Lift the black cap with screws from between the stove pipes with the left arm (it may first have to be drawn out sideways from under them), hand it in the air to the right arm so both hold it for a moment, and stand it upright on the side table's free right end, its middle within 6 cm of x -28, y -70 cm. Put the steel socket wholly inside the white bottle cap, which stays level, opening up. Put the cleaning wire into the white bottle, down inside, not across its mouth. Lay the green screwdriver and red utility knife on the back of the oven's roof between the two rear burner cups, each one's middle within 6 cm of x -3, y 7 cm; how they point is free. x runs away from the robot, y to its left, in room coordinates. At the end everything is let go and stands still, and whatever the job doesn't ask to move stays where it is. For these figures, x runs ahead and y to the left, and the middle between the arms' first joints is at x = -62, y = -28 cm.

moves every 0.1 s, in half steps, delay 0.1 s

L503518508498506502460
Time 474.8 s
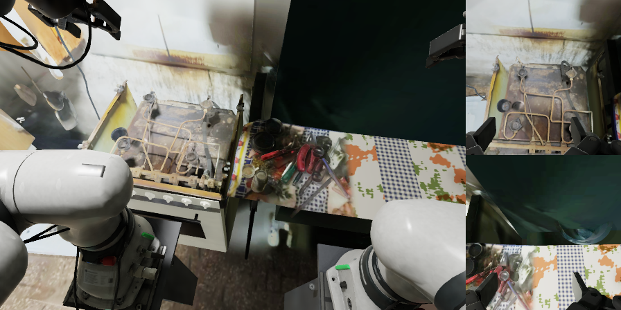C558 R605584354504588547599504485089e574536206 L426584379507588547599499488089e429533228

L506538515498512504460
L509562527497522506460
L514580535495530509460
L516580536495532507460
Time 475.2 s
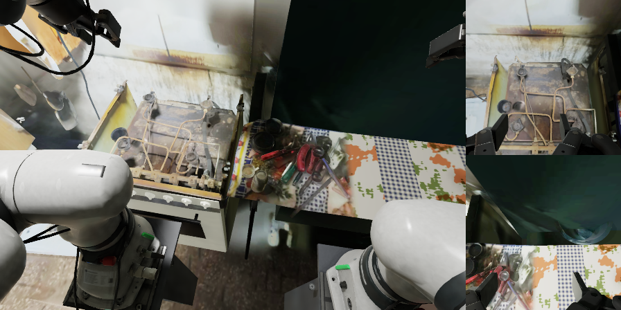C558 R605584354504588547599504485089e574536206 L426590381507589546598501483060e428531231

L520584540493534507466
L521584542493536509476
L519584542493536511487
L519588544493536511500
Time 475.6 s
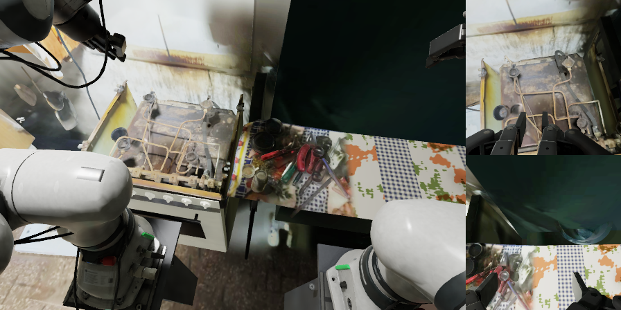C558 R605584354504588547599504485089e574536206 L428602385511590541594504467022e424523240

L519590544493538511500
L517584542493536511500
L517586542493536511500
L515584547493538511500
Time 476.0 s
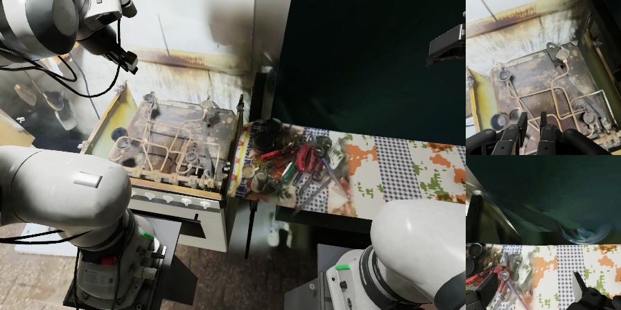C558 R605584354504588547599504485089e574536206 L430616390513592536587506452020e420514255

L513576547493536511500
L514578551493536511500
L514580553493538513500
L514576551493536511500
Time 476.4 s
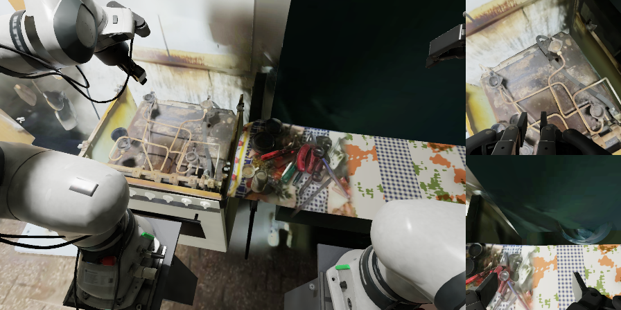C558 R605584354504588547599504485089e574536206 L432628394515594531577509437020e418509272

L514580551493536511500
L514584555493536511500
L514576551495534511500
L514580553493534511500
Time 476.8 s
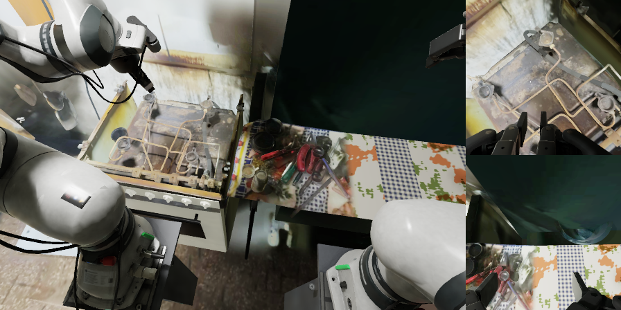C558 R605584354504588547599504485089e574536206 L434640399515596525564510424020e420506290

L514584553493536513500
L512578553495534513500
L510582553495534513500
L508586555496536515500
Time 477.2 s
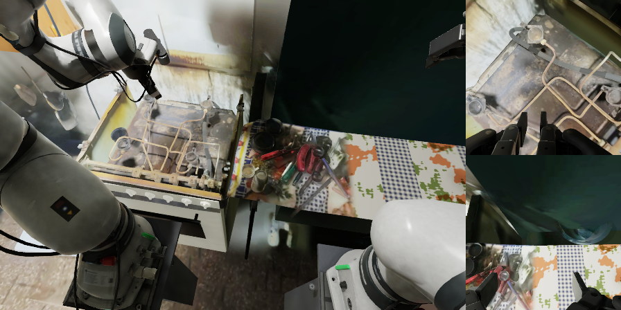C558 R605584354504588547599504485089e574536206 L436651403515597519550509414020e428508307

L508580553495534513500
L514586553495536513500
L516590553493536511500
L513586549493534509500
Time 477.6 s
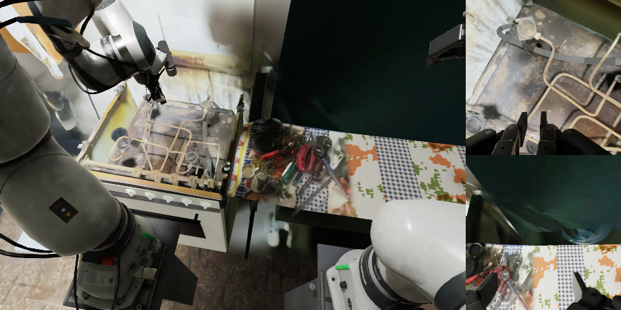C558 R605584354504588547599504485089e574536206 L437663409511598514533510406020e440513322

L513588549493534509500
L515590549493534507500
L517586546493532507500
L517590548492532505500
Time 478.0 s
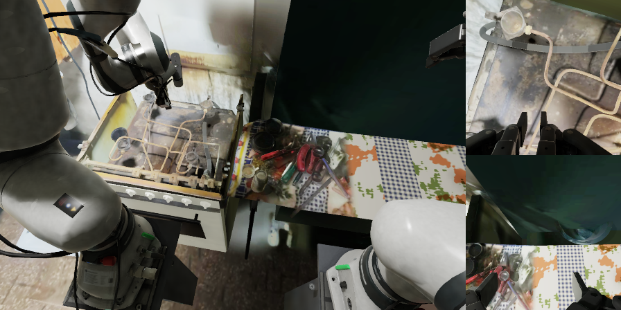C558 R605584354504588547599504485089e574536206 L438675414507599509516508402020e447522335

L517592548492534505500
L517592548492534505500
L515588547493532507500
L515580543493530507500
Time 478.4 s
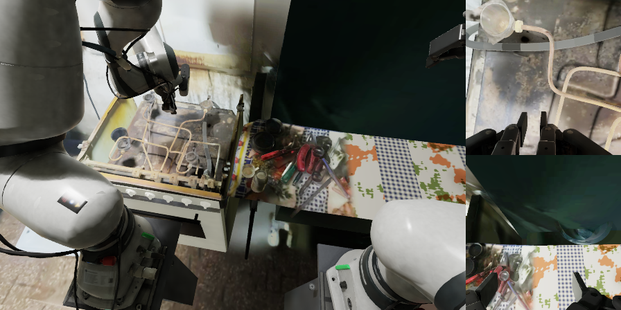C558 R605584354504588547599504485089e574536206 L440688419504600505500505400020e451532345

L514568539492526505500
L512556535494522503500
L511544529494520501500
L509534523494516501500
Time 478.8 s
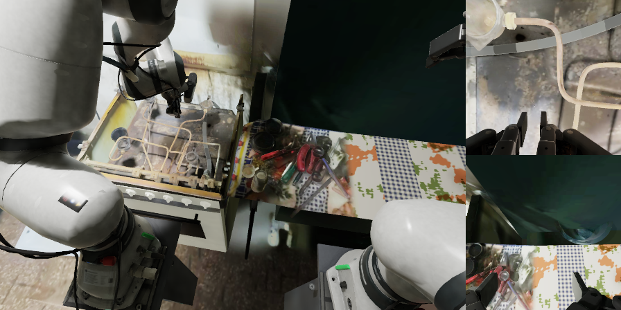C558 R605584354504588547599504485089e574536206 L442698423500600503489503401020e454541352

L508528517496514500500
L509522513496512498500
L509520511496510498500
L509518511496510498500
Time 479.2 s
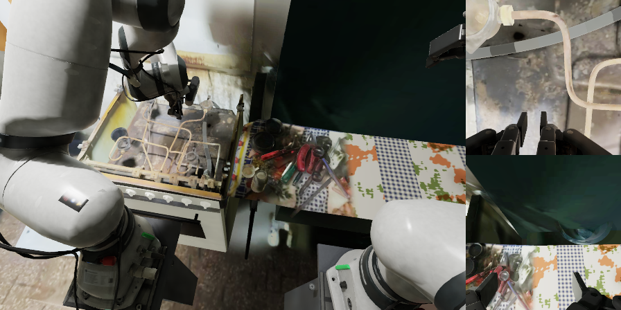C558 R605584354504588547599504485089e574536206 L442702425499600502484502401020e455545355

L507518513496510498500
L509516511496508498500
L507510507496506498500
L507506505496506498500
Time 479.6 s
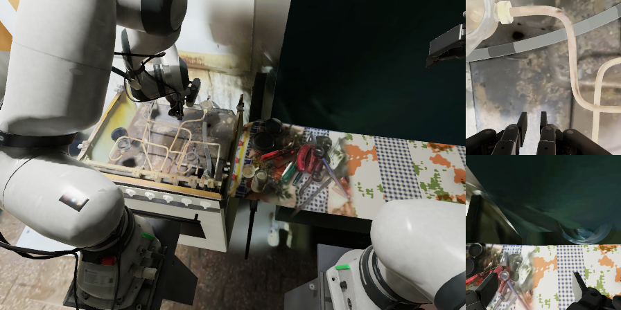C558 R605584354504588547599504485089e574536206 L442705426498600502481502402020e455547356

L506502503496506496500
L506500503496504496500
L506498503496504496500
L506498501
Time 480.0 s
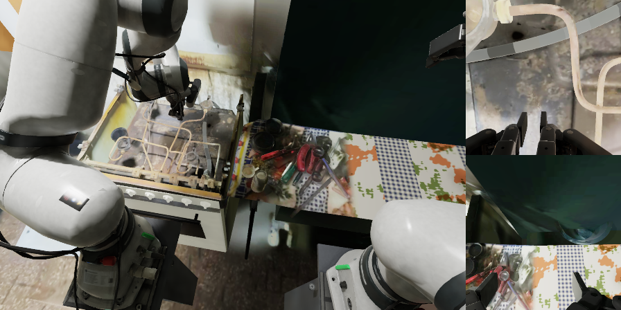C558 R605584354504588547599504485089e574536206 L442705427498600501480501402020e455548357

L504500502
L504500500
hold
hold
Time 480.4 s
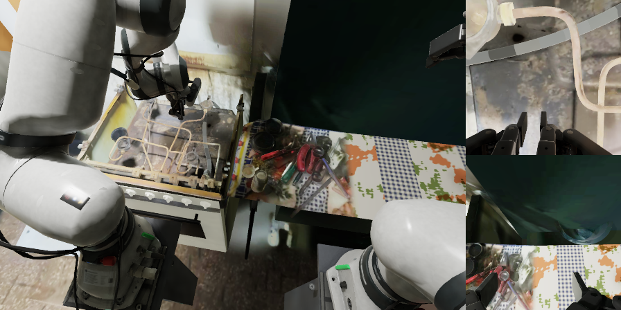C558 R605584354504588547599504485089e574536206 L443705427500600500479500402020e454549357

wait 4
L502520500
L502540500
L502556502
L501562506
L499556510
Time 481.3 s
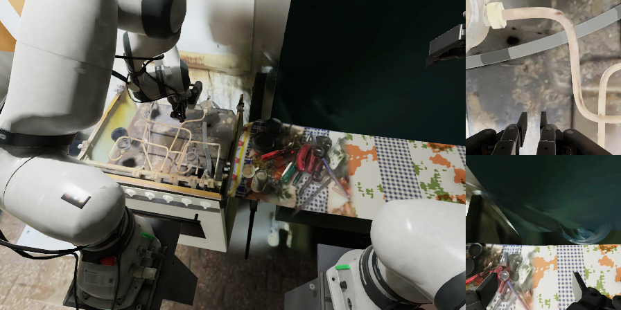C558 R605584354504588547599504485089e574536206 L444710426500600498479498402020e454551359

L498548514
L498538516506500501500
L498532516506500501500
L496524515506500501500
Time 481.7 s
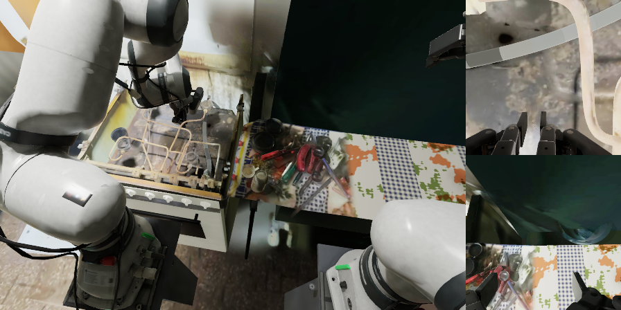C558 R605584354504588547599504485089e574536206 L444716425500600497478497402020e454556361

L496520515506500501500
L495518513506500503500
L497516512506500503500
L497514512506500503500
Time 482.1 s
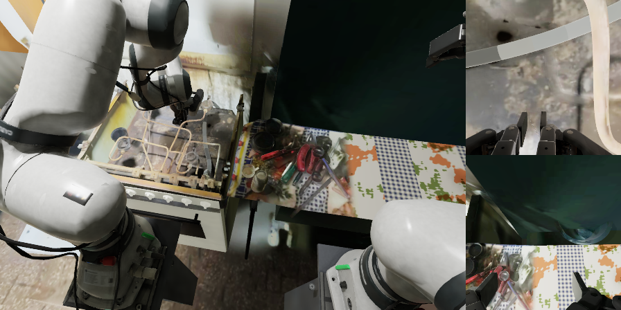C558 R605584354504588547599504485089e574536206 L444719426500600497478497402020e453559362

L497512512506500501500
L497512510506498501500
L497512510506498501500
L495512511506498503500
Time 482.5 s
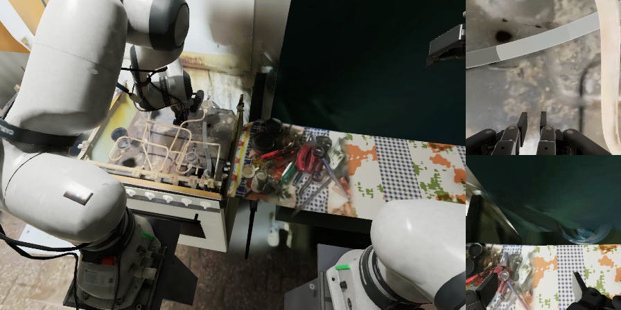C558 R605584354504588547599504485089e574536206 L444720426501600497478497402020e453560363

L495510511506500503500
L495510511506500503500
L495510509506500503500
L495510509506500503500
L495510509506500503500
L496510504
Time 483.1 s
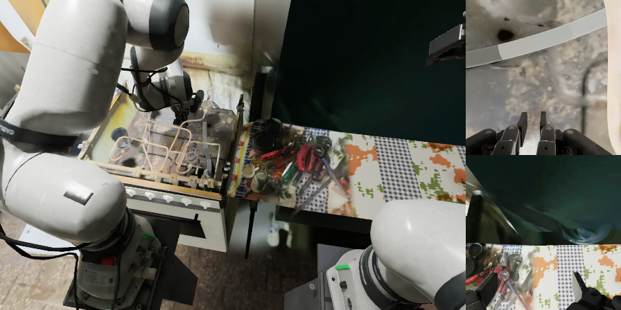C558 R605584354504588547599504485089e574536206 L444720427500600498478498402020e453560363

L496510500
L498510500
L498510498
L498508498
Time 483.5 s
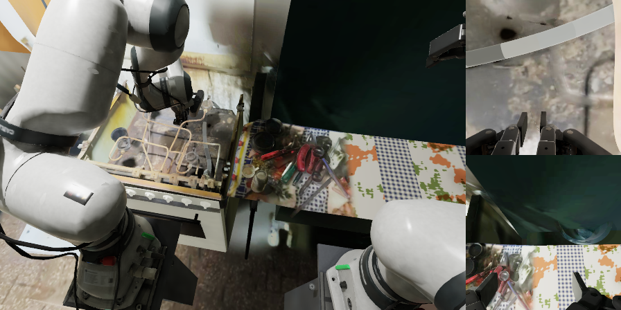C558 R605584354504588547599504485089e574536206 L444721427500600499478499402020e453560363

L498508498
L498508496
L498508496
L498510496
L498512496
L498512496500498500480
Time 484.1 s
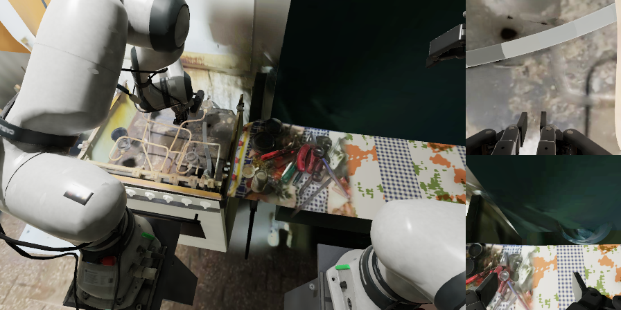C558 R605584354504588547599504485089e574536206 L444721428500600500478500402020e453561363

L498512496500498500480
L498512496500498500483
L498510496500498500493
L500510496
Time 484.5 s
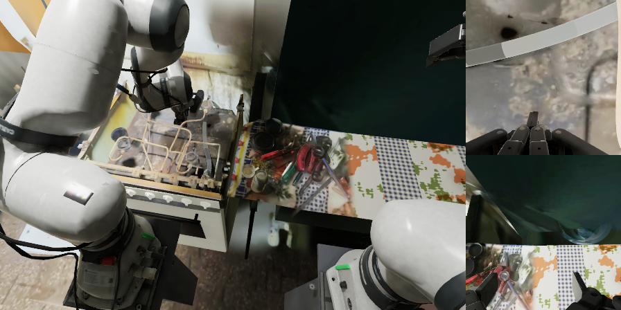C558 R605584354504588547599504485089e574536206 L444721428500600500478500402001e453561363

L500510496
L500510496
L500510496
L500510496
L500510496
L500496496
L502482498
L502460498
L502438498
L504396496
L503358490
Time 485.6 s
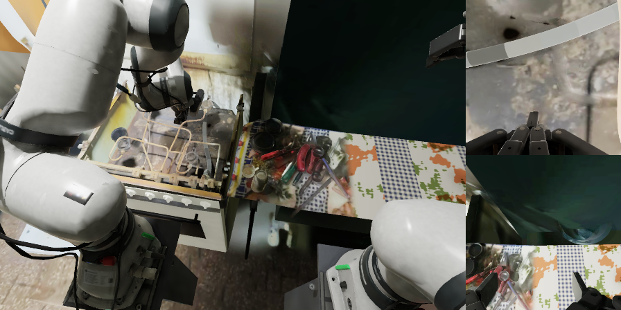C558 R605584354504588547599504485089e574536206 L444719429500600501478501403001e453559362

L520334462493496493500
L521364449491496491500
L534364428488496485500
L541388411486496481500
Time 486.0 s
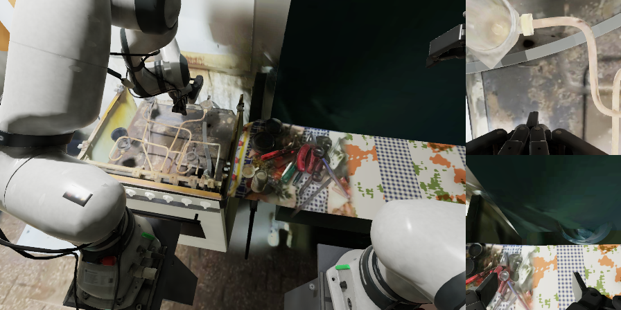C558 R605584354504588547599504485089e574536206 L446703430502600502477502403001e452547357

L553404400485496477500
L561414395485496473500
L549430414487496477500
L547432416487498475500
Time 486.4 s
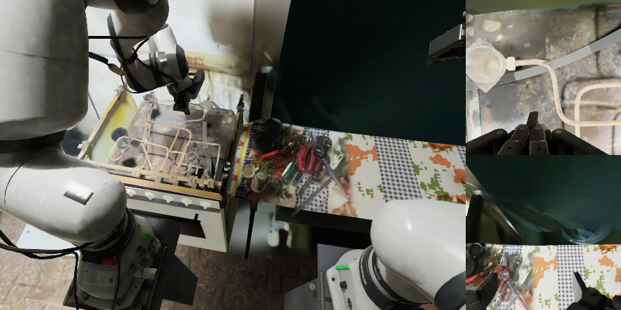C558 R605584354504588547599504485089e574536206 L452693421510599497478499402001e448537351

L551430416489498471500
L560426409487498469500
L548434424489498475500
L548430422489498473500
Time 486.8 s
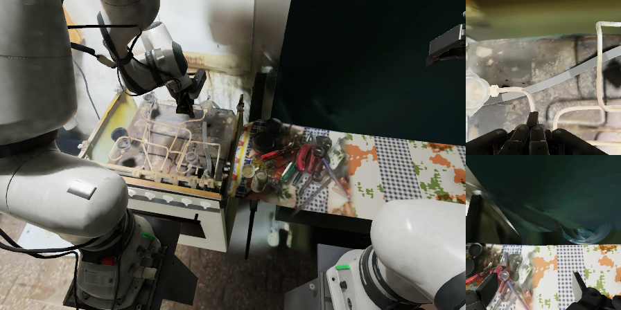C558 R605584354504588547599504485089e574536206 L459688412520598492478497402001e444531347

L554428420489498471500
L561426411489496469500
L546434427491498475500
L548432424491498475500
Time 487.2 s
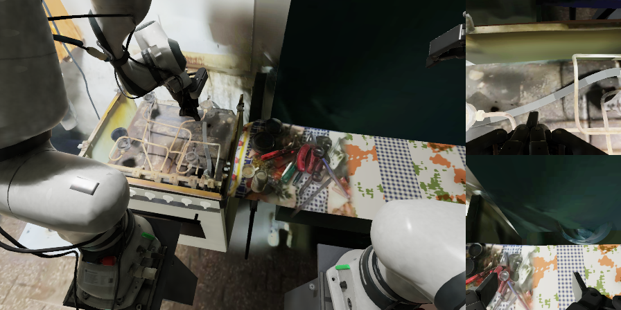C558 R605584354504588547599504485089e574536206 L466683404531594488479495402001e441526343

L552430420489498473500
L559426413489498471500
L547434429491498477500
L546432427491498475500
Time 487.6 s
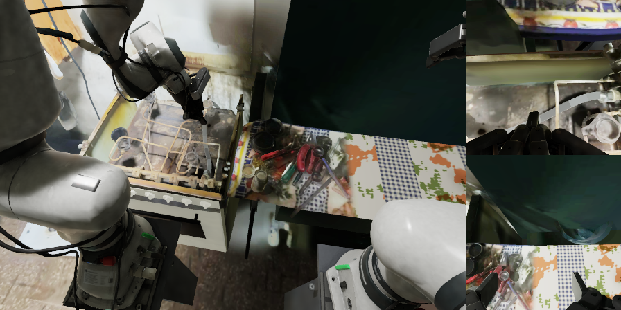C558 R605584354504588547599504485089e574536206 L473678395541590484478492403001e440522338

L552430422489498473500
L557426415489496471500
L545434431491496477500
L547432431491498477500
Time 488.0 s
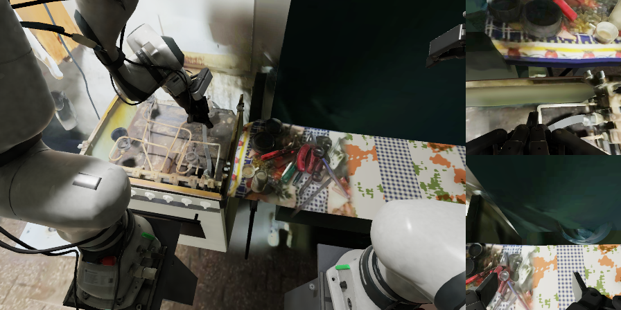C558 R605584354504588547599504485089e574536206 L480672387550584479477490403001e438519334

L550430426489498473500
L558426419487498471500
L545436433491496477500
L545434433491496477500
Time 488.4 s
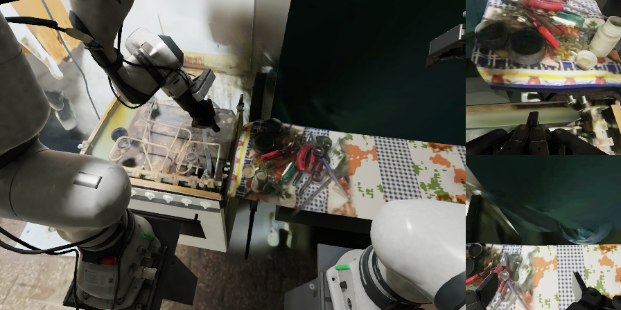C558 R605584354504588547599504485089e574536206 L487667378558578474476486404001e438517330

L550430426489498475500
L558426419487498471500
L543436435489498477500
L545436435489496477500
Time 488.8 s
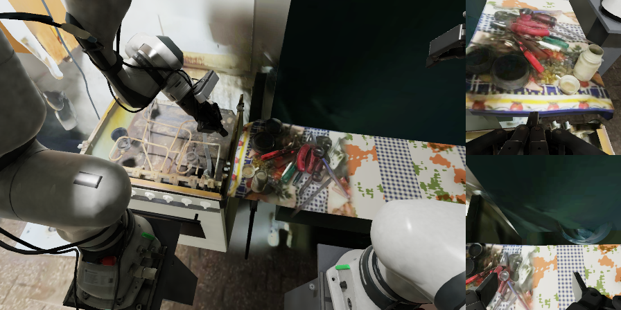C558 R605584354504588547599504485089e574536206 L494662370565570470474483405001e438515326

L549432432489496475500
L556426423487496473500
L543436437492496479500
L543436435490496479500
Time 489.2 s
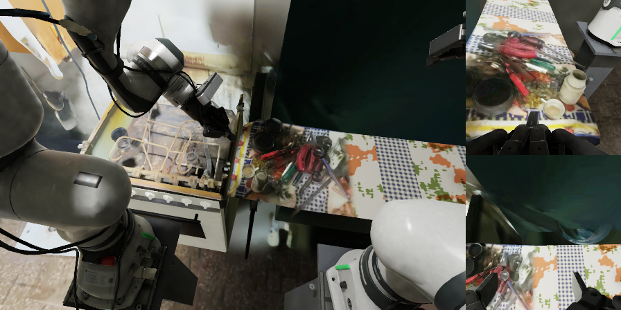C558 R605584354504588547599504485089e574536206 L501656362571561465472480406001e438513324

L549432432489496475500
L556428423487498473500
L544438439492498479500
L545442437492498479500
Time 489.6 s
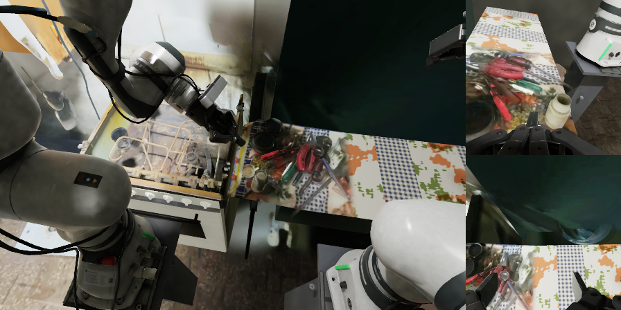C558 R605584354504588547599504485089e574536206 L508651353577551462470476408001e438512321

L551442432490496479500
L555442430490496479500
L553460434492496483500
L548476442497498488500
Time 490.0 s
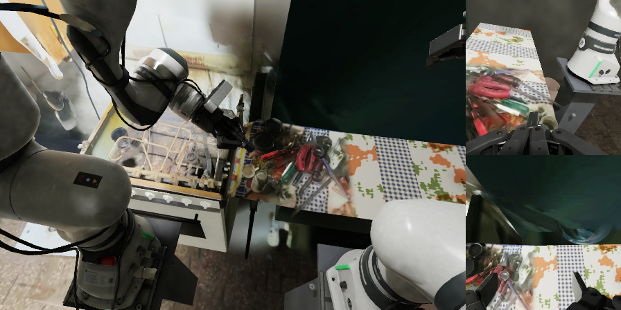C558 R605584354504588547599504485089e574536206 L514646345581542459468474409001e439512320

L543486453497498490500
L536490460497498492500
L531496468499496494500
L525500475
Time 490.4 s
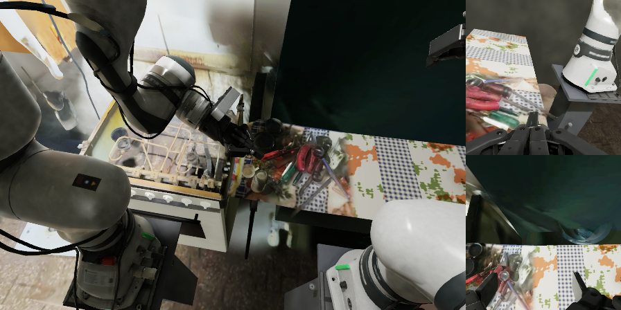C558 R605584354504588547599504485089e574536206 L520646340582539458466474410001e441512320

L522502479
L520504482
L520506482
L520508482
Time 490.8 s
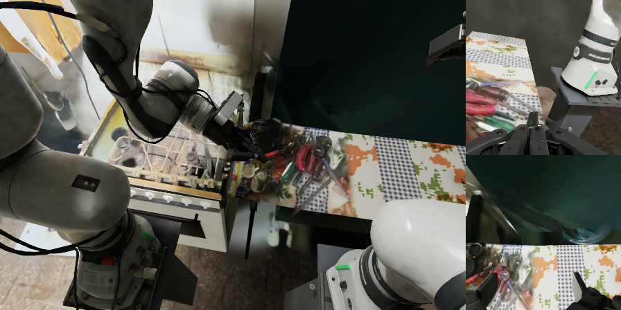C558 R605584354504588547599504485089e574536206 L522647337583537458466474410001e442513321

L517506486
L513502489
L509498493
L510496495
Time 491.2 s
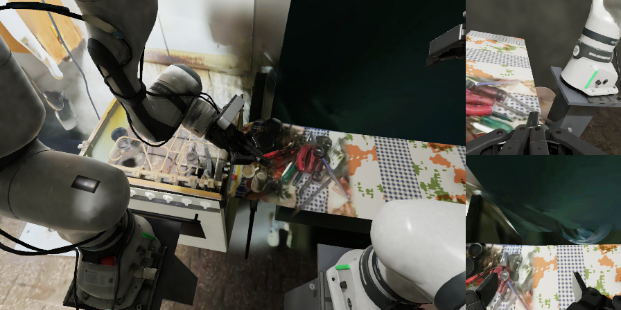C558 R605584354504588547599504485089e574536206 L523648336583537458466474410001e443514322

L510496497
L510496497
L506496495
L502494496
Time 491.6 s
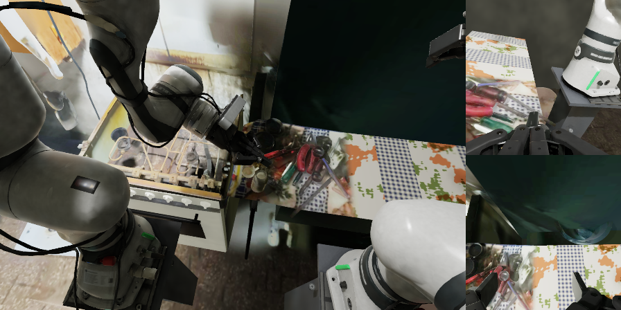C558 R605584354504588547599504485089e574536206 L524648336584537459467474409001e443514322

L498494498
L494494499
L494494501
L494494501
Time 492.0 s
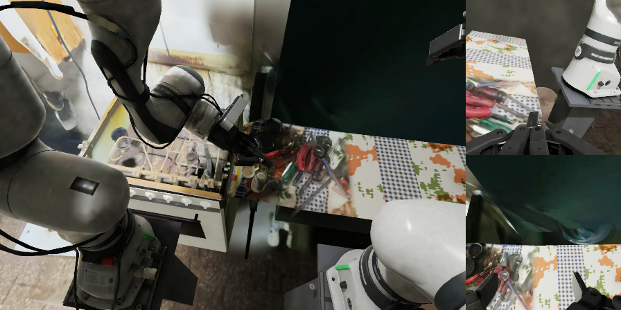C558 R605584354504588547599504485089e574536206 L525648335584537460467474409001e443513322

L498496500
hold
hold
hold
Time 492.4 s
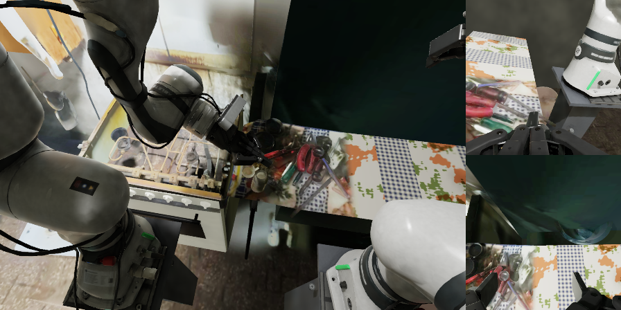C558 R605584354504588547599504485089e574536206 L524648335584538460468475409001e443513320

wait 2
L500510502
L500520502
L498530502
L498538500
L498542500
L500540502
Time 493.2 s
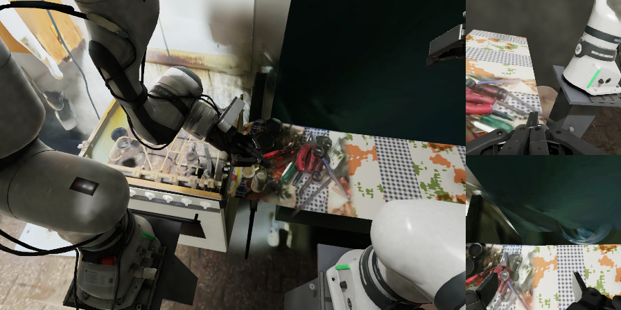C558 R605584354504588547599504485089e574536206 L523650335584538460468475409001e443513322

L502536504
L503534508
L505532508
L505532510
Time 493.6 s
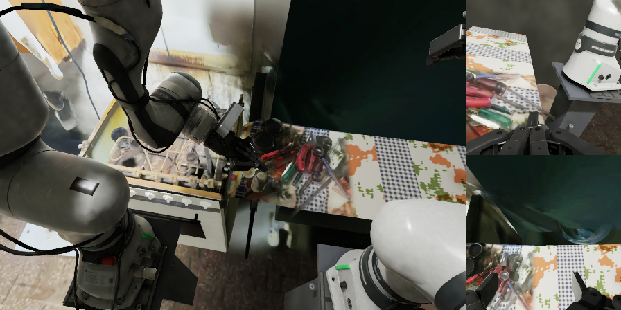C558 R605584354504588547599504485089e574536206 L522653334584538460468474409001e444515325

L505528510
L507522509
L507518509498502500514
L507516507500502500514
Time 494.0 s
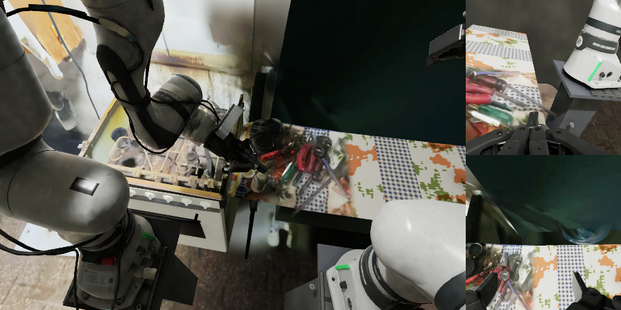C558 R605584354504588547599504485089e574536206 L522655334584538460468474409002e444516327

L507514507500502500511
L507514505
L506514503
L504512502
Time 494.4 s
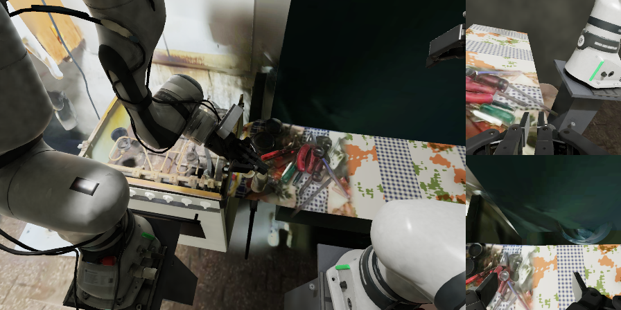C558 R605584354504588547599504485089e574536206 L523656335584538460468474409014e445517328

L502508500
hold
hold
L498496498
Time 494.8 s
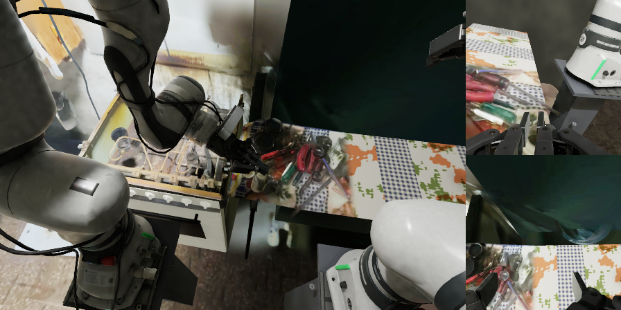C558 R605584354504588547599504485089e574536206 L523657336584538460468474409014e445519331

L498496496
L498496496
L498496496
L498496498
L498496498
L498496500
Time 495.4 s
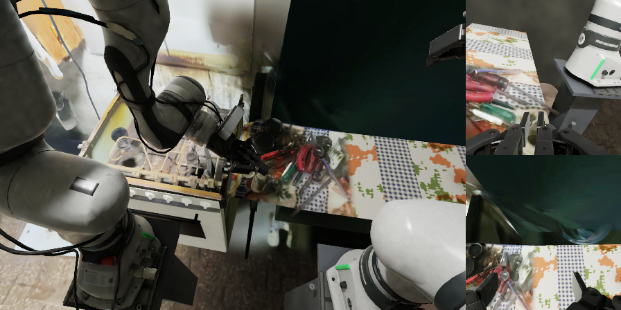C558 R605584354504588547599504485089e574536206 L523657335583538459467474409014e445519331

L498496500
L498496500
L498496500
L498496500
L498496500
L498498498
L496498498
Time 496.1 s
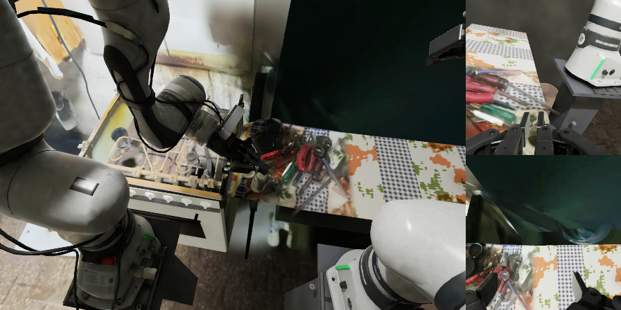C558 R605584354504588547599504485089e574536206 L523657336583538459467475409014e445518330

L496500496
L498500498
hold
hold
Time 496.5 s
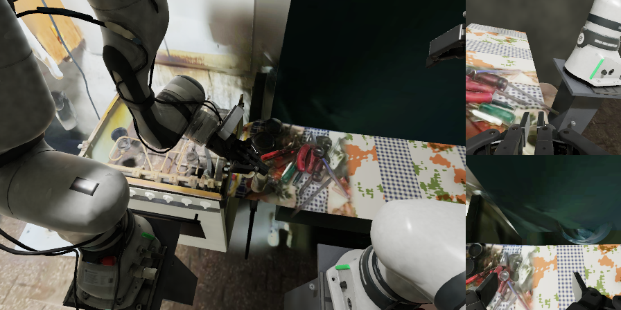C558 R605584354504588547599504485089e574536206 L523657335583538459467475409014e445518330

hold
L496478504
L493458507
L498454518501494512516
L505456528502490522516
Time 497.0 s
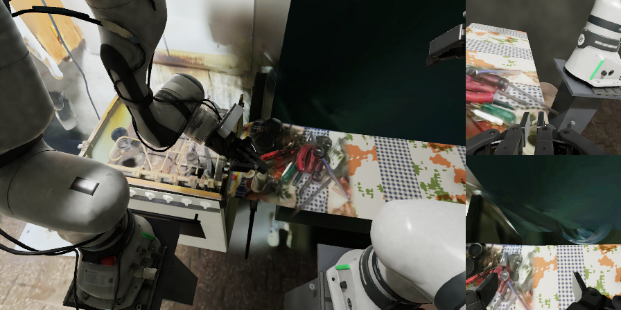C558 R605584354504588547599504485089e574536206 L523655336583539460468474409015e444517328

L516476532506486536513
L526496535509482543500
L534510533509480547500
L540516532509478545500
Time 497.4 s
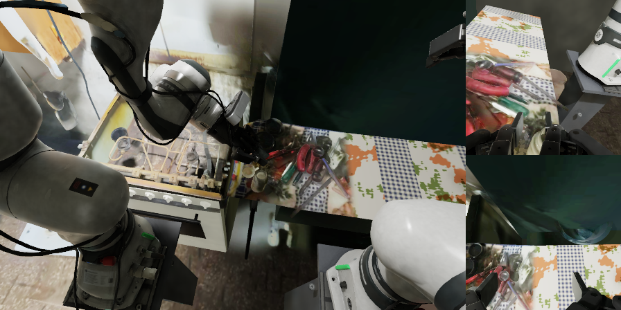C558 R605584354504588547599504485089e574536206 L523653342577555466479472406030e444512317

L544520535509478545500
L545522541507476544500
L547524541507476544500
L545528539505480546500
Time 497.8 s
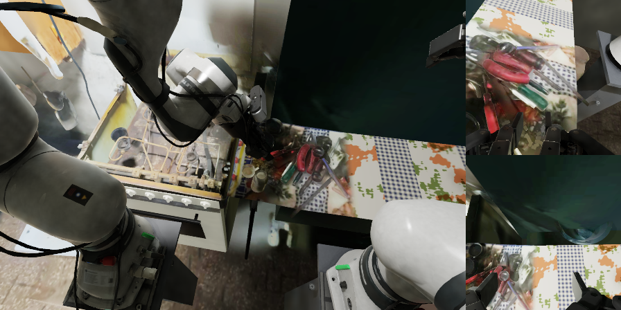C558 R605584354504588547599504485089e574536206 L527656348563575479497474403030e447510310

L544534537505480546500
L546540537503480546500
L546548537503480546500
L542552534501480542500
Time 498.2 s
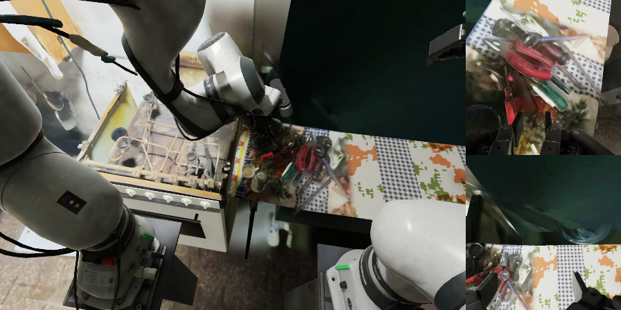C558 R605584354504588547599504485089e574536206 L531656355544589489513481403030e450511309

L533550529500484532500
L530554531502482534500
L526554531502484536500
L523550526500486532500
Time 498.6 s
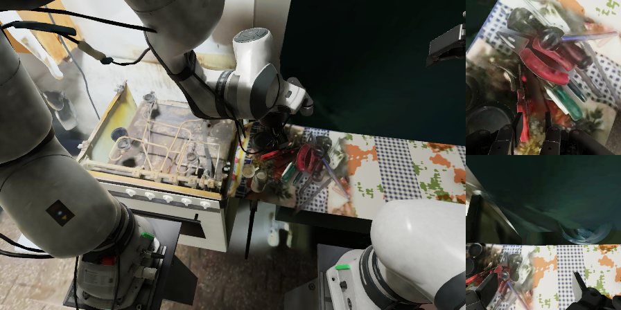C558 R605584354504588547599504485089e574536206 L535659360528596496525488404030e456513312

L521550522497488530500
L514550519495490529500
L508548517495492529500
L506546517495494529500
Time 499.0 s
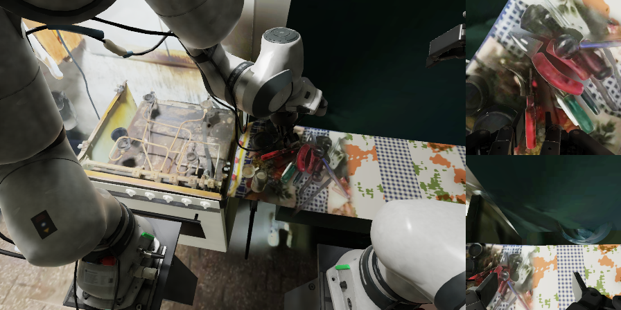C558 R605584354504588547599504485089e574536206 L539661363517599500533494406030e461516313

L502544514495496525500
L500544514497496525500
L498546514497498525500
L498546514497498525500
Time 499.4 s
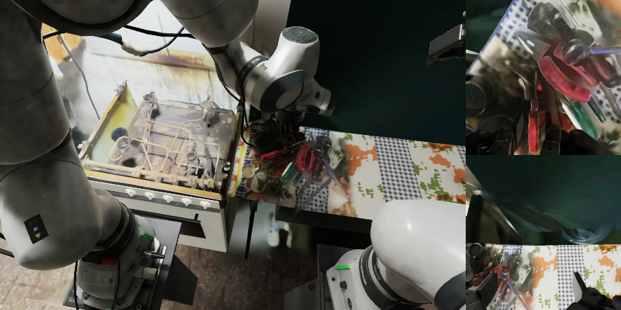C558 R605584354504588547599504485089e574536206 L541663365509600501538498407030e465518314

L495544511496500521500
L493540507496500517500
L489536505496502515500
L486534504495502513500
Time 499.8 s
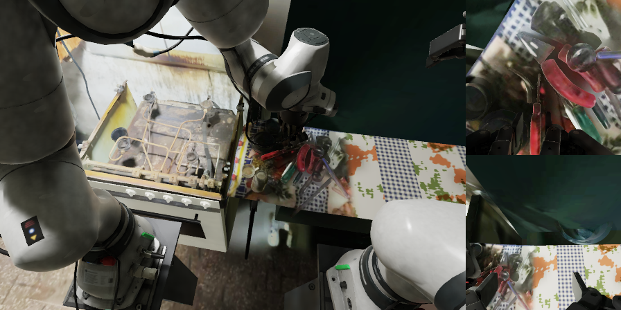C558 R605584354504588547599504485089e574536206 L542664366505600502539500408030e468520315

L486532502495504513500
L486532502495504513500
L490528501495504511500
L496522502497502506500
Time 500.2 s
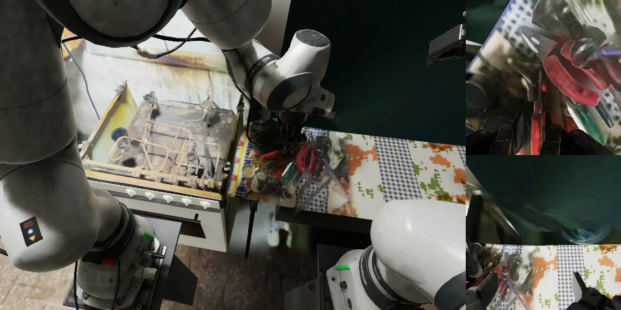C558 R605584354504588547599504485089e574536206 L541666366502600501539500408030e469521315

L498512502
hold
hold
L498494498
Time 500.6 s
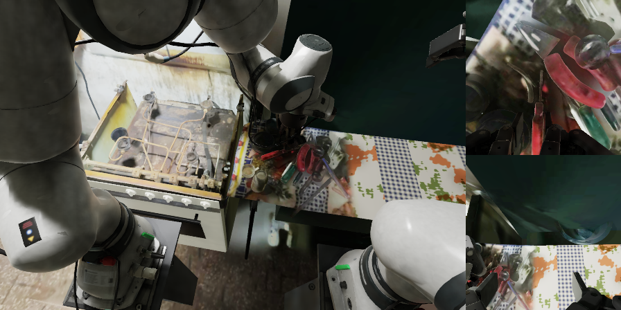C558 R605584354504588547599504485089e574536206 L541669367499600500539500408030e472523316

L498494498
L498494496
L498494496
L498494496
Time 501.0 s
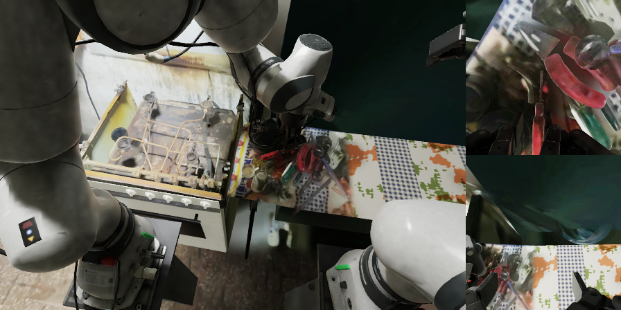C558 R605584354504588547599504485089e574536206 L541669367499600500539500408030e472523316

L498494496
L498494496
L498494496
L496496496
L496498496
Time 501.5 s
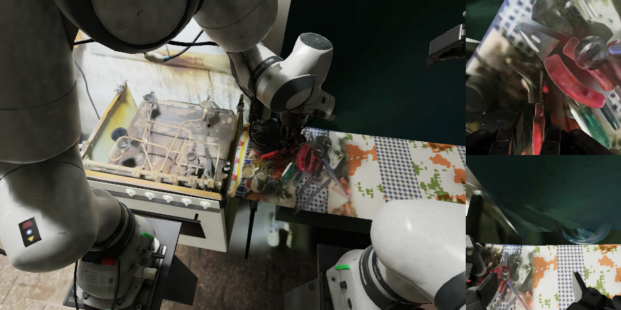C558 R605584354504588547599504485089e574536206 L541668367500600500538500408030e471522316

L496500496
L496502496
hold
hold
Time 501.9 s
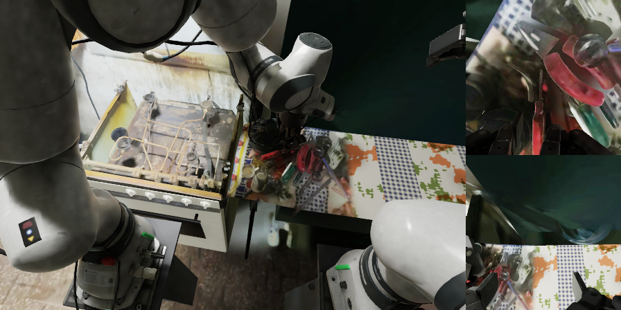C558 R605584354504588547599504485089e574536206 L540668367499600500538500408030e471522316

hold
hold
hold
L502514502500504500500
L502528502500508500500
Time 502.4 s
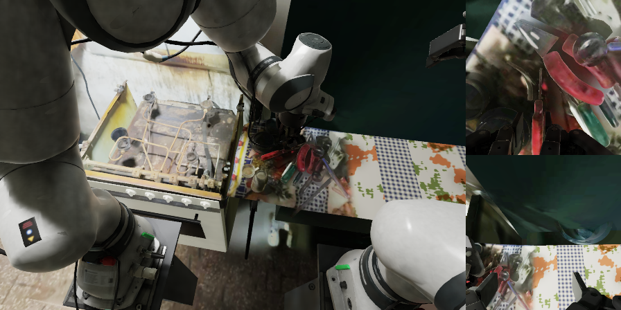C558 R605584354504588547599504485089e574536206 L540668366499600499538500408030e471522316

L504538502500508500500
L506544503
L509546507
L513544507
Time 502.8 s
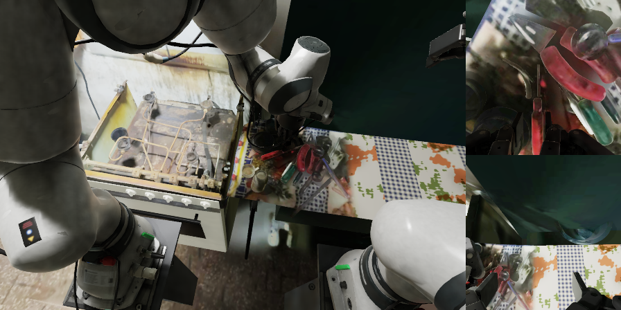C558 R605584354504588547599504485089e574536206 L539671366498600499535499406030e472523316

L515540508
L517538508
L517534508
L517532508
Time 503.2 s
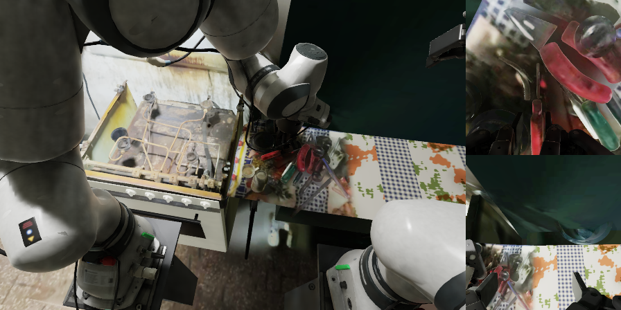C558 R605584354504588547599504485089e574536206 L538674366498600499535500406030e473524317

L517532510
L519528510
L519526510
L519522510
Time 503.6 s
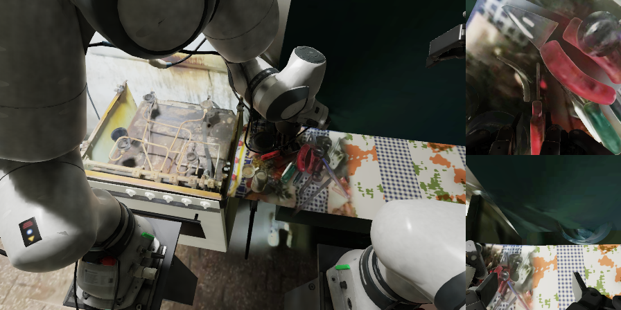C558 R605584354504588547599504485089e574536206 L538676366498600499535500406030e474525318

L521520510
L521518510
L521518510
L517518508502500496470
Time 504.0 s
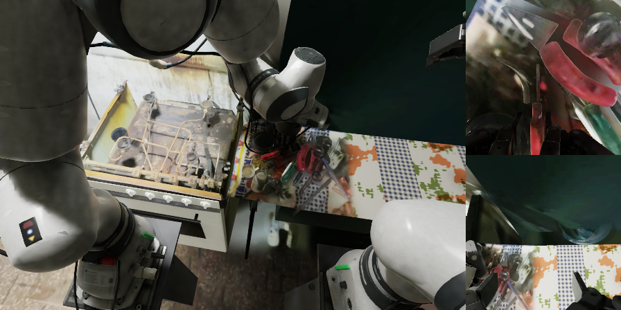C558 R605584354504588547599504485089e574536206 L539676366498600499535500406030e475526318

L513514507502500498470
L506508503500500498473
L502502502500500500484
L500500500500500500487
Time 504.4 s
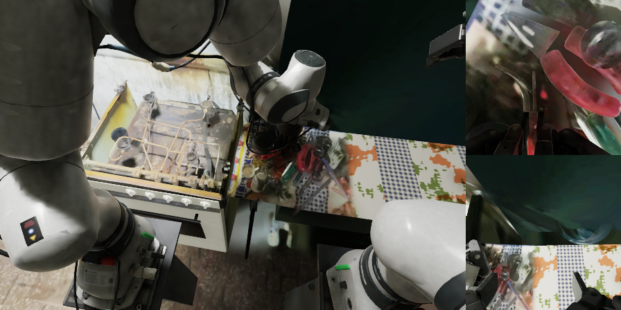C558 R605584354504588547599504485089e574536206 L541678367500600500535500406014e476527319

L500500498500500500487
L500500498500500500487
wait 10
L498496498497500508490
L496492498494500517490
L494486497491500525490
L492484497489500531490
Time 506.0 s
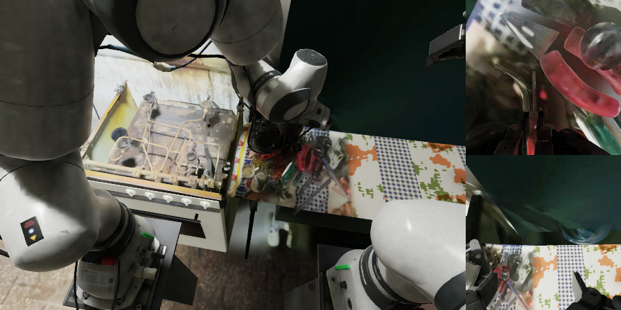C558 R605584354504588547599504485089e574536206 L541678366498600498535499406014e476528320

L492454503495500527490
L493426509500500520490
L465406534503502512490
L435390551505504508490
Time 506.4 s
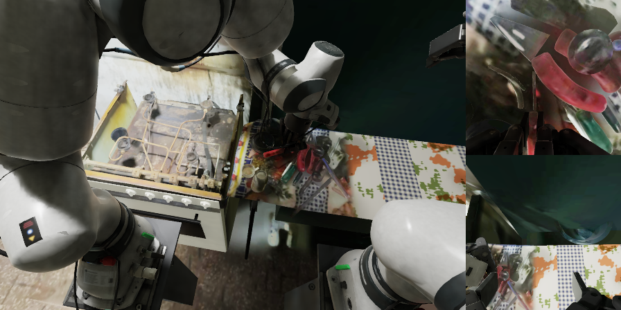C558 R605584354504588547599504485089e574536206 L542674365489599493534497406014e477528319

L408410564505506506490
L393436568504508504490
L384462563502510504490
L404478541503510506490
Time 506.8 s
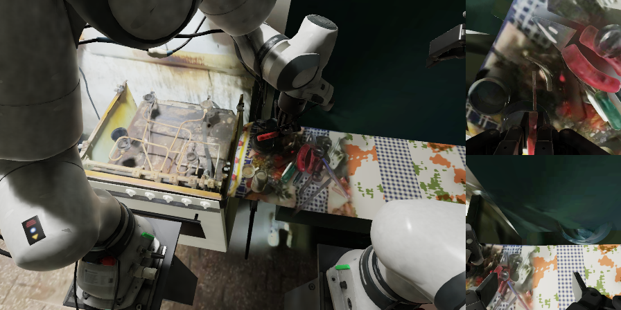C558 R605584354504588547599504485089e574536206 L535664375490599494532498405014e471523319

L412482540502510504490
L418484543504512502490
L411482554504512500490
L422480545506510499490
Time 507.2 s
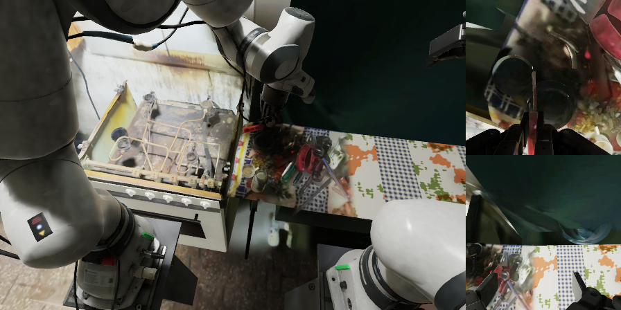C558 R605584354504588547599504485089e574536206 L524665382490599494528497404014e467522321

L419480547506510499490
L417482547506510499490
L411482552504512500490
L424482542504510500490
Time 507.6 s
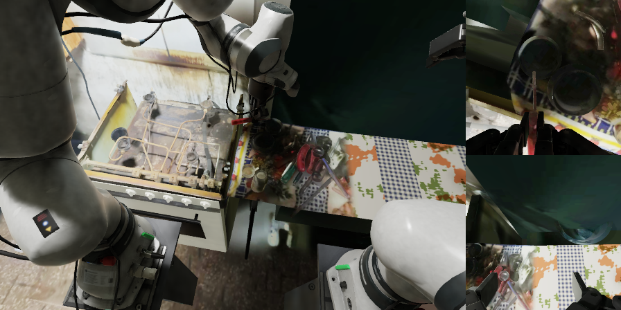C558 R605584354504588547599504485089e574536206 L515665390491599495524497403014e464521323

L422484545504510500490
L422486545504510500490
L415490550504510500490
L428488538504508500490
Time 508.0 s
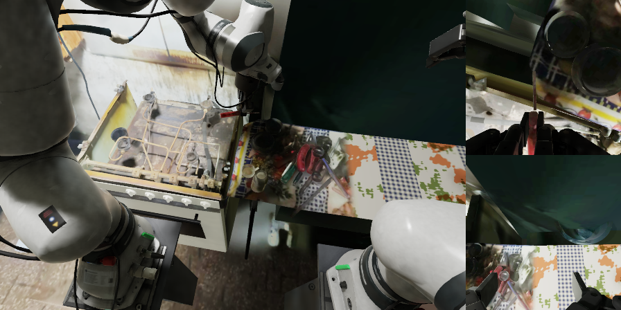C558 R605584354504588547599504485089e574536206 L505666398493600496520497402014e460521326

L426494542504508500490
L424498544502508500490
L419502551502510500490
L434502541502508500490
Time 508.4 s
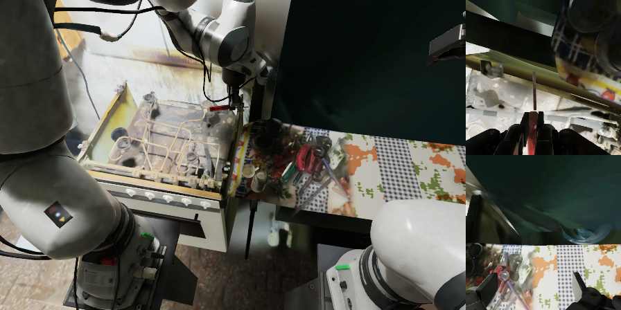C558 R605584354504588547599504485089e574536206 L496666405494600497517498401014e457521329

L432508544502506500490
L433512548502506498490
L427516554502508498490
L441512547500506498490
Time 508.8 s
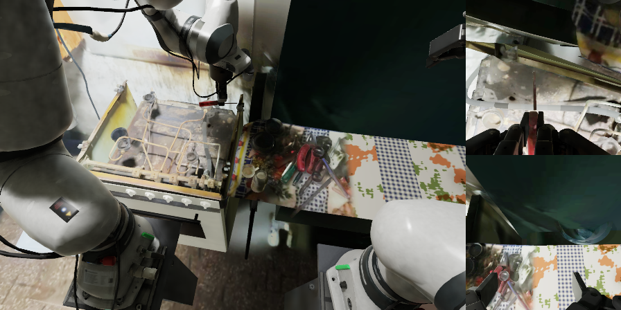C558 R605584354504588547599504485089e574536206 L486668411495600498513499401014e455522332

L441514551500506500490
L442516555500506498490
L436520561502506498490
L447518550
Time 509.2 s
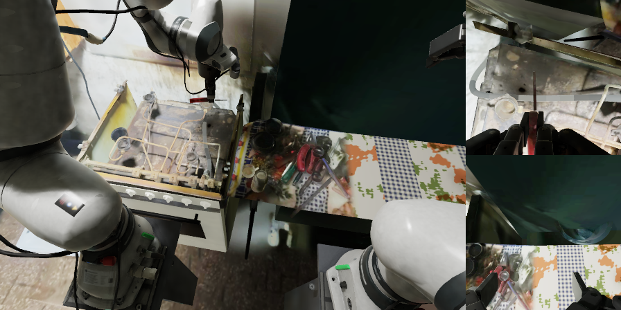C558 R605584354504588547599504485089e574536206 L477671418496600498510499401014e452524336

L445520550500506498490
L445522552500506498490
L440524561500506498490
L451520550
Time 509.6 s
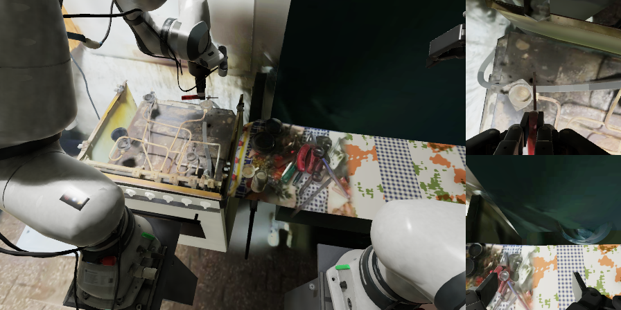C558 R605584354504588547599504485089e574536206 L468674425497600499507499400014e450528342

L447522552500506498490
L446524556500506498490
L438526563500506496490
L449520552
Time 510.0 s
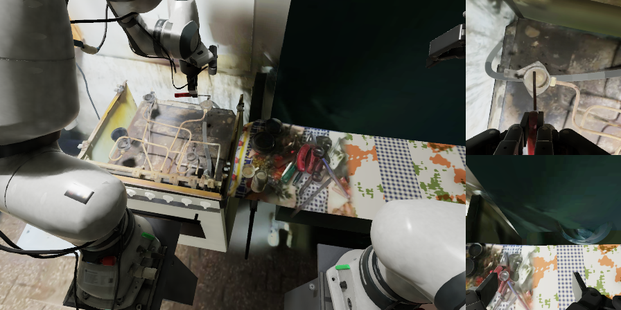C558 R605584354504588547599504485089e574536206 L459678432498600499505499400014e447532347

L447528552500504498490
L449536552500506498490
L446544556500506498490
L457536545
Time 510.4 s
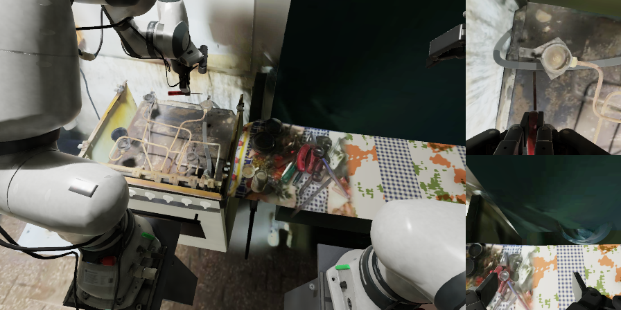C558 R605584354504588547599504485089e574536206 L451683439499600499503499400014e443537352

L466550538
L477566531
L483580528500504498490
L486566522
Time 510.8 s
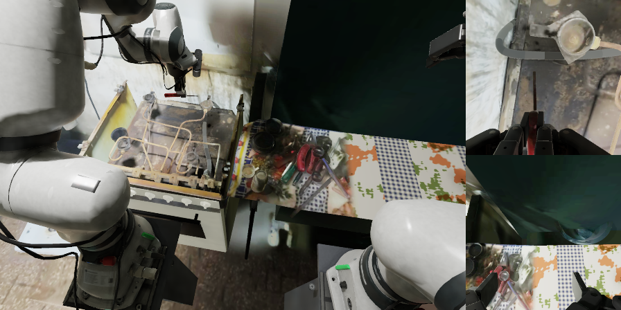C558 R605584354504588547599504485089e574536206 L446691443499600499501499400014e441544358

L490570519
L492574517
L496566515
L496560515
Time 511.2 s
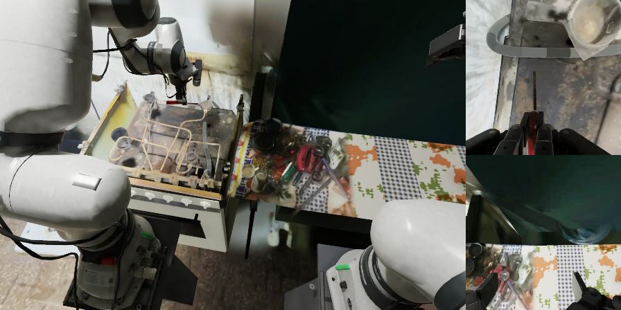C558 R605584354504588547599504485089e574536206 L445703444500600499500499400014e440552363

L495552513
L496544515
L494538515
L493524513
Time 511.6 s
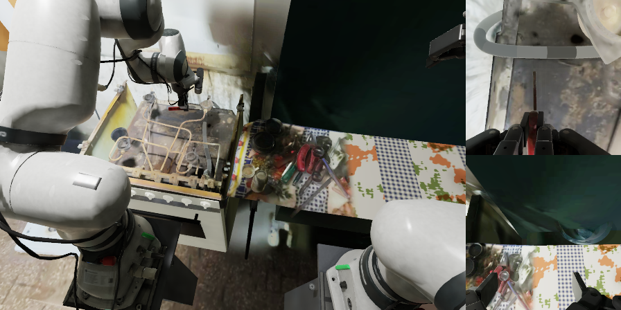C558 R605584354504588547599504485089e574536206 L445712444500600499500499400014e440559366

L493522513
L493518511
L495516511
L495512511
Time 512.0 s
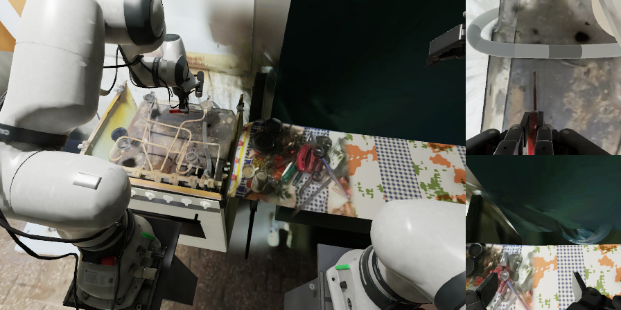C558 R605584354504588547599504485089e574536206 L445716444500600499500499400014e440563367

L495510511
L493510511
L493512509
L493514509
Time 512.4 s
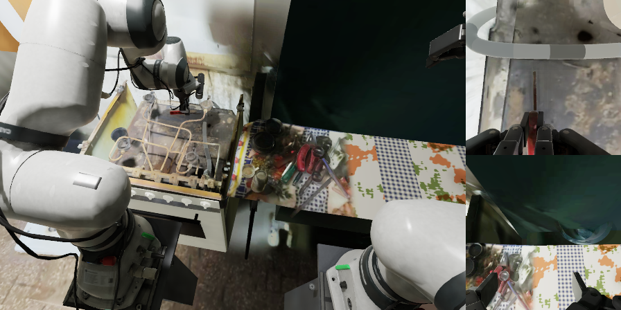C558 R605584354504588547599504485089e574536206 L445718444500600499500499400014e440565367

L493510509
L493504509
L493498509
L493498509
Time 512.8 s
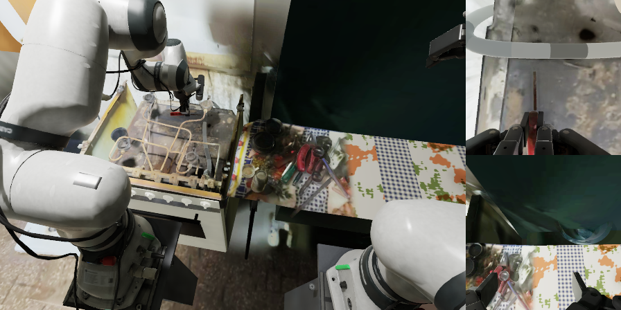C558 R605584354504588547599504485089e574536206 L445720444500600499500499400014e440566368

L495498509502500500514
L495498507500500500511
L495498507500500500511
L494498503
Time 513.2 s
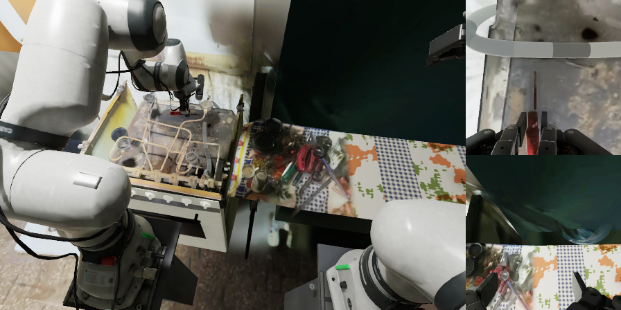C558 R605584354504588547599504485089e574536206 L445720445500600499501499400023e440567368

L498500500
hold
hold
hold
hold
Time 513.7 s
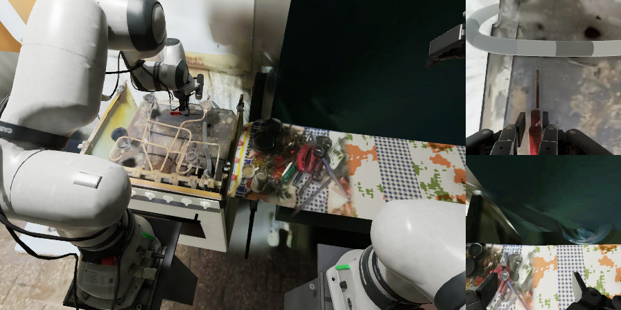C558 R605584354504588547599504485089e574536206 L445720446501600500501500400025e440567368

hold
hold
hold
hold
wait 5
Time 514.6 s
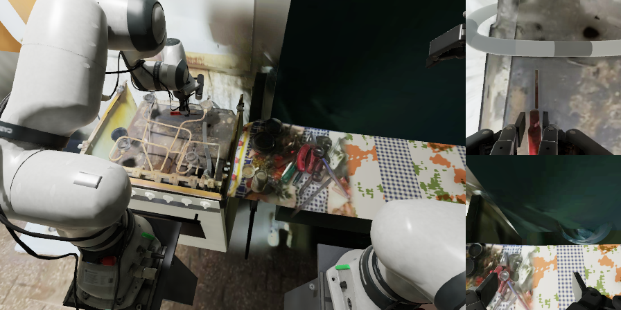C558 R605584354504588547599504485089e574536206 L445720445500600499500499400025e440567368

R486514500498502500460 L498476500
R472528499496504500460 L498454500
R454548499492508503460 L498426498
R437560499490510505460 L498400496
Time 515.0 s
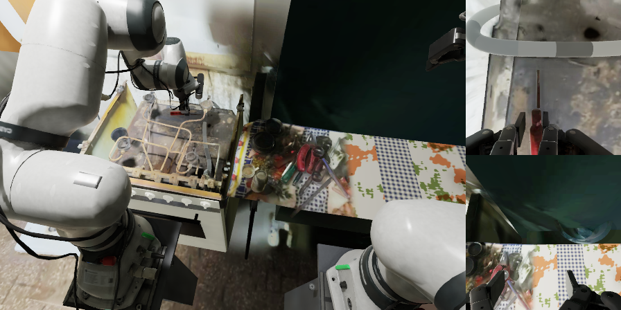C558 R604586353505589546599503485071e574535206 L445718446501600500500500400025e440566368

R430566502490512505460 L497384488
R446550504494510505462 L494406481
R444552506496510504472 L487408469
R440556505494512505482 L480408464498498504500
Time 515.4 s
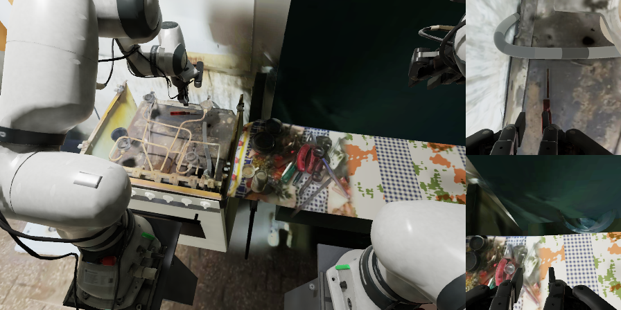C558 R596594353505591541598503481030e573534207 L445706449501600500499500400025e439558365

R432566503492514505493 L476402460
R444554504494512505500 L478416462
R442556504494512505500 L463428452498496504500
R438560505494512505500 L443440440499496506500
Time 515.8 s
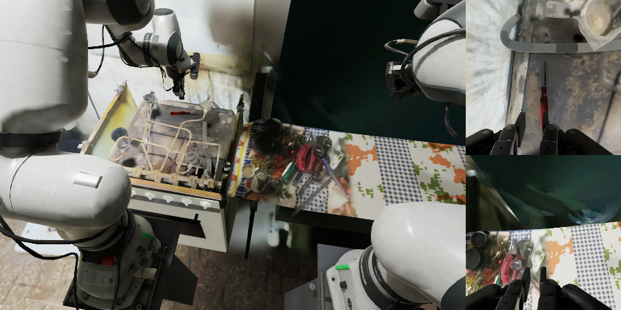C558 R588602353506593537597503476017e574533209 L442695448499600500499500400025e438549361

R430568504492514505500 L426448430499496508500
R444556504494512505500 L439456438499496506500
R444558504492512505500 L437462438501496506500
R440560505493512507500 L435466439503498506500
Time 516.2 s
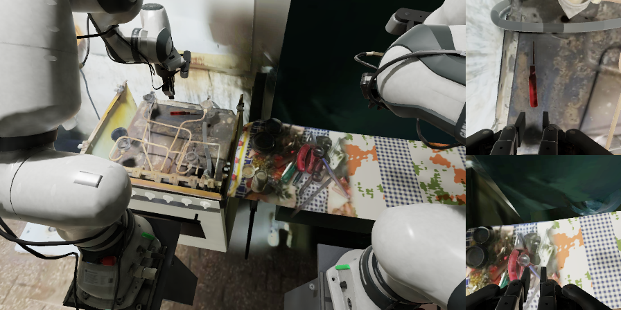C558 R580610353506594533596503472017e575529212 L433689442496600498501498400025e436542357

R432566503493514507500 L427470436503498506500
R442558502492512505500 L440474446505500506500
R442560500492512505500 L438474446505500506500
R440562501492512505500 L436474445507500505500
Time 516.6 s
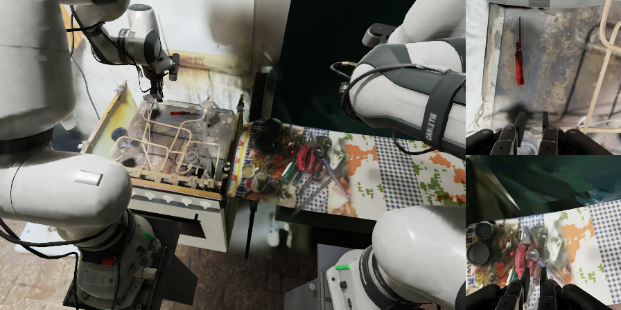C558 R572617353506595529594504467017e575524218 L422687435492600496502497400025e433538355

R432568501490514505500 L429472441507500505500
R444558500492512505500 L442474450506500503500
R440560501490512505500 L440472448507502505500
R436562503490514505500 L436470447507502505500
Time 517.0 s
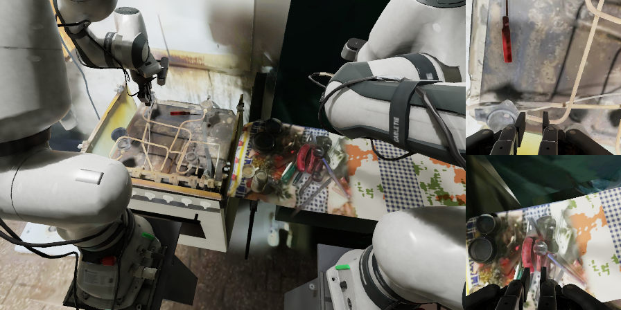C558 R564626352506597525593504463017e575518226 L412686429489599496503497400025e431535352

R428566504490514505500 L429470443507502505500
R438554505492512505500 L444472450506500503500
R436558503491512507500 L442474450507500505500
R432560503491514507500 L440474448507500505500
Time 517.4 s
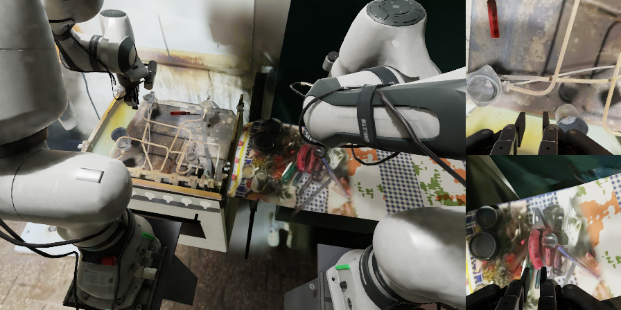C558 R557634352506598521591503459017e573513236 L401684422485599496504497400025e429532350

R426566502489514507500 L434474445507502505500
R436556503490512505500 L447476454506502503500
R434560503489514507500 L455500461506502503500
R432564505489516507500 L462524468506502501500
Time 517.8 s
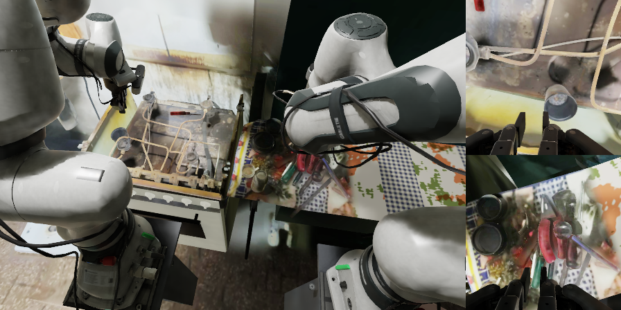C558 R548642352505599516589503455017e571509249 L390683416482598496504496400025e426530348

R428570506489516505500 L465548472506502501500
R444556506490512505500 L474544481506502501500
R442558506490512505500 L483546490506502501500
R440562507490514505500 L490542497506502501500
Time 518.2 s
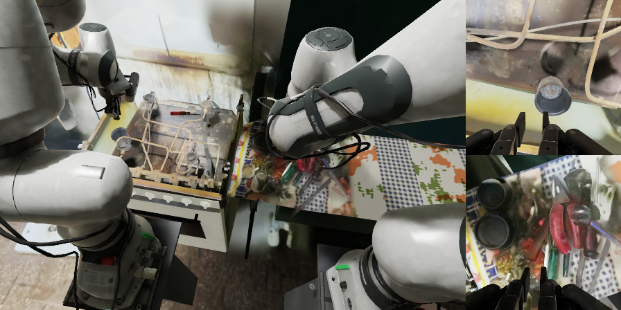C558 R539650351504599511587502450017e569507263 L385688412481598496505497400025e424532350

R432570505490514503500 L494542503506502499500
R444556504492512505500 L495530509506502499500
R442554502491512507500 L495518511508502499500
R446550504491512507500 L500508514508502499500
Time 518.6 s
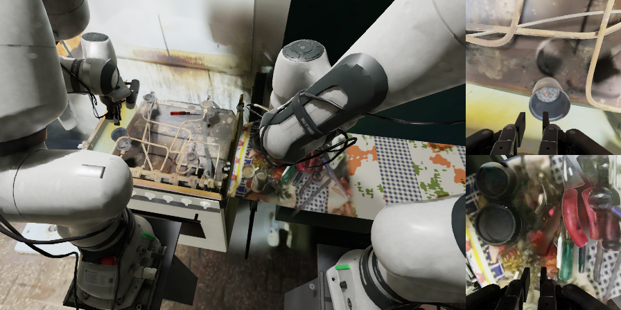C558 R532658351504600507585501447017e568507277 L383694410481598495504496400025e424536353

R448548504492512505500 L501502512508502499500
R452544503492512505500 L503500512506502499500
R458538501492510505500 L503500510506502499500
R472526503494508505500 L503500508
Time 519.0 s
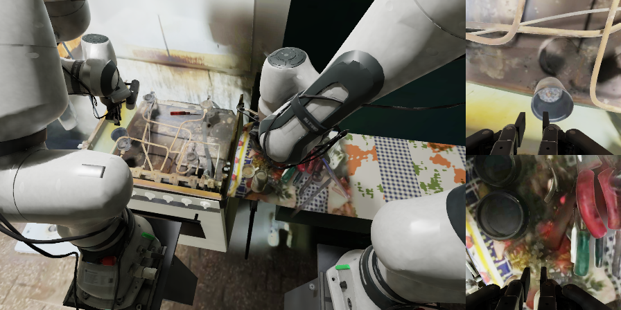C558 R525664351503600504583500444017e570509290 L383695411481598497504498400025e423536353

R478522504496508502500
R484520504498506502500
R484520502500506502500
R482520500 L502500496
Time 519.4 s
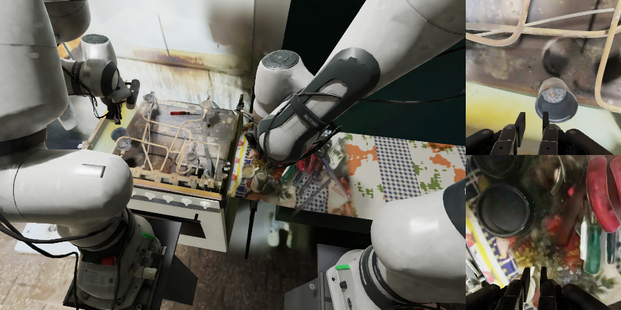C558 R522667352501600501581500442017e571511297 L383695412481598499503499400025e423537353

R482518498498506500500 L502500496
R482518498498506500500 L502500496
R486514500 L502500496
R492510501
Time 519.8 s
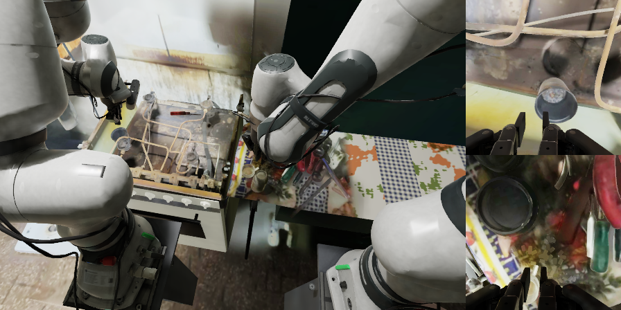C558 R520670352501600500581500441017e571513301 L383695412481598499503499400025e423537353

R496506500
hold
hold
hold
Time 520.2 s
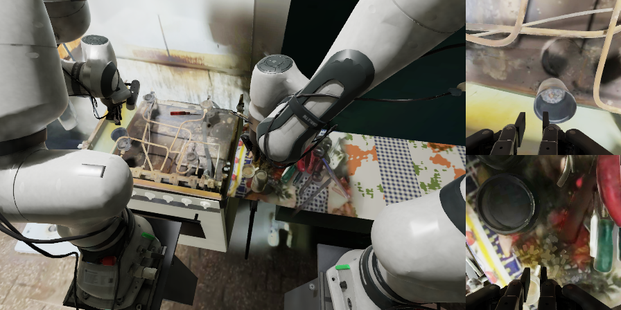C558 R519670352500600500580500441017e571514302 L383695412481598499503499400025e423537353

hold
hold
hold
hold
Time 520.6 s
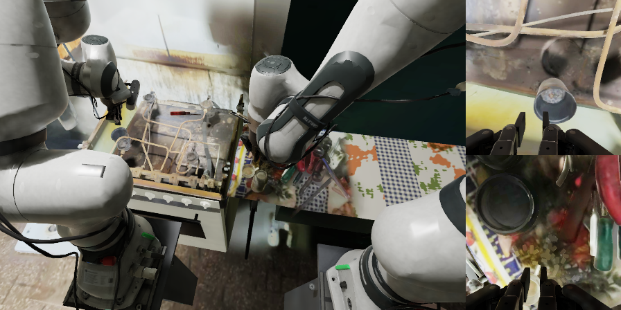C558 R519671352501600500580499440017e571514302 L383695412481598499503499400025e423537353

hold
R498514502
R496526500
R494526501
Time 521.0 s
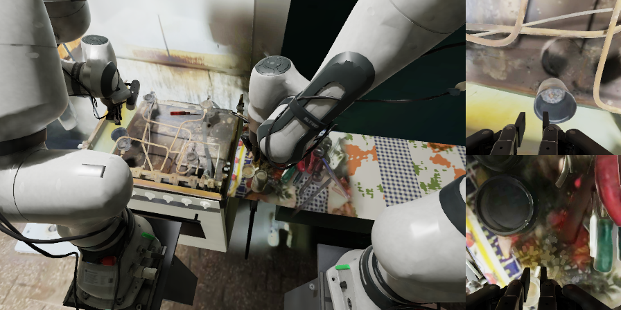C558 R520671352502600501580499440017e571514303 L383695412481598499503499400025e423537353

R492528499
R492526501
R494524501
R494522499
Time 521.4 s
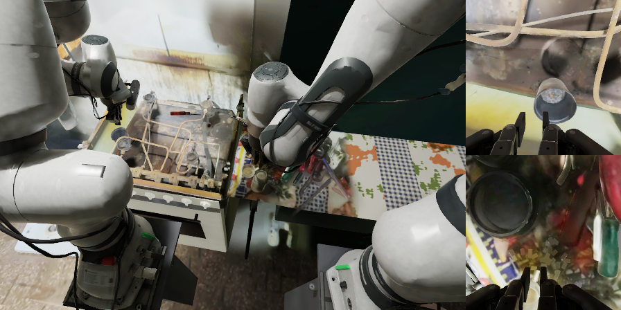C558 R520675352502600500580499440017e570516307 L383695412481598499503499400025e423537353

R491516495
R489510493
R487504491
R487500489
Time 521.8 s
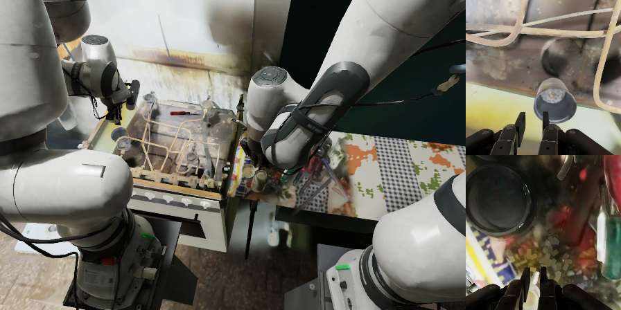C558 R519677351502600500580499440017e569517309 L383695412481598499504499400025e423537353

R487500489
R489500489
R491500493
R495500494
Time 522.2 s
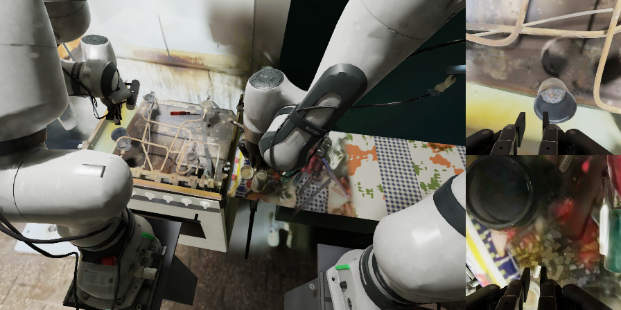C558 R517677350502600500580499440017e568517309 L383695412481598499504499400025e423537353

hold
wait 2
R500504498
R502508498
R502510496
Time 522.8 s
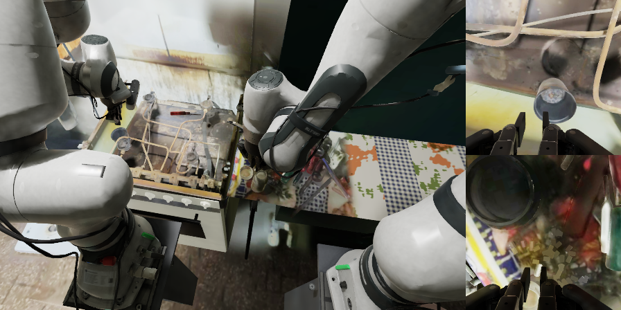C558 R517678350501600500580499440017e568518309 L383695412481598499504499400025e423537353

R502510496
R500510496
R500508498
R498508498
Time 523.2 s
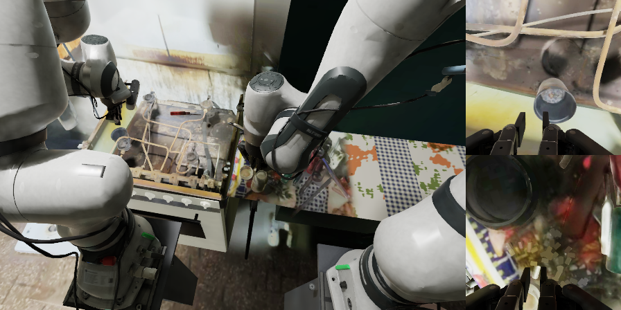C558 R517679349501600500580499440017e568518310 L383695412481598499504499400025e423537353

R498510498
R500510498
R500510498
R500510498
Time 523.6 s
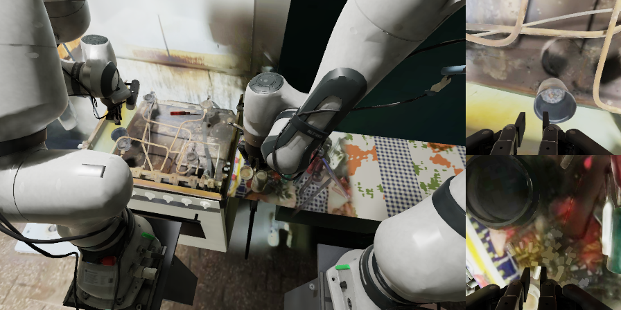C558 R517679350501600501580500440017e567518310 L383695412481598499504499400025e423537353

R500510498
R500510498
R500510498
R500510498
R500510498
R500510496
R499508494
R499512494
R499514494
R499514494498502502482
R499514494498502502482
R501514494498502500485
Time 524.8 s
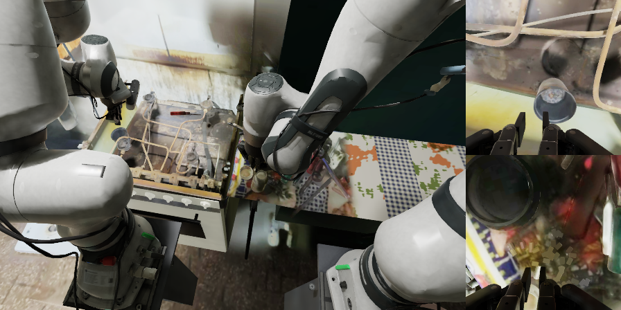C558 R517679350501600502580500440010e567518310 L383695412481598499504499400025e423537353

R501514492496500500494
R501514492496500500494
R501514492496500500494
R501514492
R501514492
R501514492
R501514492
R504500498
R504488504
R507476505
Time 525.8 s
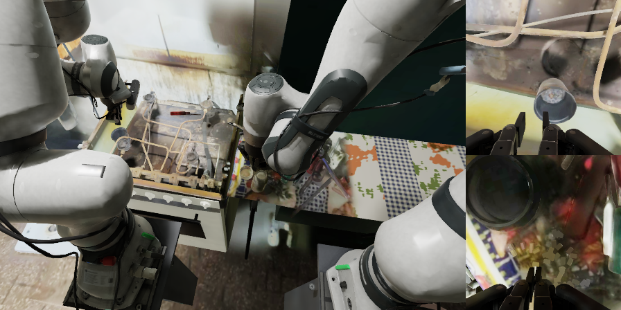C558 R517679350501600502579500439005e567518310 L384695412481598499504499400025e423537353

R509466505
R513454505498494498494
R516446502498490496494
R520448498499474494494
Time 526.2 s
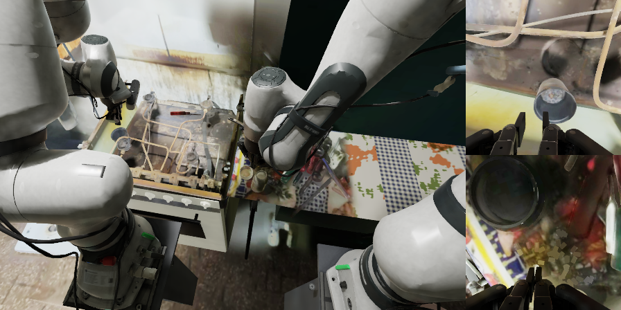C558 R516676351498600501579502438005e569517309 L384695412481598499504499400025e423537353

R523452493499460494494
R525458489499450494494
R525462489499446494494
R521466488499446494494
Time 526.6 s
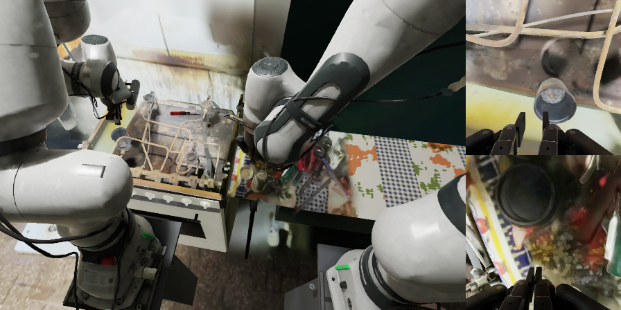C558 R515671352498600501588502453005e570514304 L384695412481598499504499400025e423537353

R516470484499446494494
R506478477497446492494
R497484472497448492494
R499488476497462494494
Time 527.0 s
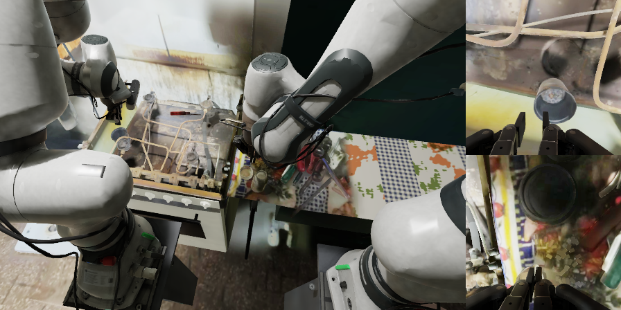C558 R514668351498600501597502477005e571513301 L384695412481598499504499400025e423537353

R498490478497466494494
R498492482499468494494
R498494482499468494494
R502494486499474494494
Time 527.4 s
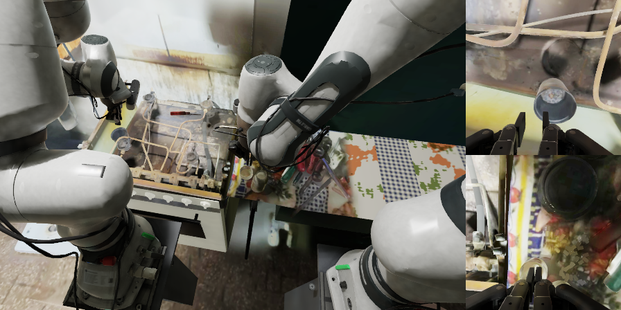C558 R511668348498600501600502493005e570513301 L384695412481598499504499400025e423537353

R500496486497476494494
R500496484497476494494
R496498482497474494494
R494498483497472494494
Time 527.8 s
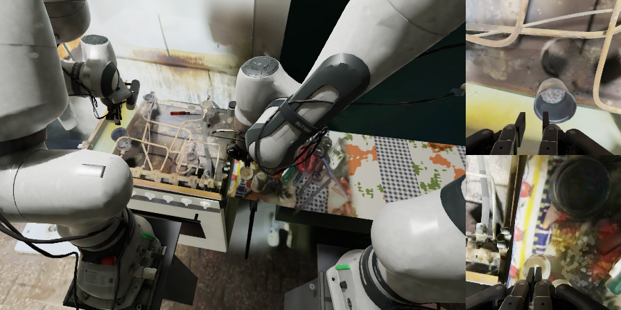C558 R510668347498600501600502502005e570513301 L384695412481598499504499400025e423537353

R496498484497478494494
R501498490497484494494
R503498494497488494494
R506498495497490494494
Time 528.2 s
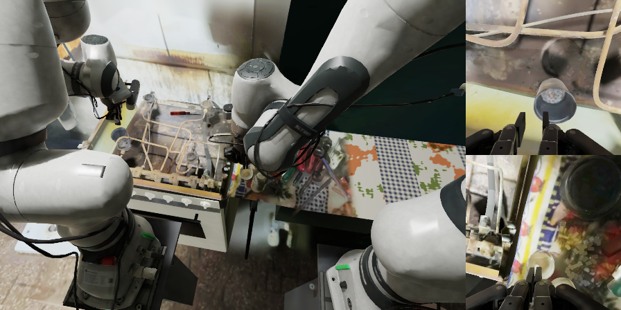C558 R508668345498600501600502509005e569513300 L384695412481598499504499400025e423537353

R506498495497492494494
R506498497498492496494
R504498498498494496494
hold
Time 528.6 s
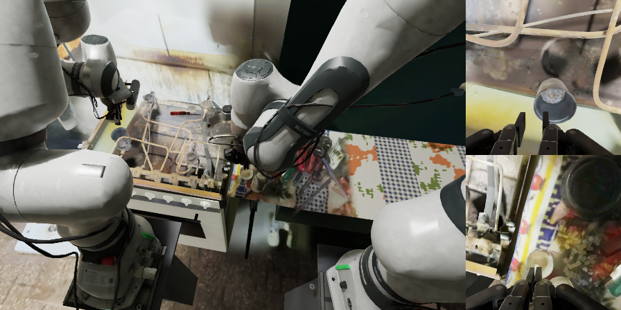C558 R509668345500600501599500512005e569513300 L384695412481598499504499400025e423537353

hold
hold
hold
hold
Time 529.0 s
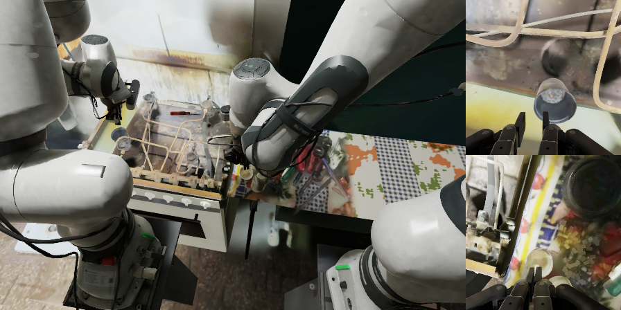C558 R509667345501600500599499514005e569513300 L384695412481598499504499400025e423537353

hold
hold
hold
hold
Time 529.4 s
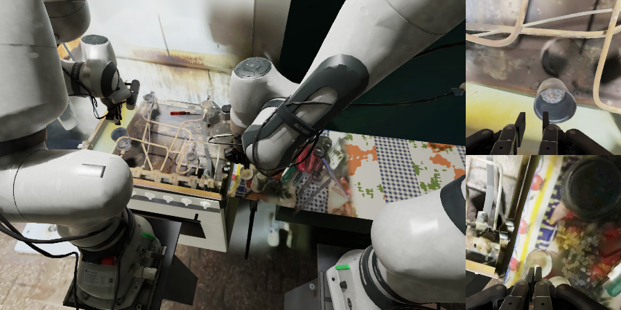C558 R509667345501600500599499513005e570513300 L383695412481598499504499400025e423537353

R500508500500510500494
R502516502500520500494
R500524502500520500494
R498528502500514502494
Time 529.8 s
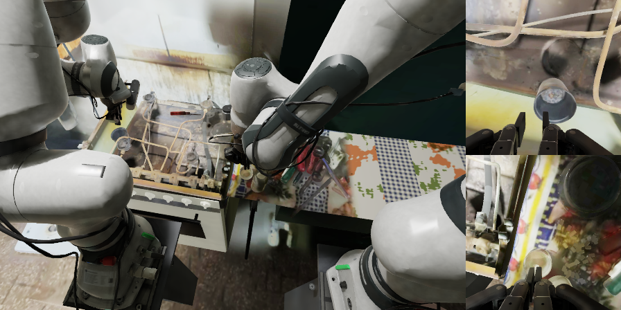C558 R510668345501600499600499510005e570513301 L383695412481598499504499400025e423537353

R494528503502508502494
R490522505502506504494
R489522505502506504494
R487522507504504504494
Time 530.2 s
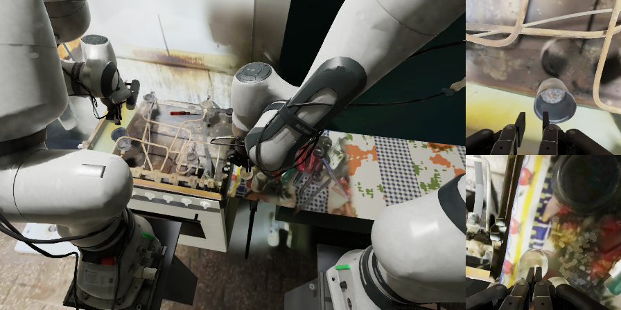C558 R511671344502600498600498507005e569515304 L383695412481598499504499400025e423537353

R487524507504504504494
R487520505504504504494
R487516505504504504494
R489510505504504504494
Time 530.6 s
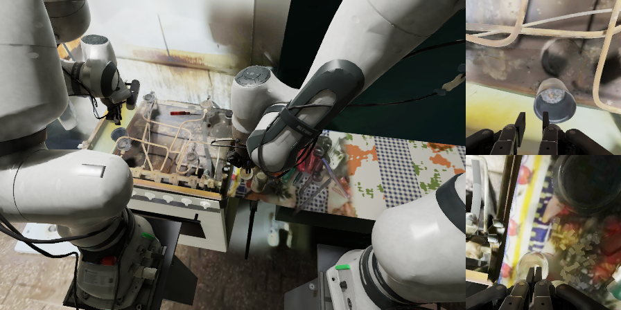C558 R511674345502600498600498507005e569516307 L383695412481598499504499400025e423537353

R489506505504504504494
R489504505504504504494
R490504505504504504514
R492504505504504504507
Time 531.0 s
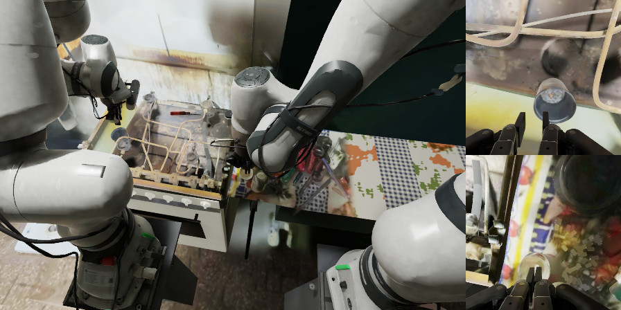C558 R510674345501600498600499506005e569516308 L383695412481598499504499400025e423537353

R494504503502504502506
hold
hold
hold
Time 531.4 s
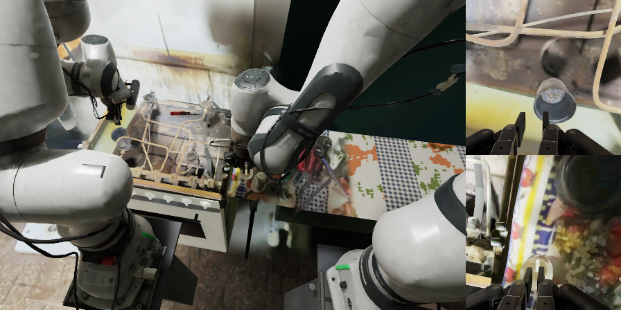C558 R509675345500600499600500504012e568517308 L383695412481598499504499400025e423537353

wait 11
R502482500 L498514502
R502464500 L494528503
R502438500 L492538503
R508416499 L490548503
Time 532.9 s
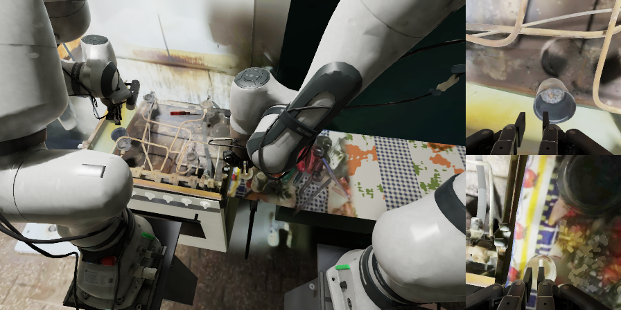C558 R507673345499600499600501503012e568516307 L383695411481598498504499400025e423537354

R520398500502498496540 L489550507
R532392497501500494540 L487550511
R540392496503500494540 L488546515
R550416499500512498540 L488544515506500499500
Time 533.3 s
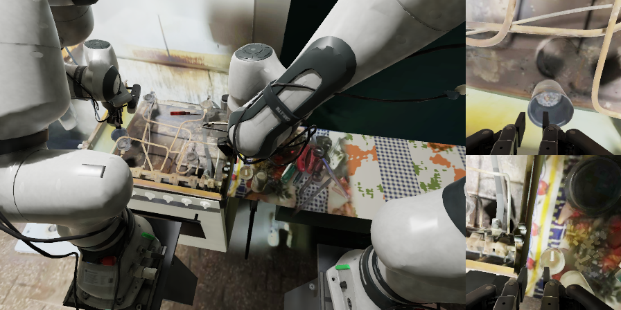C558 R504660347495600497600505500029e569511294 L383699410480598496503497400025e423539356

R557440502496524502540 L490542517508500499500
R559462506491534507540 L490542517508500499500
R555476506485538512536 L492544515508498499500
R547482507484540516526 L492544515508498497500
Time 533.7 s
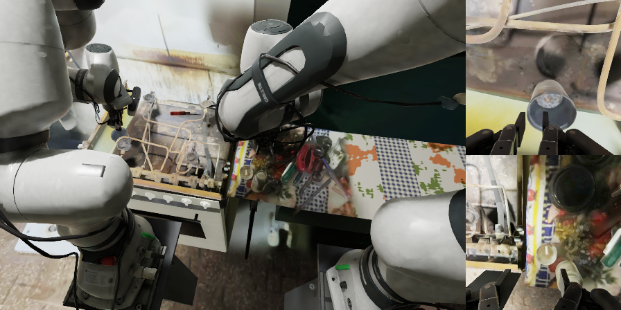C558 R509651348491600496599508486067e566508279 L382702410480598496503497400025e423542357

R541484506482542518516 L494544515506498497500
R537484504482542520507 L494538517506498497500
R532482502484542520500 L498530516508500497500
R530482501484542520500 L500526516508500497500
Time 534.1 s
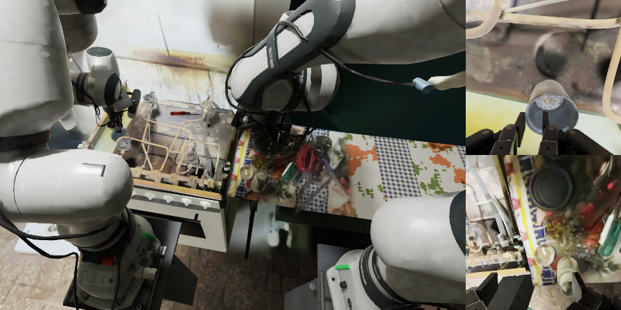C558 R514649351480598491591515461089e567507278 L381705410480598496503497400025e422544359

R530480501484542520500 L502524516508500497500
R530480501484542520500 L500522514508500497500
R528480501484542522500 L500522514508500497500
R526480501484542522500 L499522510506498497476
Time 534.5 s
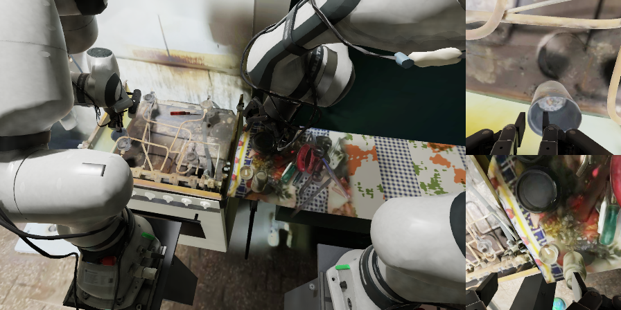C558 R517648354468594490577520439089e568507277 L381705411480598497503498400025e422545359

R526478499484542522500 L499516506502500500476
R524478499484544524500 L499508506502500500479
R524478501484544524500 L501502506500500500489
R522478502484546524500 L502498504
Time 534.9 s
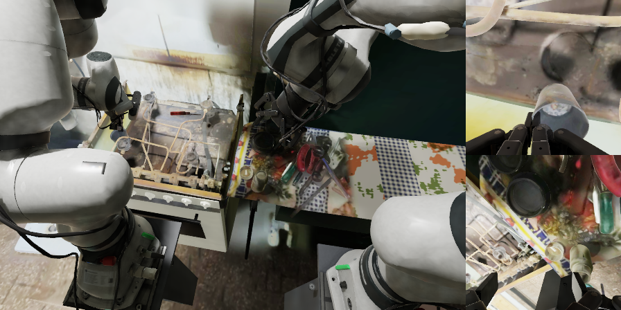C558 R521646356456590492559521422089e570507277 L381708412481598499504500400005e420547360

R522476502484546524500
R520476502484548524500
R520474502482548522500
R520474502482548522500
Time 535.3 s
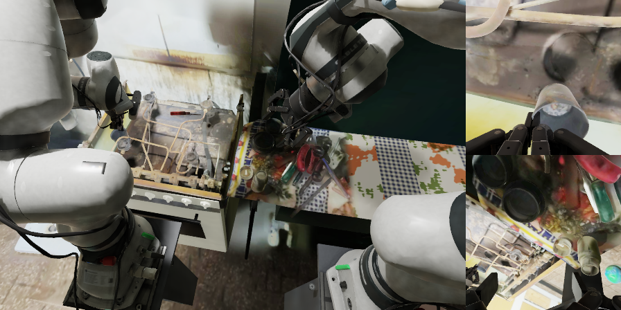C558 R524645359445584497536520409089e571507276 L381708412481598499504500400004e420547360

R521472504483548524500
R521472506484550524500
R521472506484550524500
R521472506484550524500
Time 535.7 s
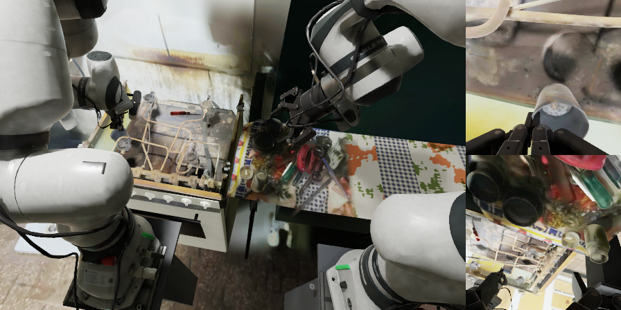C558 R528643361438578504512515402089e572506275 L381708412481598499504500400004e420547360

R519472506486546524500
R514474502490536519500
R512476501492530517500
R510476501492528515500
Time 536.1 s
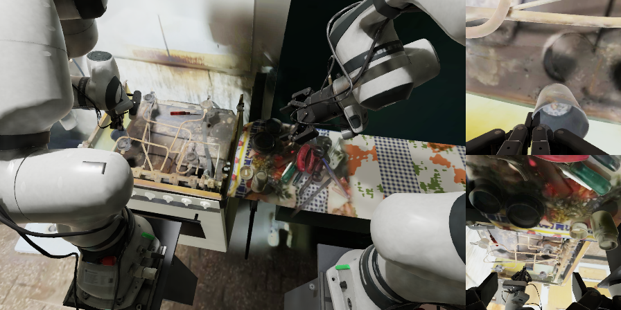C558 R531641363433573513490508401089e572506274 L381708412481598499504500400004e420547360

R510474503492530517500
R508476501494524515500
R510476501496524515500
R510478501495524513500
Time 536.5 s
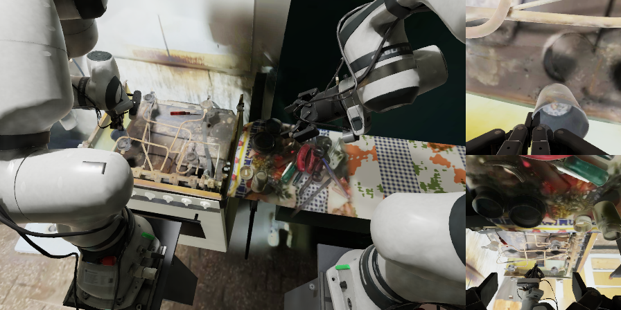C558 R533640365431570518478503403089e572506273 L381708412481598499504500400004e420547360

R506480499497518510500
R504480496497512508500
R502482496499508508500
R500482496501506508500
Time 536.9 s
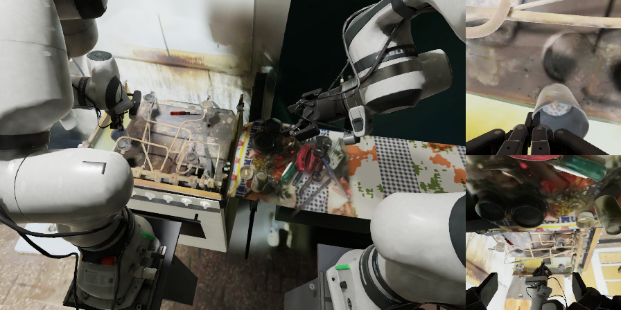C558 R534639365431569521471500404089e572506272 L381708412481598499504500400004e420547360

R499484494501504506500
R499484494501504506500
R499488494500504504500
R500490496
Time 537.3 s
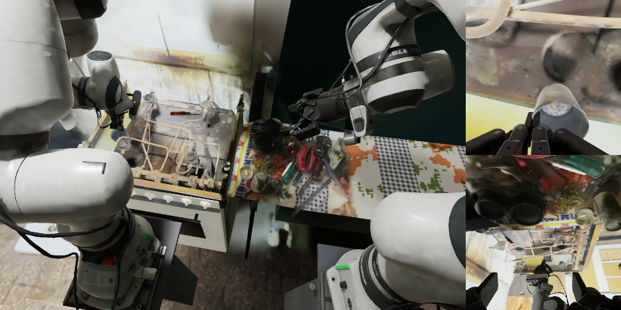C558 R534638365430568522470499405089e572506271 L381708412481598499504500400004e420547360

R500494498
hold
hold
R498504500
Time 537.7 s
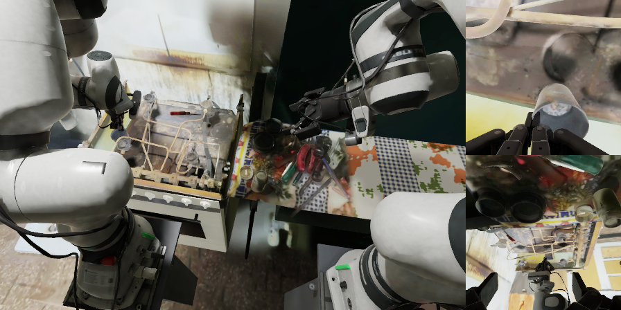C558 R534637365429567523469500405089e571506268 L381708412481598499504500400004e420547360

R498504500
R498504500
R498504500
hold
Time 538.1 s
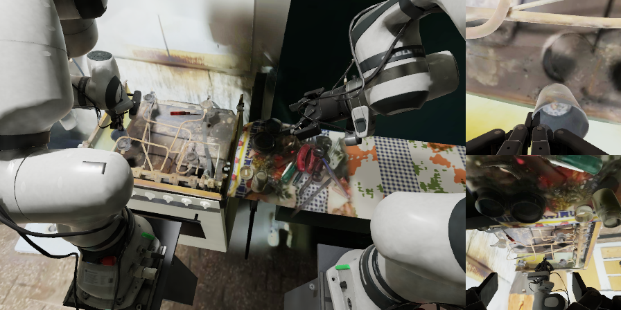C558 R534637364429567523469500405089e571506268 L381708412481598499504499400004e420547360

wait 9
R500500504
R500500504
R500500504
R500500504 L500490502
R500500504 L502482504502498500496
L509476507502492500496
L515472510502488500496
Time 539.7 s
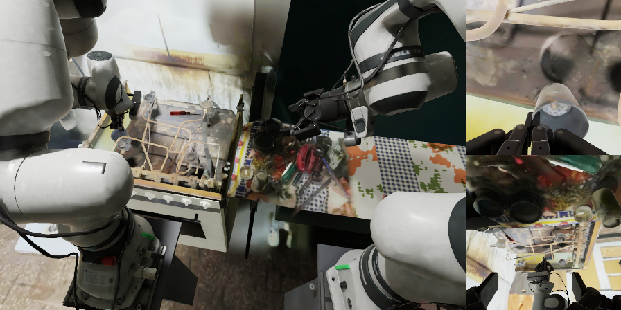C558 R534637364429567522469499405089e571506269 L381707412481598499505499400004e420546360

L511468511500490500496
L507466509500492500496
L501454506
L496444502
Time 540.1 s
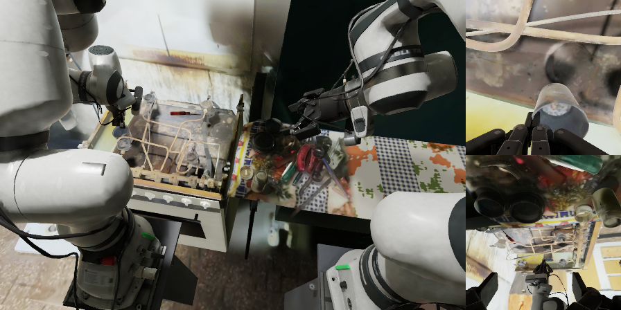C558 R534637365429567523469499405089e571506269 L384704413481598498508499400004e422543358

L494416501
L494392501
L496370500
L498360498
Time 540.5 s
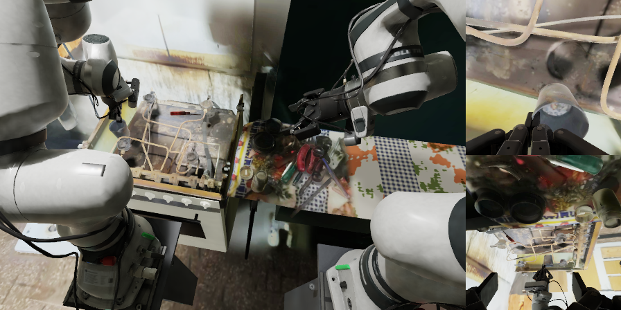C558 R534637365429567523469499405089e571506269 L383694413481598497510499401004e422536353

L502356496
L505358491
L532370482502492500496
L557382474502484502496
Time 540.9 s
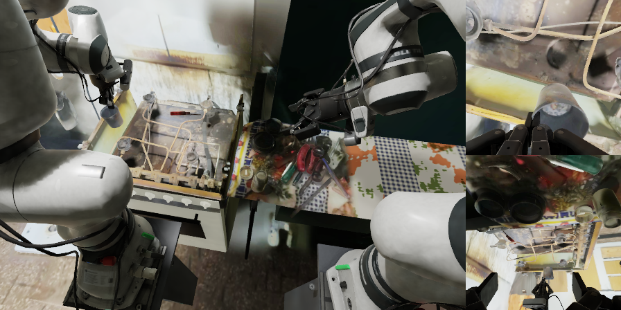C558 R534637365429567523469499405089e571506269 L384674413481598497511499401004e424524341

L579414467502476502496
L591442466502474500496
L591462468502472500496
L562478477502478500496
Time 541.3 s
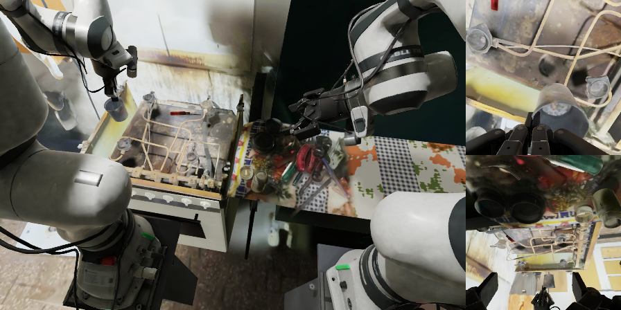C558 R534637365429567523469499405089e571506269 L396662409481598494523499403004e427516329

L558480482502478502496
L562480481504476502496
L574476480504472502496
L561478487504478500496
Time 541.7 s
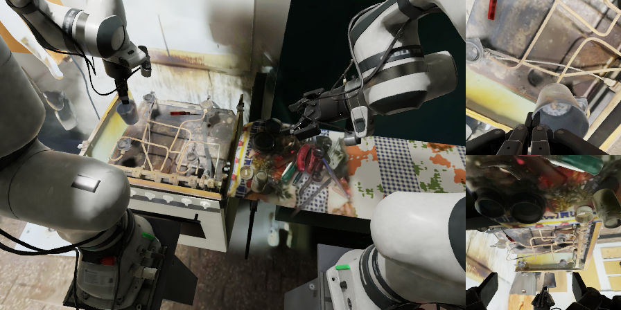C558 R534637365429567523469499405089e571506269 L406660404482598492535499406004e430513324

L567476487504478500496
L571476486504474500496
L582476481504470500496
L567478489504478500496
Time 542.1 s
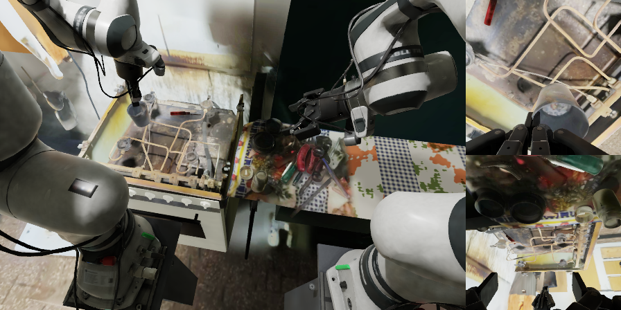C558 R534637365429567523469499405089e571506269 L417658399482598490547499412004e431512320

L573478488504476498496
L577476486504472498496
L587476482504468498496
L575478490504476496496
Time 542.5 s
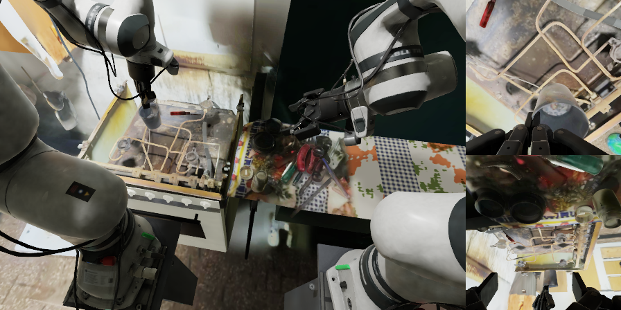C558 R534637365429567523469499405089e571506269 L427657395482597488558501418004e433510317

L579478489504474496496
L585478487503472494496
L595478482503468494496
L579480487503474494496
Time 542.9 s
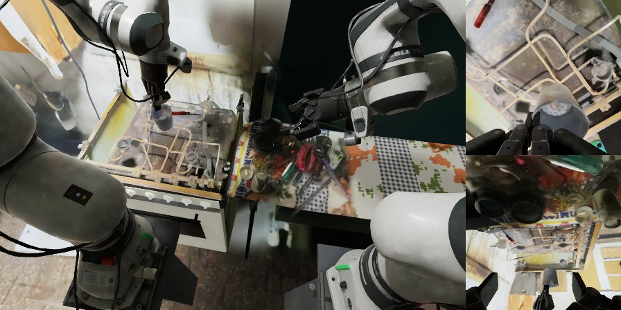C558 R534637365429567523469499405089e571506269 L438655391482597486568502427004e434509314

L581480487504474496496
L585478487503470494496
L597478483503466494496
L581480489503474494496
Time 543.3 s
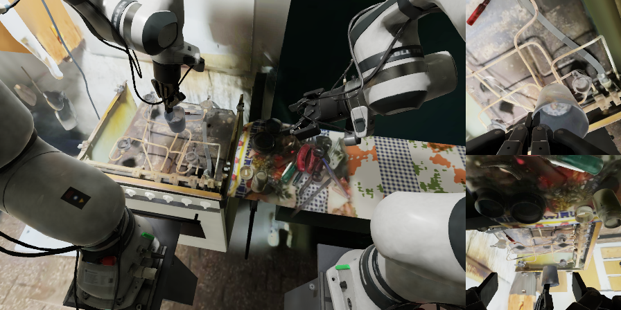C558 R534637365429567523469499405089e571506269 L448653387484597484577503436004e435509312

L585480487503474494496
L589478486503470494496
L599476483503468494496
L583478489501474494496
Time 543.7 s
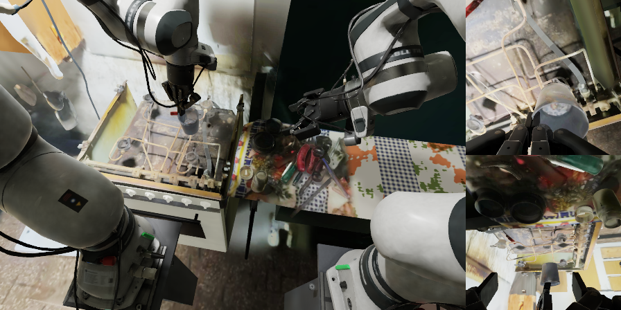C558 R534637365429567523469499405089e571506269 L459652383486598483585503447004e437508310

L587478490501474494496
L591478490501470494496
L603476489503468494496
L588478496503474494496
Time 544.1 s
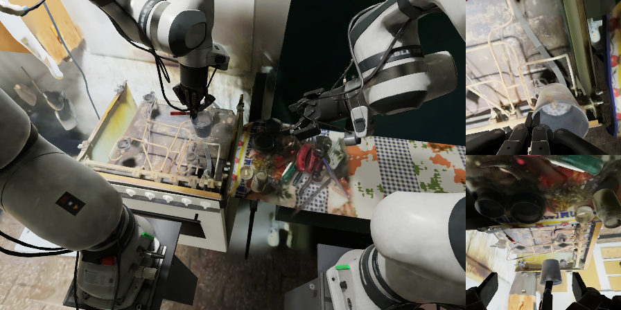C558 R534637365429567523469499405089e571506269 L469650378488598482591504459004e438508308

L592476496501474494496
L596474494501472492496
L608474492501468492496
L592476496501476492496
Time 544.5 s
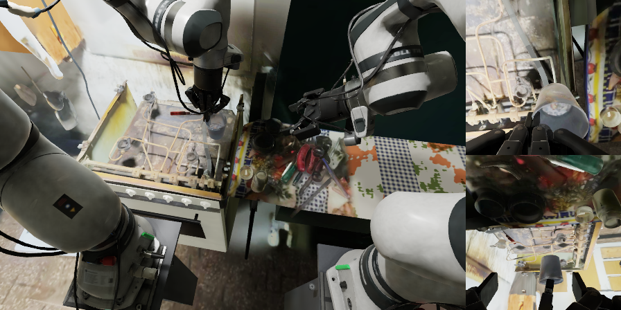C558 R534637365429567523469499405089e571506269 L480648375490598481596505471004e439508307

L596478496501476494496
L600478493501474494496
L612476490501470492496
L596480496499476492496
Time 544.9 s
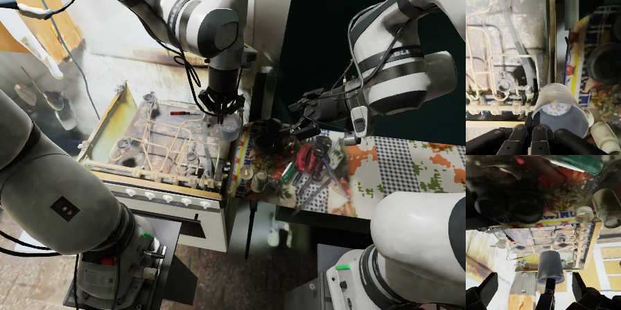C558 R534637365429567523469499405089e571506269 L491646371492598482598505483004e441508306

L593484500499482492496
L589490506499486492496
L587494509497490492496
L585496509497492494496
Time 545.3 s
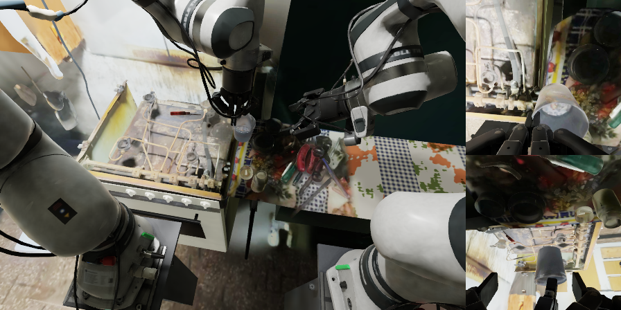C558 R534637365429567523469499405089e571506269 L500644368494598482599505491004e442508305

L576498512497492494496
L570500514497494492496
L564500515497496492496
L560500516497496492496
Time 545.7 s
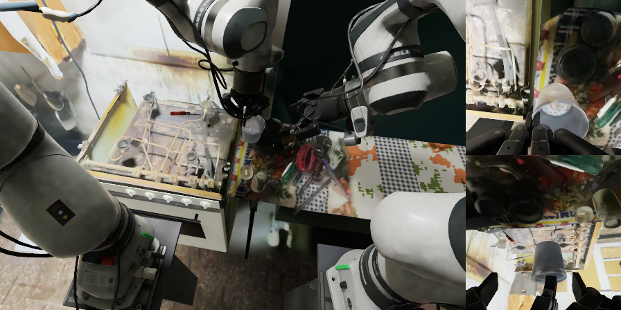C558 R534637365429567523469499405089e571506269 L506644366493598482600505493004e445509306

L558500516497496492496
L558500516497496492496
L558500514497496492496
L554500514497496492496
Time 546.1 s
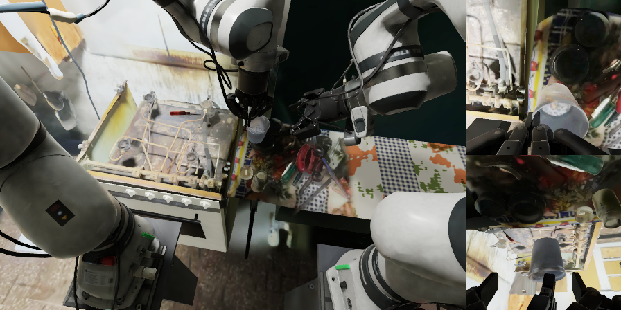C558 R534637365429567523469499405089e571506269 L509644366494598482600505493004e446509307

L548500515497496492496
L544498515497496492496
L540498516497496492496
L540498516497498492496
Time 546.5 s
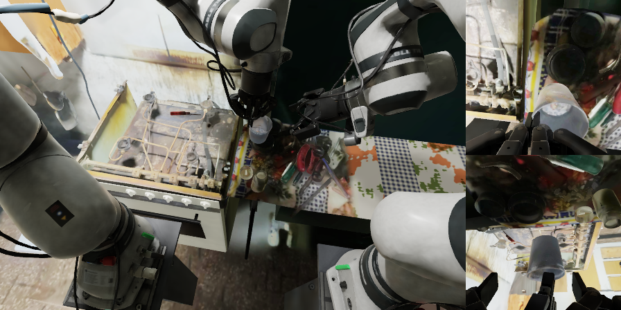C558 R534637365429567523469499405089e571506269 L511644366494598482600505494004e447510308

L534500514497498494496
L523502510
L511504505
hold
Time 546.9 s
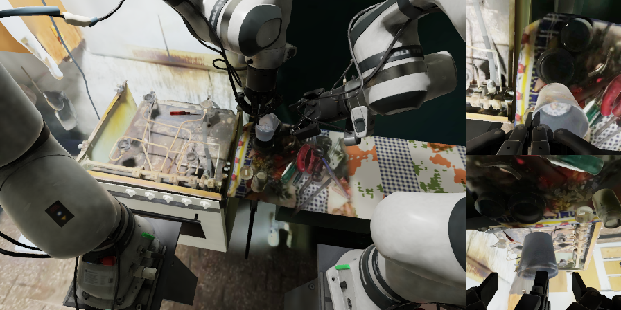C558 R534637365429567523469499405089e571506269 L516644368497598481600502496004e448510310

hold
L496496498
L496496498
L496496498
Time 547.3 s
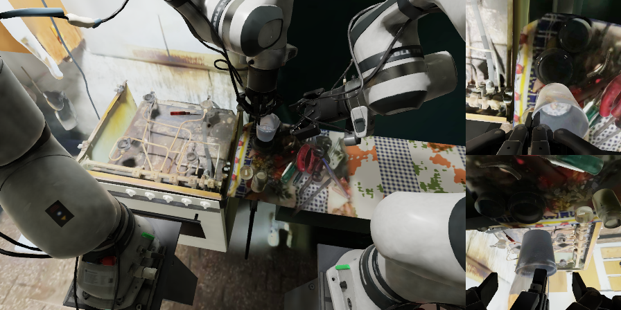C558 R534637365429567523469499405089e571506269 L516644368497598481600502496004e449511311

L496496498
L496496498
L496496498
L496496498
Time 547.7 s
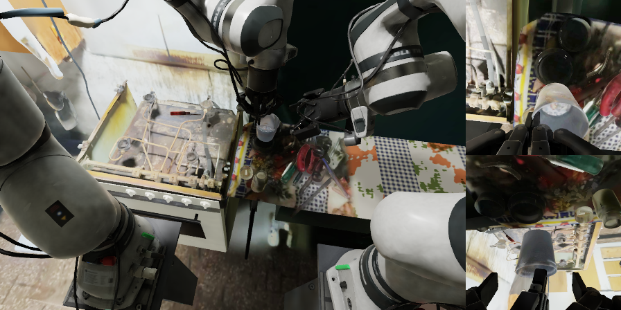C558 R534637365429567523469499405089e571506269 L516644368497598481600502495004e449511311

L496496498
L496496500
L496498498
L496498498
L496500498
L496502498
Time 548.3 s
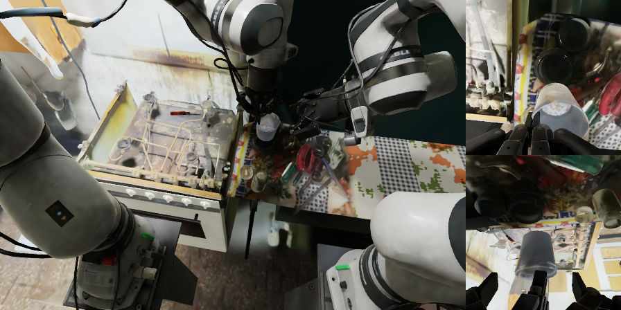C558 R534637365429567523469499405089e571506269 L516644368497598481600502495004e449511310

L496502498
hold
hold
hold
hold
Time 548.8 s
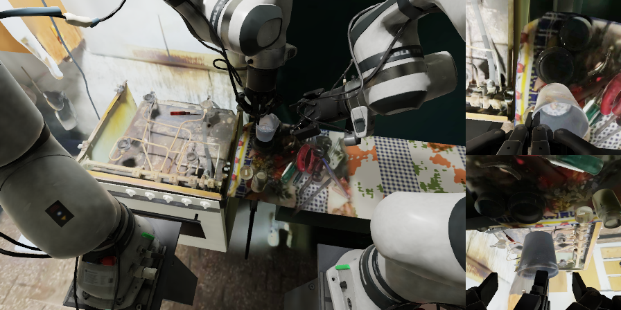C558 R534637365429567523469499405089e571506269 L516644368497598481600502495004e449511310

hold
R490510505
R481522510
R468536516
R458546521
R464536520
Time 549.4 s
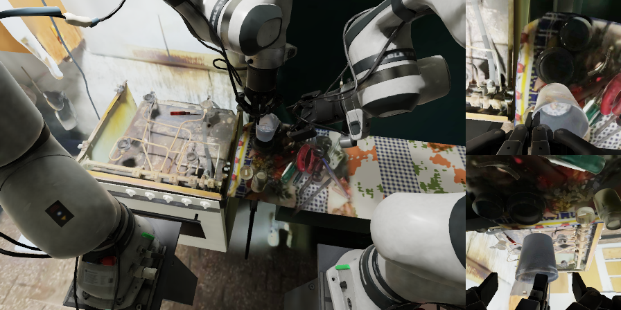C558 R532640365430567524468500405089e572506272 L516644368497598481600502495004e448511310

R464536522
R466534524
R468530524
R468526522
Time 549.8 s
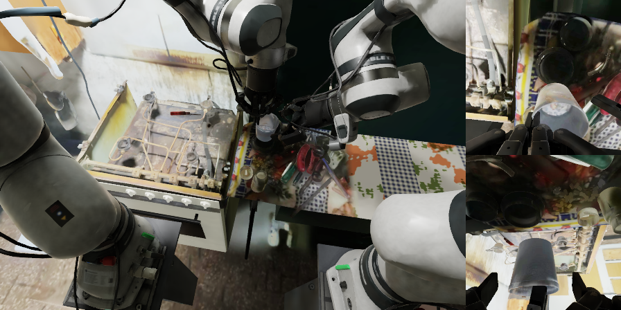C558 R527645366430567523468499405089e573507280 L516644368497598481600502495004e448511310

R472522521
R476518521
R478516519
R482512518
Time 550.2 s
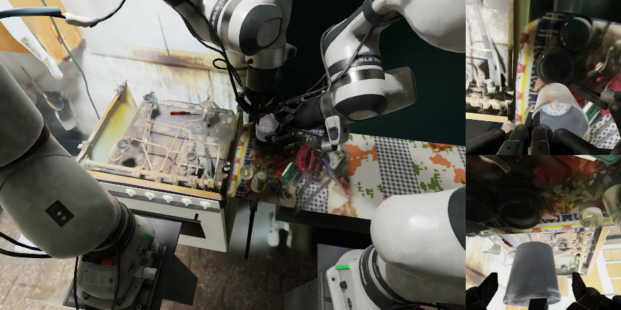C558 R524648367430567523469499405089e574508286 L516644368497598481600502495004e448511310

R484512516
R484512516
R484512516
R486508516
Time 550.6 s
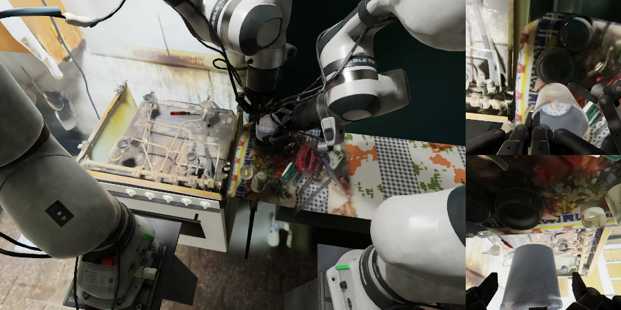C558 R522650368430567522469499405089e575508289 L516644368497598481600502495004e448511310

R490504515
R491502513504498502460
R493500513504498502460
R495500513502498502460
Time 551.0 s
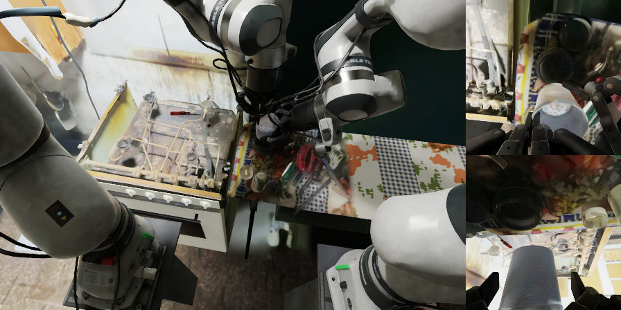C558 R521651368429567522469499405081e575509291 L516644368497598481600502495004e448511310

R495498511502500502460
R495498511502500502460
R497498506502500502460
R497498506500500500460
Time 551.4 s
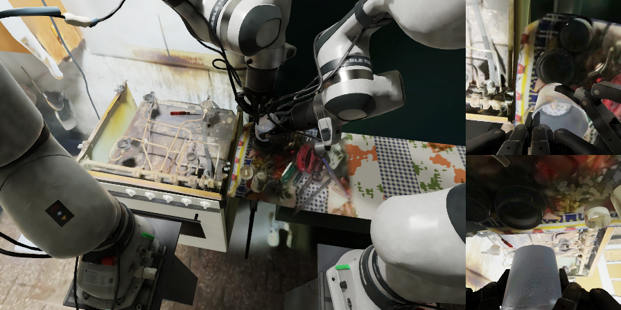C558 R521651369429567523469500405061e575509292 L516644368497598481600502495004e448511310

R498498504500500500460
R498498504 L504500498
R498498504 L504500498
R498498504 L504500498
R498498504 L504500498
R498498504 L504500498
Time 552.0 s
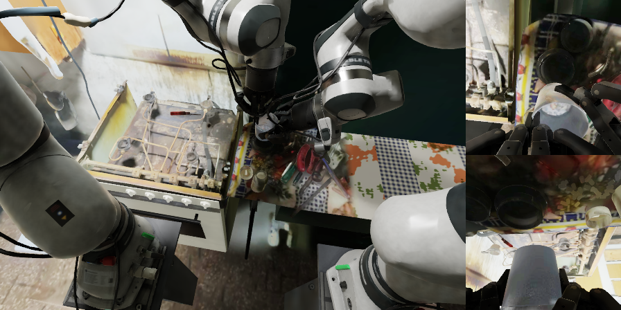C558 R521651369429567523469500405060e575509292 L515644368497598481600502495004e448511310

R498498504 L504500498
R498498504 L504500498
R498498504 L504500498
L504500498
L504500498
L504500498
L504500498
L504500498
L504500498
L504500498498502500516
L504500498498502500516
L504500498498502500515
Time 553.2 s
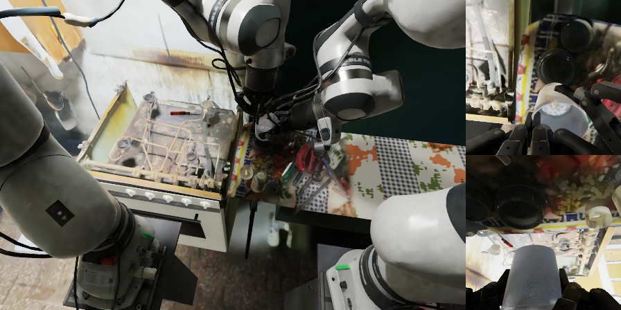C558 R520651370429567523469500405060e575509292 L516644368497598481600502495010e448511310

R504502498 L502500500500500500505
R507506491
R507506489
R507504491
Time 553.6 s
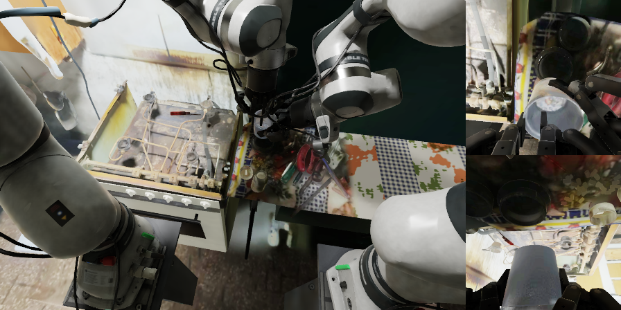C558 R520651371429567523469500405060e575509293 L516644368497598481600502494020e448511310

R505502491
R505500493
R503498494
R504498496
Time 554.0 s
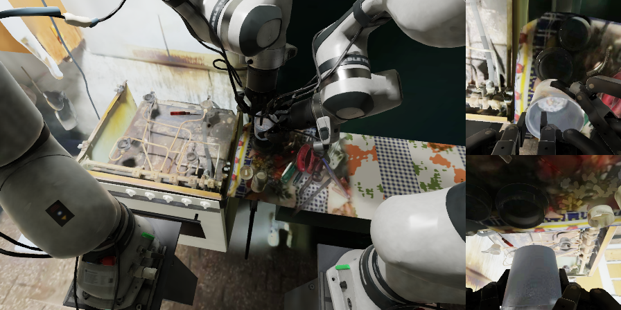C558 R520652370429567523469500405060e575509293 L516644368497598481600502494020e448511310

R502496498
R502494500
R502494500 L500482504
R502494500 L501464506
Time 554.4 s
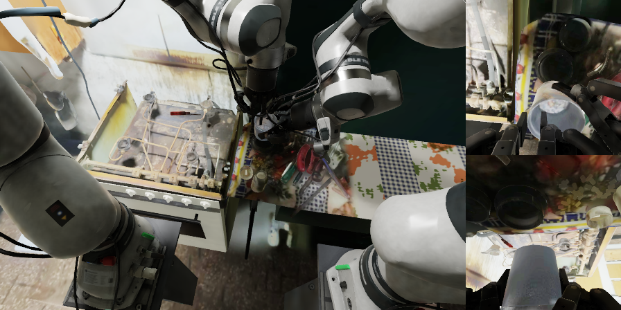C558 R520652370429567523469500405060e575509293 L516644368497598481600502495020e448510310

R502494500 L501440510
R502496500 L497420510
L483420506
L466428504
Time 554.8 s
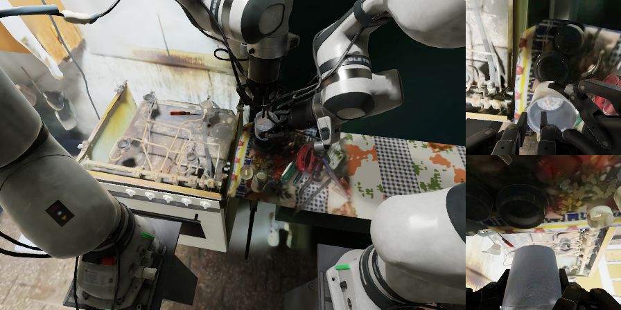C558 R520651370430567523469500405060e575509292 L517637371498598481600501495020e447510308

R520498496 L468454483502512502511
R540498494 L476474466504522500511
R565496489 L491496451508530499508
R581492487 L501510439510532501500
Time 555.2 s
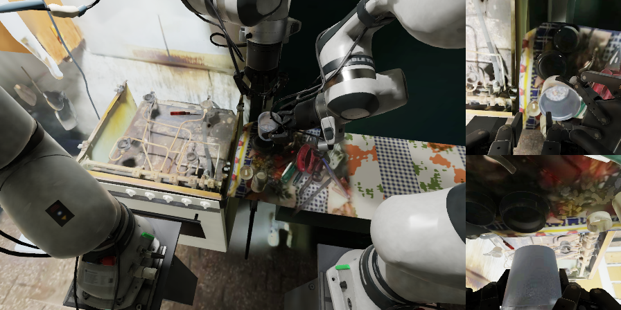C558 R524652369431568523469500405060e576509291 L516630370499598482599499490032e444508304

R587490484 L511518438512534499500
R589490484 L514520446514534498500
R587490482 L511522453516534498500
R585490483 L509520457518534498500
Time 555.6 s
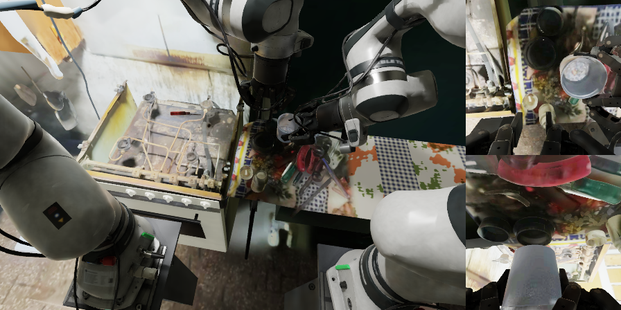C558 R539652368431569523469500405060e578508288 L520631361498599485597498475032e443508301

R561490485503500506490 L501516470516526498500
R561492485503500506490 L501514470516526498500
R565496483 L503514470516528498500
R578498481 L508516465516532498500
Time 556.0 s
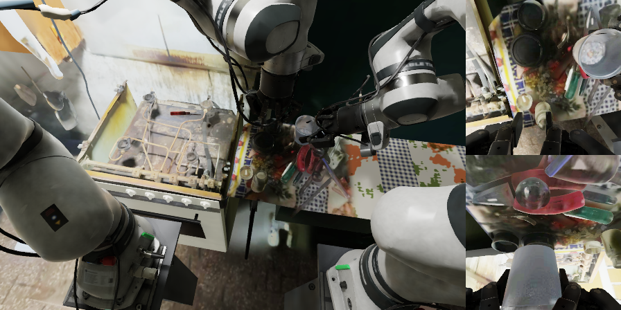C558 R551651365431568523467499405060e581508286 L524634355498599489593497462032e443507299

R563498487505498506490 L505514469514526498500
R565500489505500506490 L507518471514524498500
R569504486504500504490 L507522473514522498500
R579508483506498503490 L511528473514522498500
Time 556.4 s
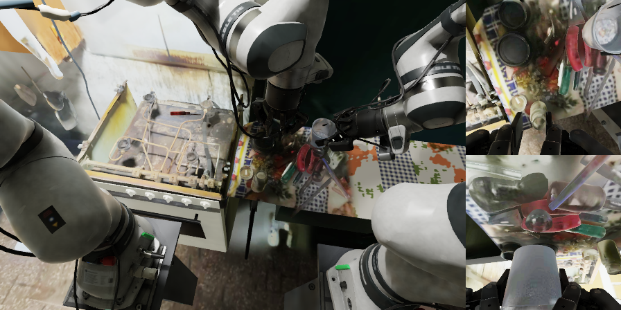C558 R563652363431568524466498406060e583507285 L527636350499600493587497452032e443507297

R561508487506498503490 L508524477512518499500
R565510487507498505490 L512530479510516499500
R569514486505498506490 L514538482508512501500
R579516485505498506490 L520546484508512501500
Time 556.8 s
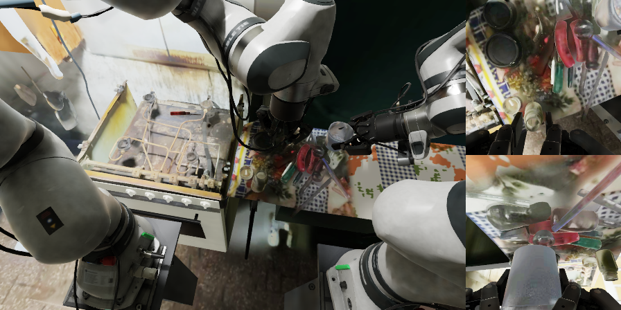C558 R574652360432569525464499407060e586507285 L530639345500600496584498445032e444507297

R566514495507498505490 L517542488508510501500
R570516496507498505490 L521546488506506501500
R574518498507496505490 L523548485506502501500
R586520495505496506490 L527552485
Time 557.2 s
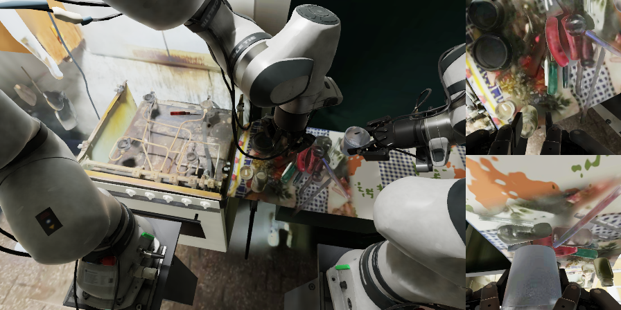C558 R585653357433569526462499407060e590508285 L532644343500600498581498441032e447508299

R570518498507498505490 L525544487
R574520498507498505490 L525546489
R576522496507498505490 L527548491
R588522492505496506490 L531552491
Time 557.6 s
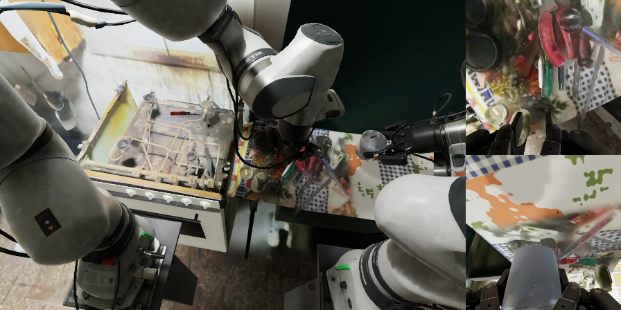C558 R596654354433569527461499408060e595509287 L535650341500600498581499441032e452510302

R572520496505496506490 L527544491
R574526496507496505490 L523554493
R576534496507496505490 L520562496
R574538496507496505490 L518562496
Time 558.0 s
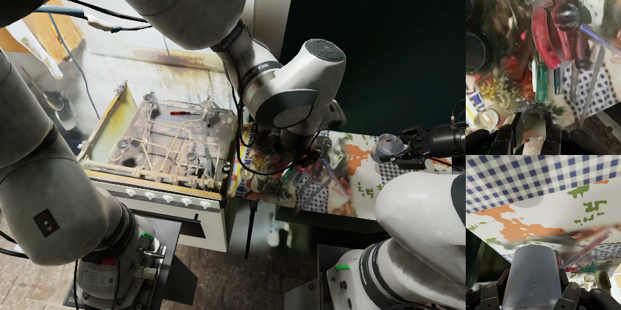C558 R608656352433569528460499408060e600511289 L537656340500600499581499441032e456512306

R560554497505496506490 L514562496
R544564501505496506490 L512556499
R528568503505494506490 L510550501
R519558506507494505490 L510536503
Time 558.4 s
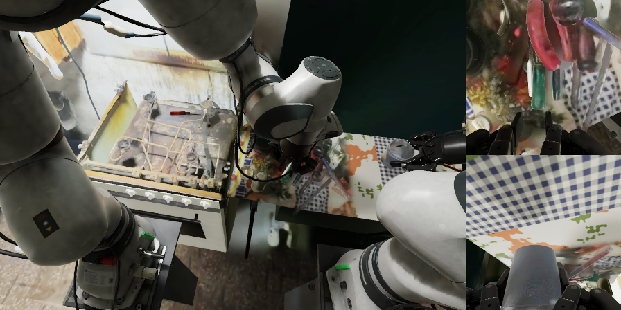C558 R616661351433569529459498409060e606514293 L538664339499600498581499441032e461515310

R517554508506494503490 L510524503
R517548510506496503490 L510512503
R515544510508496501490 L510506501
R515542510508498501490 L508504501
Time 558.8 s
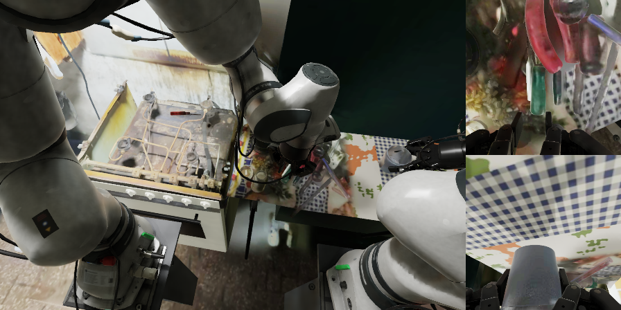C558 R617666350432568527460497408060e611517298 L538667339499600498581499441032e463516312

R513536511508498501490 L506506499
R513536511508500501490 L506506499
R511536513508500501490 L504506500
R511536513508500499490 L502504500
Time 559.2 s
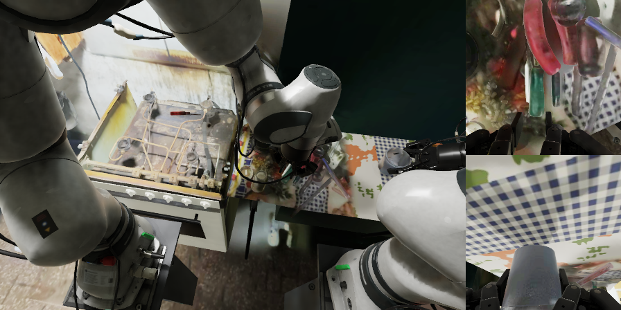C558 R617669350431567527461497408060e613519299 L539668339500600500581500441032e464517312

R509538513508500499490
R509534511508500499490
R509530511508500499490
R511528511506498497529
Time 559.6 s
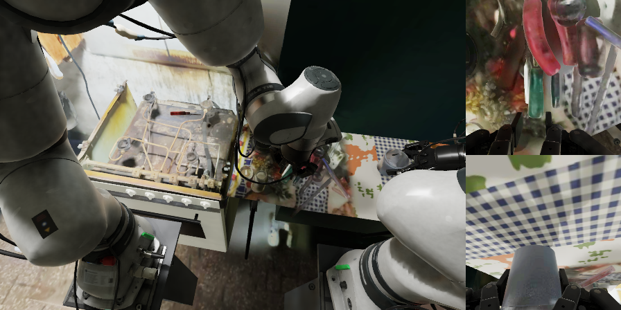C558 R617670350431567527461497408060e614520301 L539668339500600500581500442032e464517312

R511526511506500497529
R511524511508500497529
R509524511506500497522
R507522507506498499512
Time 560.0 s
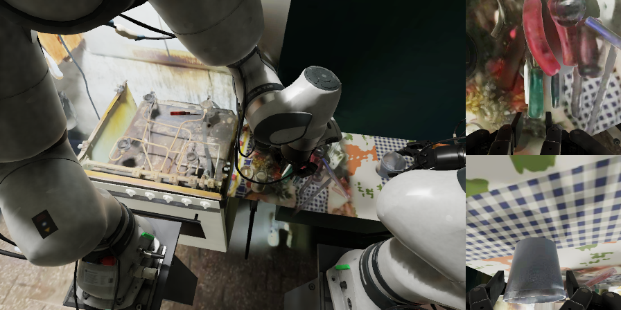C558 R618671350431567528460498408082e615521301 L539668339500600500581500442032e464517312

R505518506
R502512504
R502504504
hold
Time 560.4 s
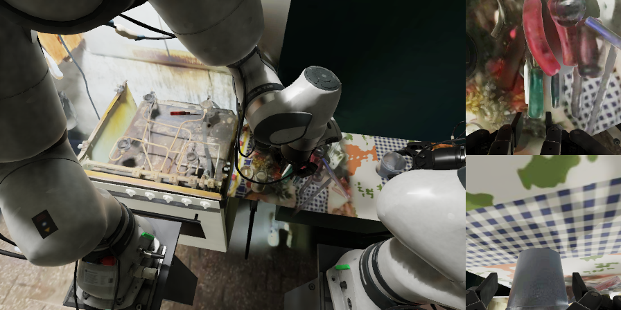C558 R619674351431567529461500408089e617523303 L539668339500600500581500442032e464517312

R498494502
R498492500
R496494500
R496494500
R496494500
R498494498
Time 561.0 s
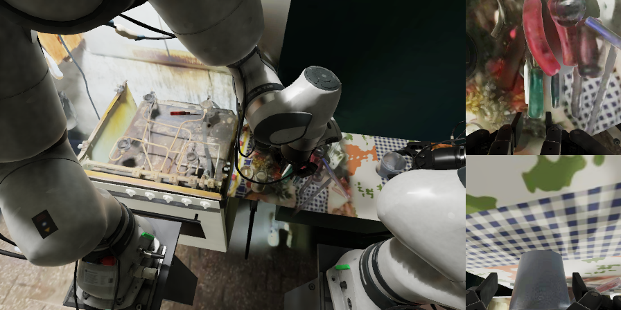C558 R619674351431566529462500408089e617523304 L539668339500600500581500442032e464517312

R498494498
R498494498
R498494498
R498494498
R496496496
R496498496
R498498498
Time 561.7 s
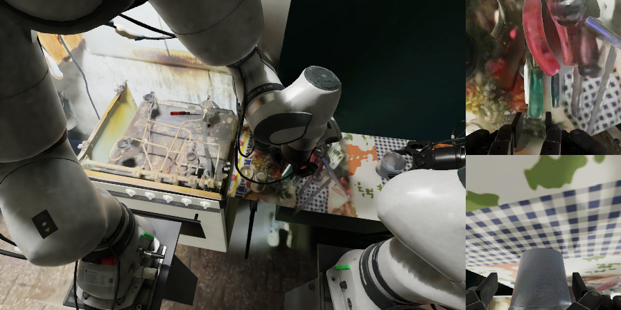C558 R619674352431567529461500408089e617523303 L539668339500600500581500442032e464517312

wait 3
R511490495 L498512496500502500500
R523478489 L495524494500504500500
R536464484 L493536493
R544454477 L493548495498504500500
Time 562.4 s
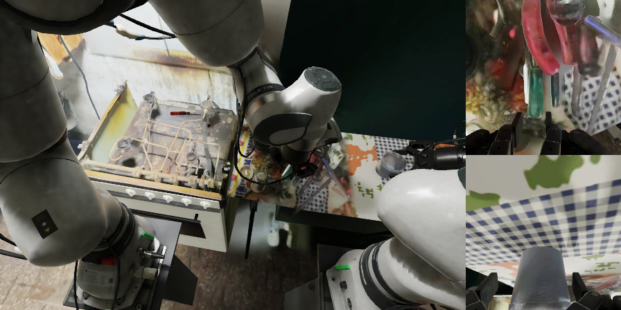C558 R620673351432567530461501408089e617522302 L539669339500600500580501441032e465517313

R550446476 L496552496
R550444476 L498550500
R548440479 L500544502
R546438479 L502536502
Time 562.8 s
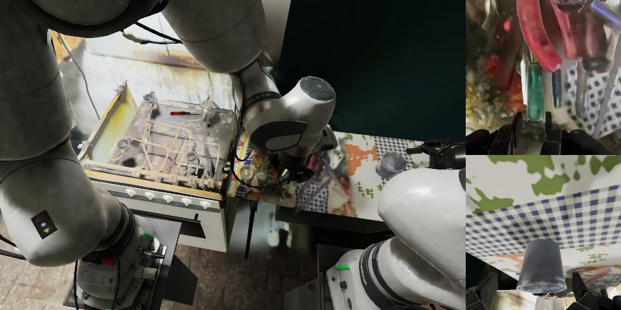C558 R627666348432567531460502408089e615519297 L538674338499600499579500439032e467519315

R538434480 L506524501
R532436482 L506516503
R525442485 L508512503
R521452488 L509510505
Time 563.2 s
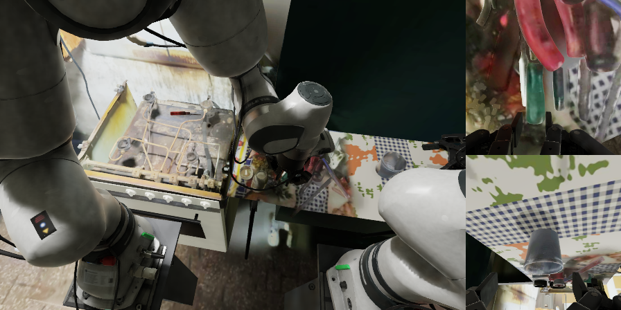C558 R632657346432567531460502408089e613516293 L537677338499600499579500439032e469521316

R517464488 L509510505
R515470488 L506510503
R513476489 L504508502
R513478489 L502506502
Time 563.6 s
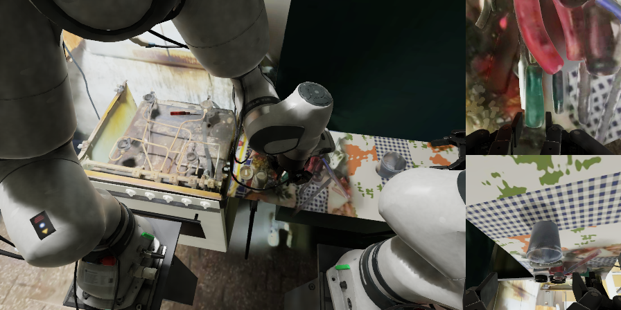C558 R634651346432567531460502408089e610514290 L538677338499600499580500439032e469521316

R513478491
R513476491
R513478491
R511482491
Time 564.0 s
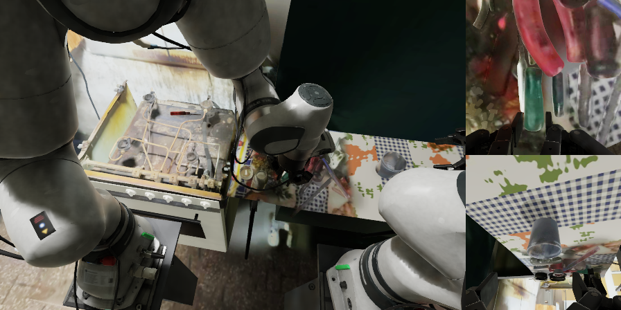C558 R635649345432567531460502408089e609513289 L538678338499600499580500440032e470522317

R509488491
R507492491 L500498498500500500469
R507496491 L500498498500500500469
R507496491 L500498498500500500472
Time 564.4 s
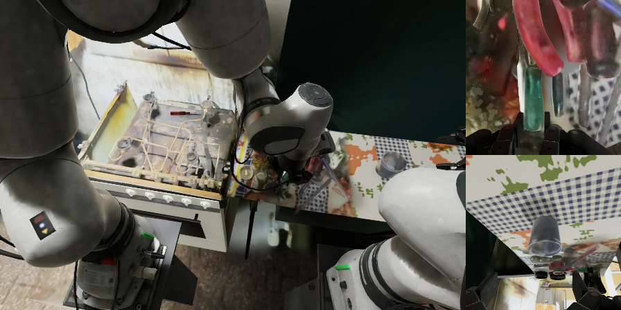C558 R635647345432567531460502408089e609513288 L539678338499600499580500440026e470522317

R508498495 L498498500500500500477
R506500497 L498498500500500500477
L498498500500500500477
R500506502
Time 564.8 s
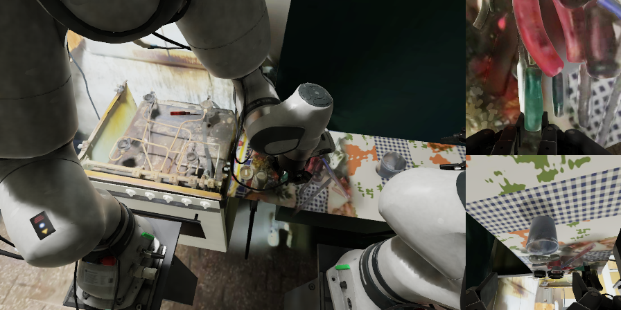C558 R636646344431566530461501408089e609513288 L539678338499600499580500440023e470522317

R498506502
R498506502
R500506502
R502504502
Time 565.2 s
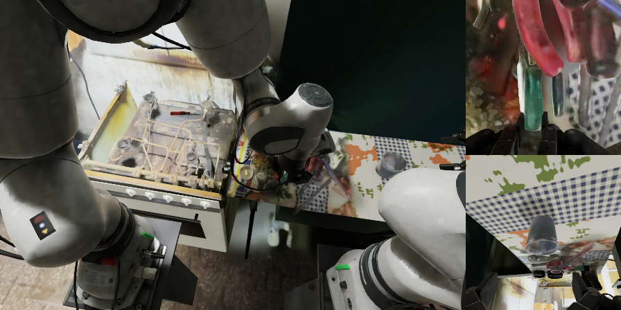C558 R636646344431566529461500408089e609513288 L539678338499600499580500440023e470522317

hold
hold
hold
hold
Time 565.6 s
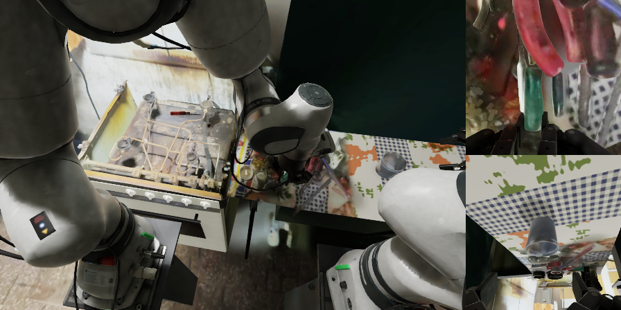C558 R636647344431566529461500408089e609514289 L539678338499600499580500440023e470522317

hold
L493492491496500504490
L486484483491500511490
L479476474488500517490
L476468468482500522490
L476462464478502522490
L476460464476504523490
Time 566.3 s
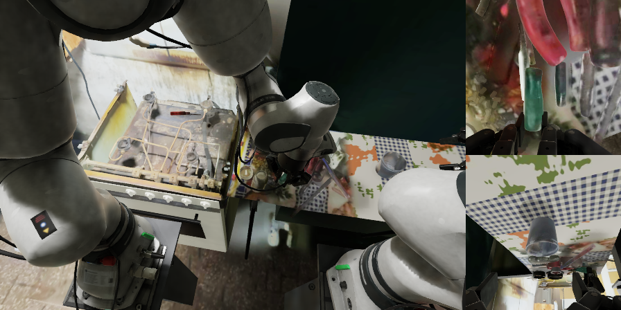C558 R636647344431566529461500408089e609514289 L536676335492600496580504440023e469521316

L476456462470504523490
L473454459467504526490
L482430468472502517490
L494408479481502510490
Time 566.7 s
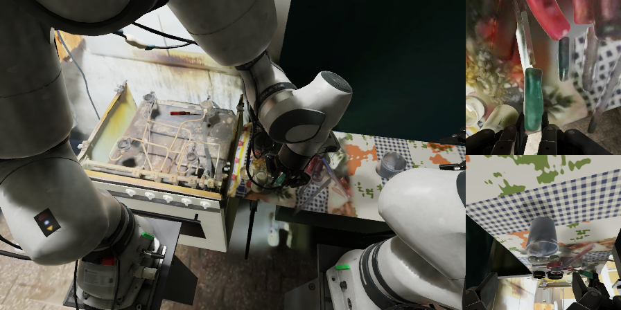C558 R636647344431566529461500408089e609514289 L531671331480597485579507439023e467519315

L500374486486502504490
L501346488490504501490
L479344508492510497490
L457352529493516495490
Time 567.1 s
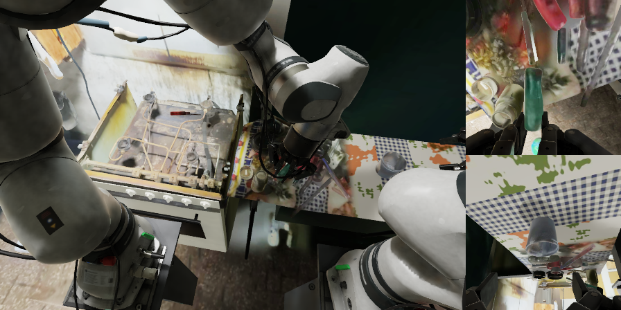C558 R636647344431566529461500408089e609514289 L531655331477595481579508439023e461515310

L437404545493520493490
L423452553493520493490
L417490551493522493490
L431508536491518495490
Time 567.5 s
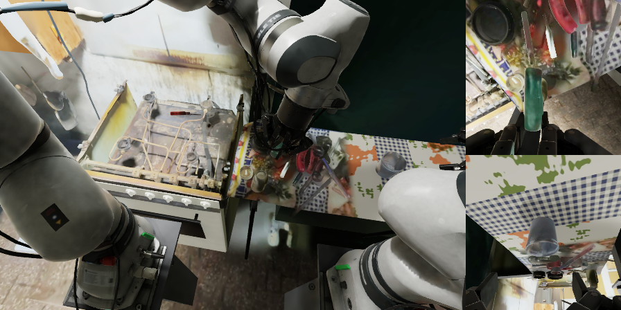C558 R636647344431566529461500408089e609514289 L524640339478596485574506433023e450510303

L440512539493520493490
L443514548497522490490
L438512557499524490490
L447508550501520492490
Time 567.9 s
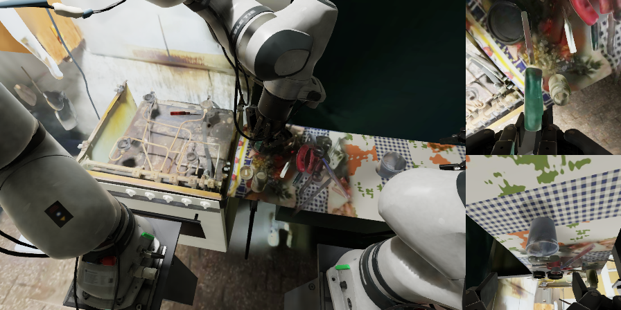C558 R636647344431566529461500408089e609514289 L515642346479596484569503427023e447509302

L443508552501522492490
L442508557501524492490
L435510563501526490490
L443508552501522492490
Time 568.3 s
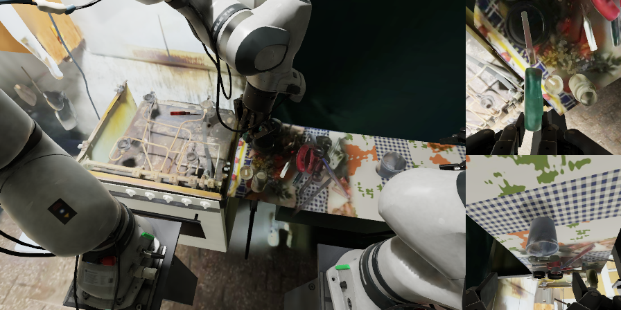C558 R636647344431566529461500408089e609514289 L507644355480597486562501422023e445508302

L441508553501522492490
L440508555501522492490
L436510561501524492490
L445508552501520492490
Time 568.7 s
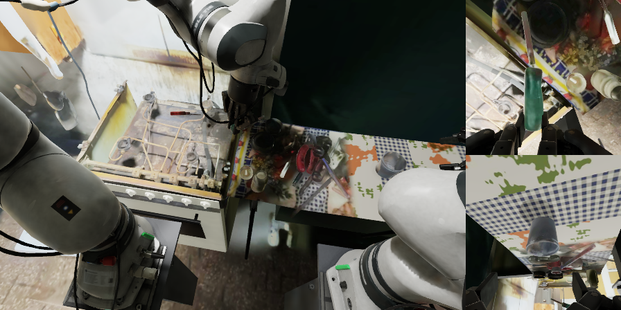C558 R636647344431567529461500408089e609514288 L498645364483598488555500417023e443508303

L444510554501522494490
L442510557501522494490
L436512561501524492490
L445512550501520494490
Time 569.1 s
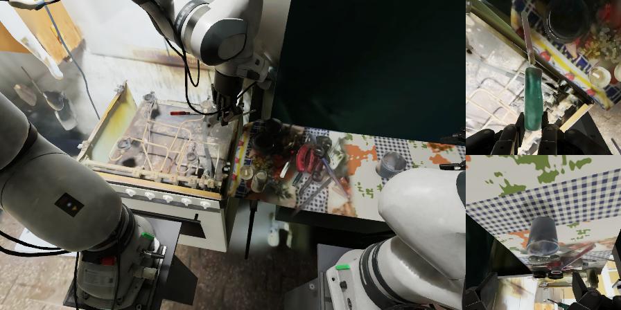C558 R636647344431566529461500408089e609513288 L490646372485598491548499412023e441508304

L443514552501520494490
L442516557501522494490
L438518563501522494490
L448518554499518494490
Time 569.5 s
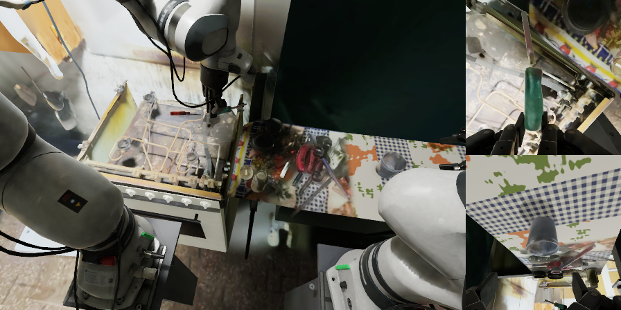C558 R636647344431566529461500408089e609513288 L481647381487599494541499409023e439508305

L446522556500518496490
L444524560500520496490
L439524569499522494490
L450522560498518496490
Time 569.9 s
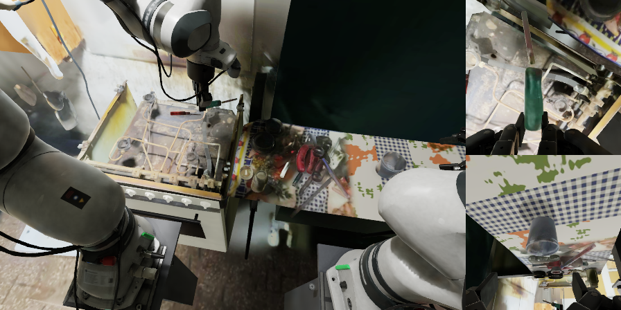C558 R636647344431566529461500408089e609513288 L472649388489599496535500406023e438508308

L449522566498518496490
L447522570498518496490
L442524579499520494490
L451524566498516496490
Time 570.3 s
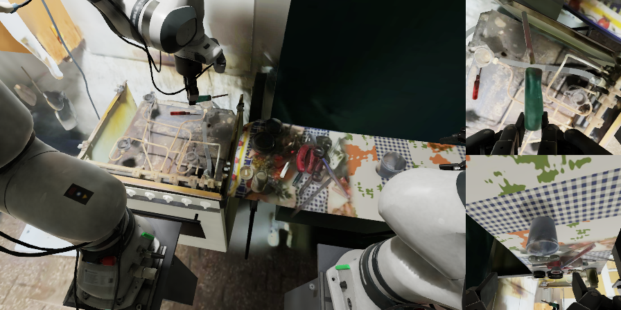C558 R636647344431566529461500408089e609513288 L464650397491600497528500404023e437509312

L449526568498516496490
L451526570497518494490
L446526576497518494490
L455524565497514494490
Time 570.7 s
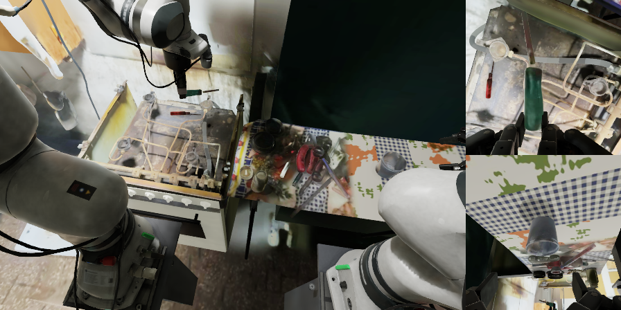C558 R636647344431566529461500408089e609513288 L455652405492600498521500402023e437511317

L453526568497514492490
L453528569497516492490
L446528576497516490490
L455528565497514492490
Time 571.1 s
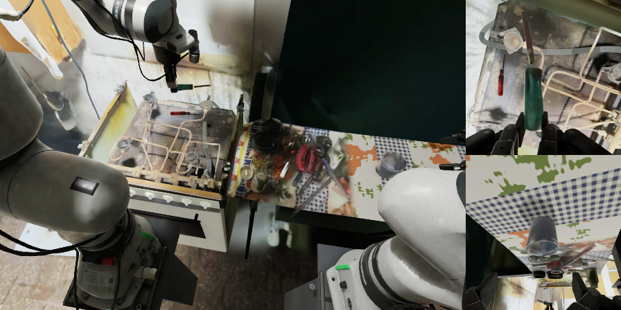C558 R636647344431566529461500408089e609513288 L447653414493600499515500401023e436513323

L453534568497514492490
L453542569499514492490
L450546576499516492490
L459544563497512492490
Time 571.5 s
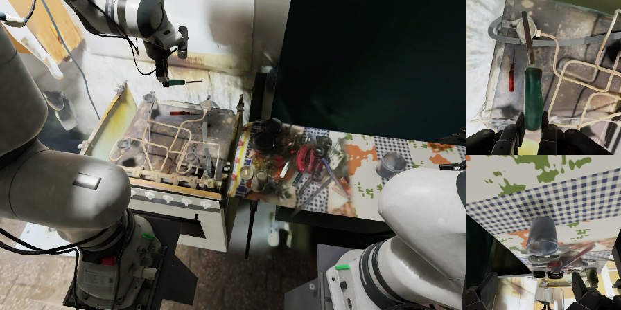C558 R636647344431566529461500408089e609513288 L438655423495600500509501400023e434516329

L462560558497512492490
L468576554497512492490
L470590554497512492490
L477582545497508492490
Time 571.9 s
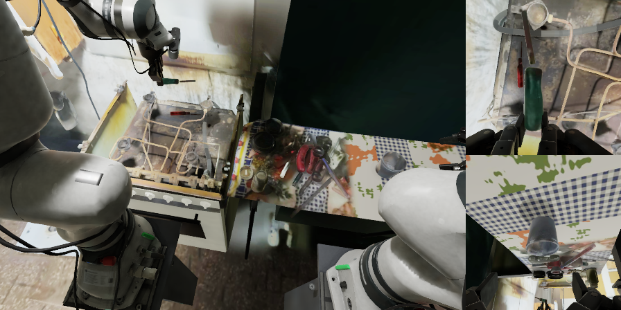C558 R636647344431566529461500408089e609513288 L431661430496600500504501400023e432521337

L488590536497506492490
L497598528499506492490
L503608524499506492490
L504594518499504494490
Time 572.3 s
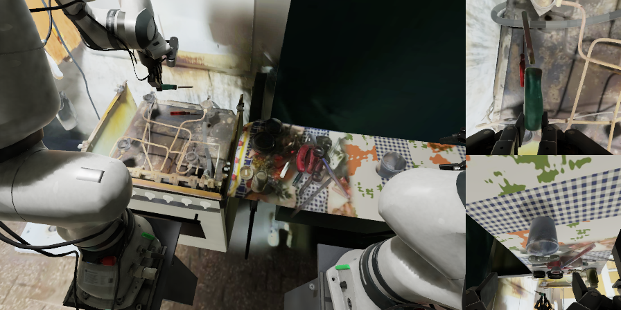C558 R636647344431566529461500408089e609513288 L428672433497600500502500400023e431527345

L504598516497502494490
L504600514497502494490
L505608513497502494490
L505594511499502494490
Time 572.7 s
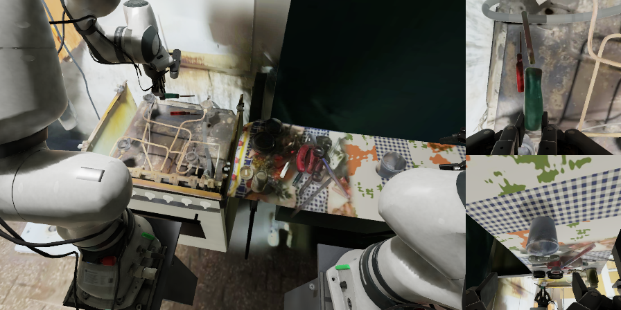C558 R636647344431566529461500408089e609513288 L428684434497600500501500400023e431534352

L503600512499502494490
L503604510499502494490
L503606510499502494490
L503602510497502494490
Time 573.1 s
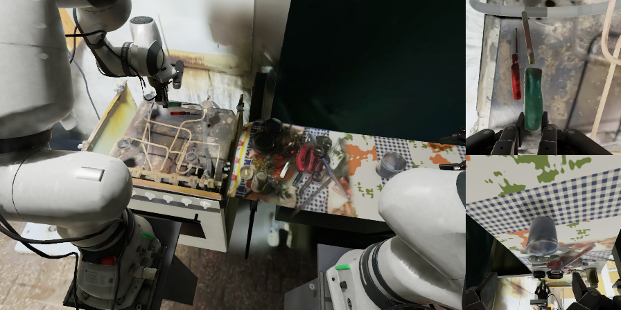C558 R636647344431566529461500408089e609513288 L428696434497600500501500400023e431542357

L503596510497502494490
L503584510499502494490
L503574510499502494490
L503556508499500494490
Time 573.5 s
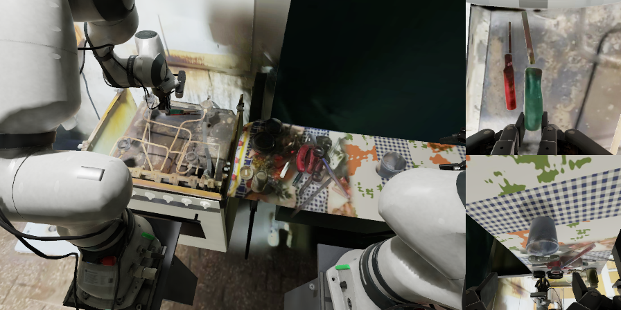C558 R636647344431566529461500408089e609513288 L428707434497600500501500400023e431550362

L503550508499502494490
L503546506
L502546504
L502540502
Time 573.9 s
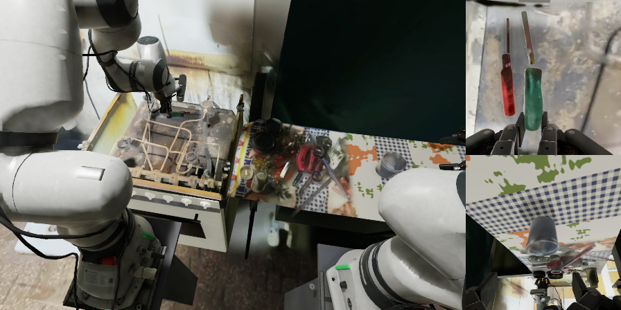C558 R636647344431566529461500408089e609513288 L428711435498600500501500400023e431554364

L502540502
L502540502
L504540502
L504542502
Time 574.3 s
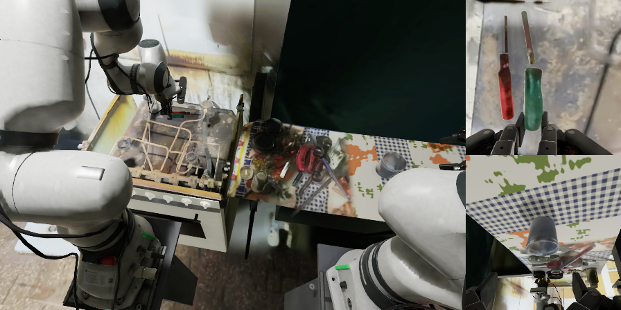C558 R636647344431566529461500408089e609513288 L428714435498600501501501400023e431556365

L504538500
L502532500
L502528500
L502524500
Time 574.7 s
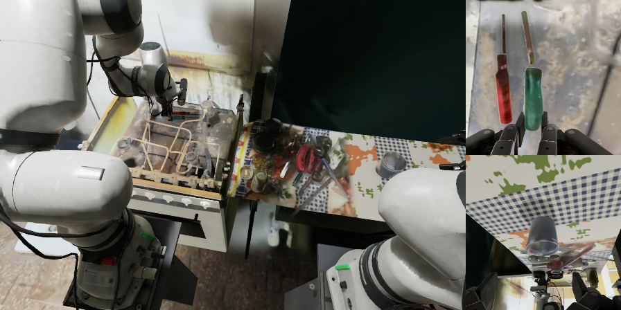C558 R636647344431566529461500408089e609513288 L428716435498600501501501400023e431558366

L502522500497500494514
L502520500498500496511
L500516500498500496511
L502510500
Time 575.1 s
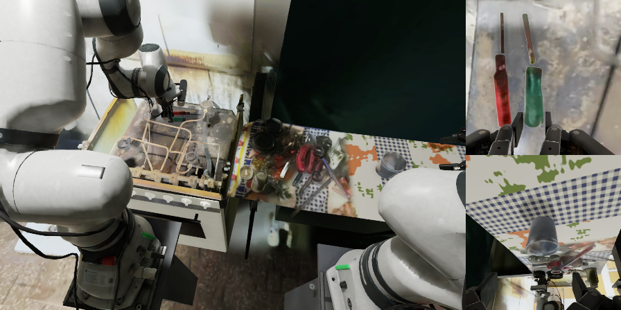C558 R636647344431566529461500408089e609513288 L428718435499600500500500400033e430560366

L504504500
hold
L502496496
L500496496
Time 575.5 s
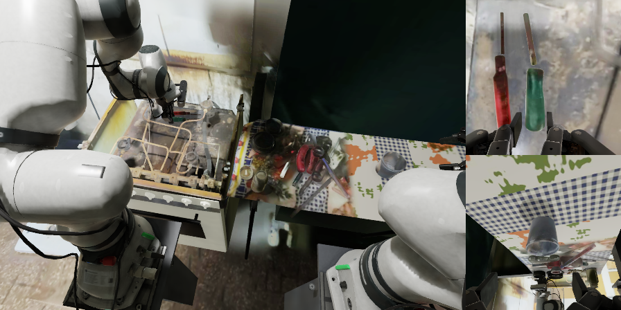C558 R636647344431566529461500408089e609513288 L428720436500600500500500400034e429561367

L499496494
L499496494
L499496494
L500496496
L498496496
L498496498
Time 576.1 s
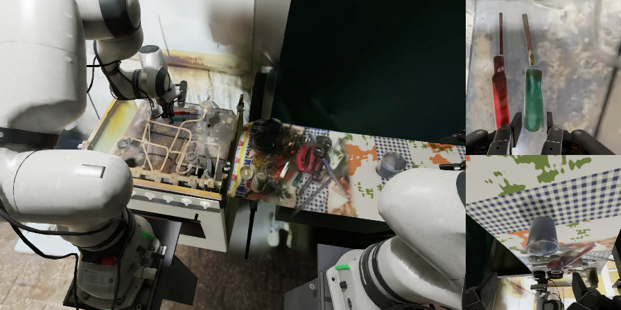C558 R636647344431566529461500408089e609513288 L428720435500600500500500400034e429561367

L498496498
L498494500
L498494500
L498496500
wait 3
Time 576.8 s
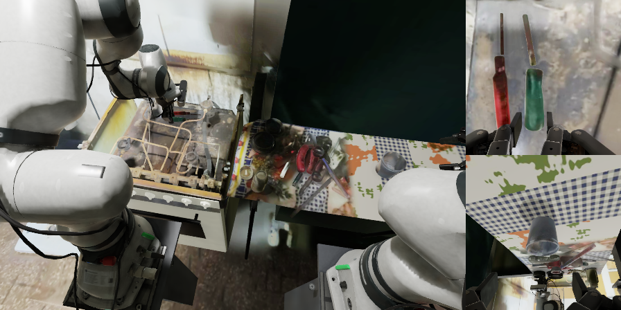C558 R636647344431566529461500408089e609513288 L428719435500600499500499400034e429560367

hold
L500484498
L500466498
L500446498
L499430494
L501404490
L500384486
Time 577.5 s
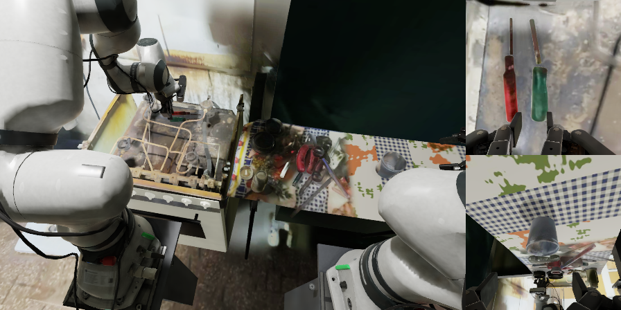C558 R636647344431566529461500408089e609513288 L428713437500600500500500400034e429555365

L500366484
L500354482
L500350482
L500350480
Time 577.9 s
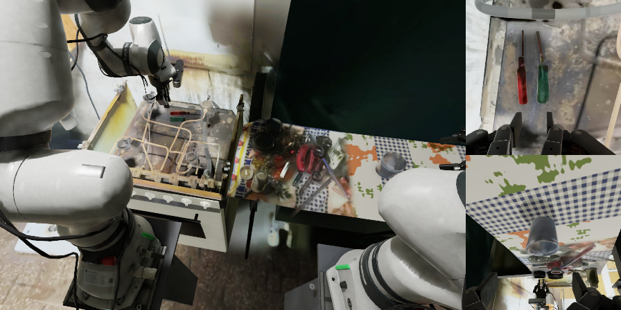C558 R636647344431566529461500408089e609513288 L428694438501600499500499400034e429543358

L500356480
L500364480
L498390482
L498414484
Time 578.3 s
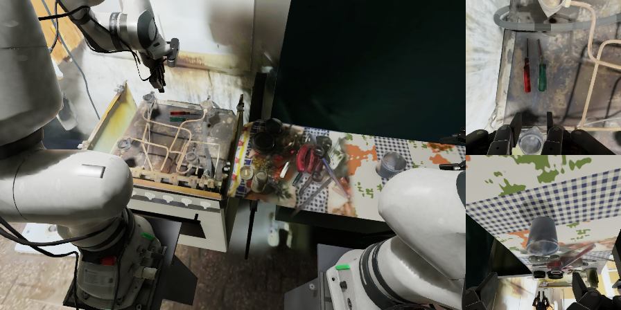C558 R636647344431566529461500408089e609513288 L428672437501600499500499400034e429530348

L498452486
L497482490
L497500492
L498506496
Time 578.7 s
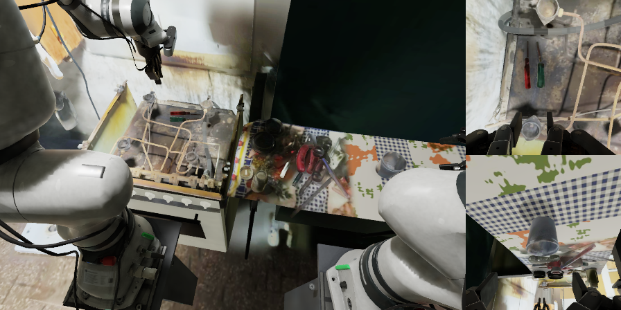C558 R636647344431566529461500408089e609513288 L429663436501600499500499400034e429525342

L498506498
L498504502
L498502502
L496502504
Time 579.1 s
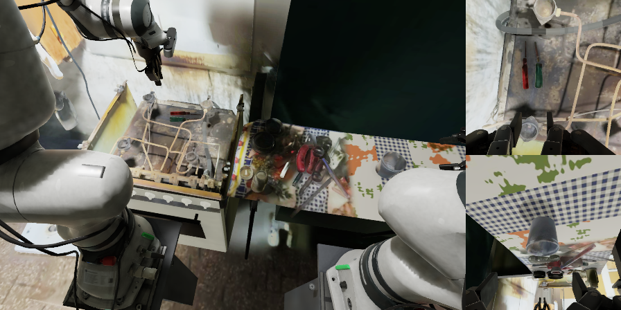C558 R636647344431566529461500408089e609513288 L429664435501600498500498400034e429525342

L496502504
L496502504
L498502504
L500502504
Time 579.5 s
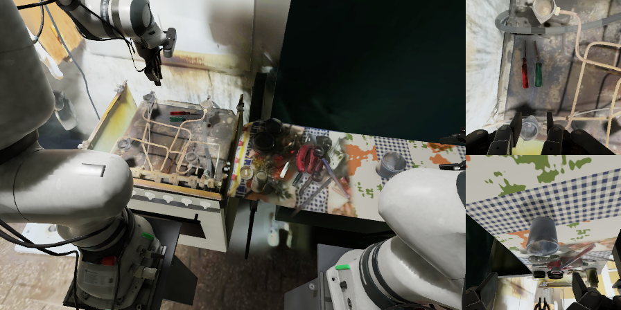C558 R636647344431566529461500408089e609513288 L428664435500600498499498400034e429525342

hold
hold
hold
hold
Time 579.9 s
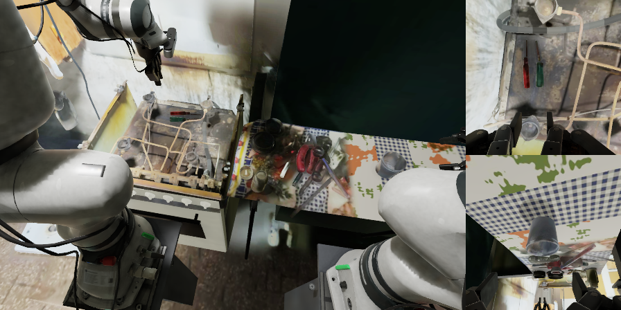C558 R636647344431566529461500408089e609513288 L428664435500600499500499400034e429525342

hold
hold
hold
hold
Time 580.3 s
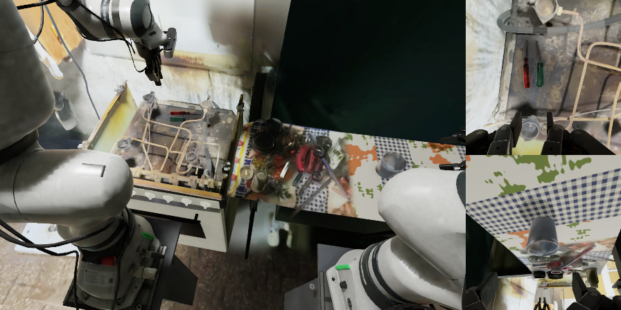C558 R636647344431566529461500408089e609513288 L428664435500600499500499400034e429525342

hold
hold
hold
hold
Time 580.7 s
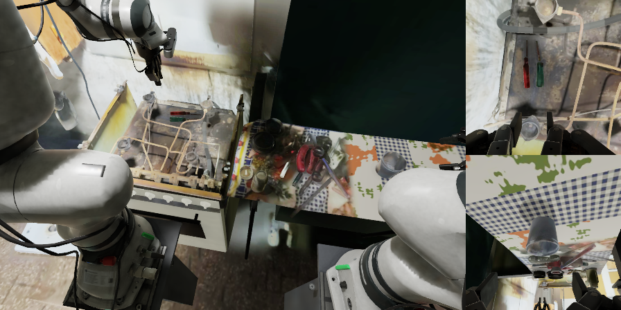C558 R636647344431566529461500408089e609513288 L428664435500600499500499400034e429525342

hold
hold
hold
hold
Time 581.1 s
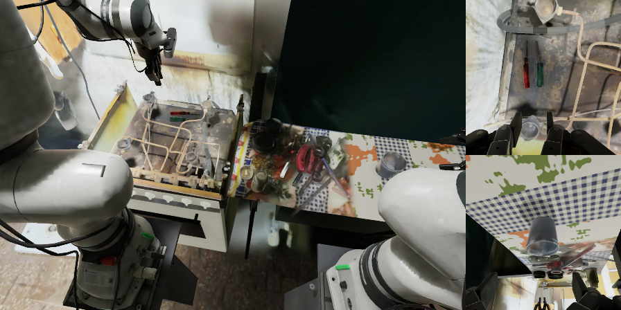C558 R636647344431566529461500408089e609513288 L428664435500600499500499400034e429525342

done
